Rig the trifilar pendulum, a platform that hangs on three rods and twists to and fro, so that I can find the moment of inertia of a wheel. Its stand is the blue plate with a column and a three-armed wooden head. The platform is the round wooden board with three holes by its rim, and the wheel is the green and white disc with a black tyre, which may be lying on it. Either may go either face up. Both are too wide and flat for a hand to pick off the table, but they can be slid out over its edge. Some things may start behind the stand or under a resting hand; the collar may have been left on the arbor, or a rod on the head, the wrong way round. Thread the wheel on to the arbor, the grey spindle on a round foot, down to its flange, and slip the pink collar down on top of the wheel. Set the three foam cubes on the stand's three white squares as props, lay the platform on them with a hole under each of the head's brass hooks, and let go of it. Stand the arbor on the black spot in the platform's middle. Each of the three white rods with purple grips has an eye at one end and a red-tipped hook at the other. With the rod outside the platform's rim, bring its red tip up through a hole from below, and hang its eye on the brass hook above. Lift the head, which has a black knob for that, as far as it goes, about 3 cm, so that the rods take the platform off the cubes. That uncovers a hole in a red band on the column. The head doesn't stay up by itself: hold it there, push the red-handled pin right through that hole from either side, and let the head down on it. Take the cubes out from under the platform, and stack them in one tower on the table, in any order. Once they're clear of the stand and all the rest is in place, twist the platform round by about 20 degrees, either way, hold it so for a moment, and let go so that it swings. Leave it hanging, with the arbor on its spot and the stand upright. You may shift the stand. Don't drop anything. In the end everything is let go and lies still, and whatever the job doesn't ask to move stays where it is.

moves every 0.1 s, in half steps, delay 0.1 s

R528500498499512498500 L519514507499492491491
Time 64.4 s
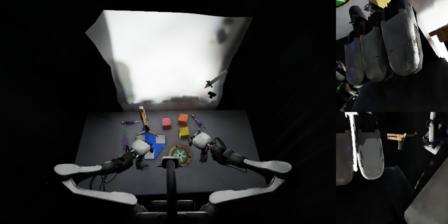C557 R536788361442577473547505412096 L465791353561574471544499590094

R556502494496522498500 L536528515497484485491
R594500491496538493500 L566548521493472476493
R616498491494548492500 L588558528492464469500
R628494490496554486500 L605566532493458471500
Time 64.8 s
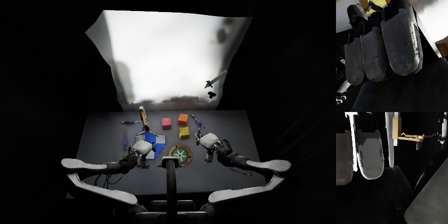C557 R549788361439577484528502404096 L472796357572566480529497596087

R630494491498556482500 L613566533492456474500
R624494488501556483500 L618558544492456481500
R620494486501554483500 L618548556492458488500
R595496485502544484500 L613530577494464499500
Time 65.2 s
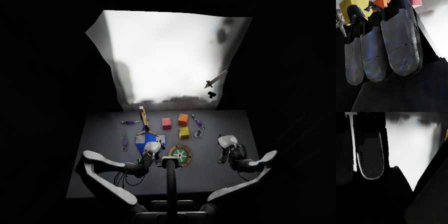C557 R575787360444583507487500401096 L490808365583555501498502600087

R576496488503534486500 L603518590497470509500
R537500490500516493500 L581504612502480518500
R509504492 L560498623505490526500
R497504495 L538496626503502519500
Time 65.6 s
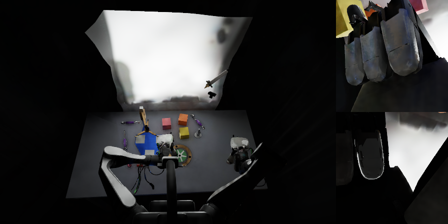C557 R588787359453586520467504406096 L506812382575564513481502598087

R497502495 L523496626502510513500
R497502495 L511500603502514506500
R497502495 L503500584501512502500
R498502497 L498502547500508500500
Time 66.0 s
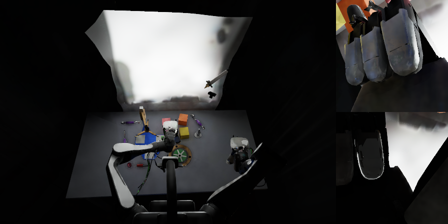C557 R588787359453586519468504405096 L510810404570571509488499599087

L499504517
L501504502
hold
hold
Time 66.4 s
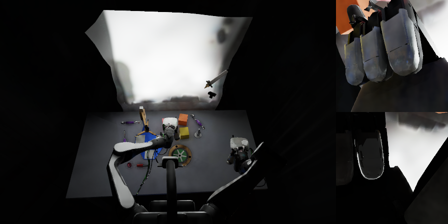C557 R587787359453586519468503405096 L510810408570571507491499600087

hold
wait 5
L520508501
L538514504
L549516501
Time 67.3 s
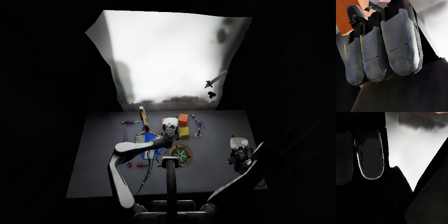C557 R587787359453586519468503405096 L512811408570571507490499600087

L549514499500502500500
L544514502
L543512503
L527508501
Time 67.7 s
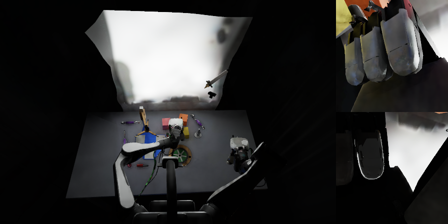C557 R587787359453586519468503405096 L520814408570571507491500600087

L514502500
hold
hold
hold
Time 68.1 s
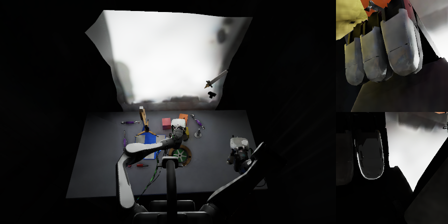C557 R587787359453586519468503405096 L523815408571571506492500600087

hold
hold
L498500501500500500460
L498500501500500500460
L500500500500500500460
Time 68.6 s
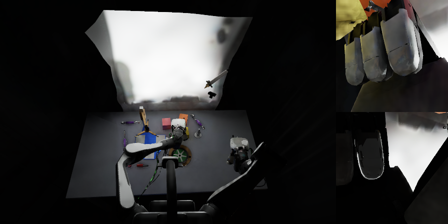C557 R587787359453586519468503405096 L523815408571571506492500600067

L500500500500500500460
L500500500500500500460
L500500500500500500460
L500500500500500500460
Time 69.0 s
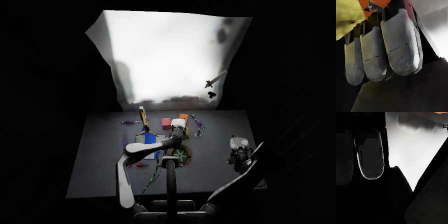C557 R587787359453586519468503405096 L523815408570571506492500600057

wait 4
L500474500
L500448500
L493436493506486487490
L485440484510470475490
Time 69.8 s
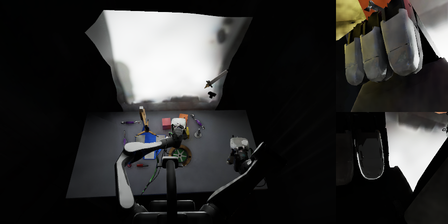C557 R587787359453586519468503405096 L524810407572569506491501600057

L469472470511462469490
L464496467511462466490
L456510462510464467490
L451512463511466466490
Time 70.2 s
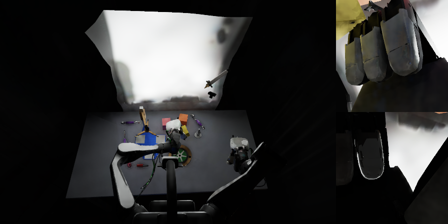C557 R587787359453586519468503405096 L520804403582548530466499594057

L444510465512468463490
L436512465508470461490
L416508467501474458490
L398504469500478457490
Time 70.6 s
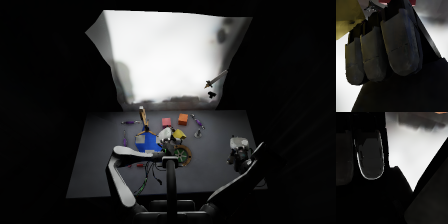C557 R587787359453586519468503405096 L511805396584519550448508585057

L370496478496486464490
L353492484488496472490
L344492500492506484490
L341494514495514496490
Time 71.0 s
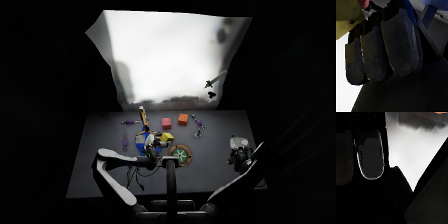C557 R587787359453586519468503405096 L489805392583499556447527580057

L352502523495524515490
L362504534497530531490
L390496537499530539490
L412488534500530543490
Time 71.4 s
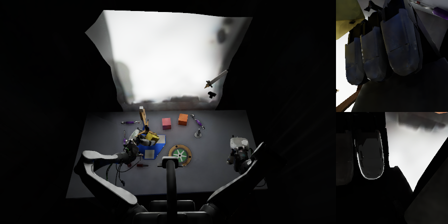C557 R587787359453586519468503405096 L465806395592510539460524588057

L437480527501530542490
L453478524503530541490
L463478517505530540490
L469478515506530539490
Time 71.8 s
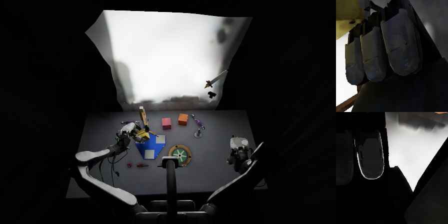C557 R587787359453586519468503405096 L453804399590540518476513596057

L476484511508530538490
L477486513509530539490
L484506505508526533490
L493522504507520524490
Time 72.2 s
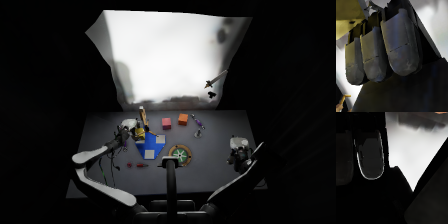C557 R587787359453586519468503405096 L448802401577564502496502600057

L496546501503512515490
L503562498501504504490
L503546498
L501518502
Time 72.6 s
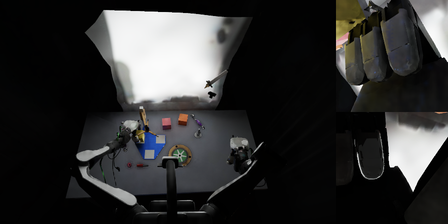C557 R587787359453586519468503405096 L447810401571570497503501600057

L502500506
L498496508
L499496506
L501496504
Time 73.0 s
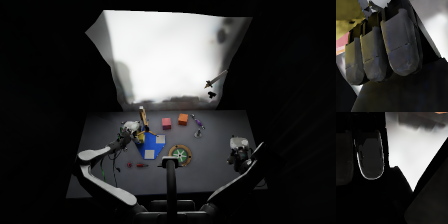C557 R587787359453586519468503405096 L447812401570571497503501600057

L501498504
hold
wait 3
L501504502499498498490
L503510501499494498490
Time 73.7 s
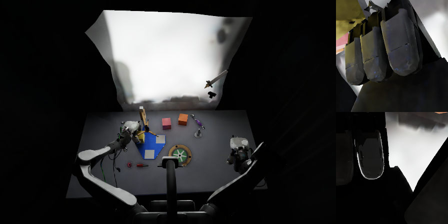C557 R587787359453586519468503405096 L447811402571571498503501600057

L503516501
L505516497
L502512496
L500506500
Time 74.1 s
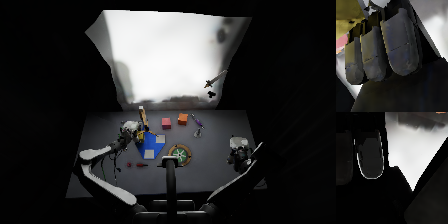C557 R587787359453586519468503405096 L448813402571570500500501600057

hold
hold
L501504497
L501502497
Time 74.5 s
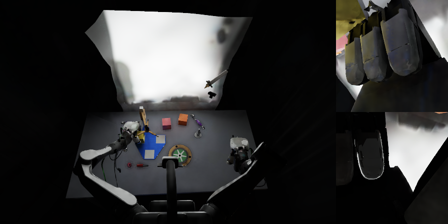C557 R587787359453586519468503405096 L447813402571570500500501600057

hold
hold
L502502499500500500531
L502502499500500500531
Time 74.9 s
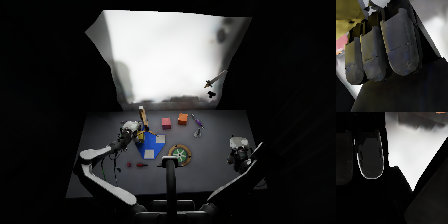C557 R587787359453586519468503405096 L447814402571570500500501600057

L500500500500500500523
L499500498500500500515
L499500498500500500509
L498500501500500500506
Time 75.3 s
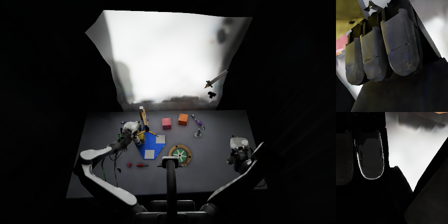C557 R587787359453586519468503405096 L447814402571570500500501600077

L500500500500500500505
L500500500500500500505
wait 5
R484504520505498504489 L500476500
R468508538510496508489 L500450500
R440514566513496516493 L500424500
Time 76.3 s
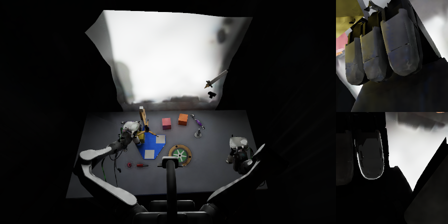C557 R586787361453586520469505405092 L447812402570571500500500600079

R426518584513496520500 L494414499
R412518599513494523500 L464418478496498498500
R409520601509494518500 L433426460493496497500
R405518603505496516500 L408450434496494508500
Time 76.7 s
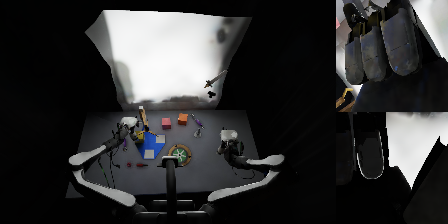C557 R573790376445580525471510405087 L444797400571571499499501600079

R403518604503496515500 L399466416499492517500
R402516605502496513500 L402482399498490523500
R405516606499496510500 L405488395498490526500
R403516607497496509500 L408490393495492529500
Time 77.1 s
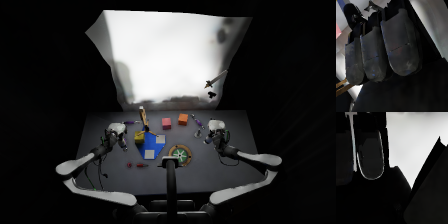C557 R557793396439575525473509404087 L427792384564577502494503600079

R405516606496496508500 L406490394495494532500
R406518608496498508500 L412490395492494532500
R407520609494498506500 L411492398487496535500
R415526607494496506500 L418490405484498530500
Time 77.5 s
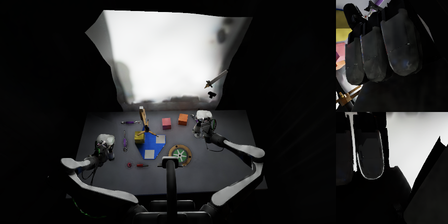C557 R540796415436574520474504403087 L410791364548588501488506599079

R418530604496496508500 L424490411483500528500
R438532584497496507500 L434490426484502527500
R456530567500498507500 L447492437485502522500
R479518538 L472494465491502511500
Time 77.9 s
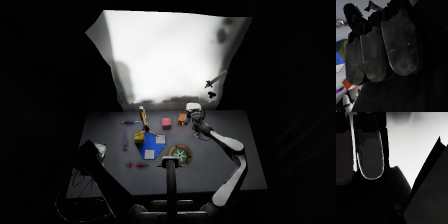C557 R525801432431571515478500402087 L396790348533594492484514598079

R497508517 L487498487497502507500
R506504506
R504502502
hold
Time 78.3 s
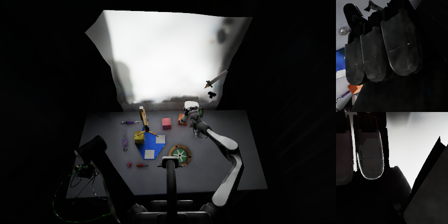C557 R523802435430570516478500402087 L394789346529595489485515598079

hold
hold
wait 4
R500520500
R500540500
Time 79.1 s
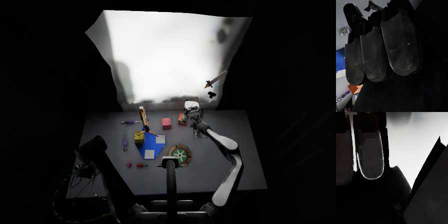C557 R524803436430570516478500403087 L394789346529595489485516598079

R501550497
R498546497
R497540499
R500540500
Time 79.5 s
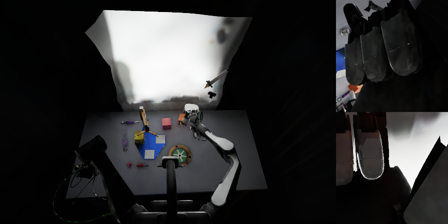C557 R524811436430570516477500403087 L394789346529595489485516598079

R500524500
R500510500
hold
hold
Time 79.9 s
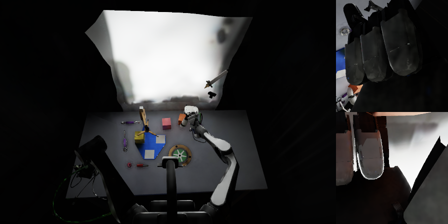C557 R524816435431570516477500403087 L394789346529595489485516598079

hold
R498498501500500500460
R500498500500500500460
R500498500500500500460
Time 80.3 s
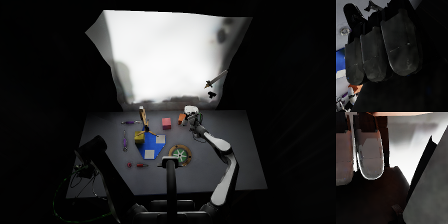C557 R524816435431571516478500403067 L394789346529595489485516598079

R500500500500500500460
R500500500500500500460
R500500500500500500460
R500500500500500500460
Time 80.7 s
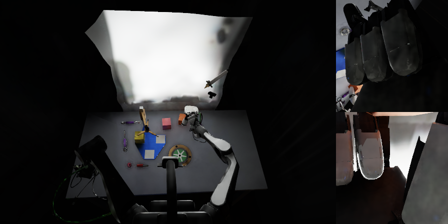C557 R524816435431571516478500403055 L394789346529595489485516598079

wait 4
R500474500
R500450500
R488426489501498502490
R482418473501496502490
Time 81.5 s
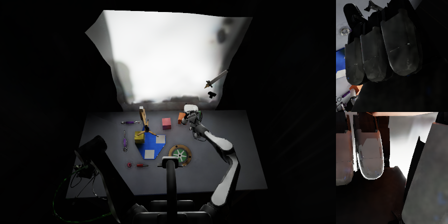C557 R523810435432571515478500402055 L394789346529595489485516598079

R456424440499490503490
R436430418498486504490
R416448405497486502490
R402462402498484501490
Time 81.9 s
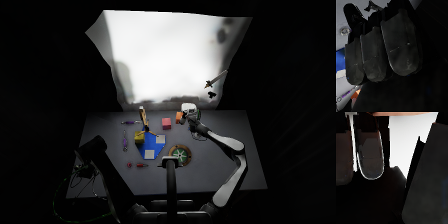C557 R516796425431572512483499401055 L394789346529595489485516598079

R391486407498484501490
R385502413500484500490
R386526425501486502490
R386544429501486502490
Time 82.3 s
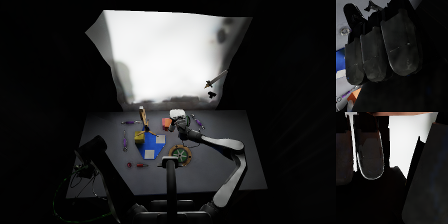C557 R497793410430571506492500400055 L394789346529595489485516598079

R422566446499490498490
R455574468499494498490
R485572488
R506568501
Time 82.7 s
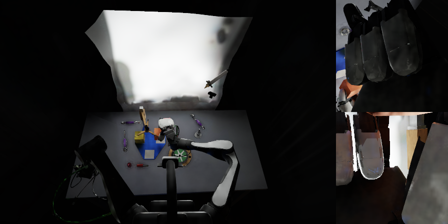C557 R482804400429570501499500400055 L394789346529595489485516598079

R505540504
R504516502
hold
hold
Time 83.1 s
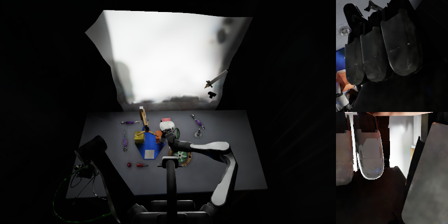C557 R484812400430571502497500400055 L394789346529595489485516598079

hold
R498506501
R498514501
R500520500
R503522498
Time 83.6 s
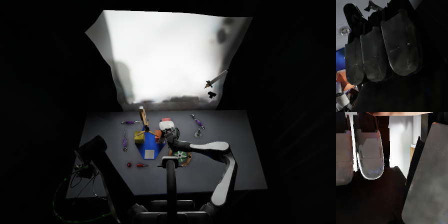C557 R483812401429571502497501400055 L394789346529595489485516598079

R503516498
R502508499
hold
hold
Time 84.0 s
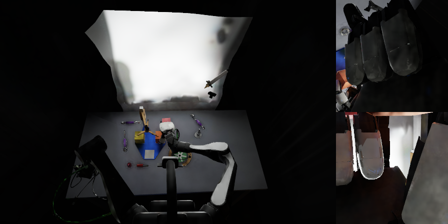C557 R483814401429571502497500400055 L394789346529595489485516598079

hold
R500500500497500499534
R500500500497500499534
R500500500500500500525
R500500500500500500515
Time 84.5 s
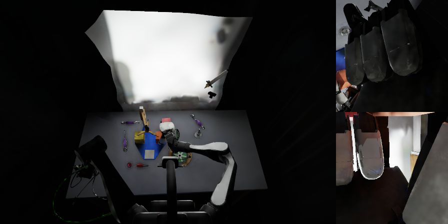C557 R483815401430571501497499400071 L394789346529595489485516598079

R500500500500500500509
R500500500500500500506
R500500500500500500505
hold
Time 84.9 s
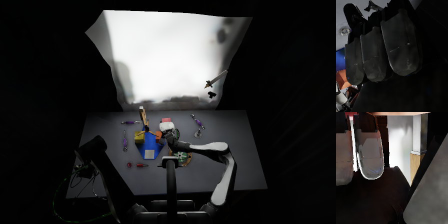C557 R483814401430571502497500400079 L394789346529595489485516598079

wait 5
R500476500
R500452500
R499426503
R503414508
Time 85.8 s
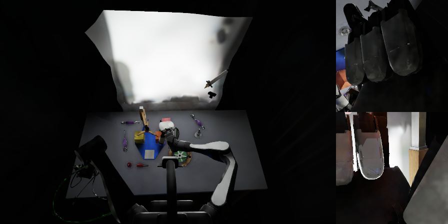C557 R483810400430572501498499400080 L394789346529595489485516598079

R520432544499502503500
R534454581497504507500
R551486610499506506500
R563508624501508502500
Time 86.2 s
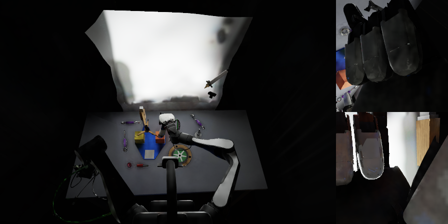C557 R484798409428569499499498400080 L394789346529595489485516598079

R553528602503508498500
R536534577506506494500
R513526534
R499512510
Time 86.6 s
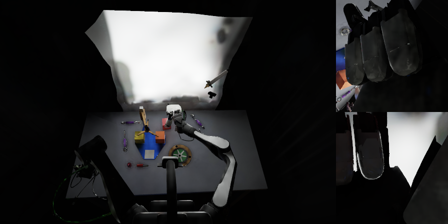C557 R495802427430571505494500400080 L394789346529595489485516598079

R496502501
hold
hold
hold
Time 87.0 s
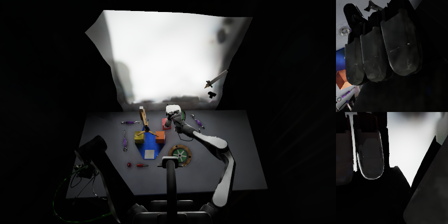C557 R494803427430571504494500400080 L394789346529595489485516598079

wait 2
R500520500
R500540500
R501550497
R501548494
R499542498
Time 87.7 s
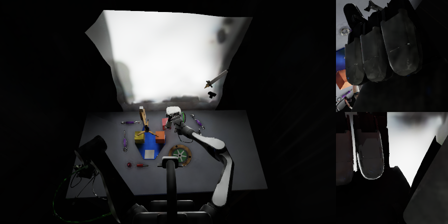C557 R494809427429571505494500400080 L394789346529595489485516598079

R500540500
R500524500
R501514497
hold
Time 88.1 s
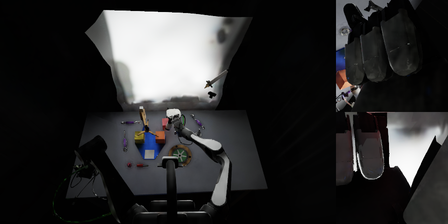C557 R494815427430571504494500400080 L394789346529595489485516598079

hold
hold
R497500499500498500460
R497500499500498500460
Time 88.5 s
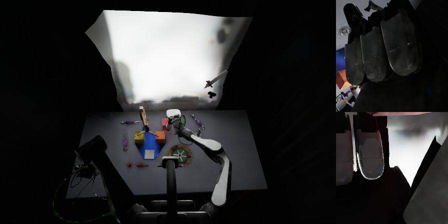C557 R494816427430571504494500400076 L394789346529595489485516598079

R500500500498500501460
R500500500500500500460
R500498500500500500460
R500500500500500500460
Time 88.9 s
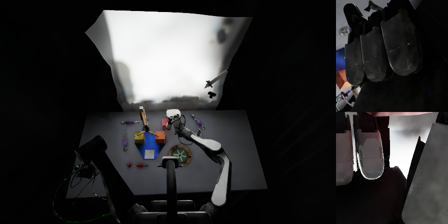C557 R494816427430571504495500400055 L394789346529595489485516598079

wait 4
R500474500
R500448500
R498416489502502506490
R501402476502506511490
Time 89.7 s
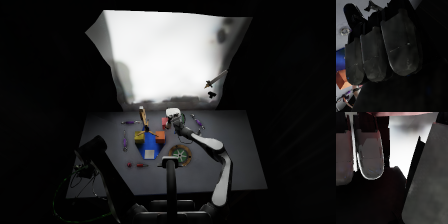C557 R494810426430571503495499400055 L394789346529595489485516598079

R502408441502508513490
R501418411503510515490
R495444379502508513490
R490466361501506509490
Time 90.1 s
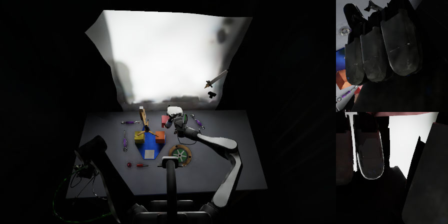C557 R494793416424564510487501401055 L394789346529595489485516598079

R484492352499504506490
R480508350498504504490
R469540362
R461562375496500498490
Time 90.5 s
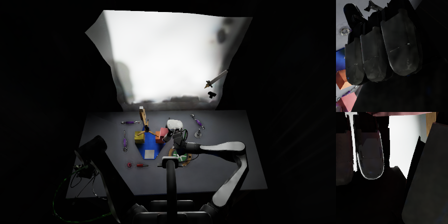C557 R491792390422560515482500402055 L394789346529595489485515598079

R437578400494496487490
R415582422494492480490
R402558457497492485490
R407540482500494488490
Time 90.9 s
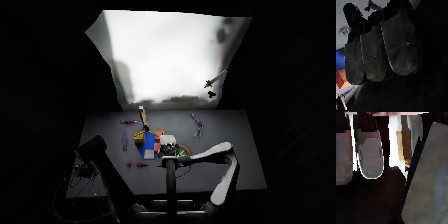C557 R480806373428568511484499401055 L394789346529595489485515598079

R420526502501498494490
R430520510
R459510508
R483504504
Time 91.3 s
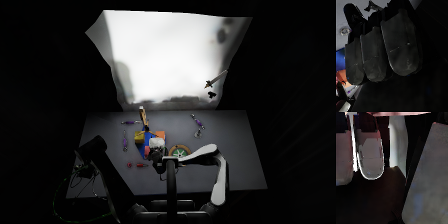C557 R466811372430571510486499401055 L394789346529595489485515598079

hold
R502500503
hold
hold
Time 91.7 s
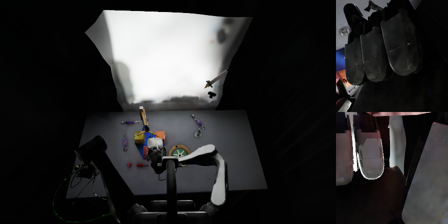C557 R465811372430570509486499401055 L394789346529595489485515598080

R502506503497500495490
R502514506493502490490
R500514507496502493490
R494514502
R496510498
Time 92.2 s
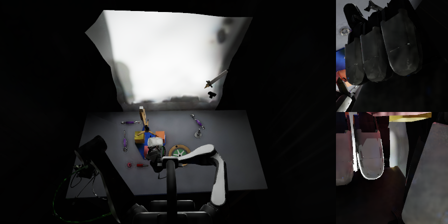C557 R466813374433574509484497401055 L394789346529595489485515598080

R499504498
hold
hold
hold
R499502498499500498534
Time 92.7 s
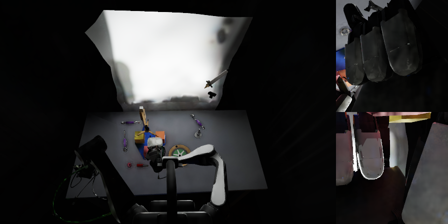C557 R465814374433574508485497401055 L394789346529595489485515598080

R499502498499500498534
R499500498500500500525
R500500500500500500515
R500500500500500500509
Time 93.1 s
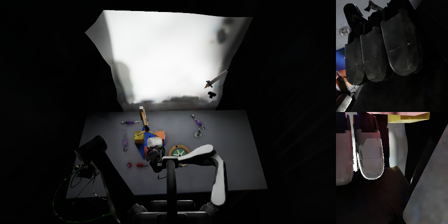C557 R465814374433574508485497401075 L394789346529595489485515598080

R500500500500500500506
R500500500500500500505
hold
hold
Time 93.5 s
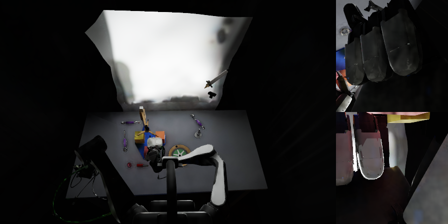C557 R465814374433574508485497401080 L394789346529595489485515598080

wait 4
R518482498
R537464495
R568460494503496501500
R589464497508492504500
R599474502521474510500
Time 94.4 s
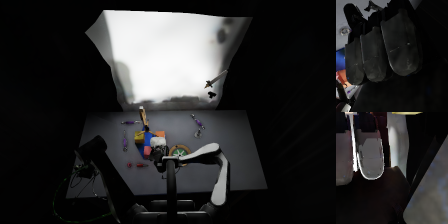C557 R472808372432573508487499401080 L394789346529595489485515598080

R601482505532458512500
R595494507534448508500
R587500512534446504500
R581506521531444496500
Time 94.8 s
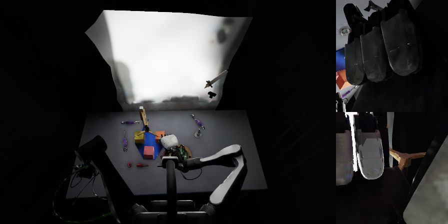C557 R487803374422563502517523404080 L394789346529595489485515598080

R576510529529444490500
R578514542528444484500
R577516552528446481500
R576518560527448475500
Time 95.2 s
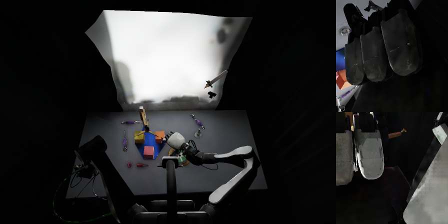C557 R495803375427565479556540428080 L394789346529595489485515598080

R569516565525446472500
R558514570522448468500
R550512572521450470500
R536518565515450464500
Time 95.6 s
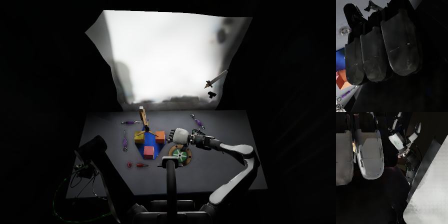C557 R507807382455581462587532464080 L394789346529595489485515598080

R526522562510450460500
R514520558506458462500
R509518549503464465500
R501510531502480482500
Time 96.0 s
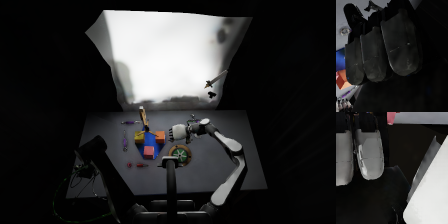C557 R514812391494590457600506498080 L394789346529595489485515598080

R493502514502494496500
R497500502
hold
hold
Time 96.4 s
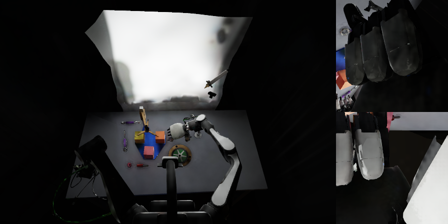C557 R513812394501591458600501504080 L394789346529595489485515598080

hold
R501500502500500500460
R501500502500500500460
R501500502500500500466
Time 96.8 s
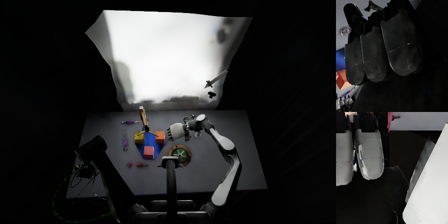C557 R513812394501591458600501503063 L394789346529595489485515598080

R500500500500500500482
R500500500500500500493
hold
hold
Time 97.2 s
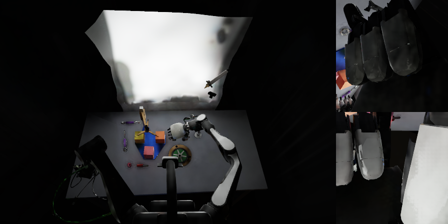C557 R513812394501591458600501503037 L394789346529595489485515598080

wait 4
R500518500
R500538500
R501542497
R501536497
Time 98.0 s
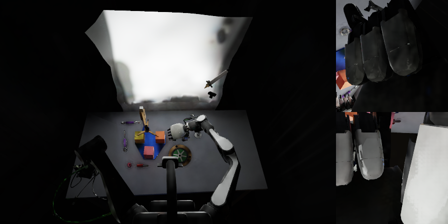C557 R513816395500591459600501503037 L394789346529595489485515598080

R500526500
R498524501
R498514501
R499508498
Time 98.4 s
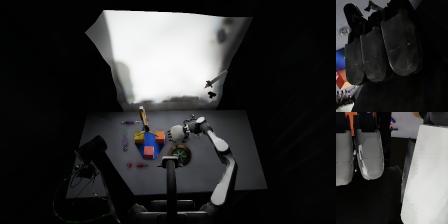C557 R513821395500591458600501503037 L394789346529595489485515598080

R498506497
R498504497
R498504497
R498504497
R499504498
R499504498
R498504497
R498504497
R499504498
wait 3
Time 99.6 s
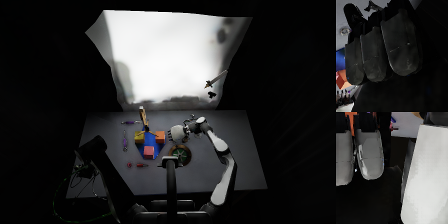C557 R513821395500591458600502503037 L394789346529595489485515598080

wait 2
R500506500
R500510500
R502510499
R501508497
R499508498
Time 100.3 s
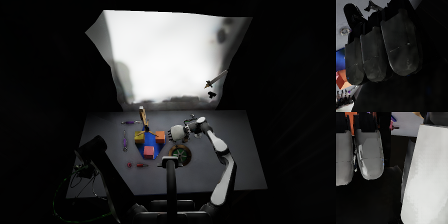C557 R514821395499590457600503503037 L394789346529595489485515598080

R499508498
R499508498
R501508497
R501508497
R499508498
R499508498
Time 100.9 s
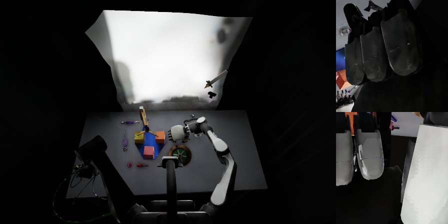C557 R514821395499590457600503502037 L394789346529595489485515598080

R501508497
R501508497
R499508498
R499508498
R502502499
R502496499
R502496492
R502498484
R502498474
R502500467
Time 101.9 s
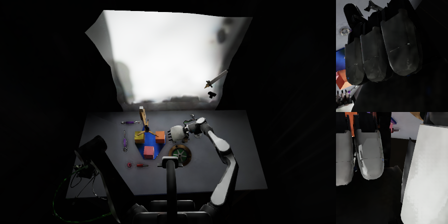C557 R513821395500592460600501502037 L394789346529595489485515598080

R504500452496498501500
R504500440493496500500
R505500425491494501500
R504500418493494500500
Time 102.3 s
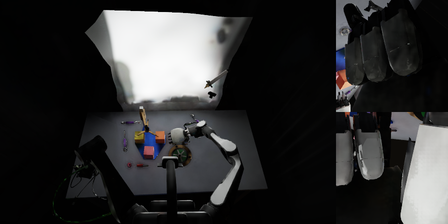C557 R514821390499592461600501500037 L394789346529595489485515598080

R507500419494496499500
R505500413490494499500
R507500412491494501500
R506500415493494500500
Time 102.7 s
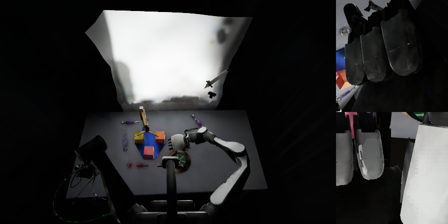C557 R514821379499592462600501500037 L394789346529595489485515598080

R505500413490494499500
R504500416490494499500
R504492433493494500500
R502486448493494500500
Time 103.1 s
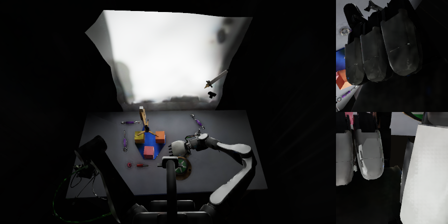C557 R514821368499592461600501500036 L394789346529595489485515598080

R501486458493496500500
R501488468
R501490473
R502490474
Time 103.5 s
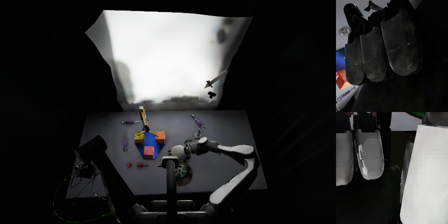C557 R514821360501591459600500503036 L394789346529595489485515598080

R504490462
R505490449
R504490437
R504490433
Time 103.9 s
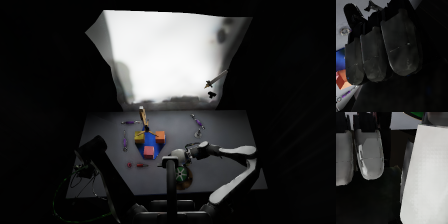C557 R514821353501591460600500502036 L394789346529595489485515598080

R503490431
R504490433
R505490442
R505490449
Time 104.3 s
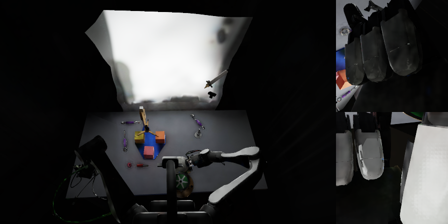C557 R515821342501591459600500503036 L394789346529595489485515598080

R502490460
R501490468
R500490481
R500490493
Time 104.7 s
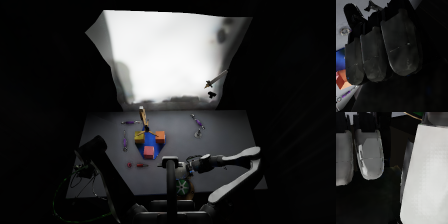C557 R515821334502591458600500503036 L394789346529595489485515598080

R499476513
R500462526
R499442534
R498428540503502505500
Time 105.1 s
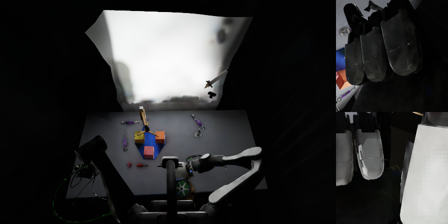C557 R515818334503590456600498504036 L394789346529595489485515598080

R497446528503502505500
R499472517
R503488508
R501488504
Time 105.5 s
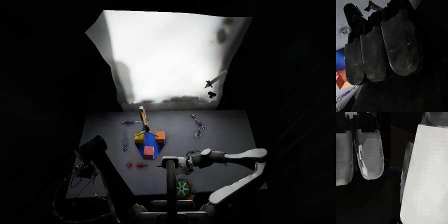C557 R515811338502591458600500503036 L394789346529595489485515598080

R501488504
R501488504
R501492504
R501496504
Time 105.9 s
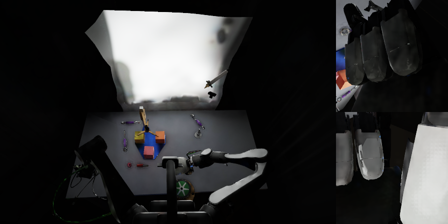C557 R515811338501590457600500503036 L394789346529595489485515598080

hold
hold
hold
hold
R498500501508480504486 L522504486496490491461
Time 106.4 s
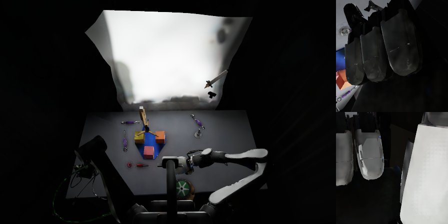C557 R515810338501590457600500503036 L394789346529595489485515598080

R496500501515462512486 L541508471494480480461
R494502502517448515491 L570516449490468466473
R493502500517442515500 L582520436487460458488
R489502502518440517500 L596522427483456456500
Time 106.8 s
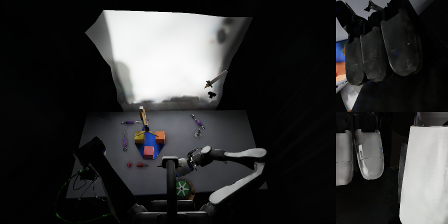C557 R515810338505595468595506531024 L403791340547588493473522594046

R488502500517442518500 L595522423481456457500
R490504499515440516500 L604522425480454456500
R491504501515440516500 L600524422477456458500
R489502502515440516500 L606524425475456454500
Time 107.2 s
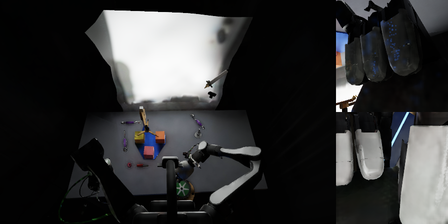C557 R513810338503599483572509568023 L422795327571570504454542578045

R488502500515440516500 L605526423473456455500
R488502500514438514500 L606526425473456455500
R490502499514438514500 L607526427470456455500
R488500500512444514500 L610528430468458454500
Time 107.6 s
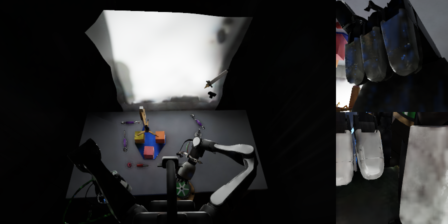C557 R512810338496600496536505593023 L441799315585548521449567554045

R490500499509450511500 L612528433468460454500
R493502500503470505500 L616534440466460453500
R494502499500490500500 L618540443465460451500
L624552459470466450500
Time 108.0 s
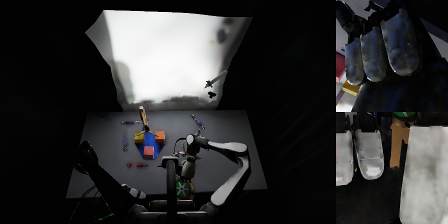C557 R511810338491600500509501600023 L461805305588527540461589525045

L624562471474470450500
L620568490481476453500
L613572497484484458500
L592560504489490469500
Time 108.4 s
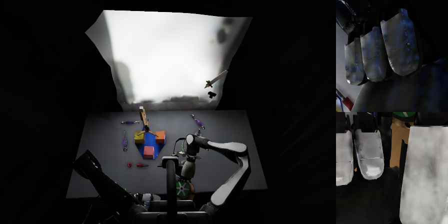C557 R511810338491600500508501600023 L482816303583508556487599505045

L572548500493496478500
L540526500495498489500
L516512499
L505502497
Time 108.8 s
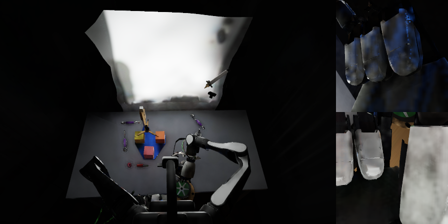C557 R511810338491600500508501600023 L494823304581500559500600501045

L502500496
hold
hold
L517500496
L533500495
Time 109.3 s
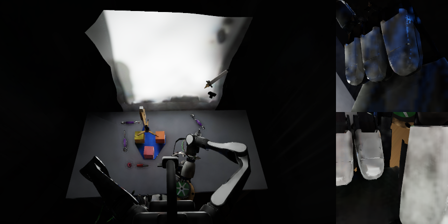C557 R511810338491600500508501600023 L494823303581500558500600500045

L541498497
L537498502
L533498502
L533498502
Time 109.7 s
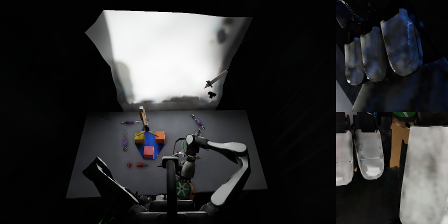C557 R511810338491600500508501600023 L500824302582500558500600499045

L521498503
L510498501
L501500502
hold
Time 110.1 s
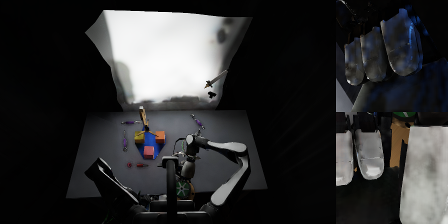C557 R511810338491600500508501600023 L504823302582500558501600499045

hold
hold
hold
hold
L500500500500500500460
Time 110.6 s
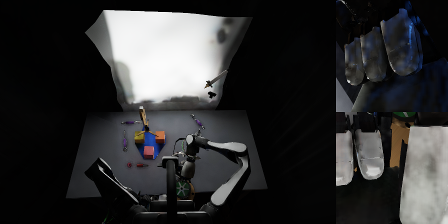C557 R511810338491600500508501600023 L504823303581500558500600500045

L500500500500500500460
L500500500500500500471
L500500500500500500490
hold
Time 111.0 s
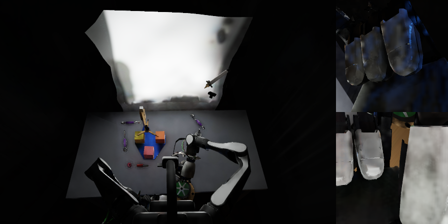C557 R511810338491600500508501600023 L504823303581500558500600500005

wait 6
L497498507500492500498
L494498513500484500498
L495500515500480500498
L497498514502482499498
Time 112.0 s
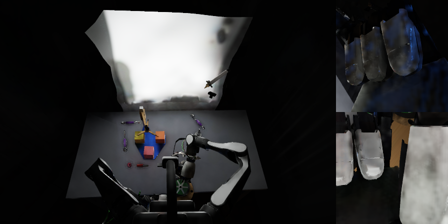C557 R511810338491600500508501600023 L503824305576500565500600499005

L500498507502490499498
hold
hold
hold
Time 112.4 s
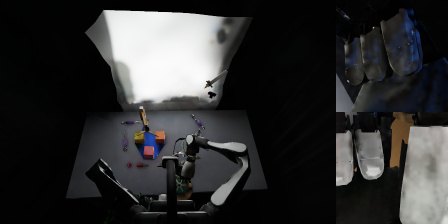C557 R511810338491600500508501600023 L503824306572500569500600500005

R484502487499500484500
R468504473498500468500
R446502461496496469500
R439500454495492470500
R444502455495492467500
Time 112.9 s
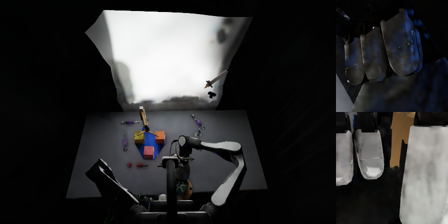C557 R506812334515599498511501599023 L503824306572500569500600500005

R445504457497494466500
R451514458497494471500
R456524459497494473500
R473532470497496485500
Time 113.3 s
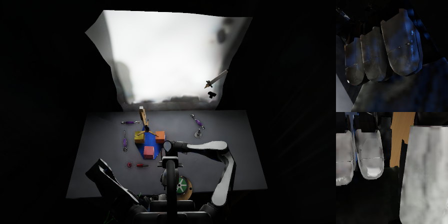C557 R498813327538593497509500600023 L503824306572500569500600500005

R487534480
R500532493
R502528499
R500516500
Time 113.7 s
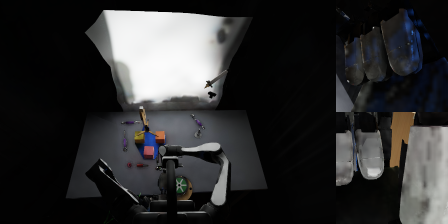C557 R495819324542591497507501600023 L503824306572500569500600500005

R499506498
R499506498
R499506498
R499504498
R499504498
R499504498
R499504498
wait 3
R499506498
R499508498
R500508500
R500508500
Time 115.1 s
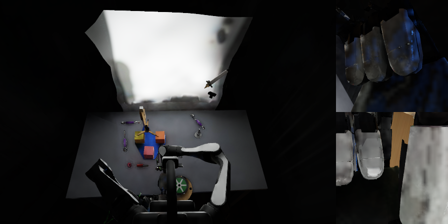C557 R496820323542591496507502600023 L503824306572500569500600500005

R500508500
R500508500
R500508500
R499508498
R500508500
R500508500
R499508498
R499508498
R500508500
R500508500
R500508500
R500502500504500499500
R500494500507500500500
R506496501507500500500
R513500501
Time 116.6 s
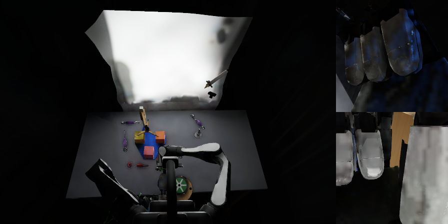C557 R496820323542591497507500600023 L503824306572500569500600500005

R526500500
R540500500
R551500497
R559502499498498494500
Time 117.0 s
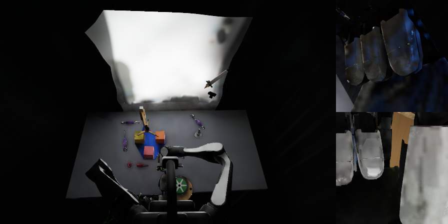C557 R496820323538592498508498600023 L503823306573500569500600500005

R565502500499498491500
R570502501501498490500 L495502503
R572502503501498490500 L495502503
R573502502500498488500 L495502503
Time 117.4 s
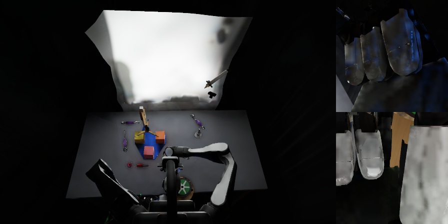C557 R502819322536593498509499600022 L504823305573499568501600500005

R560502504501496487500 L495502503
R545502504501496487500 L497502502
R535502506501496490500
R532502505501496490500
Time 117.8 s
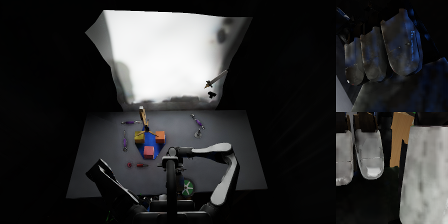C557 R506820321537593498509499600022 L503823305573500569501600499005

R532502505501496490500
R532502505501496490500
R525502505500498493500
R515500505
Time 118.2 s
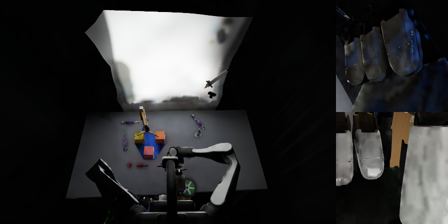C557 R509820322539592498508499600022 L503823306572500569501600500005

R509502503
R507502503
R504500502
R504500502
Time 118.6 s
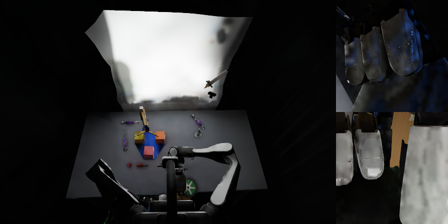C557 R510820322540592498507499600022 L503823306572500569500600500005

R504502502
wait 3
R499498496502492499515
R501496490500484500515
R500496486499480498511
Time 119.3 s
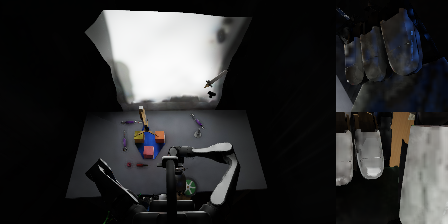C557 R510820322540592499505499600024 L503823306572500569500600500005

R500498481497482499508
R508498483497488499506
R517500486497494499506
R527500490497498499505
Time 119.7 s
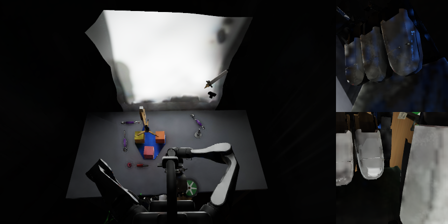C557 R511819321540591504496498600029 L503823305573500569501600500005

R533500492497498499505
R537500495497498499505
R538500496498500497505
R538502496
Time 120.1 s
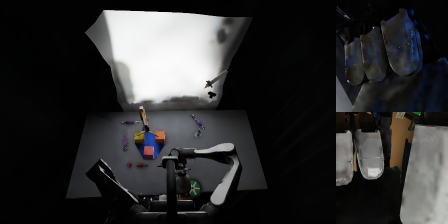C557 R516819320539592503496499600030 L503823305572500569501600499005

R537502497
R538502499
R540502500
R529502500
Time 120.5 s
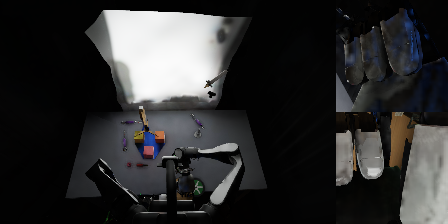C557 R522819320539592502496499600031 L503823306572499569501600500005

R516502499
R506502498
R503502498
hold
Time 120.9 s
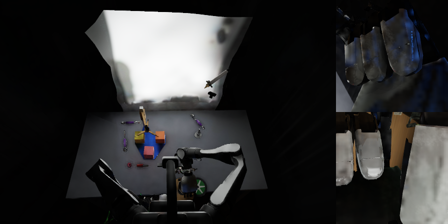C557 R524819320540591502496499600031 L503823306572499569501600500005

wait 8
R513502498
R524502501
R532502501
R533502502
R534502501
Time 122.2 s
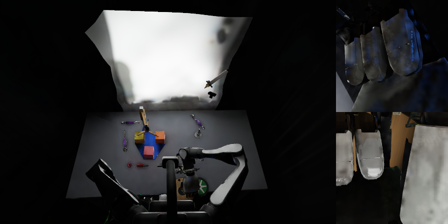C557 R528819320540592502496500600031 L503823306573499569501600500005

R533502502
R533502502
R533502502
R523502502
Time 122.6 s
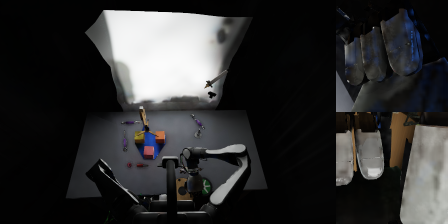C557 R533819320540592502496500600031 L503823306573499569501600501005

R510502501
R481496496497502507500
R470492494495502511500
R470492494495502511500
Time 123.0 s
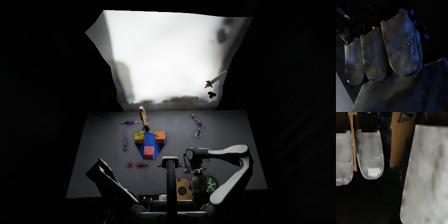C557 R540821322545589505494498600031 L503823306573499569501600500005

R470494494498504511500
R474494493497504509500
R481494496499502506500
R489496498
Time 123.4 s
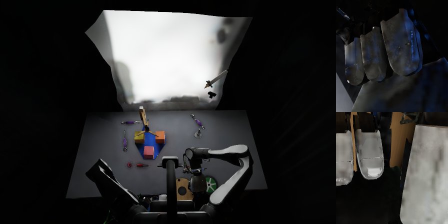C557 R538820321543590503495498600031 L503823306573499569501600500005

R493498497
hold
hold
hold
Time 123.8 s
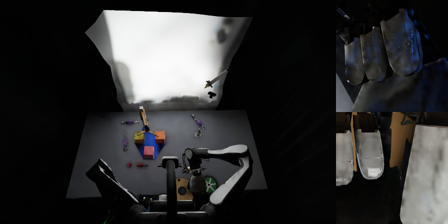C557 R537820321542591503495498600031 L503823306573499569501600500005

hold
R500484500498508508500 L496486501
R500470500497516514500 L492472503
R508462504498520516500 L491462504
R512462507500520514500 L491458504
R511476505500514507500 L495472503
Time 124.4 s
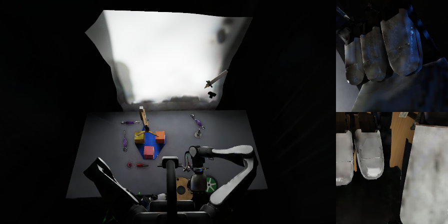C557 R536815320533594497505501600031 L501819306572501570500600499005

R507492503 L498486501
L501496502
L503496501
hold
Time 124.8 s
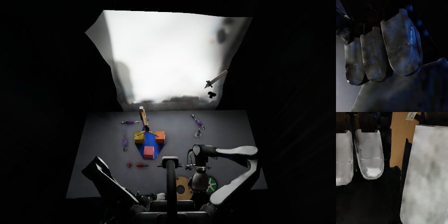C557 R537812321531595496509501600031 L501817306572500569500600499005

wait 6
R512504485514494514509 L495486511494482502498
R525506469527490530509 L489470524488466503498
R545504451535488535508 L487458535487456506498
R553504446540486536506 L487452542487452506498
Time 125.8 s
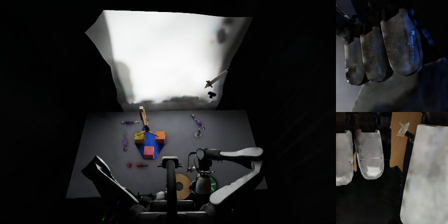C557 R538814318515598510504489599035 L499814310560506580498600494005

R551502447545486532505 L485450553492450506498
R552502451546486527505 L486450562495452503498
R547504462546486522500 L484454573499450503498
R543506471547488517500 L481458580504450502498
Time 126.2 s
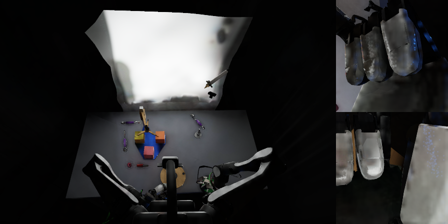C557 R547816308487591540496459591037 L495806321527514595498599486005

R537508480548490514500 L481462584507450503498
R532510484549492513500 L481464587507450503498
R533512488553494515500 L483466590510450501498
R532512486557494517500 L481468594511450502498
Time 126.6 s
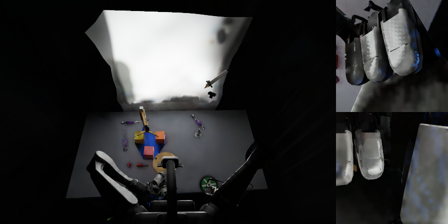C557 R554818305474572565494432573037 L490799337491513599500599487005

R539518491563492516500 L481472594509450503498
R547524498569490514500 L482472596511448502498
R551526505573490512500 L481476599511448502498
R549528509570490509500 L479482595509448503498
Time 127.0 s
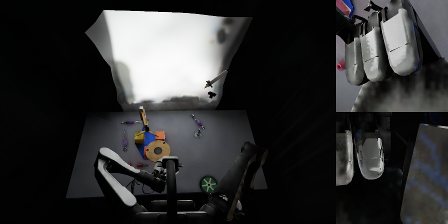C557 R560820304461538584498408540037 L485794354456508590502600492005

R539526508559492506500 L478492594508448504498
R533522510551492505500 L478498594508448504498
R519514504530494502500 L480524585506450506498
R512510500509498499500 L481546580505452504498
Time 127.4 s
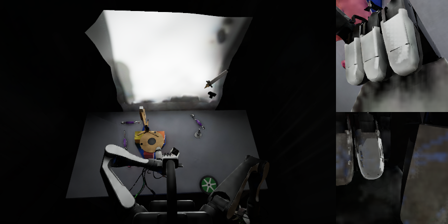C557 R566824306454502589500400503037 L480793372428503569502600498005

R503504498 L488560551502468503498
L493564526501484502498
L501544504
L502522499
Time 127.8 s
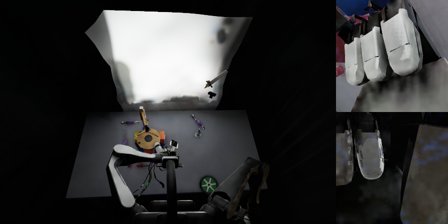C557 R567824306454501589500400501037 L477803381416500554500600500005

L504504502
hold
hold
hold
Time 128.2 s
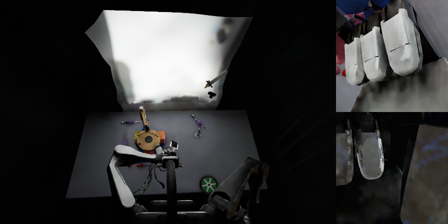C557 R567824306454501589500400501037 L477804380416500554500600499005

hold
R481498508 L503508501
R462498515 L504514502
R457496519 L503518501
R461494516 L502520499
R471496514 L499514498
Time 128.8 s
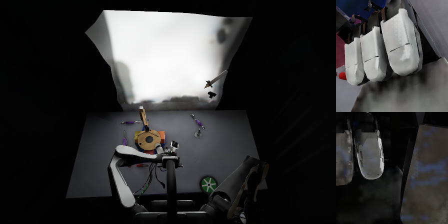C557 R562824308453500588499400500037 L478806381416500554500600500005

R473498513 L499506498
R482498509
R491498504
hold
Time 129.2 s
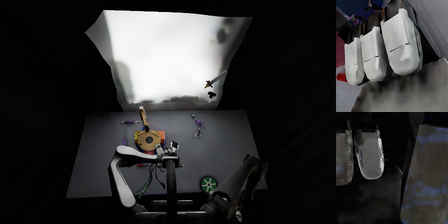C557 R558824310454500589500400500037 L478807381416500554500600500005

hold
hold
R498498501500502500461 L499502498500498500531
R498498501500502500461 L500502500500498500531
R497498499501500502477 L500502500500500500523
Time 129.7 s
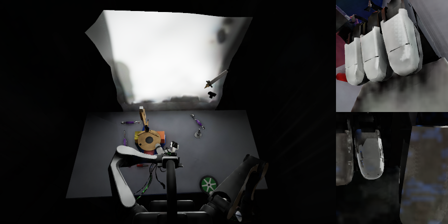C557 R558824310454501589499400501017 L478807381415500553500600500012

L500500500500500500514
L500500500499500498509
L500500500500500500507
L500500500500500500506
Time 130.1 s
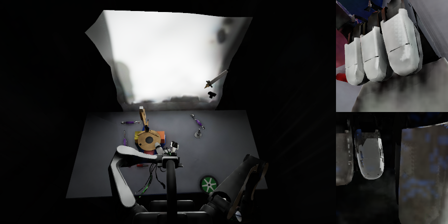C557 R558824310454501589500400500007 L478807381415500553500600500025

L500500500500500500505
L500500500500500500505
L500500500500500500505
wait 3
R501496497
R500492493
R501492487
R501496483
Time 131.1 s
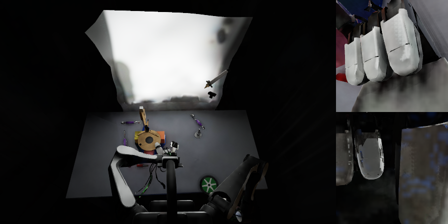C557 R558823309454500589500400500007 L478807381415500553500600500027

R500498488
R499498496
hold
hold
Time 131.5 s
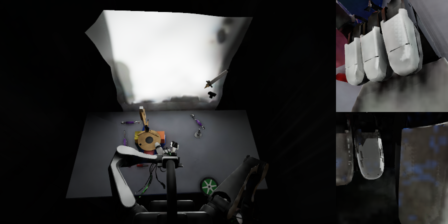C557 R558823307454501589500400501007 L478807381415500553500600500027

hold
R500500500500500500523
R500502500500500500523
R500502500500500500515
R500502500500500500510
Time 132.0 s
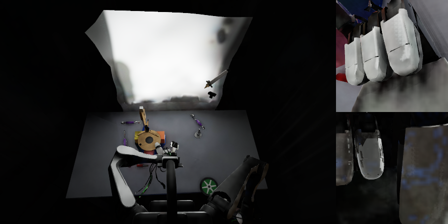C557 R558823307454500589500400500015 L478807381415500553500600500027

R499500506500500500507
R499500510500500500505
R500500512499500498505
R500500512
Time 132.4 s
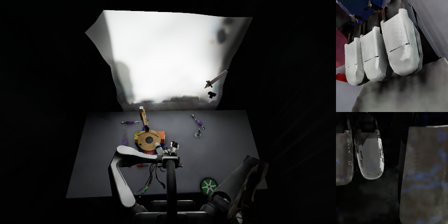C557 R558823308454500589500400500019 L478807381415500553500600500027

R500500507
hold
hold
hold
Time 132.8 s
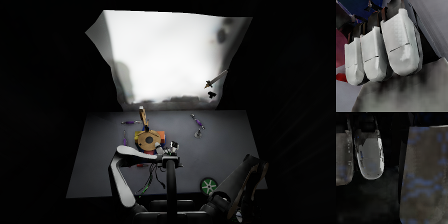C557 R558823309454500589500400500020 L478807381415500553500600500027

R501502502500500500478
R501500502500500500478
R501500502500500500489
hold
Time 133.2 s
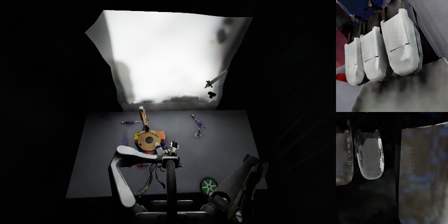C557 R558823309454501589500400501007 L478807381415500553500600500027

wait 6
R500478500 L511500476
R500456500 L520500454
R497434509502504499498 L530502437
R494424516503510498498 L531502431
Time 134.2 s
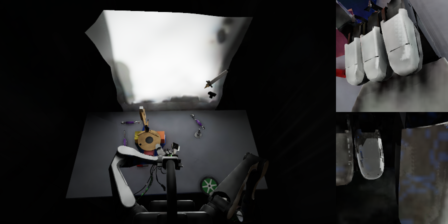C557 R558818310454501589499400501006 L480807377415501552502600501027

R484414552507524496498 L521498424488522510500
R475410579510536493498 L512494416480540518500
R462418606517542496498 L488494427474548522500
R457430617521544498498 L469492446473552525500
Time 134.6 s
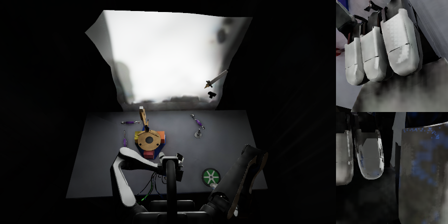C557 R556804321473499596494400497006 L485807362427501568494600492027

R458444618519544504498 L452488467475552528500
R461452615517540508498 L444488477479552530500
R462460616514536510498 L437490484480550532500
R466464616512536511498 L435492488482548534500
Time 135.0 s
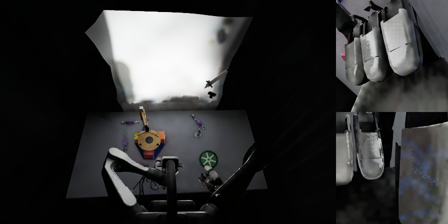C557 R550795344503488599491401488006 L480807355459505591470594482027

R468466622510534512498 L432492495483548535500
R469468628509534513498 L431494497484546537500
R470472637504534514498 L428494500486544538500
R470474640500534512498 L430494499486546540500
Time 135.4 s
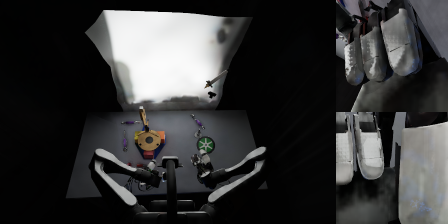C557 R545790367528487595494401488006 L470807353495513599443581487027

R473486645495534511498 L430496499486546540500
R473498645489534509498 L432496502487544542500
R480526619488526508498 L433496504487542542500
R484550592491518504498 L435496502487542542500
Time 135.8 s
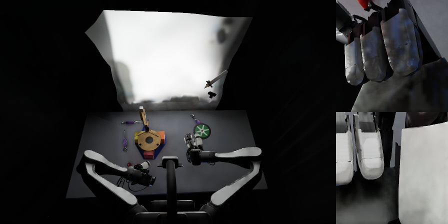C557 R540789392549497587500400496006 L460808352526527593421561504027

R494562549491510501498 L435496502485542543500
R495556522 L435496502485542543500
R497534507 L438496505485542543500
R498514501 L438498505486542545500
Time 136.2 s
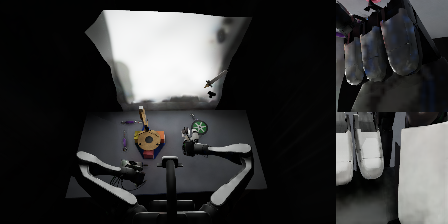C557 R539799401555502584501400501006 L449808351544548576411537528027

L441498505486540545500
L442500502484540544500
L445500503484540544500
L447500504483542543500
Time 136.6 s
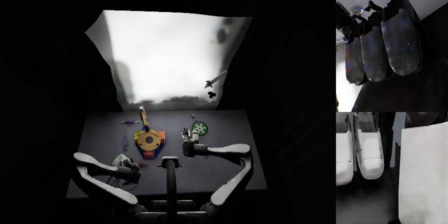C557 R539801401555502584501400501006 L438808351546571554416514553027

L456500503484536537500
L462500501488530532500
L479500502493516519500
L493502500498504504500
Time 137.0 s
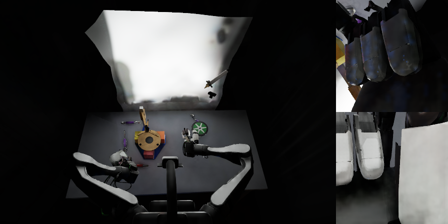C557 R539800401554501584501400501006 L431808351537586535430501571027

hold
hold
hold
hold
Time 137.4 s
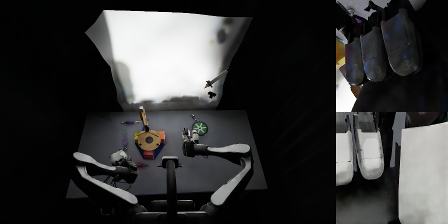C557 R539800401554501584501400501006 L430808351537586534431501572027

R496504498
R493506497
R493506497
R497504499
hold
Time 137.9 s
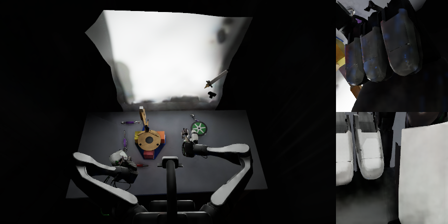C557 R537801401554501584501400501006 L430808351537586534431501572027

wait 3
R504504499
R504508499
R507510500
R506510501
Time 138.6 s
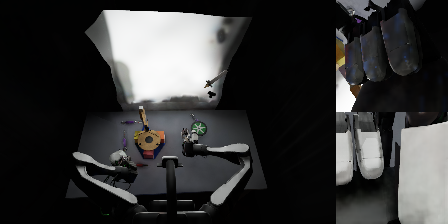C557 R538802401554501584501400501006 L430808351537586534431501572027

R503514501
R500520500
R499526498
R497530499
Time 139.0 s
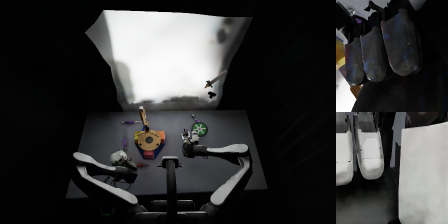C557 R539804401555501584501400501006 L430808351537586534431501572027

R500518500
R500506500
hold
hold
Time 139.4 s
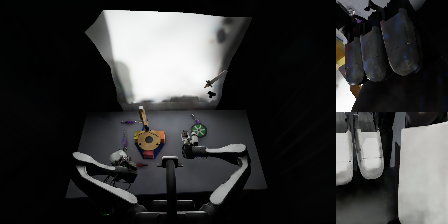C557 R539808401554501584500400501006 L430808351537586534431501572027

hold
R500500500500500500540
R500500500500500500540
R500500500500500500540
R500500500500500500540
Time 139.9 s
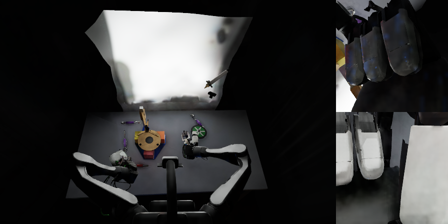C557 R539808401554501584500400501028 L430808351537586534431501572027

R500500500500500500531
R500500500500500500521
R500500500500500500513
R500500500500500500509
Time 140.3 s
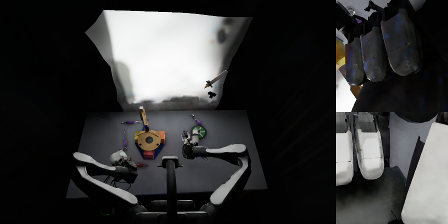C557 R539808401554501584500400501057 L430808351537586534431501572027

R500500500500500500506
R500500500500500500505
hold
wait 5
L507518507500500500518
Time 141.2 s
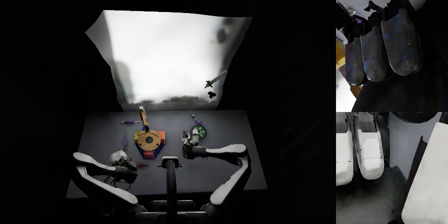C557 R539808401554501584500400501060 L430808351537586534431501572027

L513536516500500500518
L519548518500500500514
L521550517498500501510
L518542512498500501507
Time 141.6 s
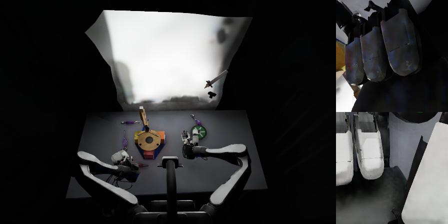C557 R539808401554501584500400501060 L432815354537586534430501572038

L511532509501500502506
L505524504501500502505
L502522503501500502505
L501514502501500502505
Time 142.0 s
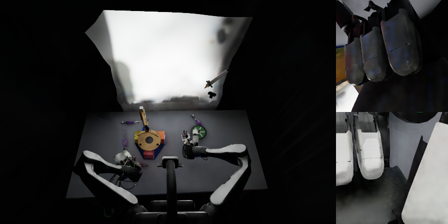C557 R539808401554501584500400501060 L434821356537586534431501572040

L500506500501500502505
L498504501500500500505
L498504501500500500505
L498504501500500500505
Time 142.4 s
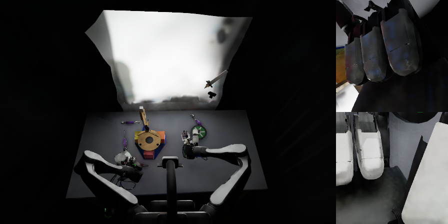C557 R539808401554501584500400501060 L434821356536587535431500572040

L498504501
L498504501
L498504501
L498504501
L498504501
L498504501
L498504501
L498504501
L498502501500500500460
L498500501500500500460
L500498500498500501472
L502498499500500500480
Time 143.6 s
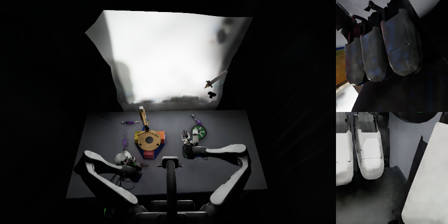C557 R539808401554501584500400501060 L434821356536587535431500572023

L503498501500500500480
L502500499500500500480
R501500476 L503474501
R501500451 L502448499
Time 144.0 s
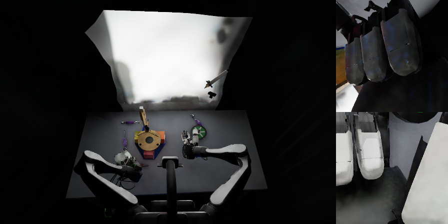C557 R539807401555501584501400500060 L434821356536587534431500572023

R500504431 L517418503502506499490
R500506423 L532402505503512498490
R509500415493510514500 L566398509507522496490
R518494407490524528500 L589400511508530494490
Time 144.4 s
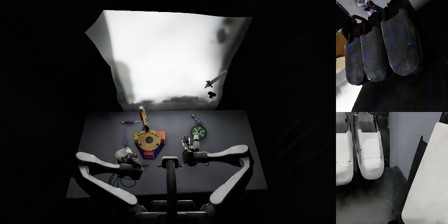C557 R540807390557502582503400500061 L439807356538587530436501577023

R524490420488534539500 L609412512510536493490
R528486436488538544500 L619424513512538492490
R531482456489540545500 L627436515510538493490
R534480468490542547500 L634444517510540493490
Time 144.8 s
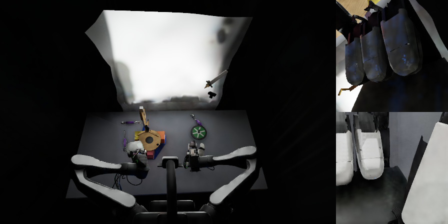C557 R545806375573525564530405503061 L458791359547585524457497590023

R536480474492544546500 L638450524509538496490
R538480477494546545500 L637456527508534497490
R538482482495546547500 L639462540506530498490
R538482485496544548500 L636468547506526501490
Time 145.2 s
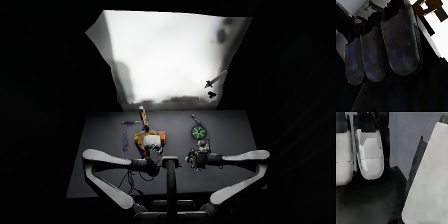C557 R551803369576553537559420494061 L483781364552584517481492598023

R540480488499544549500 L634474558503520501490
R542478491500546548500 L636480564500516500490
R542480491502546547500 L629486573498512501490
R543484489505546547500 L627490579497510502490
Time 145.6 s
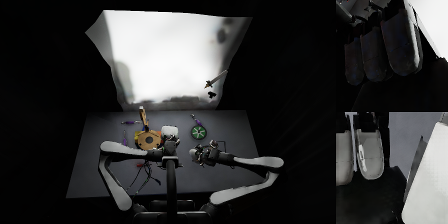C557 R558800367560579513579444474061 L506777375552585511493491599023

R543484489508544548500 L623498584496508501490
R541482490509544547500 L620502588494504499490
R541478492508546545500 L611514585493502500490
R540478495506550542500 L606520581493502500490
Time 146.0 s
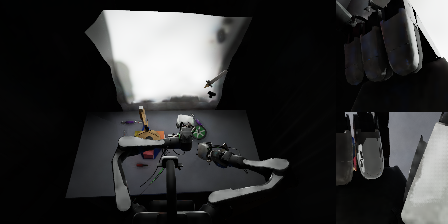C557 R565798364532595500580473446061 L527777391551586505498495600023

R538478496504550538500 L593534573
R537478495503552537500 L586544565496502501490
R537478495502554532500 L568564549495504503490
R536480493501554531500 L553580537
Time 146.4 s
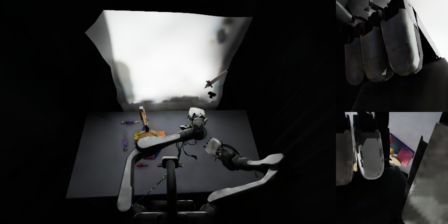C557 R572795363503600494558494419061 L544783406550586501501498600023

R532482491499554532500 L528576517
R534482490499554532500 L512566504
R532480491501554531500 L506534498
R535480491502554528500 L501510502
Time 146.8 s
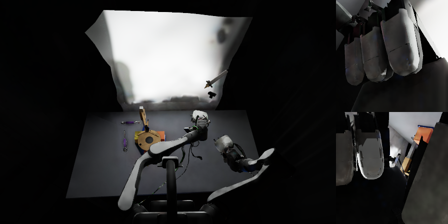C557 R579791361476597497522503402061 L549797408550587499501500600023

R532482491502554528500 L502496503
R531484489502554528500 L503494501
R526486488502548525500 L504496499
R524488489502540521500
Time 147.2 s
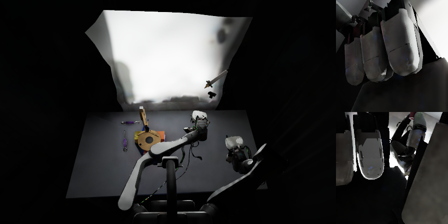C557 R585788360456589512481504402061 L549798409550587500501500600023

R512494492499522510500
R505498497
R496498498
R498500497
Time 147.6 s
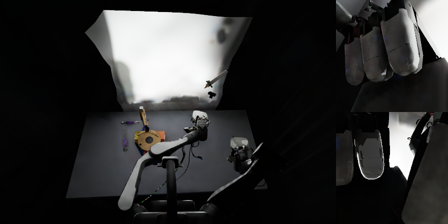C557 R588787359453586519468503405061 L549798409550587500501500600023

hold
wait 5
L495504496
L493508493
L491508494
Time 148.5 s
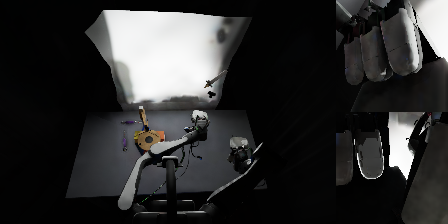C557 R587787359453586519468503405061 L550797408551586500502499600023

L492508498
L489504502
L491502501
L491504501
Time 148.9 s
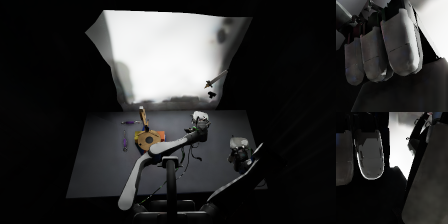C557 R587787359453586518468503405061 L550798407551586499503500600023

L491504501
L494502502
hold
hold
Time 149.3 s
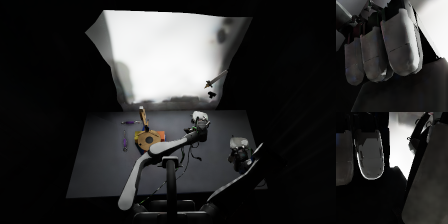C557 R587787359453586518468503405061 L549798408550586499502500600023

hold
L503504501
L504508502
L506512501
L508514497
L509520496
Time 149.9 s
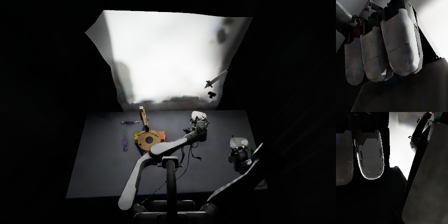C557 R587787359453586518468503405061 L548800409550587500500500600023

L508526497
L504536495
L502548492
L500562486493504500490
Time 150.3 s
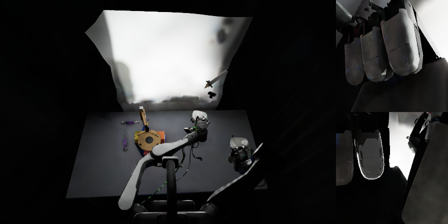C557 R587787359453586518468503405061 L549799411550586504501495600023

L496574479491502501490
L492574474489502502490
L490572466486502504490
L487572463485500503490
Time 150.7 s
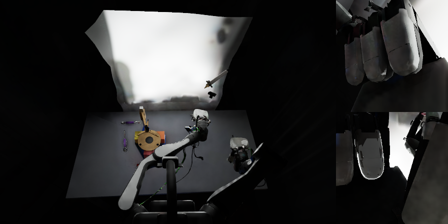C557 R587787359453586518468503405061 L551799414551586506502492600023

L486574461485500503490
L485574462485500503490
L485572462485500503490
L486572461485500503490
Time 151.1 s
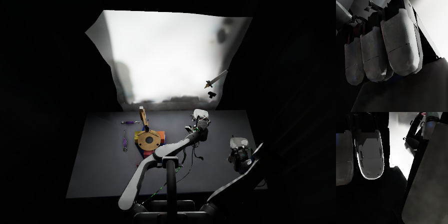C557 R587787359453586518468503405061 L551799414551586506502492600023

L487574463485500503490
L487574463485500503490
L485572462485500503490
L485572462485500503490
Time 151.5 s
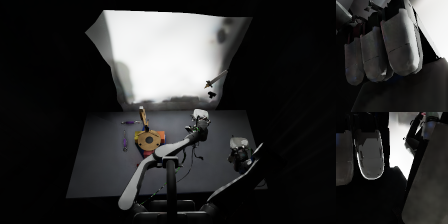C557 R587787359453586518468503405061 L551799414551586506502492600023

L485574462483500504490
L487574463483500504490
L486572464485498503490
L500500500500500500490
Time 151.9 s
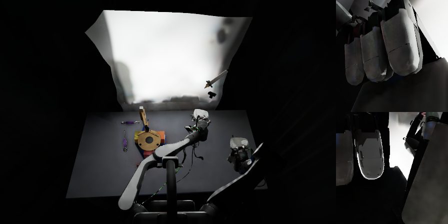C557 R587787359453586518468503405061 L551799414551586506502492600023

hold
L499510496
L503510493
L500506486
L496502479
L496498476
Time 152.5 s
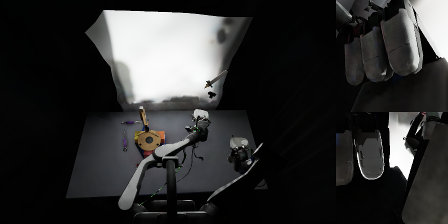C557 R587787359453586518468503405061 L551799413551586505503492600023

L493494478
L492490481
L494488480
L498492489
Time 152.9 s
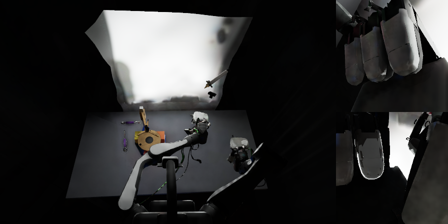C557 R587787359453586518468503405061 L550799408551586504503494600023

L501494497
L500496500
hold
hold
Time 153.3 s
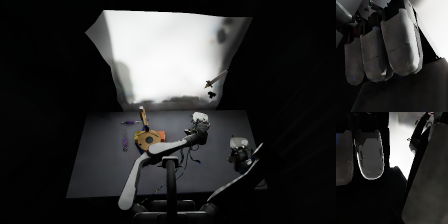C557 R587787359453586518468503405061 L550798407551586504503494600023

hold
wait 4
L497506502
L492512506
L493510504
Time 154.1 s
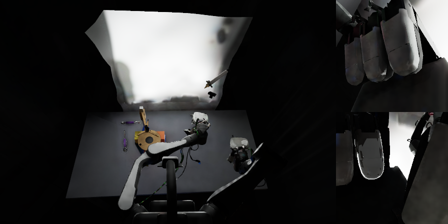C557 R587787359453586518468503405061 L550798407551586504503493600023

L495508503
L498504501
hold
hold
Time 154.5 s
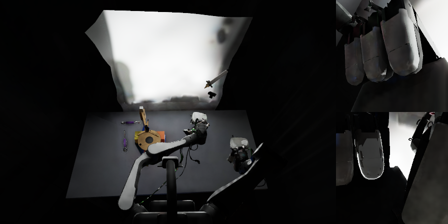C557 R587787359453586518468503405061 L548799408551586505502493600023

hold
L504506499
L506510501
L506512501
L509514499
L509520496
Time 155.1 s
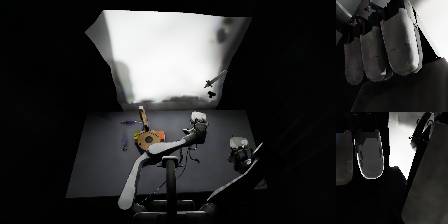C557 R587787359453586518468503405061 L548800409551586505502493600023

L503530493
L501542490
L497556488
L496568483493500500490
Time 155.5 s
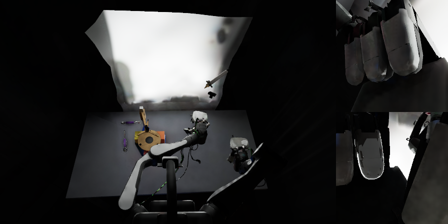C557 R587787359453586518468503405061 L550799412551585509502488599023

L492580477489500502490
L487580470486500504490
L483580463486498504490
L482580462483498504490
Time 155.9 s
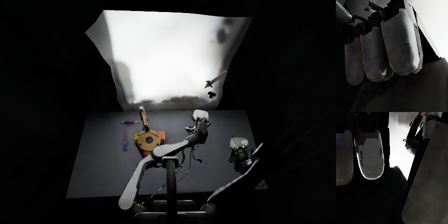C557 R587787359453586518468503405061 L552798414553584512503484599023

L481580460483498504490
L481580460483498504490
L482580459483498504490
L482580459483498504490
L481580460482498505490
L480580458482498505490
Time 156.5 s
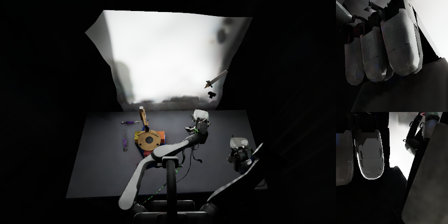C557 R587787359453586518468503405061 L552798415552584513502484599023

L481580460483498504490
L482580459482498502490
L482580459482498502490
L482580459482500502490
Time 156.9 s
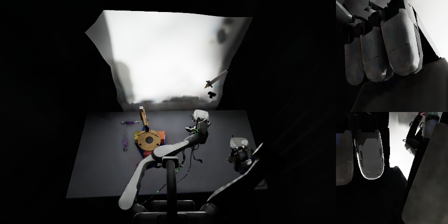C557 R587787359453586518468503405061 L552798415552584513503484599023

L500500500500500500490
hold
L498512494
L498510494
L496508486
L491504479
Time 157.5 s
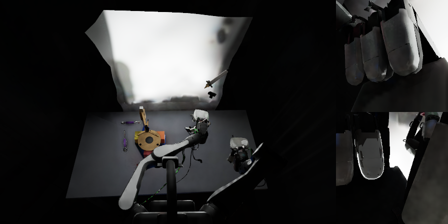C557 R587787359453586518468503405061 L552798414552584512503484599023

L490502473
L486500476
L486496478
L487492480
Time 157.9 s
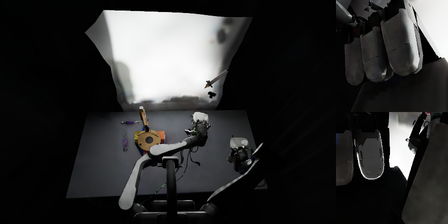C557 R587787359453586518468503405061 L550799410552585511504485599023

L492488491
L496488501
L499490503
L498492504
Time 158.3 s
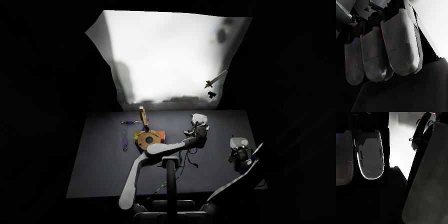C557 R587787359453586518468503405061 L549799407552585510504486599023

L498492504
L499492503
L499494503
L501496502
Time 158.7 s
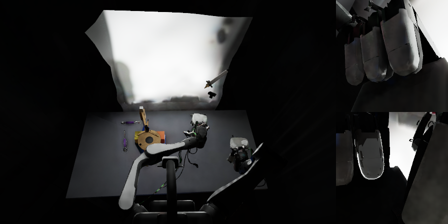C557 R587787359453586518468503405061 L549799407552585511503486599023

hold
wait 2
L498498501491500501490
L499494503483500504490
L502488506481500503490
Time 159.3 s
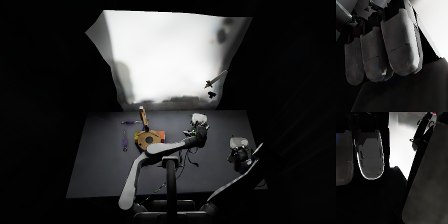C557 R587787359453586518468503405061 L548799407551586507502490600023

L506484508482502502490
L509492503486502500490
L508504502490502499490
L507506500
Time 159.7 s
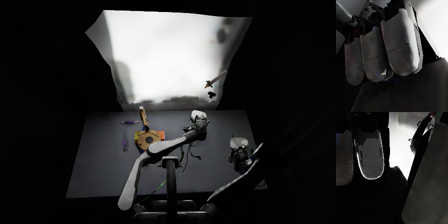C557 R587787359453586518468503405061 L547797408549587498502502600023

L506506498
L506502498
L508502497
L505502497
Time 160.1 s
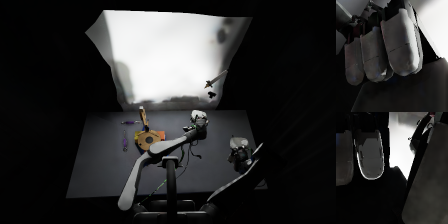C557 R587787359453586518468503405061 L547797409549587496502503600023

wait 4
L502502499
L504506495
L507506493
L508508490
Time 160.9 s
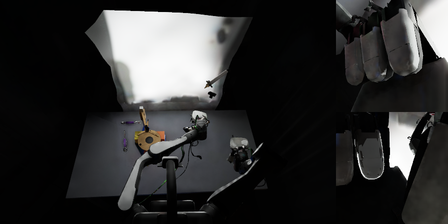C557 R587787359453586518468503405061 L548798408549587496503503600023

L506504494
hold
hold
hold
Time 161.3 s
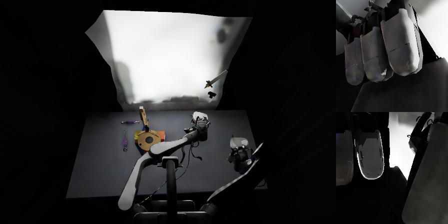C557 R587787359453586518468503405061 L549799407549587495503504600023

hold
L501502502
L504506502
L502512503
L503514501
L502522499
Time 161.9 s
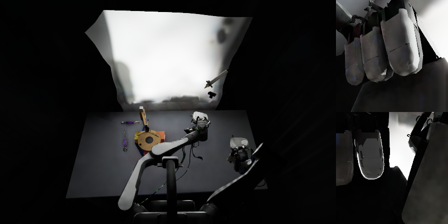C557 R587787359453586518468503405061 L549800407549587496502503600023

L501530497
L502536496
L502536496
L502534496
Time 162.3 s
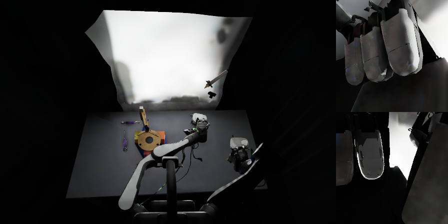C557 R587787359453586518468503405061 L549805407549587496502503600023

L503532498
L503520498
L503508498
hold
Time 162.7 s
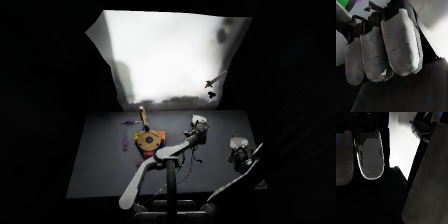C557 R587787359453586518468503405061 L549810407549587496502504600023

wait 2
L502500499500500500527
L502500499500500500527
L502500499500500500520
L500500500500500500514
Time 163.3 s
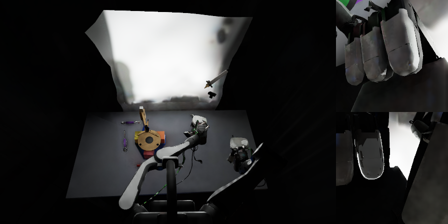C557 R587787359453586518468503405061 L550810407549587496502504600033

L498500501500500500509
L498500501500500500507
L500500500500500500506
L500500500500500500505
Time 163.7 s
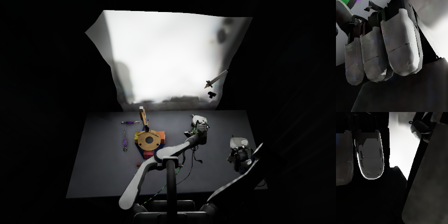C557 R587787359453586518468503405061 L550810407549587496503504600040

L500500500500500500505
L500500500500500500505
L500500500500500500505
L500500500500500500505
L500500500500500500505
R489504512508482490475 L500472500500500500505
R477506527516466477475 L500446500500500500505
R463512539522456471483 L496418501503500501505
R455514544525454469494 L488410503
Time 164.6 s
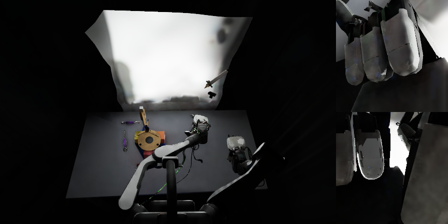C557 R585787362462591517485512402043 L551805406549587494504504600040

R454516547527452468500 L463412488504496499500
R453518545527454468500 L446418473506494498500
R455518544530456466500 L426434457509498499500
R453516545530456466500 L413448452509498499500
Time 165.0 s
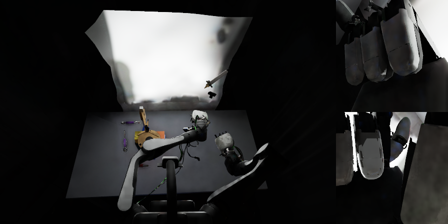C557 R577789371481595525525529408040 L546788402551586498503500600041

R453518545530456466500 L398462440511500498500
R456518546532458465500 L391468436513500498500
R459520544533460464500 L378478427513500498500
R458520542533460464500 L372484422513498498500
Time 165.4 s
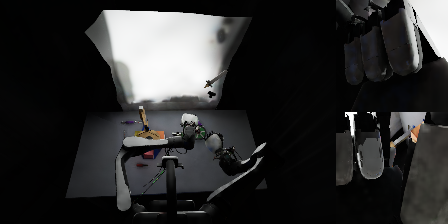C557 R568791380496590543561536429040 L529780391553584505504491600041

R458520542536462464500 L363492420513498498500
R460520545538464463500 L363494420515498497500
R461522543537464461500 L359498421512496500500
R461520543538464460500 L358502423510494501500
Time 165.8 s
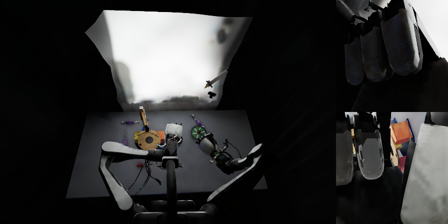C557 R559793387504575566586530459040 L507778377556582514504481598041

R464520543540466462500 L356504430508492502500
R465520545541468461500 L353508434505492504500
R469518540538472463500 L349512442502490506500
R472516538534476468500 L349514449499488510500
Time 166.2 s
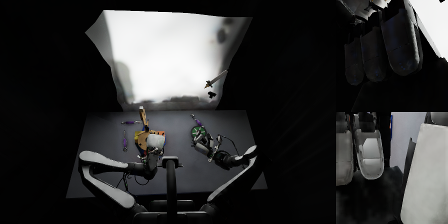C557 R551795395503552585599511489040 L482779364557579521500475597041

R487510523518488481500 L344516456495488515500
R499506513506498494500 L343516462492488517500
R502502503 L342516468490488521500
L340514471487488523500
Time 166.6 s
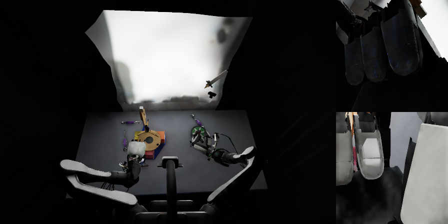C557 R548797398502542591600500498040 L456783356553582521495479598041

L340514476482490524500
L336512481480492525500
L336510484476492525500
L336508484472494526500
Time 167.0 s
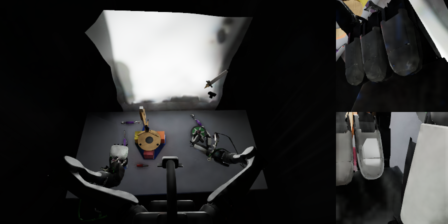C557 R548797398502542591600500498040 L430787350545588512490492599041

L344506488470494524500
L348506488470496524500
L382504492477498520500
L405502493480500518500
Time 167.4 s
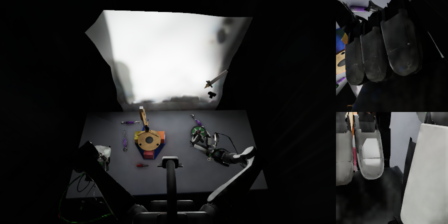C557 R548797398502542591600500498040 L403789347535594496486510598041

L452500500491500508500
L478500500494500506500
hold
hold
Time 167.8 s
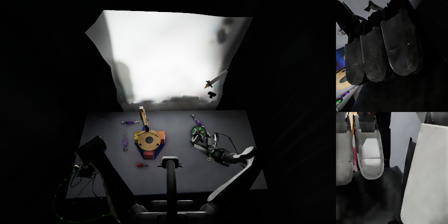C557 R548797398502542591600500498040 L394789346530595489485516598041

hold
hold
R500514514
R499530527
R499536532
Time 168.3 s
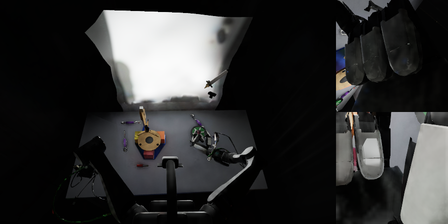C557 R548798400502542591600501498040 L394789346530595489485516597041

R500532529
R500530529
R500528529
R499518517
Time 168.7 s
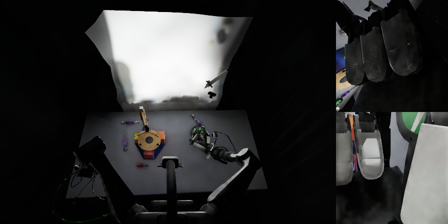C557 R548805405502542591600500498040 L394789346530595489485516598041

R499506506
R499500503
hold
hold
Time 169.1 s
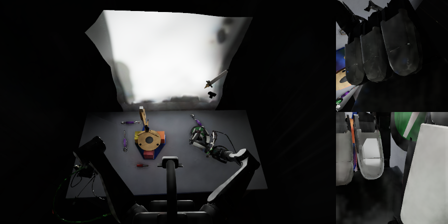C557 R548806407502542591600500498040 L394789346530595489485516598041

R500500500500500500462
R499500498500500500462
R499500498500500500479
R500500500500500500494
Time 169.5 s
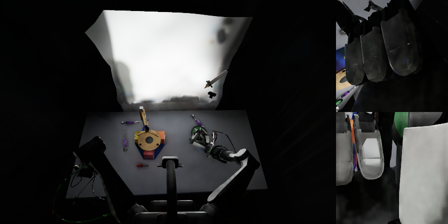C557 R548806407502542591600500498010 L394789346530595489485516598041

R500500500500500500494
R500500500500500500494
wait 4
R500472500
R500446500
R481418489501494502494
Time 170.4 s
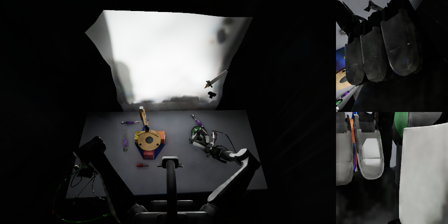C557 R548805406502543590600500498010 L394789346530595489485516598041

R462404479501490502494
R425418456501482502494
R397438438501476502494
R378462427499472503494
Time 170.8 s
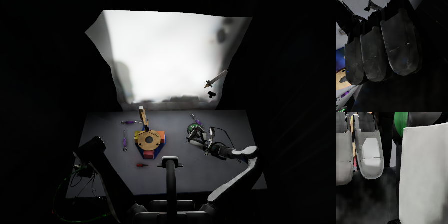C557 R538790402495542591600499506010 L394789346530595489485516598041

R371474424499472503494
R372482426499474503494
R372486429498474504494
R367490429498472504494
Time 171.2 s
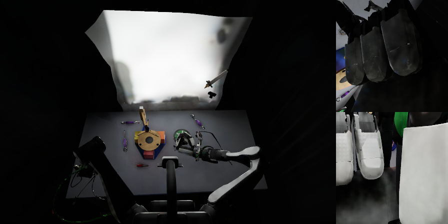C557 R515786388479542588597499524010 L394789346530595489485516598041

R364492432499472503494
R361496445499474503494
R356498456499474503494
R374500490502480503494
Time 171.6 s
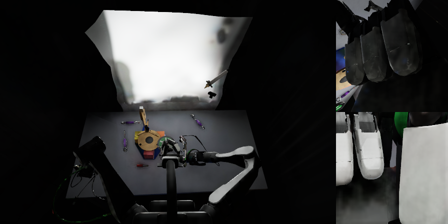C557 R489786377463544582591500541010 L394789346530595489485516598041

R396502521504488502494
R435504543
R461502550
R473500549
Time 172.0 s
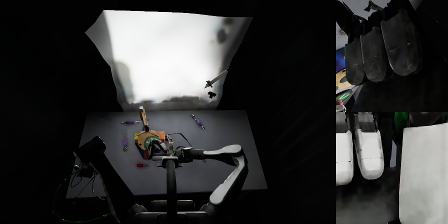C557 R471787379456543579587501549010 L394789346530595489485516598041

R475498550
R473498549
R471498548
R482496531
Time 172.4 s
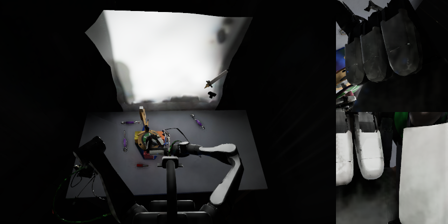C557 R467787388456543579588500548010 L394789346530595489485516598041

R492496513
R498496501
hold
hold
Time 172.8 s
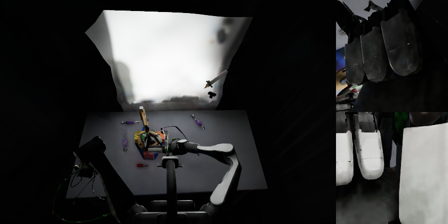C557 R465787391456542579588500548010 L394789346530595489485516598041

hold
R498502501
R498506501
R498510501
R499514498
R499508498
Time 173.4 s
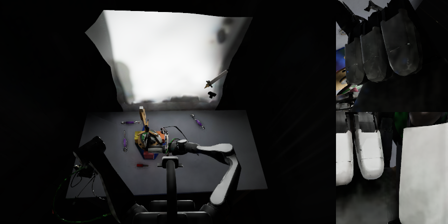C557 R465788391456542580587500548010 L394789346530595489485516598041

R500504500
hold
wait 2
R500500500498500501523
R500500500498500501523
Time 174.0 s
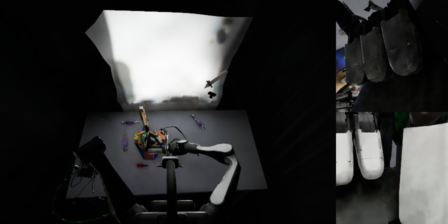C557 R465789391456542579587500549010 L394789346530595489485516598041

R500502500499500498514
R501502502499502498510
R501500502500500500507
R500502500500500500505
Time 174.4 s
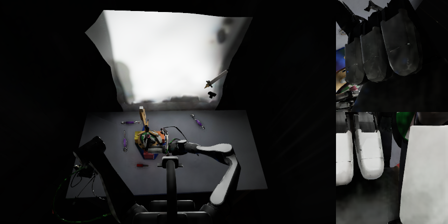C557 R465788391456542579587501549022 L394789346530595489485516598041

R500502500499500498505
hold
hold
hold
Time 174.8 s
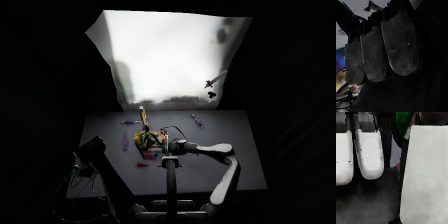C557 R465789391456542579587500549023 L394789346530595489485516598041

hold
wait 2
R511494483 L505506526502504492492
R520488468 L511512553503510483492
R528490448 L515520591507514474495
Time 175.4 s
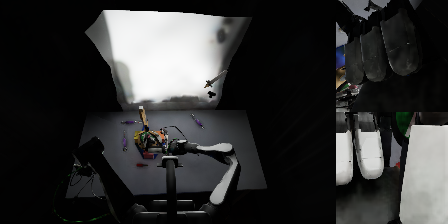C557 R465788390456542580588500548023 L395790349533594489488516598040

R533496437 L515526614508516468500
R539502431496500501500 L516530633511514469500
R541498432 L518532639511512473500
R562496423483506504500 L523534640511508476500
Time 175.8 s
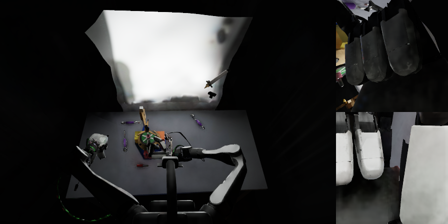C557 R472786379456541580588501548023 L400794370551585487502513599037

R584496416471512507500 L524536642511506481500
R602496423456520510500 L529536642510502486500
R610494435447528514500 L533536641509498492500
R611490453446534516500 L538536641508494494500
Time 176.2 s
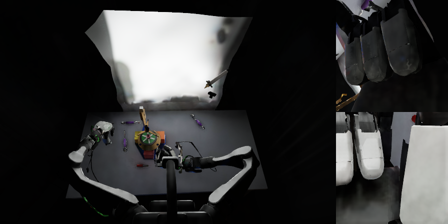C557 R488787366463557573592516535023 L405800395561579490508507599037

R604488465447536518500 L542536640508492497500
R600490477450538519500 L544536636507488503500
R597490484452540518500 L546536632507486507500
R596492489454542518500 L544532607507484510500
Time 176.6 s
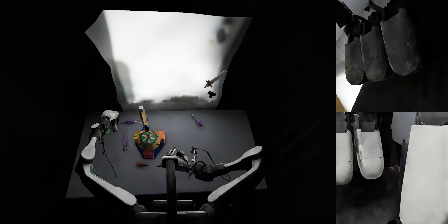C557 R509786361471578556594535500023 L411806420561579496501504600037

R597490494456544517500 L539526585507484510500
R596492497459546518500 L528516546503490505500
R597492498463548517500 L512508518
R597494498463550517500 L503502505
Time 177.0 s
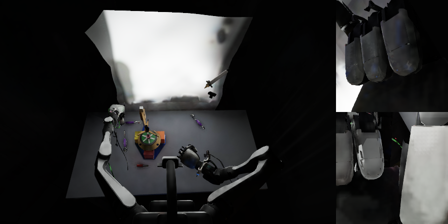C557 R527786360475589537582540459023 L418810434558582503493501600037

R597494501464550519500 L497500502
R598492503467550519500
R599494502469552518500
R602494502472554516500
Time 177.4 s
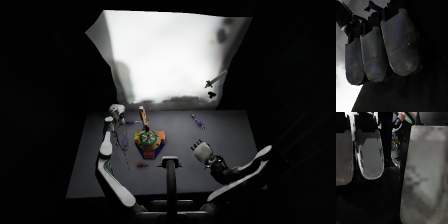C557 R546787359470593520554534423023 L417810434557582504492500600037

R599494502473554518500
R599494502474554519500
R602496502476554518500
R606498502478554517500
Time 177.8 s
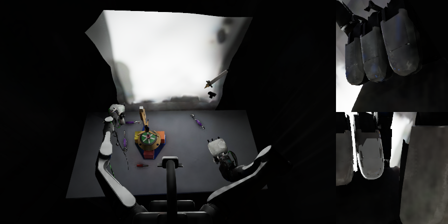C557 R564787359460590514513521403023 L417810434557582504492500600037

R608498503479556516500
R596496504482550512500
R582496504486542512500
R547496502492522506500
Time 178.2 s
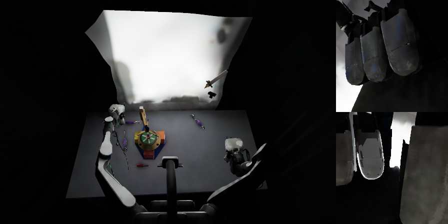C557 R582787358452586518474506404023 L417810434557582504492500600037

R524498501496506498500
R506498501
hold
hold
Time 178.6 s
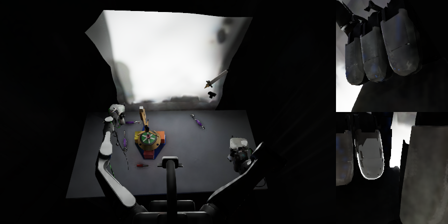C557 R587787358452586518468502405023 L417810434557582504492500600037

hold
L513522501
L527546501
L536556500
L539552498
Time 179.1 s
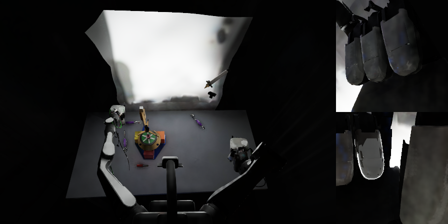C557 R587787358452586518468502405023 L418814435556583505491500600037

L531542499
L519534500
L509520499
L503508501
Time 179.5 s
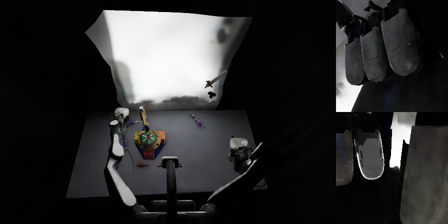C557 R587787358452586518468502405023 L423821435558582505491500600037

L503506498
L505506497
L505506497
L507506496
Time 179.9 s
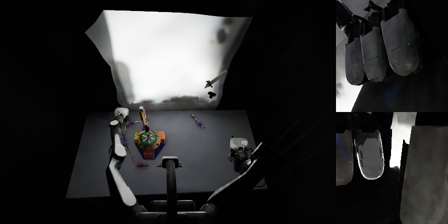C557 R587787358452586518468502405023 L422821435558582506490500600037

L505506497
L503504498
L503504498
L503504498
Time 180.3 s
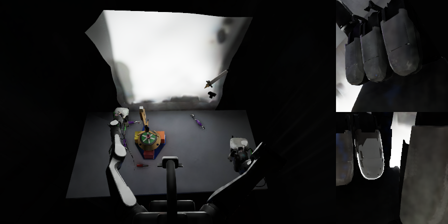C557 R587787358452586518468502405023 L422821435557582506491500600037

L503504498
L503504498
L503504498
L502504499
L502504499
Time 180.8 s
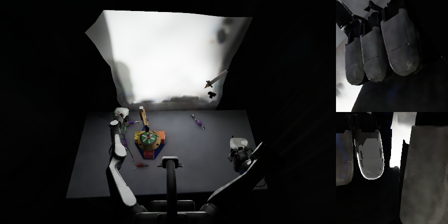C557 R587787358452586518468502405023 L422821435557582506491500600037

L502504499
L502504499
hold
hold
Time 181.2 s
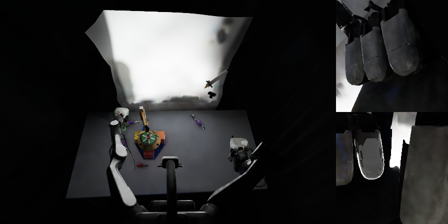C557 R587787358452586518468502405023 L422821436557582506491499600037

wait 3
L501506497
L501510497
L502508499
L503508498
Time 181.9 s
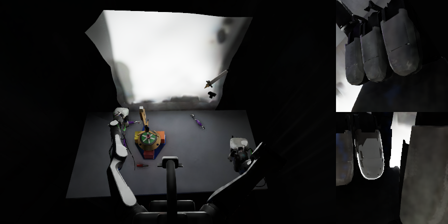C557 R587787358452586518468502405023 L422821436558581506491499600037

L503508498
L503508498
L503508498
L503508498
L503508498
L503508498
L503508498
L503508498
L503508498
L503508498
L503508498
L503502498498500501465
L503498498498500501465
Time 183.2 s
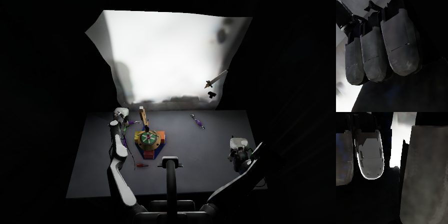C557 R587787358452586518468502405023 L422821435558582505492499600031

L504498499500500500476
L503494501502500499490
L501494502501498497490
L501494502501498497490
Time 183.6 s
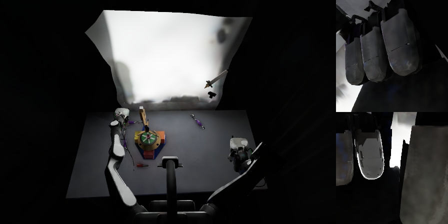C557 R587787358452586518468502405023 L423822435556583505492500600013

L499494503
L502496503
L499496503
L499496503
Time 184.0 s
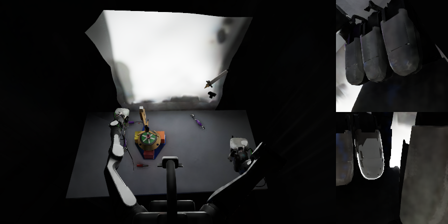C557 R587787358452586518468502405023 L423822435556582505492500600013

L499496503
L498496501
L498496501
hold
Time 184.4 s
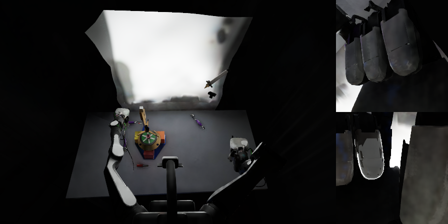C557 R587787358452586518468502405023 L423822435556583504492500600013

L498496501
L499498503
L498498501
L497498502
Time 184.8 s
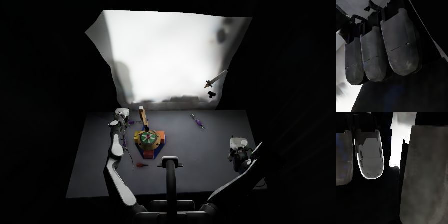C557 R587787358452586518468502405023 L423822435557582505492500600013

L496498501
L496498501
hold
L496498501
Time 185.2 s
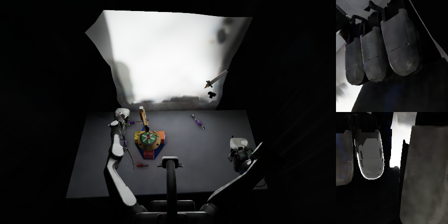C557 R587787358452586518468502405023 L424822435557582504492500600013

hold
L498478501
L498458501
L504428507502500496490
L502406513507500496490
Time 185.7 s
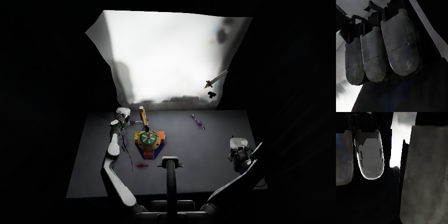C557 R587787358452586518468502405023 L425818434557582503494501600013

L510386527511484505490
L523374535512468514490
L548370540510468515490
L568378541504476514490
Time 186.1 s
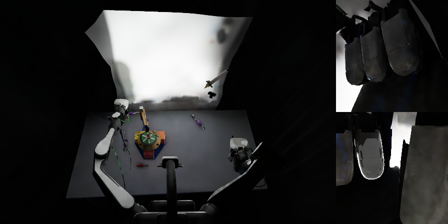C557 R587787358452586518468502405023 L426797440549586515481493598013

L585386538498484516490
L594390534494490520490
L610412518489498531490
L621432506486504538490
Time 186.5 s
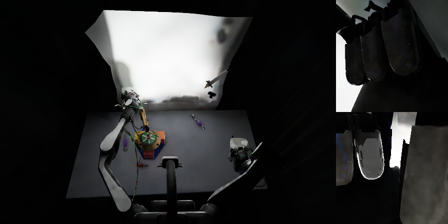C557 R587787358452586518468502405023 L439775446531593517473491596013

L622466489485510543490
L617488478485512546490
L602508466483514547490
L591520459483514547490
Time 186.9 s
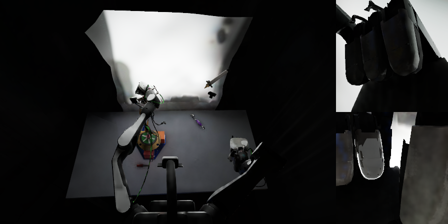C557 R587787358452586518468502405024 L458769444501600506482494598013

L585528454486516548490
L578532451487514549490
L576536448487516549490
L576540445486516548490
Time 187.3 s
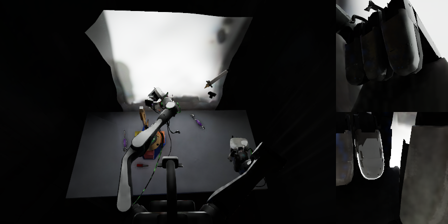C557 R587787358452586518468502405024 L472773436467594499493499600013

L568544443486516548490
L560546442487514549490
L540550440488508551490
L524558439490504550490
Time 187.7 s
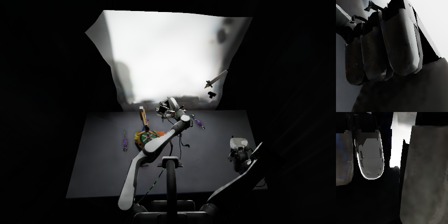C557 R587787358452586518468502405024 L483781426436577496503508600013

L489550454492500532490
L460540469497498514490
L435522488
L415512498
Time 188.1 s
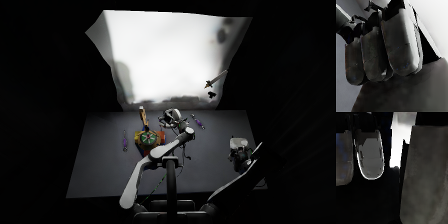C557 R587787358452586518468502405024 L482791418423564495504513599013

L419508501
L426504501
L455500501
L479496502
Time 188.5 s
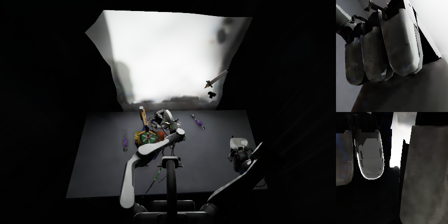C557 R587787358452586518468502405024 L468793418423563494502513599013

L494494502
L501496502
L500496500
L500496500
L500496500
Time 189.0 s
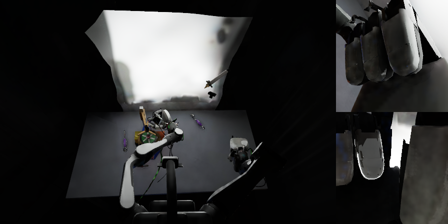C557 R587787358452586518468502405024 L467793418422563494502512599013

hold
hold
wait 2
L500498488503498501490
L499496477507494503490
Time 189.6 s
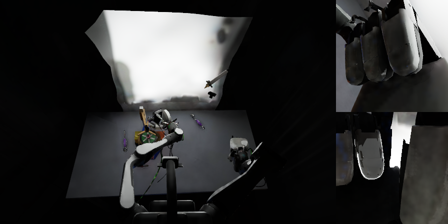C557 R587787358452586518468502405024 L467793417423563494502512599013

L500496471508494502490
L498498468508494502490
L498500479
L497502492
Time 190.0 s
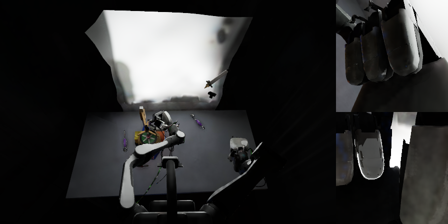C557 R587787358452586518468502405024 L467791413422563495498506600013

L497502499
L496500501
L496492501
L497484502
L497478502
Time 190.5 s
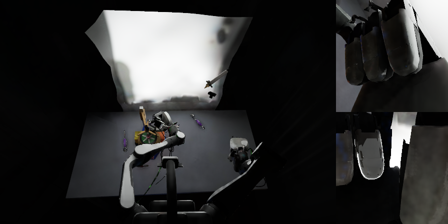C557 R587787358452586518468502405024 L467791412422562495498506600013

L499474503
L499476503
L498474504
L498472504
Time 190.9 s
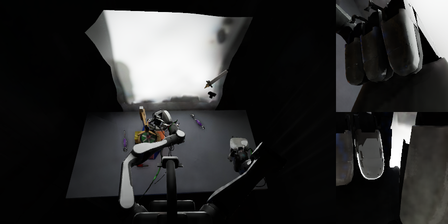C557 R587787358452586518468502405024 L467787412422563494498506600013

L497470507
L499480506
L498488504
L498494501
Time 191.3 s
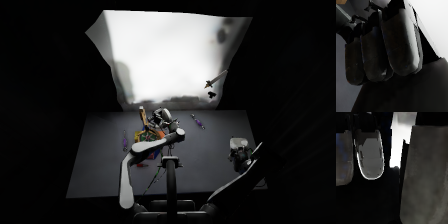C557 R587787358452586518468502405024 L467784413422563494498506600013

L498496501
L498496501
L498496501
L498496501
L498496501
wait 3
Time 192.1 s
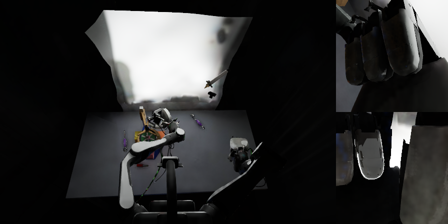C557 R587787358452586518468502405024 L467783413422562494497506600013

hold
L502506499
L501514497
L501520497
L501522497
L505524497
L505526497
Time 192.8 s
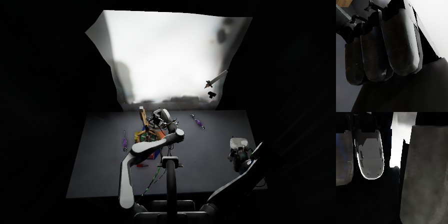C557 R587787358452586518468502405024 L466785412422562494496505600013

L505526497
L503524498
L503524498
L505524497
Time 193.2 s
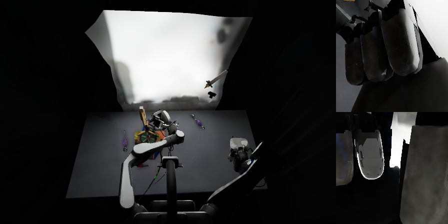C557 R587787358452586518468502405024 L466788412422562494496505600013

L506518498
L506514498
L506512501
L504512499
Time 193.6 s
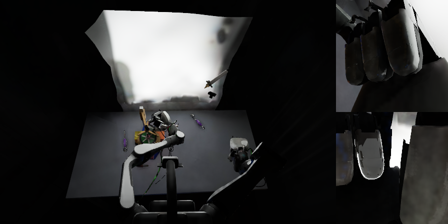C557 R587787358452586518468502405024 L466789412421561494496505600013

L504512499
L504510499
L504508499
L503506501
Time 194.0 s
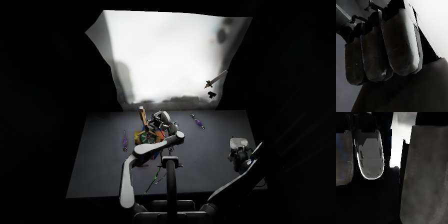C557 R587787358452586518468502405024 L466790412422562494496505600013

L502504499
hold
hold
hold
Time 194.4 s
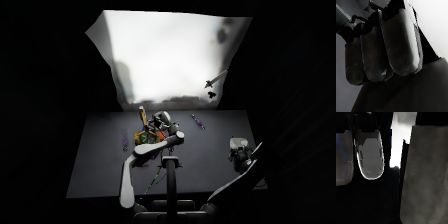C557 R587787358452586518468502405024 L466791412422562495497505600013

hold
L493500500501500504490
L487500499499500510490
L489502498498500508490
L494500499
L500494500
L501488502
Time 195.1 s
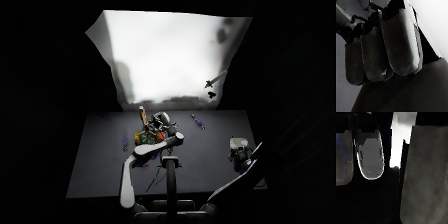C557 R587787358452586518468502405024 L465792411419559494497506600013

L501484502
L501482502
L497482502
L497482502
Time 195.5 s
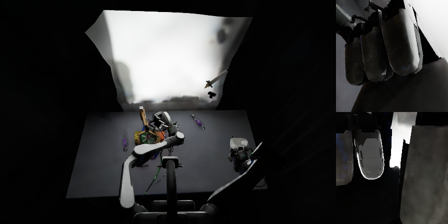C557 R587787358452586518468502405024 L466789412419559495499506600013

L496488501
L497492499
L497494499
L497496499
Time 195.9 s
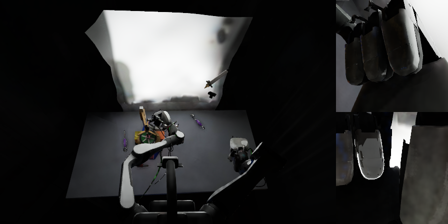C557 R587787358452586518468502405024 L466788412419559495498506600013

L497496499
L499498498
hold
hold
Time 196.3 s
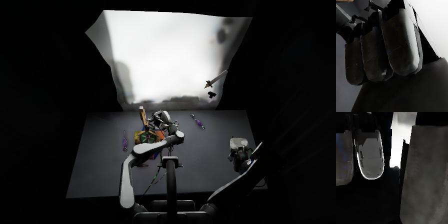C557 R587787358452586518468502405024 L466788412419559494498506600013

hold
L500492500
L501486502
L499480503
L499480503
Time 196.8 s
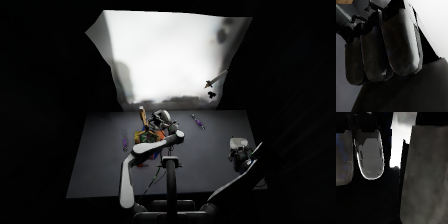C557 R587787358452586518468502405024 L466786412419559495498506600013

L499482503
L501482502
L500488500
L500496500
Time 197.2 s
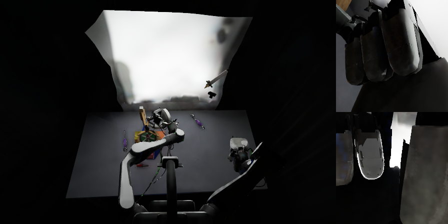C557 R587787358452586518468502405024 L466782413419559494498506600013

hold
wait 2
L499500496507500500490
L500500493512500500490
L501500490513502501490
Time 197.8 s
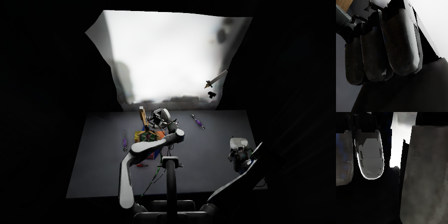C557 R587787358452586518468502405024 L466782412420559496497503600013

L501502490511502502490
L501502490512500500490
L500502488512500500490
L500502493507500500490
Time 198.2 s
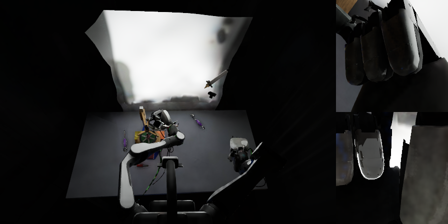C557 R587787358452586518468502405024 L466782410420560501497495600013

hold
L502506499
L504512499
L503514501
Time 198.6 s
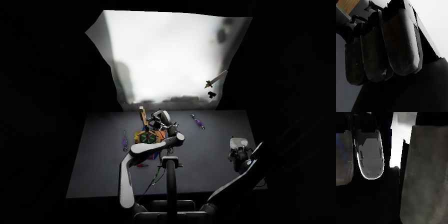C557 R587787358452586518468502405024 L465783410420560502497493600013

L504516499
L504512499
L504508499
L504504502
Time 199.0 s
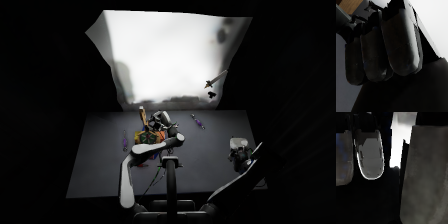C557 R587787358452586518468502405024 L465784409419559501496492600013

L504504502
L503504501
L503504501
hold
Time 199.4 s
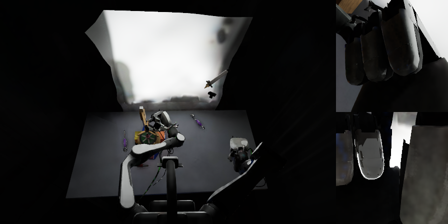C557 R587787358452586518468502405024 L465784409419559502496492600013

hold
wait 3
L500500500500500500524
L500500500500500500524
L500500500500500500516
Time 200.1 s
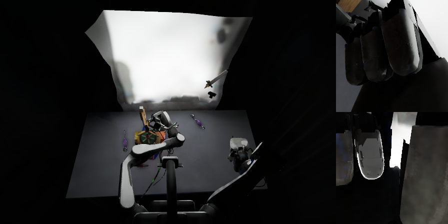C557 R587787358452586518468502405024 L466785409420559502497492600017

L500500500500500500511
L500500500500500500508
L500500500500500500506
L500500500500500500505
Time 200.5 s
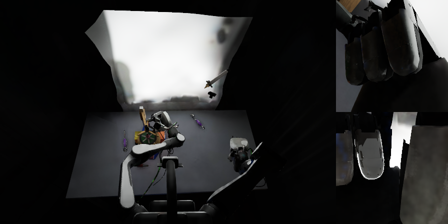C557 R587787358452586518468502405024 L466785409420559502497492600027

L500500500500500500505
L500500500500500500505
L500500500500500500505
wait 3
L524500501
L546500501
L565502500498502501500
L571500499
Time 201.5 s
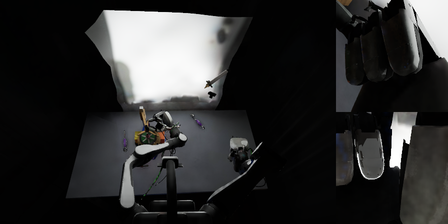C557 R587787358452586518468502405024 L470785410419559502496492600028

L571506480488518500500
L568510462479532502500
L548514449476542499500
L522514442474544500500
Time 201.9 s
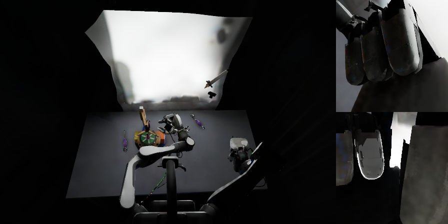C557 R587787358452586518468502405024 L485786406419558510513501599028

L498512439471546500500
L491510436470550498500
L485508433469556497500
L479508428465560494500
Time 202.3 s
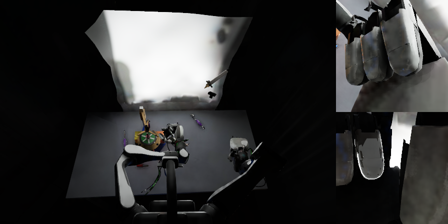C557 R587787358452586518468502405024 L487788394425562524544519588028

L468506426464562493500
L459502427464560493500
L447500430465558490500
L437500434464556485500
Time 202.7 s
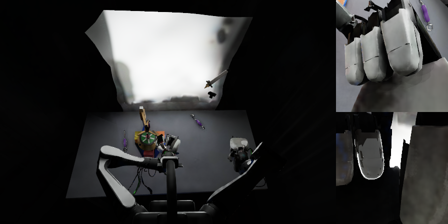C557 R587787358452586518468502405024 L484791380442573537577534553028

L419502446465550483500
L406504456465542480500
L385508471465536473500
L370510478463532469500
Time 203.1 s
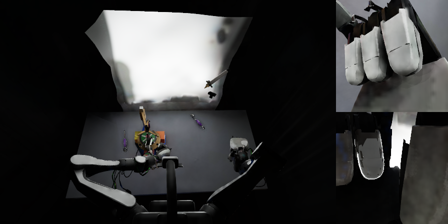C557 R587787358452586518468502405024 L475794369465587534594532515028

L347524500461518466500
L323536518461508466500
L318554543461496470500
L323568562465488475500
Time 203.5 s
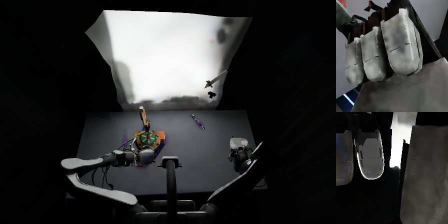C557 R587787358452586518468502405024 L455800367486598514599514498028

L343578575472482483500
L374588574476480485500
L409580562483482489500
L433566551488486493500
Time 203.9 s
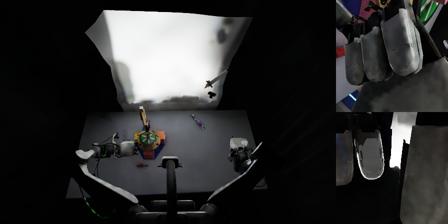C557 R587787358452586518468502405024 L430812379498600495600503509028

L465538528496494498500
L489514512
hold
hold
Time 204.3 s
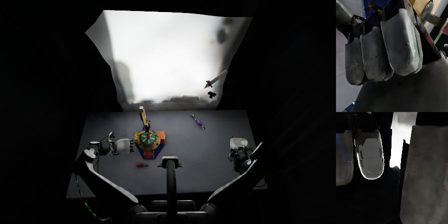C557 R587787358452586518468502405024 L424819383500600491599501513028

hold
hold
L497502524500498500505
L493504548500500500505
L492504558503500501505
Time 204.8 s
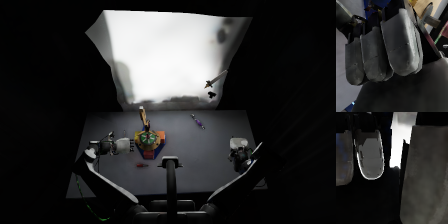C557 R587787358452586518468502405024 L423819385500599490599501513028

L494506557
L497516535
L500522522
L503516508
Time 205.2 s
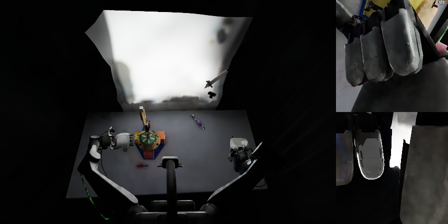C557 R587787358452586518468502405024 L422821394501600492599501514029

L503508501
L502504499
L502504499
L502506499
L500504500
L502504499
L502504499
hold
L502502499500500500469
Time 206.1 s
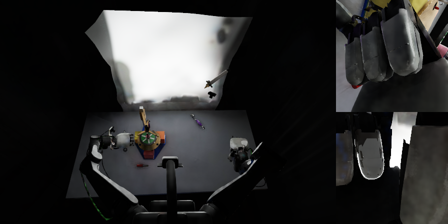C557 R587787358452586518468502405024 L422821395501600492599500513029

L502502499500500500469
L502500499500500500482
L497498502500500500490
L498498501500498500490
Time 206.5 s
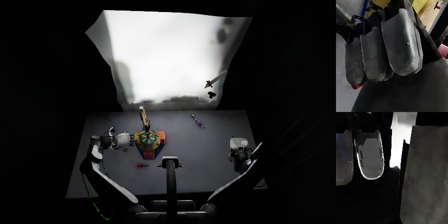C557 R587787358452586518468502405024 L423822395501600492599500513013

L500500500500500500490
hold
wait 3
L500472500
L500446500
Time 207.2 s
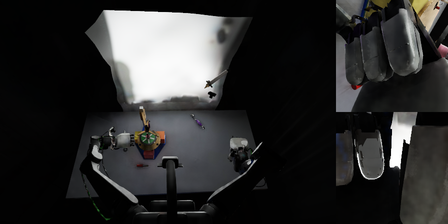C557 R587787358452586518468502405024 L423822394501600491599500513013

L502422499495488489490
L501406502493476478490
L502422499487468470490
L506442494484466465490
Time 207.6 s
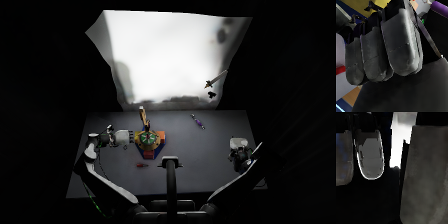C557 R587787358452586518468502405024 L424809393512598485597491523013

L508462487481468464490
L511474481479470464490
L514478481479470461490
L515480483479470461490
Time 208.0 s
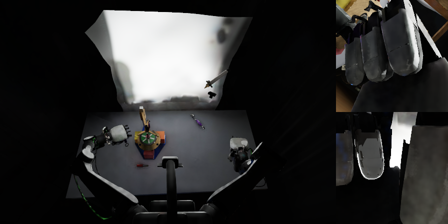C557 R587787358452586518468502405024 L427803391542588479583472548013

L513484484481470460490
L515486483481472460490
L516488480481472460490
L517490482481472460490
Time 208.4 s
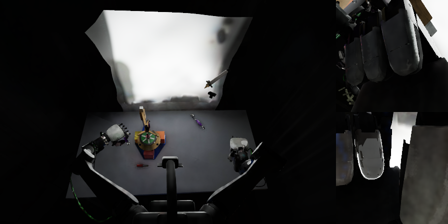C557 R587787358452586518468502405024 L429799389569570480560460569013

L517492482481472460490
L517492482482472459490
L518492481483472456490
L520494480482472454490
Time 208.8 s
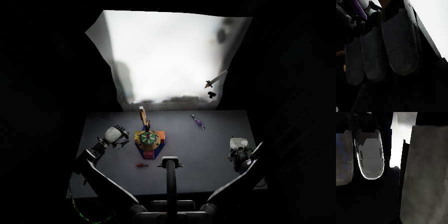C557 R587787358452586518468502405024 L431797387589545489532457585013

L518496481483472456490
L518496481483472456490
L518496481483470456490
L518498481483470456490
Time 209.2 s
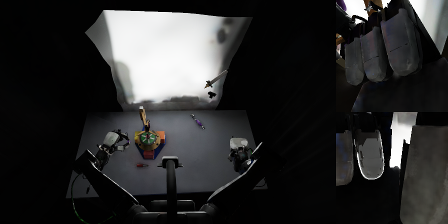C557 R587787358452586518468502405024 L434796384599515505501463593013

L518498481483472456490
L520498482483472456490
L520498482483472456490
L520500482485470455490
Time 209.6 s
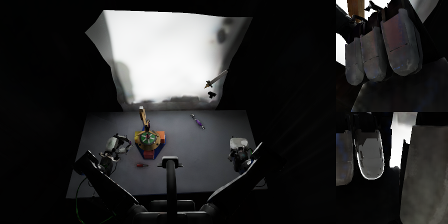C557 R587787358452586518468502405024 L437796381596488525472479594013

L518500483487472458490
L518500483486474461490
L512498490492486477490
L508496497497496492490
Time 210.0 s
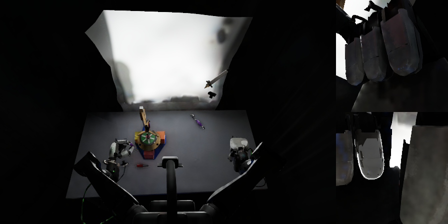C557 R587787358452586518468502405024 L439797378583467544453499588013

L503496501
L499496503
L497498502
L497498502
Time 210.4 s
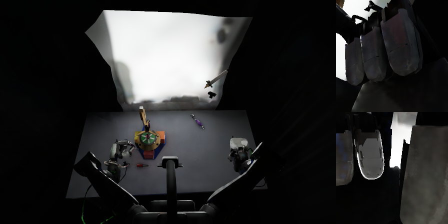C557 R587787358452586518468502405024 L440797377582465545452501588013

hold
L509496506499496503490
L518496512498496508490
L524492515497496509490
L524492515496496508490
L523492513496496508490
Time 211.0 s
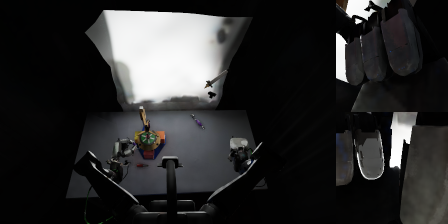C557 R587787358452586518468502405024 L444796380583471548450498586013

L525494512494496509490
L515494509495498503490
L507496503
hold
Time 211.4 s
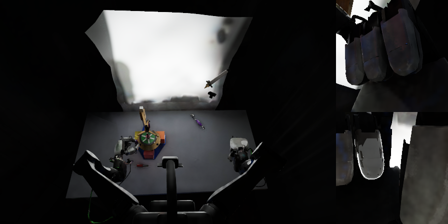C557 R587787358452586518468502405024 L447795382583477550448498585013

hold
L499492498
L497484499
L496478498
L494476499
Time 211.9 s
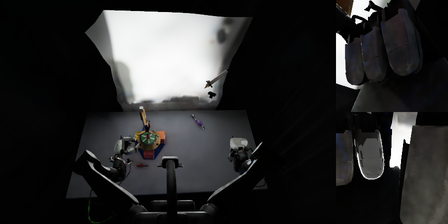C557 R587787358452586518468502405024 L447793381583477550448498586013

L497476499
L497476499
L497476499
L494476499
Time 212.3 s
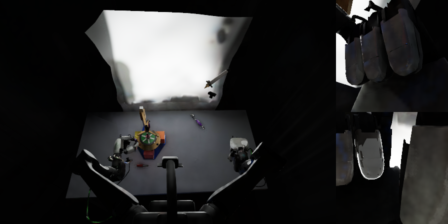C557 R587787358452586518468502405024 L447789381583476550448498586013

L497484499
L498492501
hold
hold
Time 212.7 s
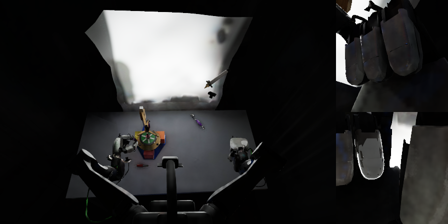C557 R587787358452586518468502405024 L446787381584477550448498586013

hold
L504500502499498506490
L508500504497498509490
L509498506496500508490
L509498506494500509490
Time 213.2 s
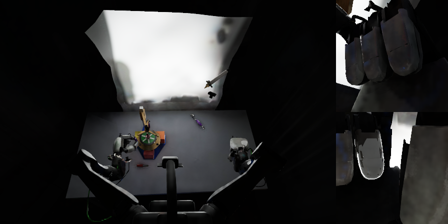C557 R587787358452586518468502405024 L447787382584481551448497585013

L509498506494500509490
L511496505494500509490
L507498503496500505490
L503496501
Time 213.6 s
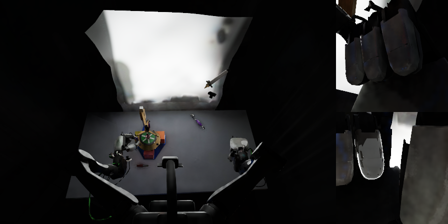C557 R587787358452586518468502405024 L449787383585489551448497585013

L500506500
L500516500
L500514500
L500508500
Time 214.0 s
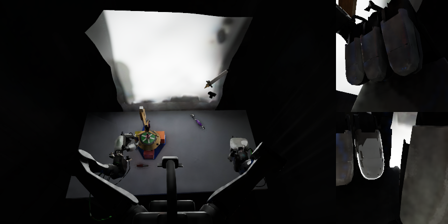C557 R587787358452586518468502405024 L449788383585489552448498585013

hold
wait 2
L500502500500500500524
L500502500500500500524
L500502500500500500517
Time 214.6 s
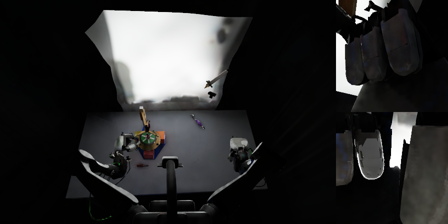C557 R587787358452586518468502405024 L449788383585489552448498585017

L500502500500500500511
L501502497500500500508
L499500498500500500506
L500500500500500500505
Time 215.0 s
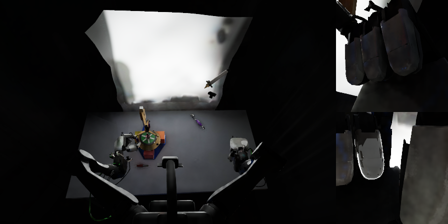C557 R587787358452586518468502405024 L449789383585490552448498585027

L500498500501500502505
L500498500500500500505
L500498500500500500505
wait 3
R489512524508504504509 L482500488
R479522548513510508509 L463500477
R459540580515516516508 L447502470
R447550597515520519506 L444500470
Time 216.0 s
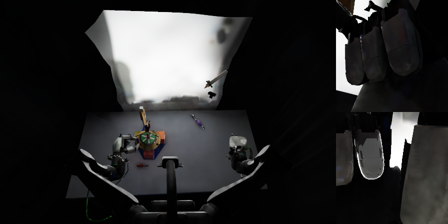C557 R586789365453585526463508407028 L445789380585488551448499586028

R435556612512524518505 L433500460497502514500
R431558617508526516500 L420500452492506524500
R427554622504530514500 L412500450481510544500
R430552623501530509500 L409498450474512558500
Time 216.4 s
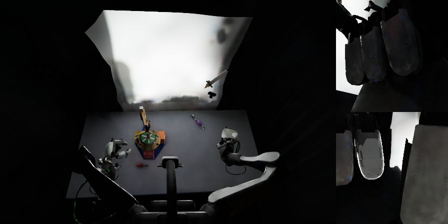C557 R577799385453579539446509416029 L432790371587500549451498587028

R428548624497532507500 L420494455470514560500
R431546624493534504500 L429496458470516560500
R434540618492534506500 L438494460470516560500
R438534610492532503500 L439494461469516559500
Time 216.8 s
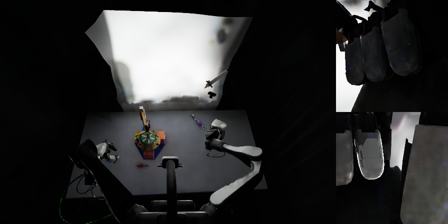C557 R566808406461580545428504431030 L417790362582544537461496592028

R448528592494528502500 L440494460468516557500
R457522576496526501500 L440494460469518559500
R475512543497516499500 L439492459470520556500
R489504519500506500500 L441492458469520554500
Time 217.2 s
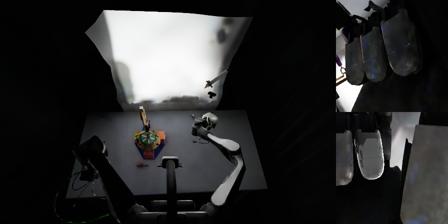C557 R557813422468582547417499444030 L405790354559579514474502597028

R501500504 L442494459471518550500
R504498502 L453494461473516542500
L475496476484510523500
L494498492493502504500
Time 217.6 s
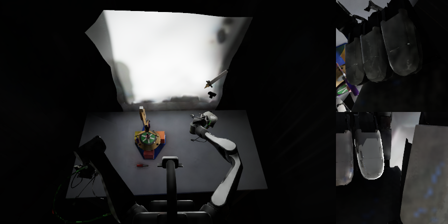C557 R557814423468582547416499445030 L395789347530595492484514598028

hold
hold
hold
hold
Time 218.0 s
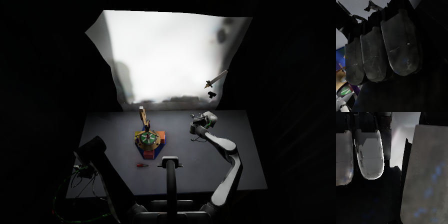C557 R557814423468582547416499445030 L394789346530595490485515598028

R491516515
R480532532
R474534534
R472534523
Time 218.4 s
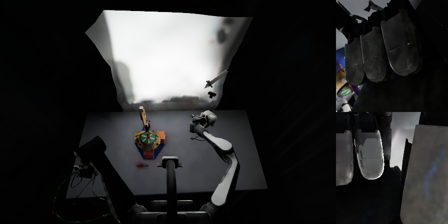C557 R556816427469582548416500446030 L394789346530595489485516598028

R483530514
R493528507
R498518501
R500510500
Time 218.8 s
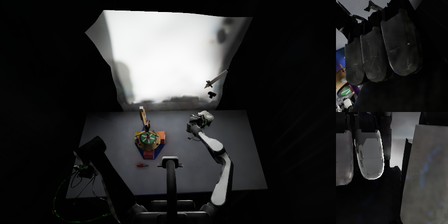C557 R552821430469582548416500446030 L394789346530595489485516598028

R501510497
R501508497
R501508497
R501508497
R502508496
R502508496
R501508497
R501508497
R501508497
R502508496
R501508497
R499504496500498500469
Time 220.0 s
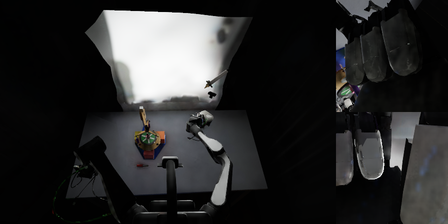C557 R552821430469582548416500446030 L394789346530595489485516598028

R499500496500498500469
R499498496500500500482
R496496498500500500490
R496498501500500500490
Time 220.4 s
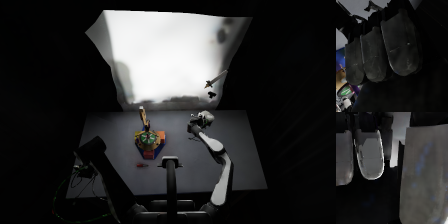C557 R554821430469582548416500446014 L394789346530595489485516598028

R494498502500500500490
R496496501
R494498499
R496498501
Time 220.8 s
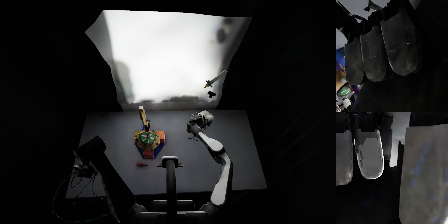C557 R553821430469582549416500446014 L394789346530595489485516598028

R496498501
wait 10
R500474500
R501446502
R494422499507506517490
R497410495512514533490
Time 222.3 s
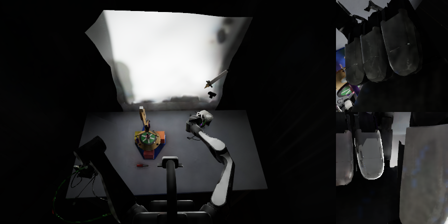C557 R550816429467581548416498445014 L394789346530595489485516598028

R498426482514516543490
R494444480516518547490
R488462474514516546490
R485472474514516546490
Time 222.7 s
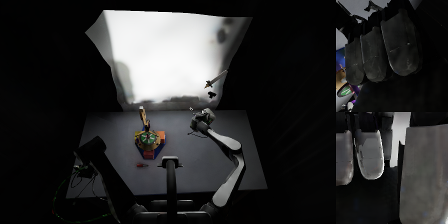C557 R547803427451562561414477454014 L394789346530595489485516598028

R482478473514518546490
R480480473514518546490
R480486473512516547490
R479490471512516547490
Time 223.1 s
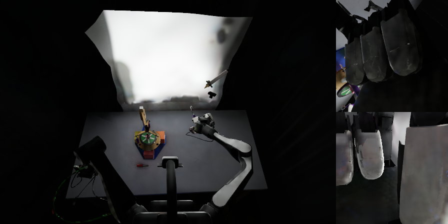C557 R541799423443536574421452462014 L394789346530595489485516598028

R480492470509518547490
R476492468509518547490
R474494467509518547490
R471496467506516546490
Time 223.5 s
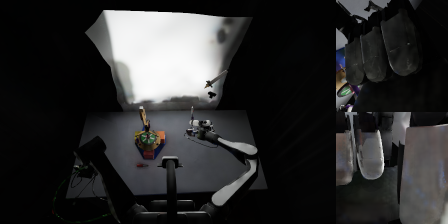C557 R536797418447510584437429468014 L394789346530595489485516598028

R469498468505516547490
R469496468505516547490
R468498466502516547490
R467500464500516548490
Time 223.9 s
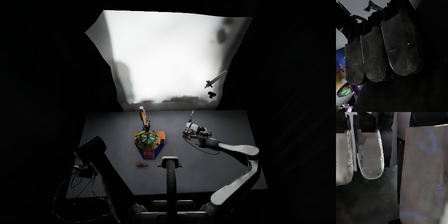C557 R529796412460489591461412472014 L394789346530595489485516598028

R465500465500516548490
R464500467499514549490
R461500466496514548490
R458502465494512549490
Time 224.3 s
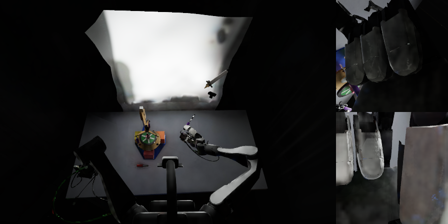C557 R524795407480477595490404475014 L394789346530595489485516598028

R457502464494512549490
R457502464491512549490
R457502464489512548490
R458502465489512548490
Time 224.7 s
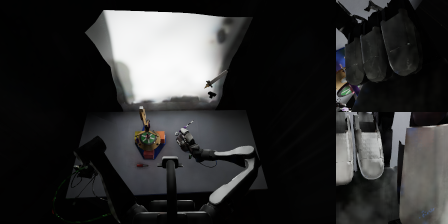C557 R517794401501477597523405478014 L394789346530595489485516598028

R458502465489510548490
R459502467486510548490
R457502468486508548490
R457500468486508548490
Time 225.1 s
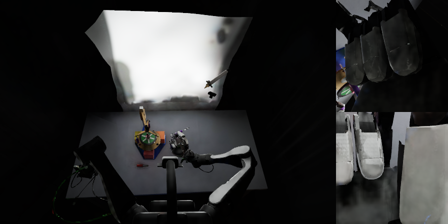C557 R510794395517489598554418481014 L394789346530595489485516598028

R459500467483508547490
R460500469483508547490
R461498470484508549490
R461498470483506547490
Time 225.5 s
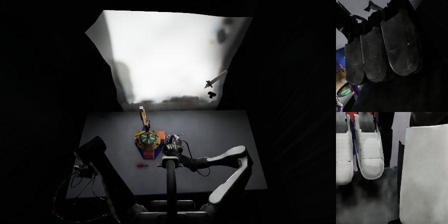C557 R502794390525509596579440485014 L394789346530595489485516598028

R464498471483506547490
R465496473483506547490
R466498474483504547490
R466496474484502549490
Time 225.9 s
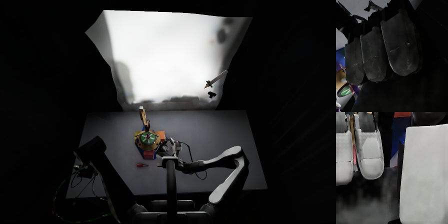C557 R495794384523531592594469487014 L394789346530595489485516598028

R471498478483502547490
R473498482483504547490
R477498484485502543490
R478496485488500539490
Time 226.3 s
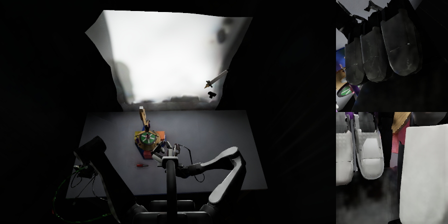C557 R489793379509549587599502488014 L394789346530595489485516598028

R491498494494500520490
hold
R503500505
R506500506
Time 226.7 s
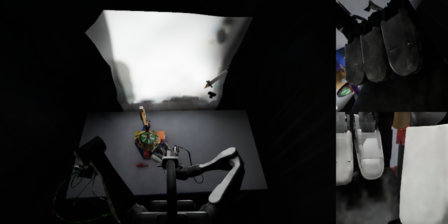C557 R486793377502554584598515488014 L394789346530595489485516598028

R506500506
R502500503
R501500502
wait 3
R490502507501498502490
R480502513502494503490
R474502519502494503490
R472500519504494502490
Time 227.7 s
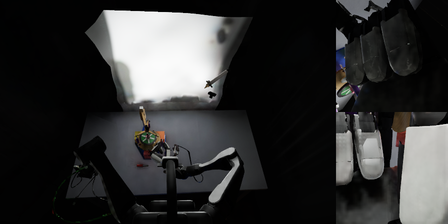C557 R485794379500553585598516490014 L394789346530595489485516598028

R482498512
R492500506
hold
hold
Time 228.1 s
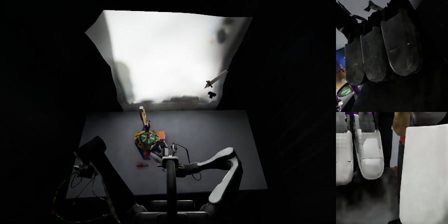C557 R483794381498552586598517492014 L394789346530595489485516598028

R498488497
R498480497
R501474497
R503472498
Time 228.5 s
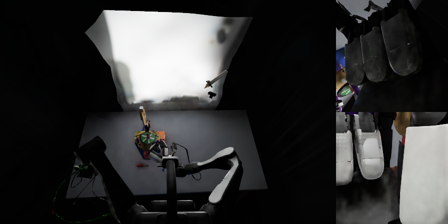C557 R482792381498552586598517492014 L394789346530595489485516598028

R505474497
R504474495
R505474497
R503472498
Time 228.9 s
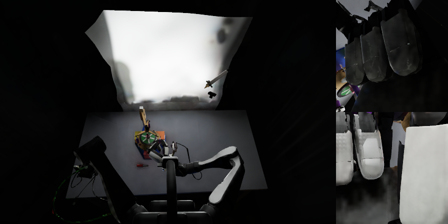C557 R483787380498551586598517492014 L394789346530595489485516598028

R502482499
R502492499
hold
hold
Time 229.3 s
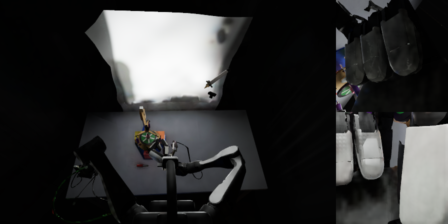C557 R483785380498552586598517492014 L394789346530595489485516598028

hold
R497498502497500495490
R493498504493500490490
R489498505492498488490
R489498505492498488490
R487498506492500488490
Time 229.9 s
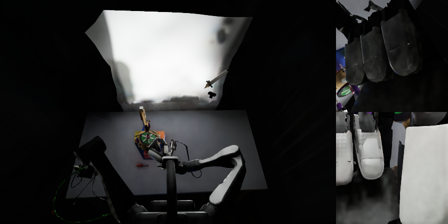C557 R482785381501555583599510492014 L394789346530595489485516598028

R487498506492500488490
R492498503496498493490
R496498501
R499504498
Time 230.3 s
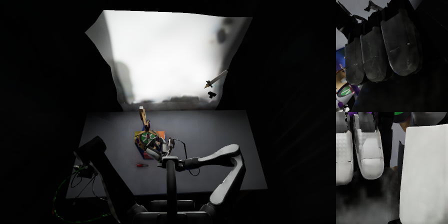C557 R480785382505558581600503491014 L394789346530595489485516598028

R499508498
R497510499
R498514501
R498510501
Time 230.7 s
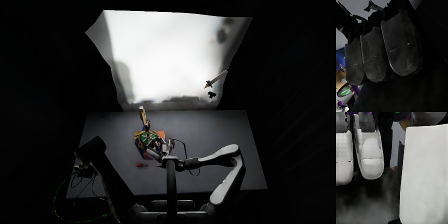C557 R480785382504558581600504492014 L394789346530595489485516598028

R500504500
hold
hold
R497500499500500500524
R497500499500500500524
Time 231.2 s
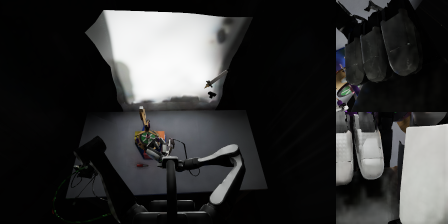C557 R480786382504558581600503492014 L394789346530595489485516598028

R499500498500500500516
R499500498500500500511
R500500500500500500508
R500502500500500500506
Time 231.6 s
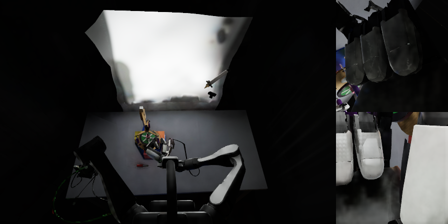C557 R480786382504558581600503492027 L394789346530595489485516598028

R500502500500500500505
hold
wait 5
R497500478 L524510503503502491505
R496500454 L548518507506502484505
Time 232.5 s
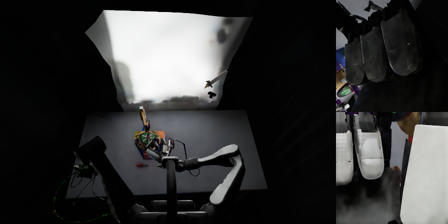C557 R480786382505557582600503491029 L395789346530595490485515598028

R491500436 L579532510510506475500
R488500431 L604542513513506465500
R502500420508490487500 L619546513512508461500
R519500409521484470500 L623548515512508461500
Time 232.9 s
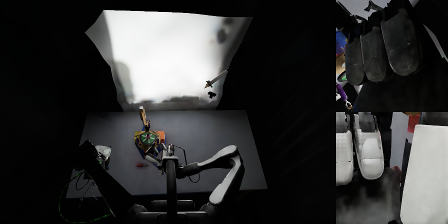C557 R480786371506555584600501492029 L409795349545589494491511599029

R536506416526478459500 L624548517511510462500
R547506438528476455500 L628548516508510461500
R558504461531476453500 L623544515507510464500
R562506471533476452500 L618542518510508467500
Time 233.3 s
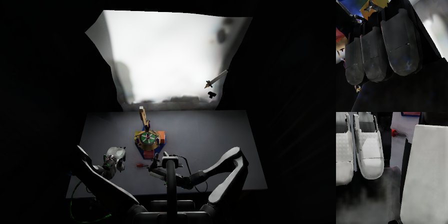C557 R486787357505533594596472505029 L432803352565576496499506600029

R565504479535476451500 L598536514507506474500
R567506485532476450500 L582530508505506478500
R568504491532476450500 L547516505504504488500
R570502494534474449500 L517506503
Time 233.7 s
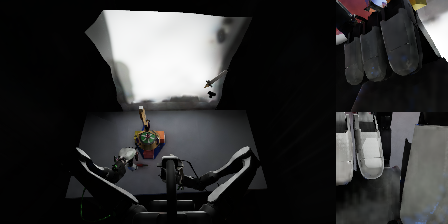C557 R497788352494508600578439509029 L449809354576565495505502600029

R573502498534474449500 L504500502
R574502499534476449500 L501498504
R573502502532476447500 L501498504
R574502504532476447500
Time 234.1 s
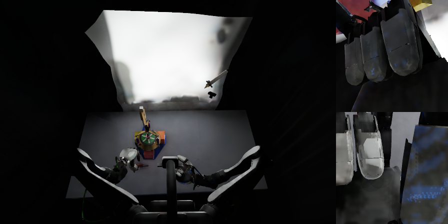C557 R509788351473488596550413503029 L450810354576564495505502600029

R574498506531476449500
R577500507531474449500
R575498508531474449500
R575498508531474446500
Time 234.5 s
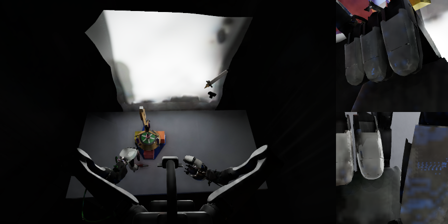C557 R522789351449482584516402489029 L450810354576564495505501600029

R577496511530474447500
R577494511530474447500
R578494513530472447500
R576494514530472447500
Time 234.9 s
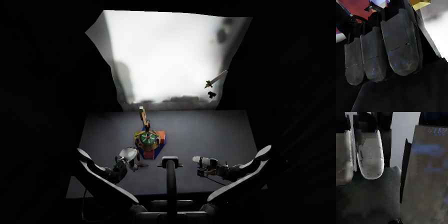C557 R536789351427489567485406469029 L450810354576564496505501600029

R578494516529472445500
R575494515527474446500
R575492515527474446500
R574492514524472446500
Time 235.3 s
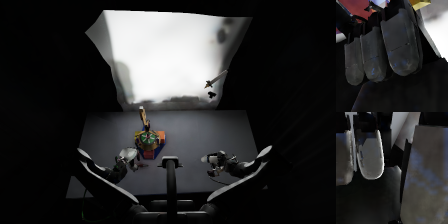C557 R550790352413509549462425446029 L450810354576564496505501600029

R572490515523472444500
R570490516523472444500
R569490517521472445500
R568490515521472445500
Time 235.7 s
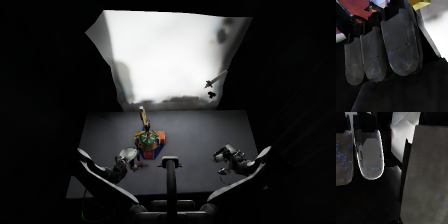C557 R563789354414539533451453426029 L450810354576564496505501600029

R568490515520472446500
R566492514517472443500
R564492513517472443500
R559490514516472444500
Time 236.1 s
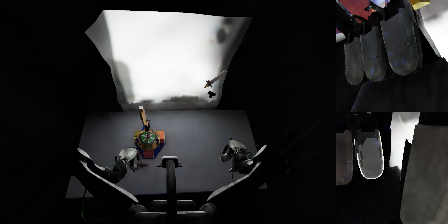C557 R577788356430568522456483412029 L450810354576564496505501600029

R550492510511476452500
R538492511509482463500
R522496505505490478500
R506498501503498493500
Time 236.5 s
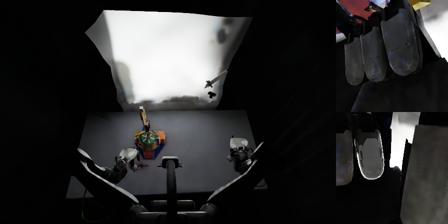C557 R587787358451585519467502406029 L450810354576564496505501600029

hold
hold
hold
hold
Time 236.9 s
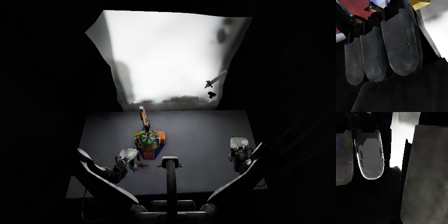C557 R587787359453586519468504405029 L450810354576564496505501600029

L499524498
L499546498
L501556494
L504554495
L502542496
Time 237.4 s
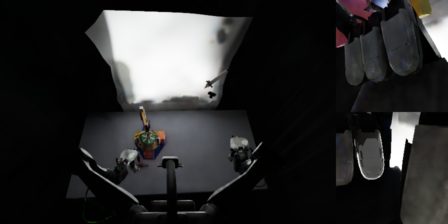C557 R587787359453586519468504405029 L450816355576565496505500600029

L502534496
L502520496
L502508496
L501504497
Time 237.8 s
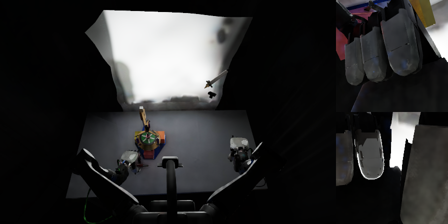C557 R587787359453586519468504405029 L450821355576564496505500600029

L501504497
L501504497
L501504497
L501504497
L502504496
hold
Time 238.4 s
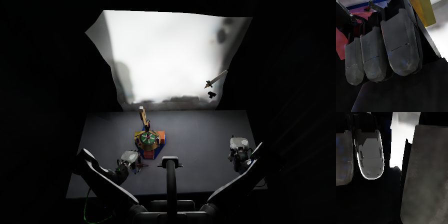C557 R587787359453586519468504405029 L450821355576564496505500600029

hold
L502502499497500499469
L502502499497500499469
L500502500500500500481
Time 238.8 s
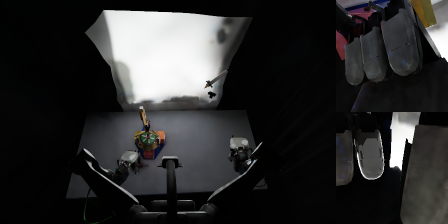C557 R587787359453586519468504405029 L450821355577564496505500600018

L497500499500500500489
L500500500500500500489
L500498500500500500489
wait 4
R485498503500508514516 L500476500
R473494506501518531516 L500452500
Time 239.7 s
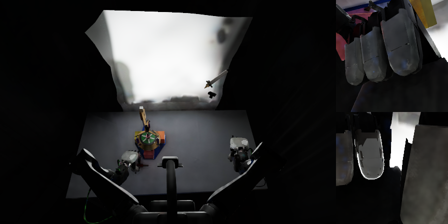C557 R587787359452585520467503406030 L450821354577564496505500600015

R456488510501528545513 L489428509504500502490
R450484511503534551509 L477416520507500503490
R441482512501534557506 L451414542516502506490
R440484511500532558505 L428416562525506512490
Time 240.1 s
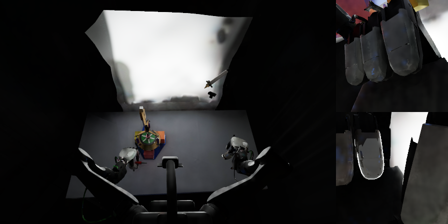C557 R578785361433566533449491415040 L448809356576564497506498600015

R438482512500532558505 L414434583530504516490
R440484511497532557500 L408448597533504517490
R436482511496532560500 L420458611537502512490
R434484510496530560500 L434464618539502508490
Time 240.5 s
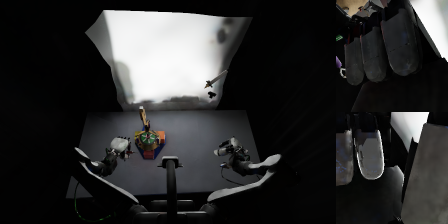C557 R568781363422536551438467429042 L434798371571570505511482598015

R433484511496530560500 L463468625540502500490
R433484508494528559500 L490472626542502491490
R430482510495528561500 L513474628542500487490
R433482511492528560500 L524476628541498485490
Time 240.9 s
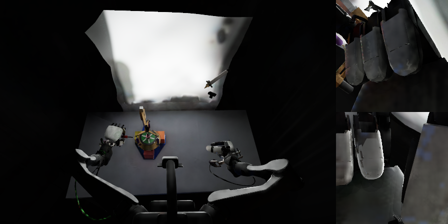C557 R556777366428504569443439444042 L427792394571566523511457590015

R430484510492528560500 L534476621539498484490
R428480511492528560500 L535478616537496483490
R427482510489526560500 L533482593529498486490
R428478511487526561500 L528486572522498490490
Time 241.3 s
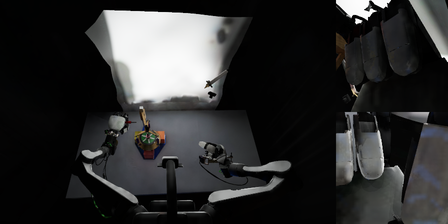C557 R544774369448482584464416459042 L432787417576552539504436577015

R431478512487526561500 L516492539514498496490
R429476513487526561500 L508494516508500497490
R428478511485524558500 L504496502
R427476512484524559500 L501494502
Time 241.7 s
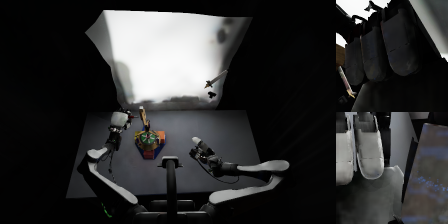C557 R532769372478474594495404472042 L435787424577547543501431572015

R425474513484524559500 L500494500
R425472513482524560500 L500494500
R424472512481524558500 L500496500
R425472513480524556500
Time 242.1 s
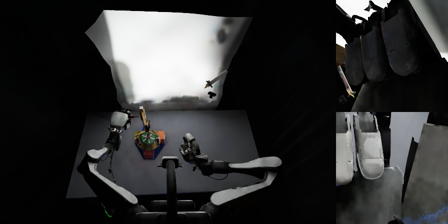C557 R520765375508484598531407482042 L435786424577546544501430572015

R424472516479522555500
R426472518477522556500
R427470520476524554500
R427470520475526553500
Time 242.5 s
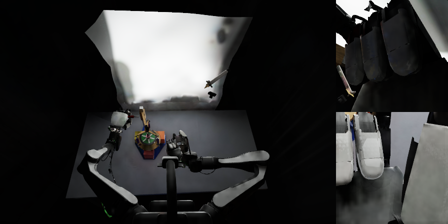C557 R507760378529509595563424488042 L435786424578546544501430571015

R425470521475526553500
R423470522474526551500
R426472522471526550500
R427472524471528550500
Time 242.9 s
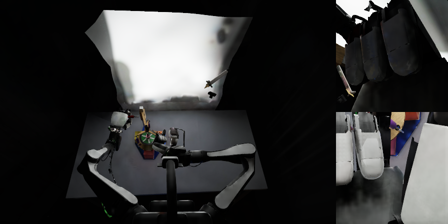C557 R495756381539541582585449485042 L435786424578546544501430571014

R427476524471528550500
R427478524470528549500
R428484526468530545500
R429488527468532545500
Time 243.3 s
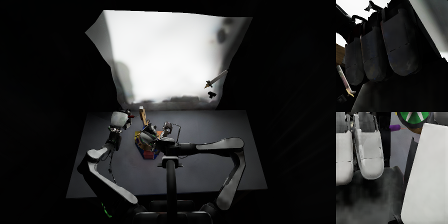C557 R482753384535572560594476474042 L435786424578546544501430571014

R431494529466534544500
R432500528465532542500
R441502527470530534500
R452504525474526529500
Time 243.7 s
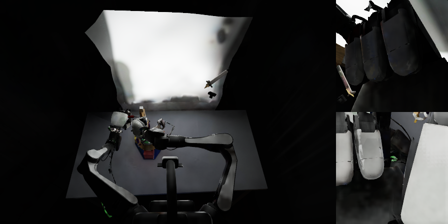C557 R469754388520593532590496456042 L435786424578546544501430571014

R472500516487514516500
R491496511498504504500
R499496506
R501496504
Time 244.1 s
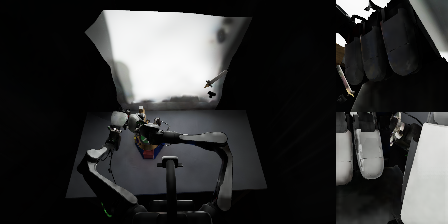C557 R465755390513597522586500449042 L435786424578546544501430571014

R501496504
R501496504
hold
hold
hold
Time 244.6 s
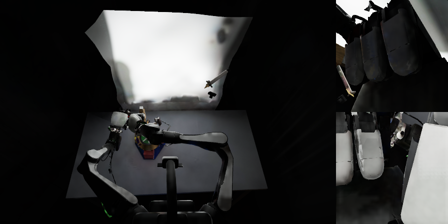C557 R465754390513597522586500448042 L435786424578546544501430571014

hold
R500514500
R500528500
R499538498
R499544496
R501538497
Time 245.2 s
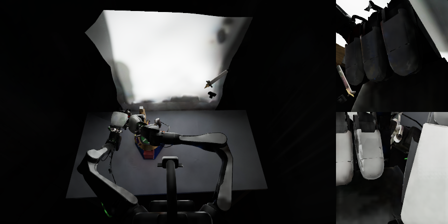C557 R464758391513597522586501448042 L435786424578546544501430571014

R501536497
R502524499
R502512499
hold
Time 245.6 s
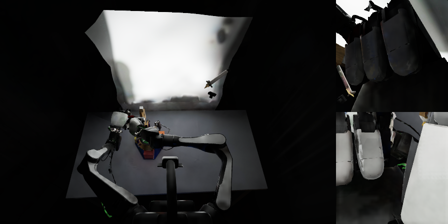C557 R464764390513597522586500449042 L435786424578546544501430571014

hold
hold
R501502502500500500460
R500502500500500500460
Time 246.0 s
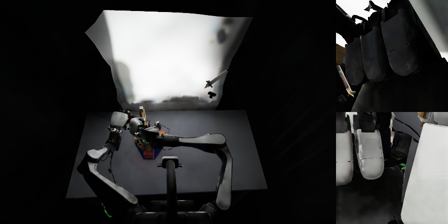C557 R464764390513597522586500449037 L435786424578546544501430571014

R500500500500500500471
R502500499500500500489
R502500499500500500489
R502500499500500500489
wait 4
R500488500
R501476502
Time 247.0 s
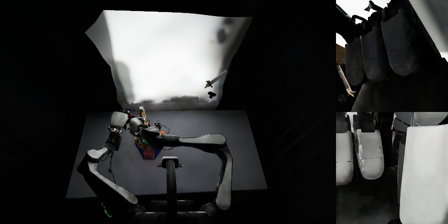C557 R464764390513597522586501449016 L435786424578546544501430571014

R501468502
R500468500
R500468500
R501464502
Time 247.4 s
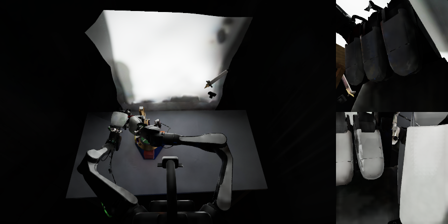C557 R464759390512597522586500449016 L435786424578546544501430571014

R501474502
R501484502
R500492500
R500492500
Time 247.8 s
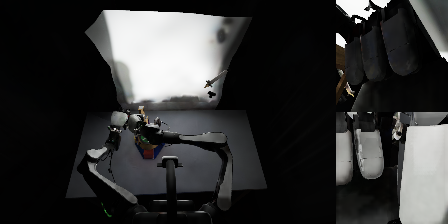C557 R464756390512597521586500449016 L435786424578546544501430571014

R500492500
R500492500
R500494500
R498496501
R498496501
R498496501
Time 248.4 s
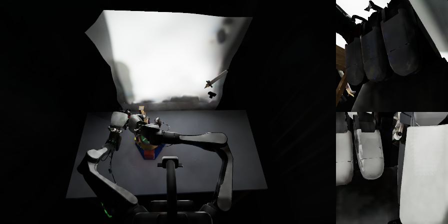C557 R464756390513597521586500449016 L435786424578546544501430571014

R498496501
R498496501
R499496503
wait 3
L507498500
L516498499
L521498498500502500490
L522498497
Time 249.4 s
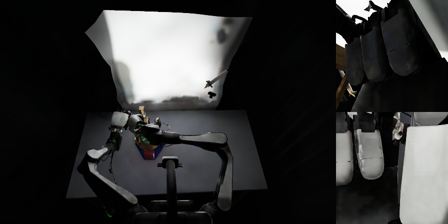C557 R464756390513597521586500449016 L436786424577546544502430571014

L513500498
L507502500
hold
hold
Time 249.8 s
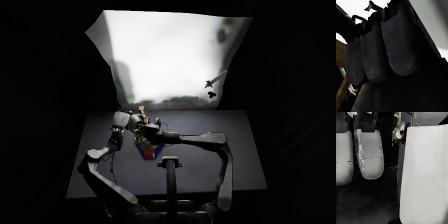C557 R464756390513597521586500449016 L439785423578545543502429571014

L506500498
L512500497
L517502496
L516502499
L516500499
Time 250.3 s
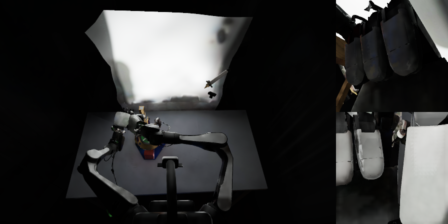C557 R464756390513597521586500449016 L440785423578546543502429570014

L516500499
L512502500
L506502501
hold
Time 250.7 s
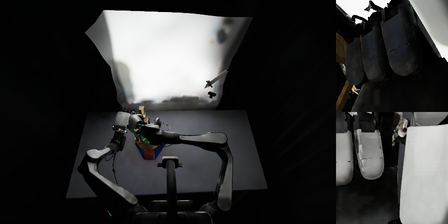C557 R464756390513597521586500449016 L442785423577546544503429570014

hold
L509502499
L514502500
L519502500
L519502500
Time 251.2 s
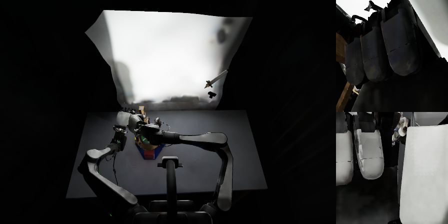C557 R464756390513597521586500449016 L444785423577546544503429570014

L519502500
L519502500
L513502498
L506502498
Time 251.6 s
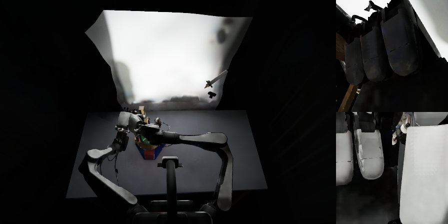C557 R464756390513597521586500449016 L447785423577546544503429570014

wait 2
R500506500
R500512500
R500518500
R500524500
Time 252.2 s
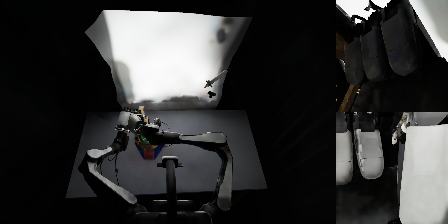C557 R464756390513597522586500448016 L447785423578546543502429570014

R499522498
R499518498
R499514498
R499514498
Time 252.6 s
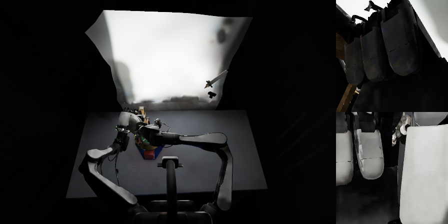C557 R464757390513597522586500448016 L447785423578546543502429571014

R499514498
R499514498
R499510498
R500508500
R500506500
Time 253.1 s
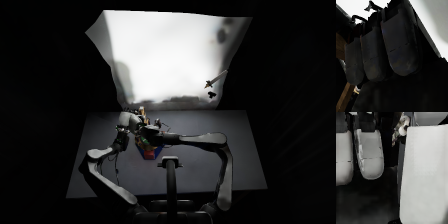C557 R464758390513597522586500448016 L447785423578546543502429571014

R500506500
R501506497
R501506497
R501506497
R500504500
hold
R500500500497502499536 L500500500500502500528
R499500498497502499536 L500500500500502500528
R502504499497502499527 L500500500500502500521
R503508491497502499516 L498500501500500500513
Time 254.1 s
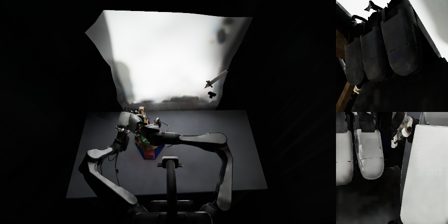C557 R464758391512596523586501449033 L447785423578545543502429571026

R502504492497500499510 L498500501500500500509
R501502494497500499507 L500500500500500500507
R501502497497500499505 L500500500500500500506
L500500500500500500505
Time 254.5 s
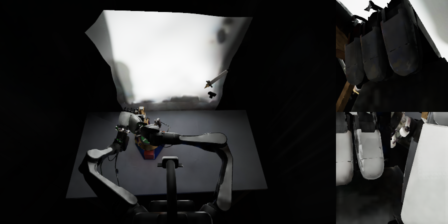C557 R464758391513597522586501449041 L447785423578545543502429571032

L500500500500500500505
L500500500500500500505
L500500500500500500505
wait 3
R500476500500500500540 L475494502
R500454500500500500540 L451490501
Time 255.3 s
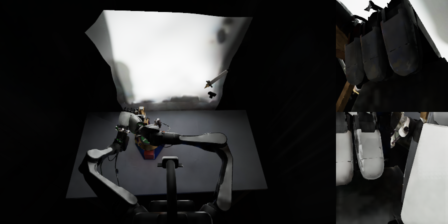C557 R464758390513597521586499449046 L447785423579545542502429571033

R499432498504498502532 L424488497498498504500
R498428494505494504519 L408482496499496506500
R498474461515476512511 L394482469489494509500
R497518430525460517507 L386486443480494513500
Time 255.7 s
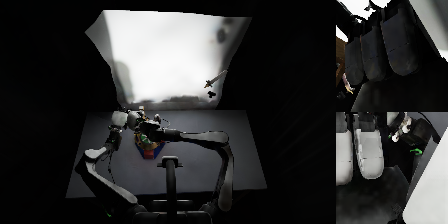C557 R464746390510596526588504452077 L435784421579547541503432573033

R503574402523456506505 L394490412470492520500
R506598396521462498500 L405496392463488524500
R503608407519472492500 L426500376459486525500
R502616420517478486500 L437504369455486527500
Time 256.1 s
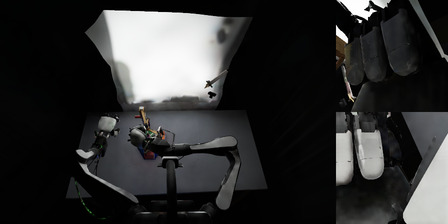C557 R464758375498590544596514476080 L416784404569564534504449586033

R501624437518486483500 L447506365453484526500
R500628450516492485500 L450506363454482528500
R497632459516496485500 L455504362454482528500
R497634466517500486500 L457506363452482529500
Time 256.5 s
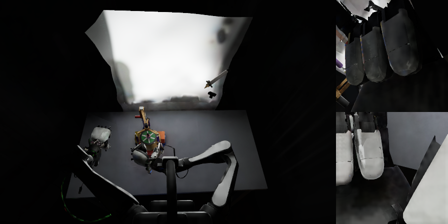C557 R464781364501582557599508487080 L405787379553583518500478598033

R500630474517502489500 L458506367455482530500
R499628477517502489500 L460506371457482529500
R500604486515502490500 L470506393465486523500
R501584490512502492500 L477504414472488516500
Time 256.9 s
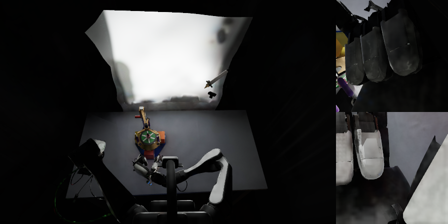C557 R464804359507574567599502487080 L397789354535594497490507599033

R498544497507502496500 L489500454484494508500
R498516501 L496498483493498504500
hold
hold
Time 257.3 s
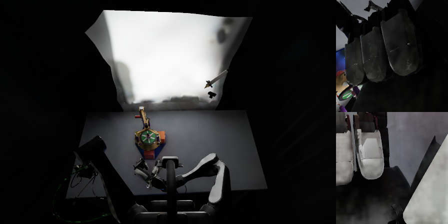C557 R464813358510571570599500486080 L394789346530595489485516598033

hold
hold
R498500523
R498502544500498500500
R500502555
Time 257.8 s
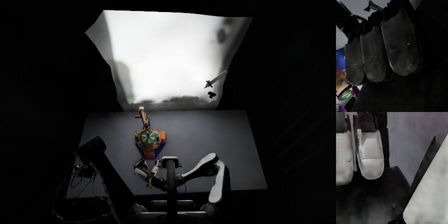C557 R463813360509571569599501487080 L394789346530595489485516598033

R507504555
R509506549
R505504547
R504502531
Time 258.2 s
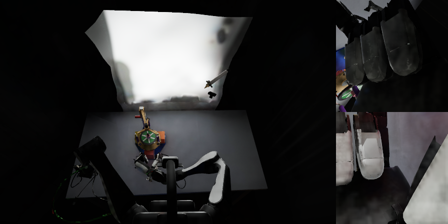C557 R463813369508571570599501487080 L394789346530595489485516598033

R505500516
R504502502
hold
hold
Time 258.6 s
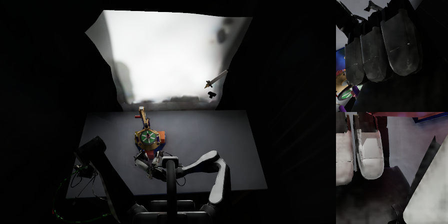C557 R464813372509571570599500487080 L394789346530595489485516598033

R500502500500498500460
R500502500500500500460
R503502501500500500460
R500500500500500500460
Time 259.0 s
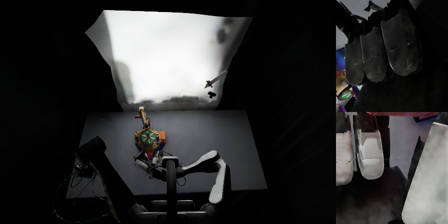C557 R464813372508570570599501488055 L394789346530595489485516598034

R500500500500500500460
R500500500500500500460
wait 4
R500494486
R499490469
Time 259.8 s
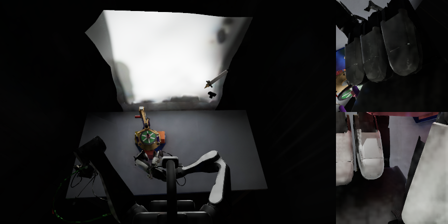C557 R464813372509570571599500487055 L394789346530595489485516598034

R498492446
R497496430
R500496421
R505492420
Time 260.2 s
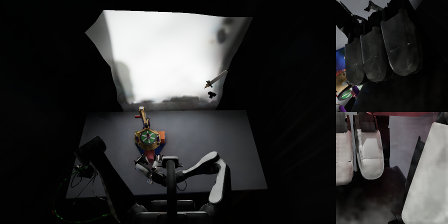C557 R465812364510569571599499487055 L394789346530595489485516598034

R547476440498498504490
R586462460497496507490
R624456488
R640456506
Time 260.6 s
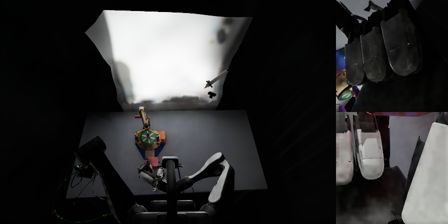C557 R474808352505571570599503490055 L394789346530595489485516598034

R644460511
R642466512501504494490
R609500509502504492490
R575530508503504493490
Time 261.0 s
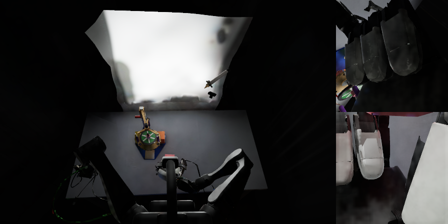C557 R500802354507571570599502488055 L394789346530595489485516598034

R534554501
R514564503
R501540502
R498516501
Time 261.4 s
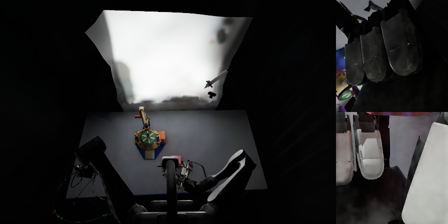C557 R507811354509571570599500487055 L394789346530595489485516598034

hold
hold
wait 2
R498504497500496507490
R497510492499492513490
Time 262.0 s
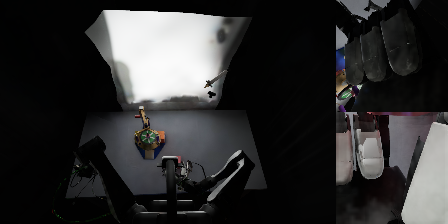C557 R506812354508571570599501488055 L394789346530595489485516598034

R502516496500494507490
R506520501
R503510501
R500504500
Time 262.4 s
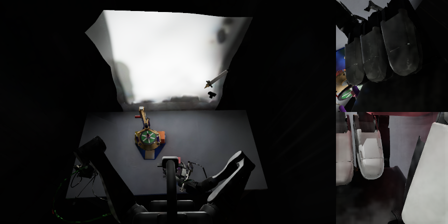C557 R506814354502571571599506491055 L394789346530595489485516598034

hold
hold
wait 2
R499502498500500500534
R499502498500500500534
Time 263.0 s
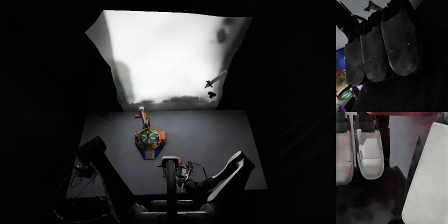C557 R506814354502571571599506491056 L394789346530595489485516598034

R502502499500500500525
R502500499500500500515
R502500499499500498509
R500500500500500500506
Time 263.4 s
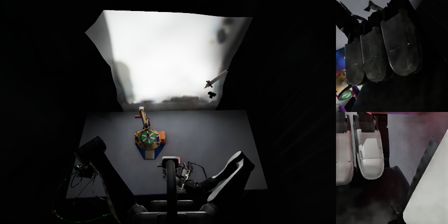C557 R506814353502571570599506491078 L394789346530595489485516598034

R498500501500500500505
hold
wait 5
R500474500
R502448499
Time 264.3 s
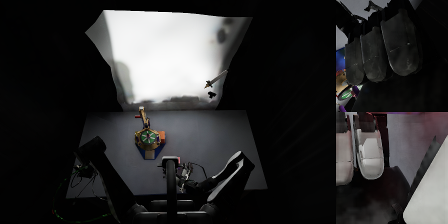C557 R506814353503571570599505491080 L394789346530595489485516598034

R499420503504498499500
R501408504505496497500
R507412510520486480500
R510414515536478464500
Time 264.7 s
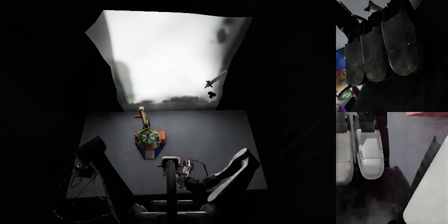C557 R507800354504567574600502494080 L394789346530595489485516598034

R513438520540476459500
R513454523540476459500
R515466526541476456500
R515470526541476456500
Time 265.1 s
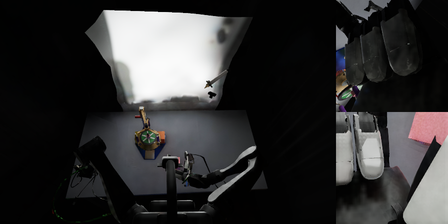C557 R508788358505541591596472507080 L394789346530595489485516598034

R516474528542476458500
R517478529542476458500
R519484533543478460500
R519486536543478460500
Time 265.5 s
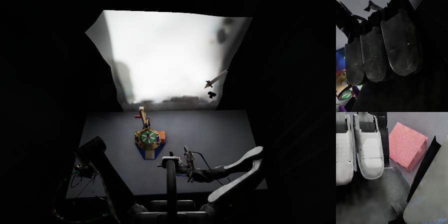C557 R509783362494511599581443511080 L394789346530595489485516598034

R517492537543476460500
R518492538544476461500
R516498539546476460500
R515500541547476462500
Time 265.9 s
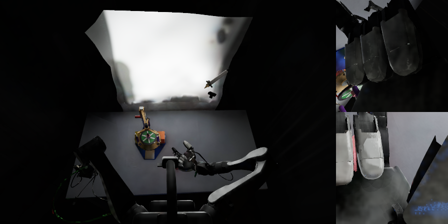C557 R511781367474483595560420502080 L394789346530595489485516598034

R512506540545478463500
R510508541548478464500
R506514542547478466500
R500518540547476466500
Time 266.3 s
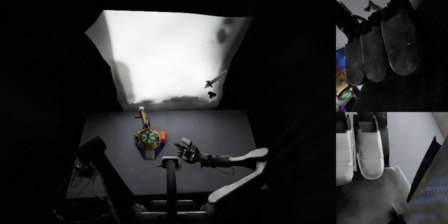C557 R512782374450463578538409481080 L394789346530595489485516598034

R496524541547478466500
R494526542550478467500
R490530540550480467500
R489530541550480467500
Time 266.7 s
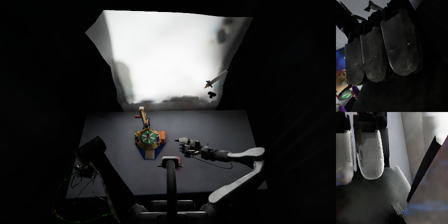C557 R511787380427456552521413455080 L394789346530595489485516598034

R486530540548482468500
R485532539550482467500
R482534538549482465500
R479536538551482464500
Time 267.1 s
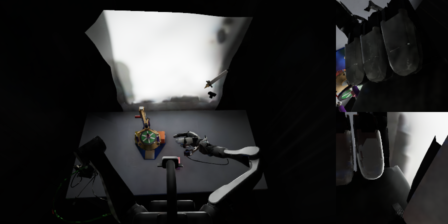C557 R508794386410464524509430429080 L394789346530595489485516598034

R478534539549484465500
R477534537549484465500
R475532535549484465500
R475534535550484463500
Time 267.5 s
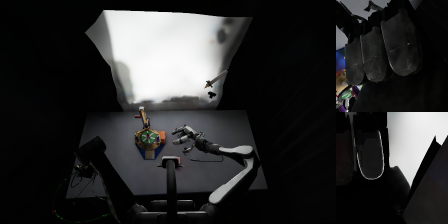C557 R505802392401486502504458410080 L394789346530595489485516598034

R474534534548484464500
R473534532548486464500
R474528526541488468500
R475522521534490475500
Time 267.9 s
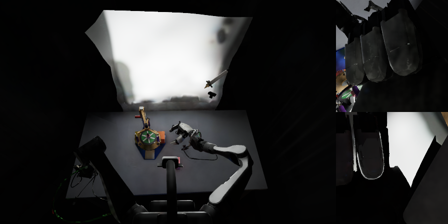C557 R501809398402516491507489401080 L394789346530595489485516598034

R484510513518494488500
R493502504506500498500
hold
hold
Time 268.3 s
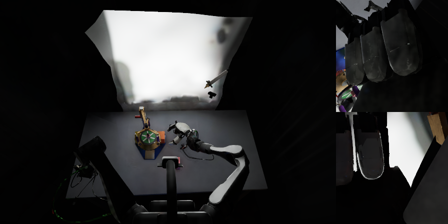C557 R499811400404526490510499401080 L394789346530595489485516598034

hold
hold
R478500503
R456502503
R441502498
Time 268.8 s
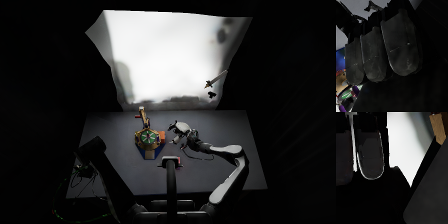C557 R498811401404526491509500400080 L394789346530595489485516598034

R442502495
R450504497
R454502499
R471500500
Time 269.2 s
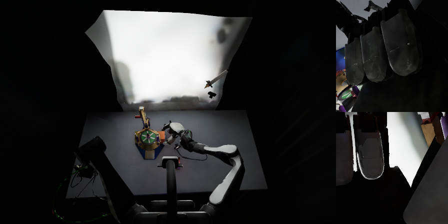C557 R488812401404526491509500400080 L394789346530595489485516598034

R484500498
R496502501
hold
hold
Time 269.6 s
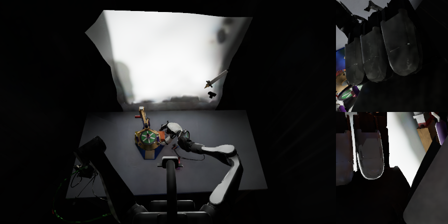C557 R485812400404525490510500400080 L394789346530595489485516598034

R500500500500500500460
R500500500500500500460
R500500500500500500460
R500500500500500500460
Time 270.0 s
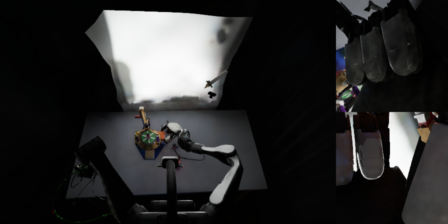C557 R485812401404525491510500400057 L394789346530595489485516598034

R500500500500500500460
R500500500500500500460
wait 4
R514496500
R529490500
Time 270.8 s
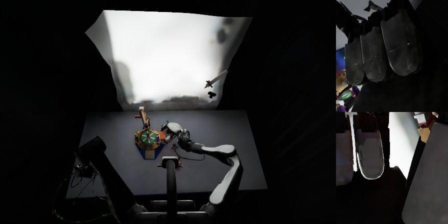C557 R485812401404525490510500400057 L394789346530595489485516598034

R553492501
R568494501
R574498497
R573494495
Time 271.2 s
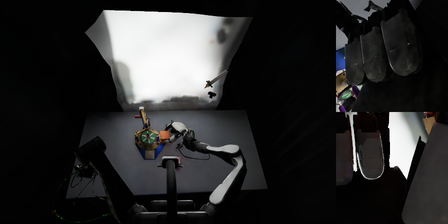C557 R494810401404525490510500401057 L394789346530595489485516598034

R565470464500500500490
R558450435501498502490
R539430407
R525422393501498504490
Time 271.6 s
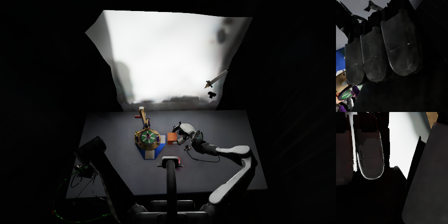C557 R506805393404525490510501401057 L394789346530595489485516598034

R512418380
R508420377499500503490
R504428375498502501490
R501434375498502501490
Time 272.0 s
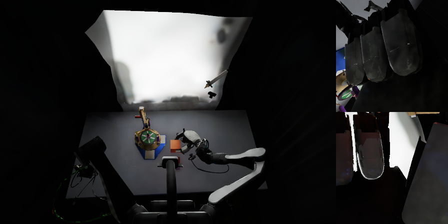C557 R510791372404525491510501400057 L394789346530595489485516598034

R499478400497502499490
R497516430
R499546465
R495556484
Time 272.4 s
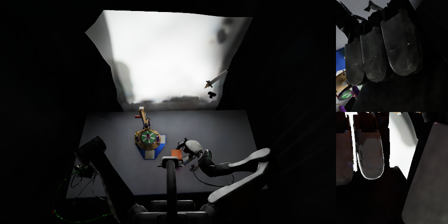C557 R510789356404526492508500400057 L394789346530595489485516598034

R496538498
R498516501
hold
hold
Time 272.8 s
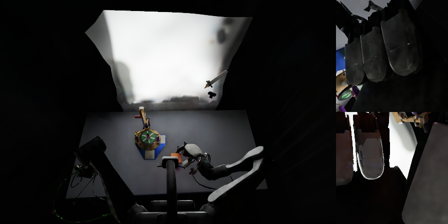C557 R510795355404526492508499400057 L394789346530595489485516598034

hold
hold
R501508502501500502490
R502516503503498505490
R501520502
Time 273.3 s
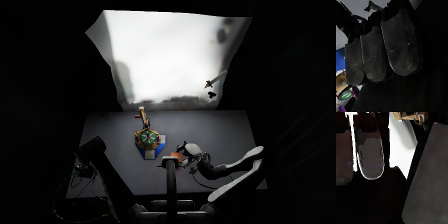C557 R510795355403524492509501400057 L394789346529595489485516598034

R503520501
R500510500
R499504498
hold
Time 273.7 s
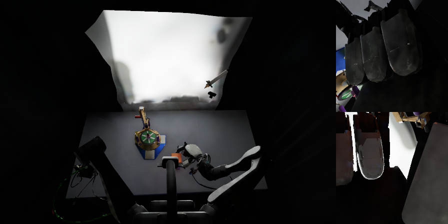C557 R510798356403524492509502400057 L394789346529595489485516598034

hold
hold
R499502498500500500533
R499502498500500500533
R500502500500500500525
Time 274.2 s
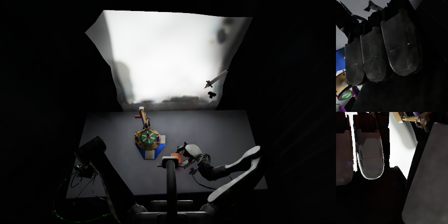C557 R510798355403523492509502400063 L394789346529595489485516598034

R500500500500500500515
R500500500500500500509
R500500500500500500506
hold
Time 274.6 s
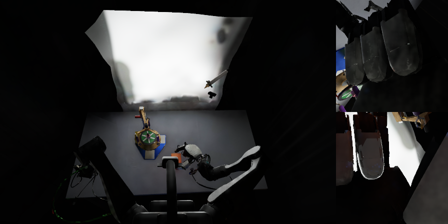C557 R510798355403523492509502400079 L394789346529595489485516598034

hold
hold
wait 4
R500476500 L512508518504502488540
R500452500 L524518540506504477540
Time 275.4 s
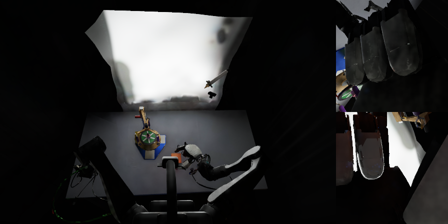C557 R510798355403524492509501400080 L395789346531594489485516598038

R503426501 L535528568512508463539
R506414501 L546536585512508453526
R540418502501508490500 L550542594513510451517
R572424500501514480500 L553544602514510448511
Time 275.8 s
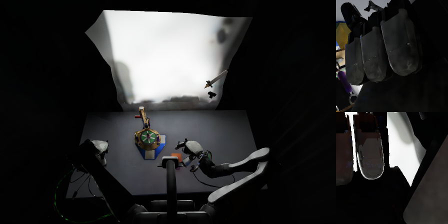C557 R511785356403524492508502400080 L404794359556583494493512599074

R606450502501520473500 L555548602512510449507
R625476504501522466500 L555550602510510450506
R636502506498524461500 L558550603508508454505
R633510506498522461500 L559550605507508457500
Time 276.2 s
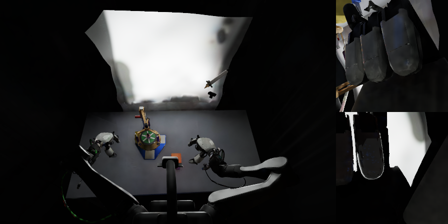C557 R531778357409542504496502400080 L416801378582557494503506600079

R633518506497522459500 L562548601507506460500
R631518507497522459500 L558546596507504464500
R631518507495520460500 L552538578506504472500
R633518508495518460500 L542532563506502480500
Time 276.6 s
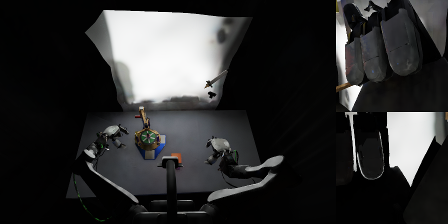C557 R555782357425565514482500402080 L427809395594532493507503600079

R630518508494518461500 L526518536504502488500
R624516510495516463500 L512510514
R599512509495512470500 L504502502
R579510508496508476500
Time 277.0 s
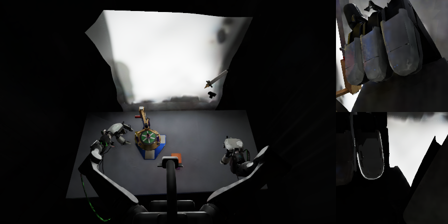C557 R580786357446582518471502404080 L431812402596526492508501600079

R541506504498504489500 L503496501
R514504500 L504496499
L502498499
hold
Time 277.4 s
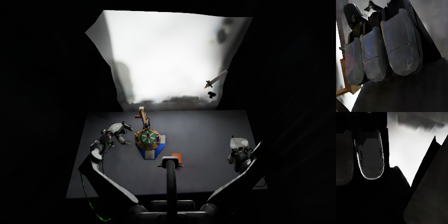C557 R587787358453586518468503405080 L431812402596526492508501600079

hold
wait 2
L523502499
L545504499
L554504498
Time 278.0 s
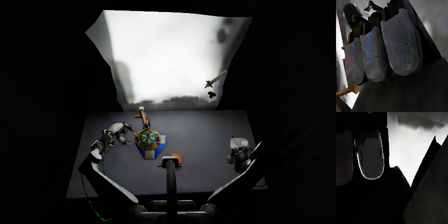C557 R587787358452586518468502405080 L433812402596527491509499600079

L548506497
L544506497
L542504499
L526502500
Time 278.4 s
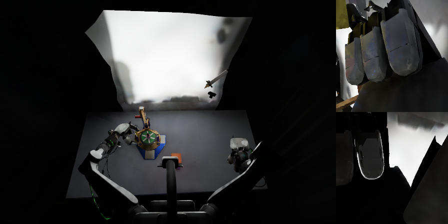C557 R587787358452586518468502405080 L443813401596526491510499600079

L509500499
hold
L494502502
L496502501
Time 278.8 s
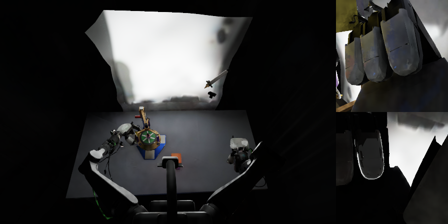C557 R587787358452586518468502405080 L446812401596525490510500600079

L496504501
L498502501
hold
hold
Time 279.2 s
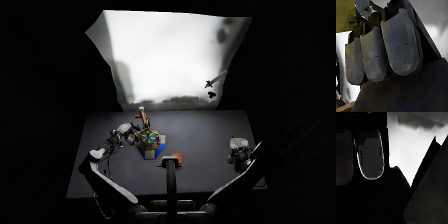C557 R587787358452586518468502405080 L446813401596525491509500600079

L500500500499500503460
L498500501501500502460
L500498500500500500460
L500500500500500500460
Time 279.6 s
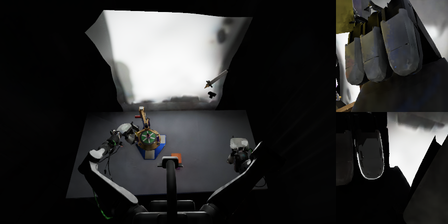C557 R587787358452586518468502405080 L445813401596526491509500600058

L502500499500500500460
L500500500500500500460
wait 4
L486496500
L468492499
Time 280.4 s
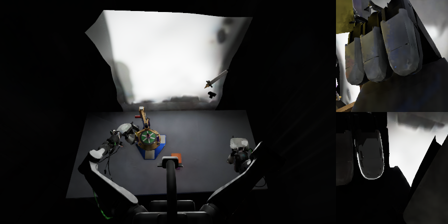C557 R587787358452586518468502405080 L445813401596525491509501600058

L443492501
L428492504
L422492498
L424490490
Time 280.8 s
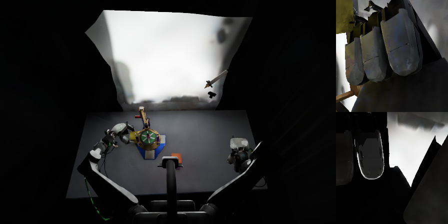C557 R587787358452586518468502405080 L435811401597525492508502600058

L443478456496498505490
L459466427493494507490
L488452410490492507490
L509446405490490507490
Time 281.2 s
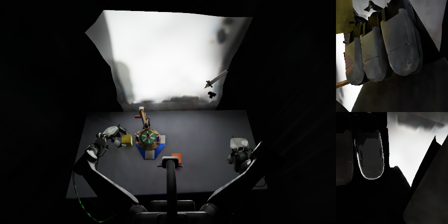C557 R587787358452586518468502405080 L425808392595530495504505600058

L533444401490488507490
L544444399490488507490
L569440402492488506490
L584438406494486506490
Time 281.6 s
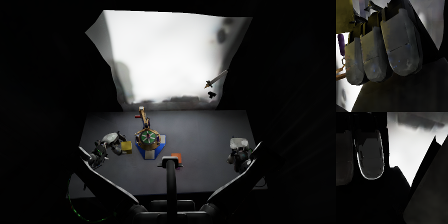C557 R587787358452586518468502405080 L429799375593537501495508600058

L608432417497488499490
L621434425499492496490
L633434444502496489490
L638436455503500486490
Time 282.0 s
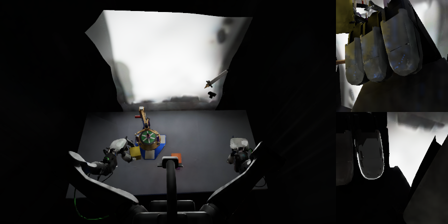C557 R587787358452586518468502405080 L447788362591541509487507599058

L642436469506508484490
L647438475507514481490
L647440482507518481490
L650444485504522481490
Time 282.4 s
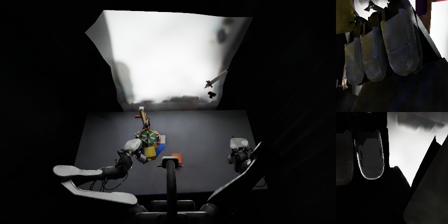C557 R587787358452586518468502405080 L471777357593536507491503600058

L655454489502528482490
L655464491503530483490
L624498492501524487490
L589530497500518493490
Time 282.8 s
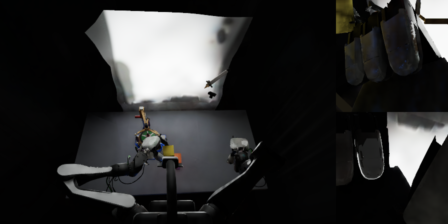C557 R587787358452586518468502405080 L497770355596528492508500600058

L542558499499508498490
L516568502
L503546501
L498520504
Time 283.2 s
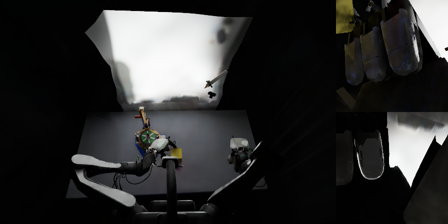C557 R587787358452586518468502405080 L505779355596526487513501599058

hold
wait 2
L503506505
L504514507500502500490
L503520505
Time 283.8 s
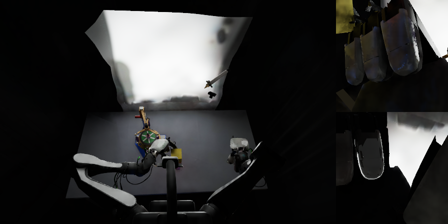C557 R587787358452586518468502405080 L505781356596526487513501599058

L501520502
L502512499
L502506499
hold
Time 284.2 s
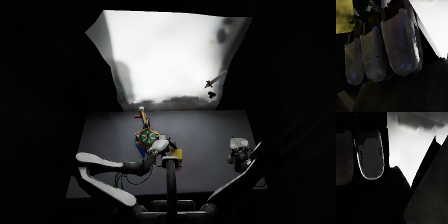C557 R587787358452586518468502405080 L506784356595526486514501599058

hold
L500500500500500500530
L500500500500500500530
L500500500500500500523
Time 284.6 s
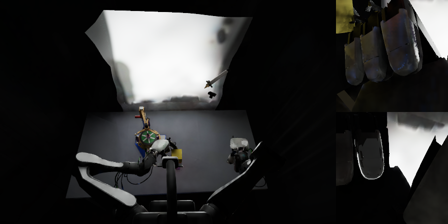C557 R587787358452586518468502405080 L506784356595526486514501599063

L500500500500500500514
L500500500500500500509
L500500500500500500506
L498500501500500500505
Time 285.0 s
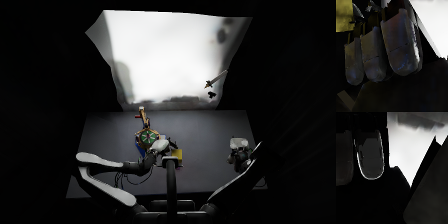C557 R587787358452586518468502405080 L506784356595526486514501599078

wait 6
L500474500
L500446500
L500416500497498495500
L499402498494496492500
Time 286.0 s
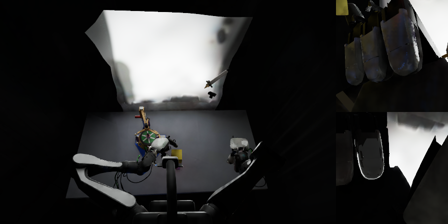C557 R587787358452586518468502405080 L505778357595527487513502599079

L480420499481480479500
L464442500467464469500
L447484499460456469500
L445504503462454468500
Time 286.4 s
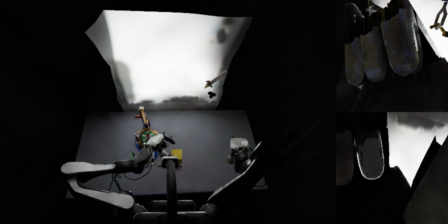C557 R587787358452586518468502405080 L502765356600510500499519598079

L440528504461454473500
L439538502461454473500
L439544502462454472500
L440548499462454475500
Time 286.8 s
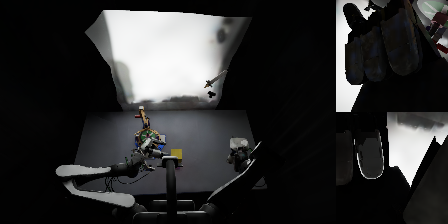C557 R587787358452586518468502405080 L492769357594489532477549584079

L440554499462452475500
L441552501465452473500
L441558501467452472500
L443558501467452472500
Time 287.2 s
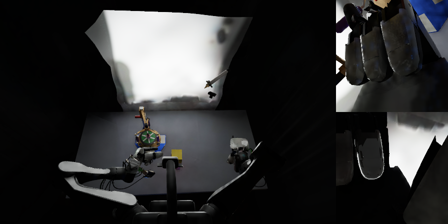C557 R587787358452586518468502405080 L480778358573483566466575557079

L447562499467454469500
L451560501468454466500
L448564505471454467500
L450562511475450466500
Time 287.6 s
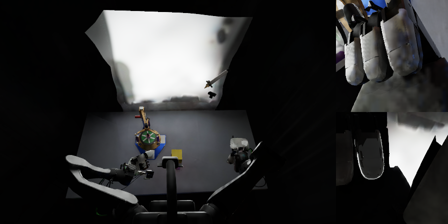C557 R587787358452586518468502405080 L468788360539486591471592527079

L451566516477450465500
L454566521479450464500
L459560522484458468500
L466552520486462471500
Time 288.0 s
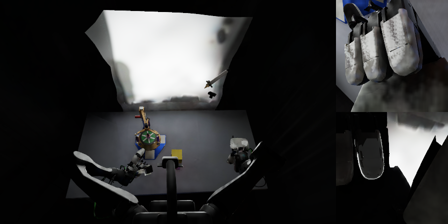C557 R587787358452586518468502405080 L457799365499495600490599505079

L483532511492480484500
L501514502497496495500
L503504498
L503502498
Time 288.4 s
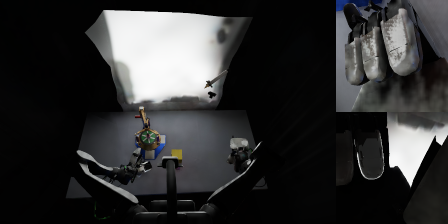C557 R587787358452586518468502405080 L453804367486499599499600500079

L503502498
L503502498
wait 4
L500500500500500500460
L500500500500500500460
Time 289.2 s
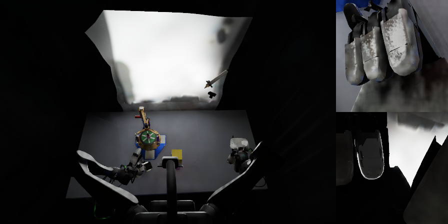C557 R587787358452586518468502405080 L453805367486500599500600500075

L500500500500500500460
L500500500500500500476
L500500500500500500488
hold
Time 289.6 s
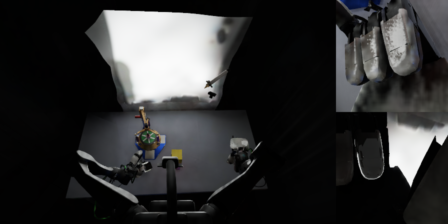C557 R587787358452586518468502405080 L454805367486500599500600500032

hold
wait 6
L509500518
L519500536
L525496548
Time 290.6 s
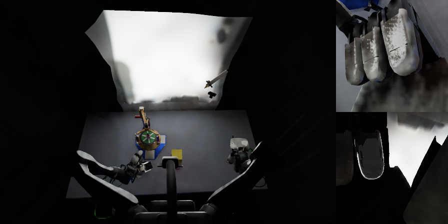C557 R587787358452586518468502405080 L454805368486501599499600499031

L524496551
L515498533
L504496517
L498498504
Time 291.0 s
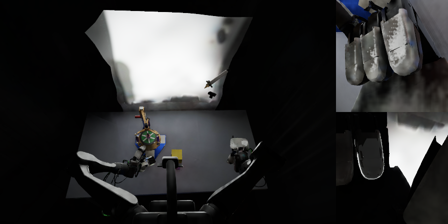C557 R587787358452586518468502405080 L458805375487500599500600500031

hold
hold
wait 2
L498500501500500500470
L500500500500500500470
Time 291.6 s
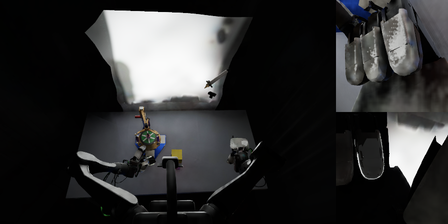C557 R587787358452586518468502405081 L458805375486500599500600500025

L498500501500500500483
hold
hold
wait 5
L508500497500486500498
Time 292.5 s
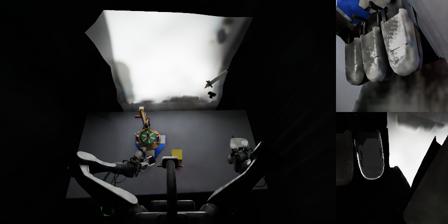C557 R587787358452586518468502405081 L458805376486500599500600500005

L516500495500472500498
L525500491500468500498
L534500487500472500498
L533498488500470500498
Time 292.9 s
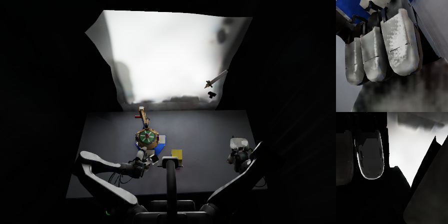C557 R587787358452586518468502405081 L460805375468500595501600500005

L529498490498468501498
L523498495498482501498
L515500497
hold
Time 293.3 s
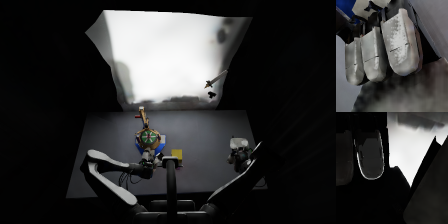C557 R587787358452586518468502405081 L465804374454502589502600499005

L494500499
L494500499
L494500499
L496500501
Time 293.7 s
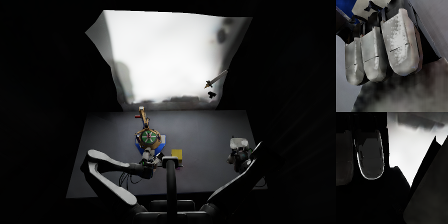C557 R587787358452586518468502405081 L465804374454502589502600499005

hold
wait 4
L500500500501500502526
L500500500501500502526
L497500478500500500519
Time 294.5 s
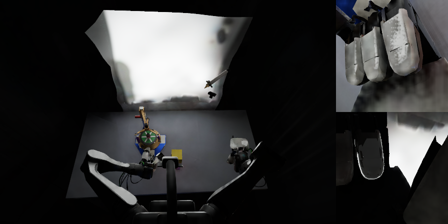C557 R587787358452586518468502405081 L464804374453501588500600499010

L497500456501500497512
L499498436499502498509
L498496427497502499507
L496480428498502501506
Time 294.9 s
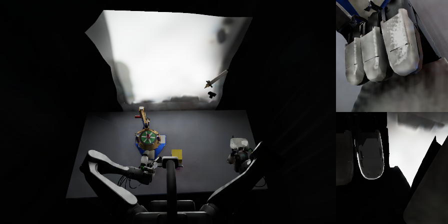C557 R587787358452586518468502405081 L463804366452501588501600500021

L496468433498502501505
L496462443
L497464449
L499478469
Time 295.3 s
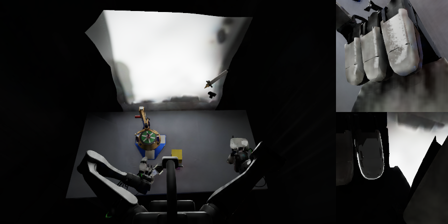C557 R587787358452586518468502405081 L462799354453501588500600499022

L501490487
L502496499
hold
hold
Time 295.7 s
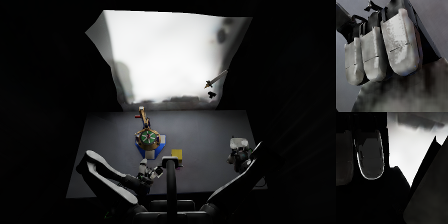C557 R587787358452586518468502405081 L462797351453502588500600498022

hold
hold
hold
hold
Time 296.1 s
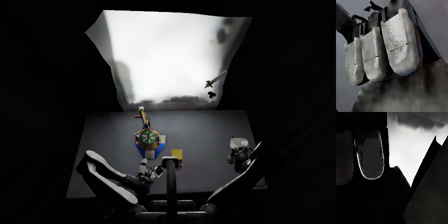C557 R587787358452586518468502405081 L462797351453501588500600499022

hold
hold
hold
hold
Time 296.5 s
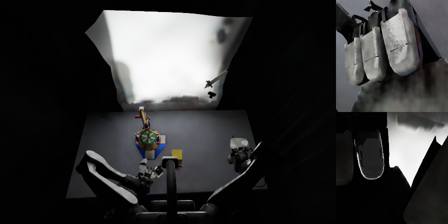C557 R587787358452586518468502405081 L462797351453501588500600499022

hold
hold
hold
hold
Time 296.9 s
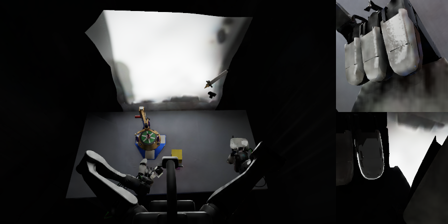C557 R587787358452586518468502405081 L462797351453501588500600499022

done
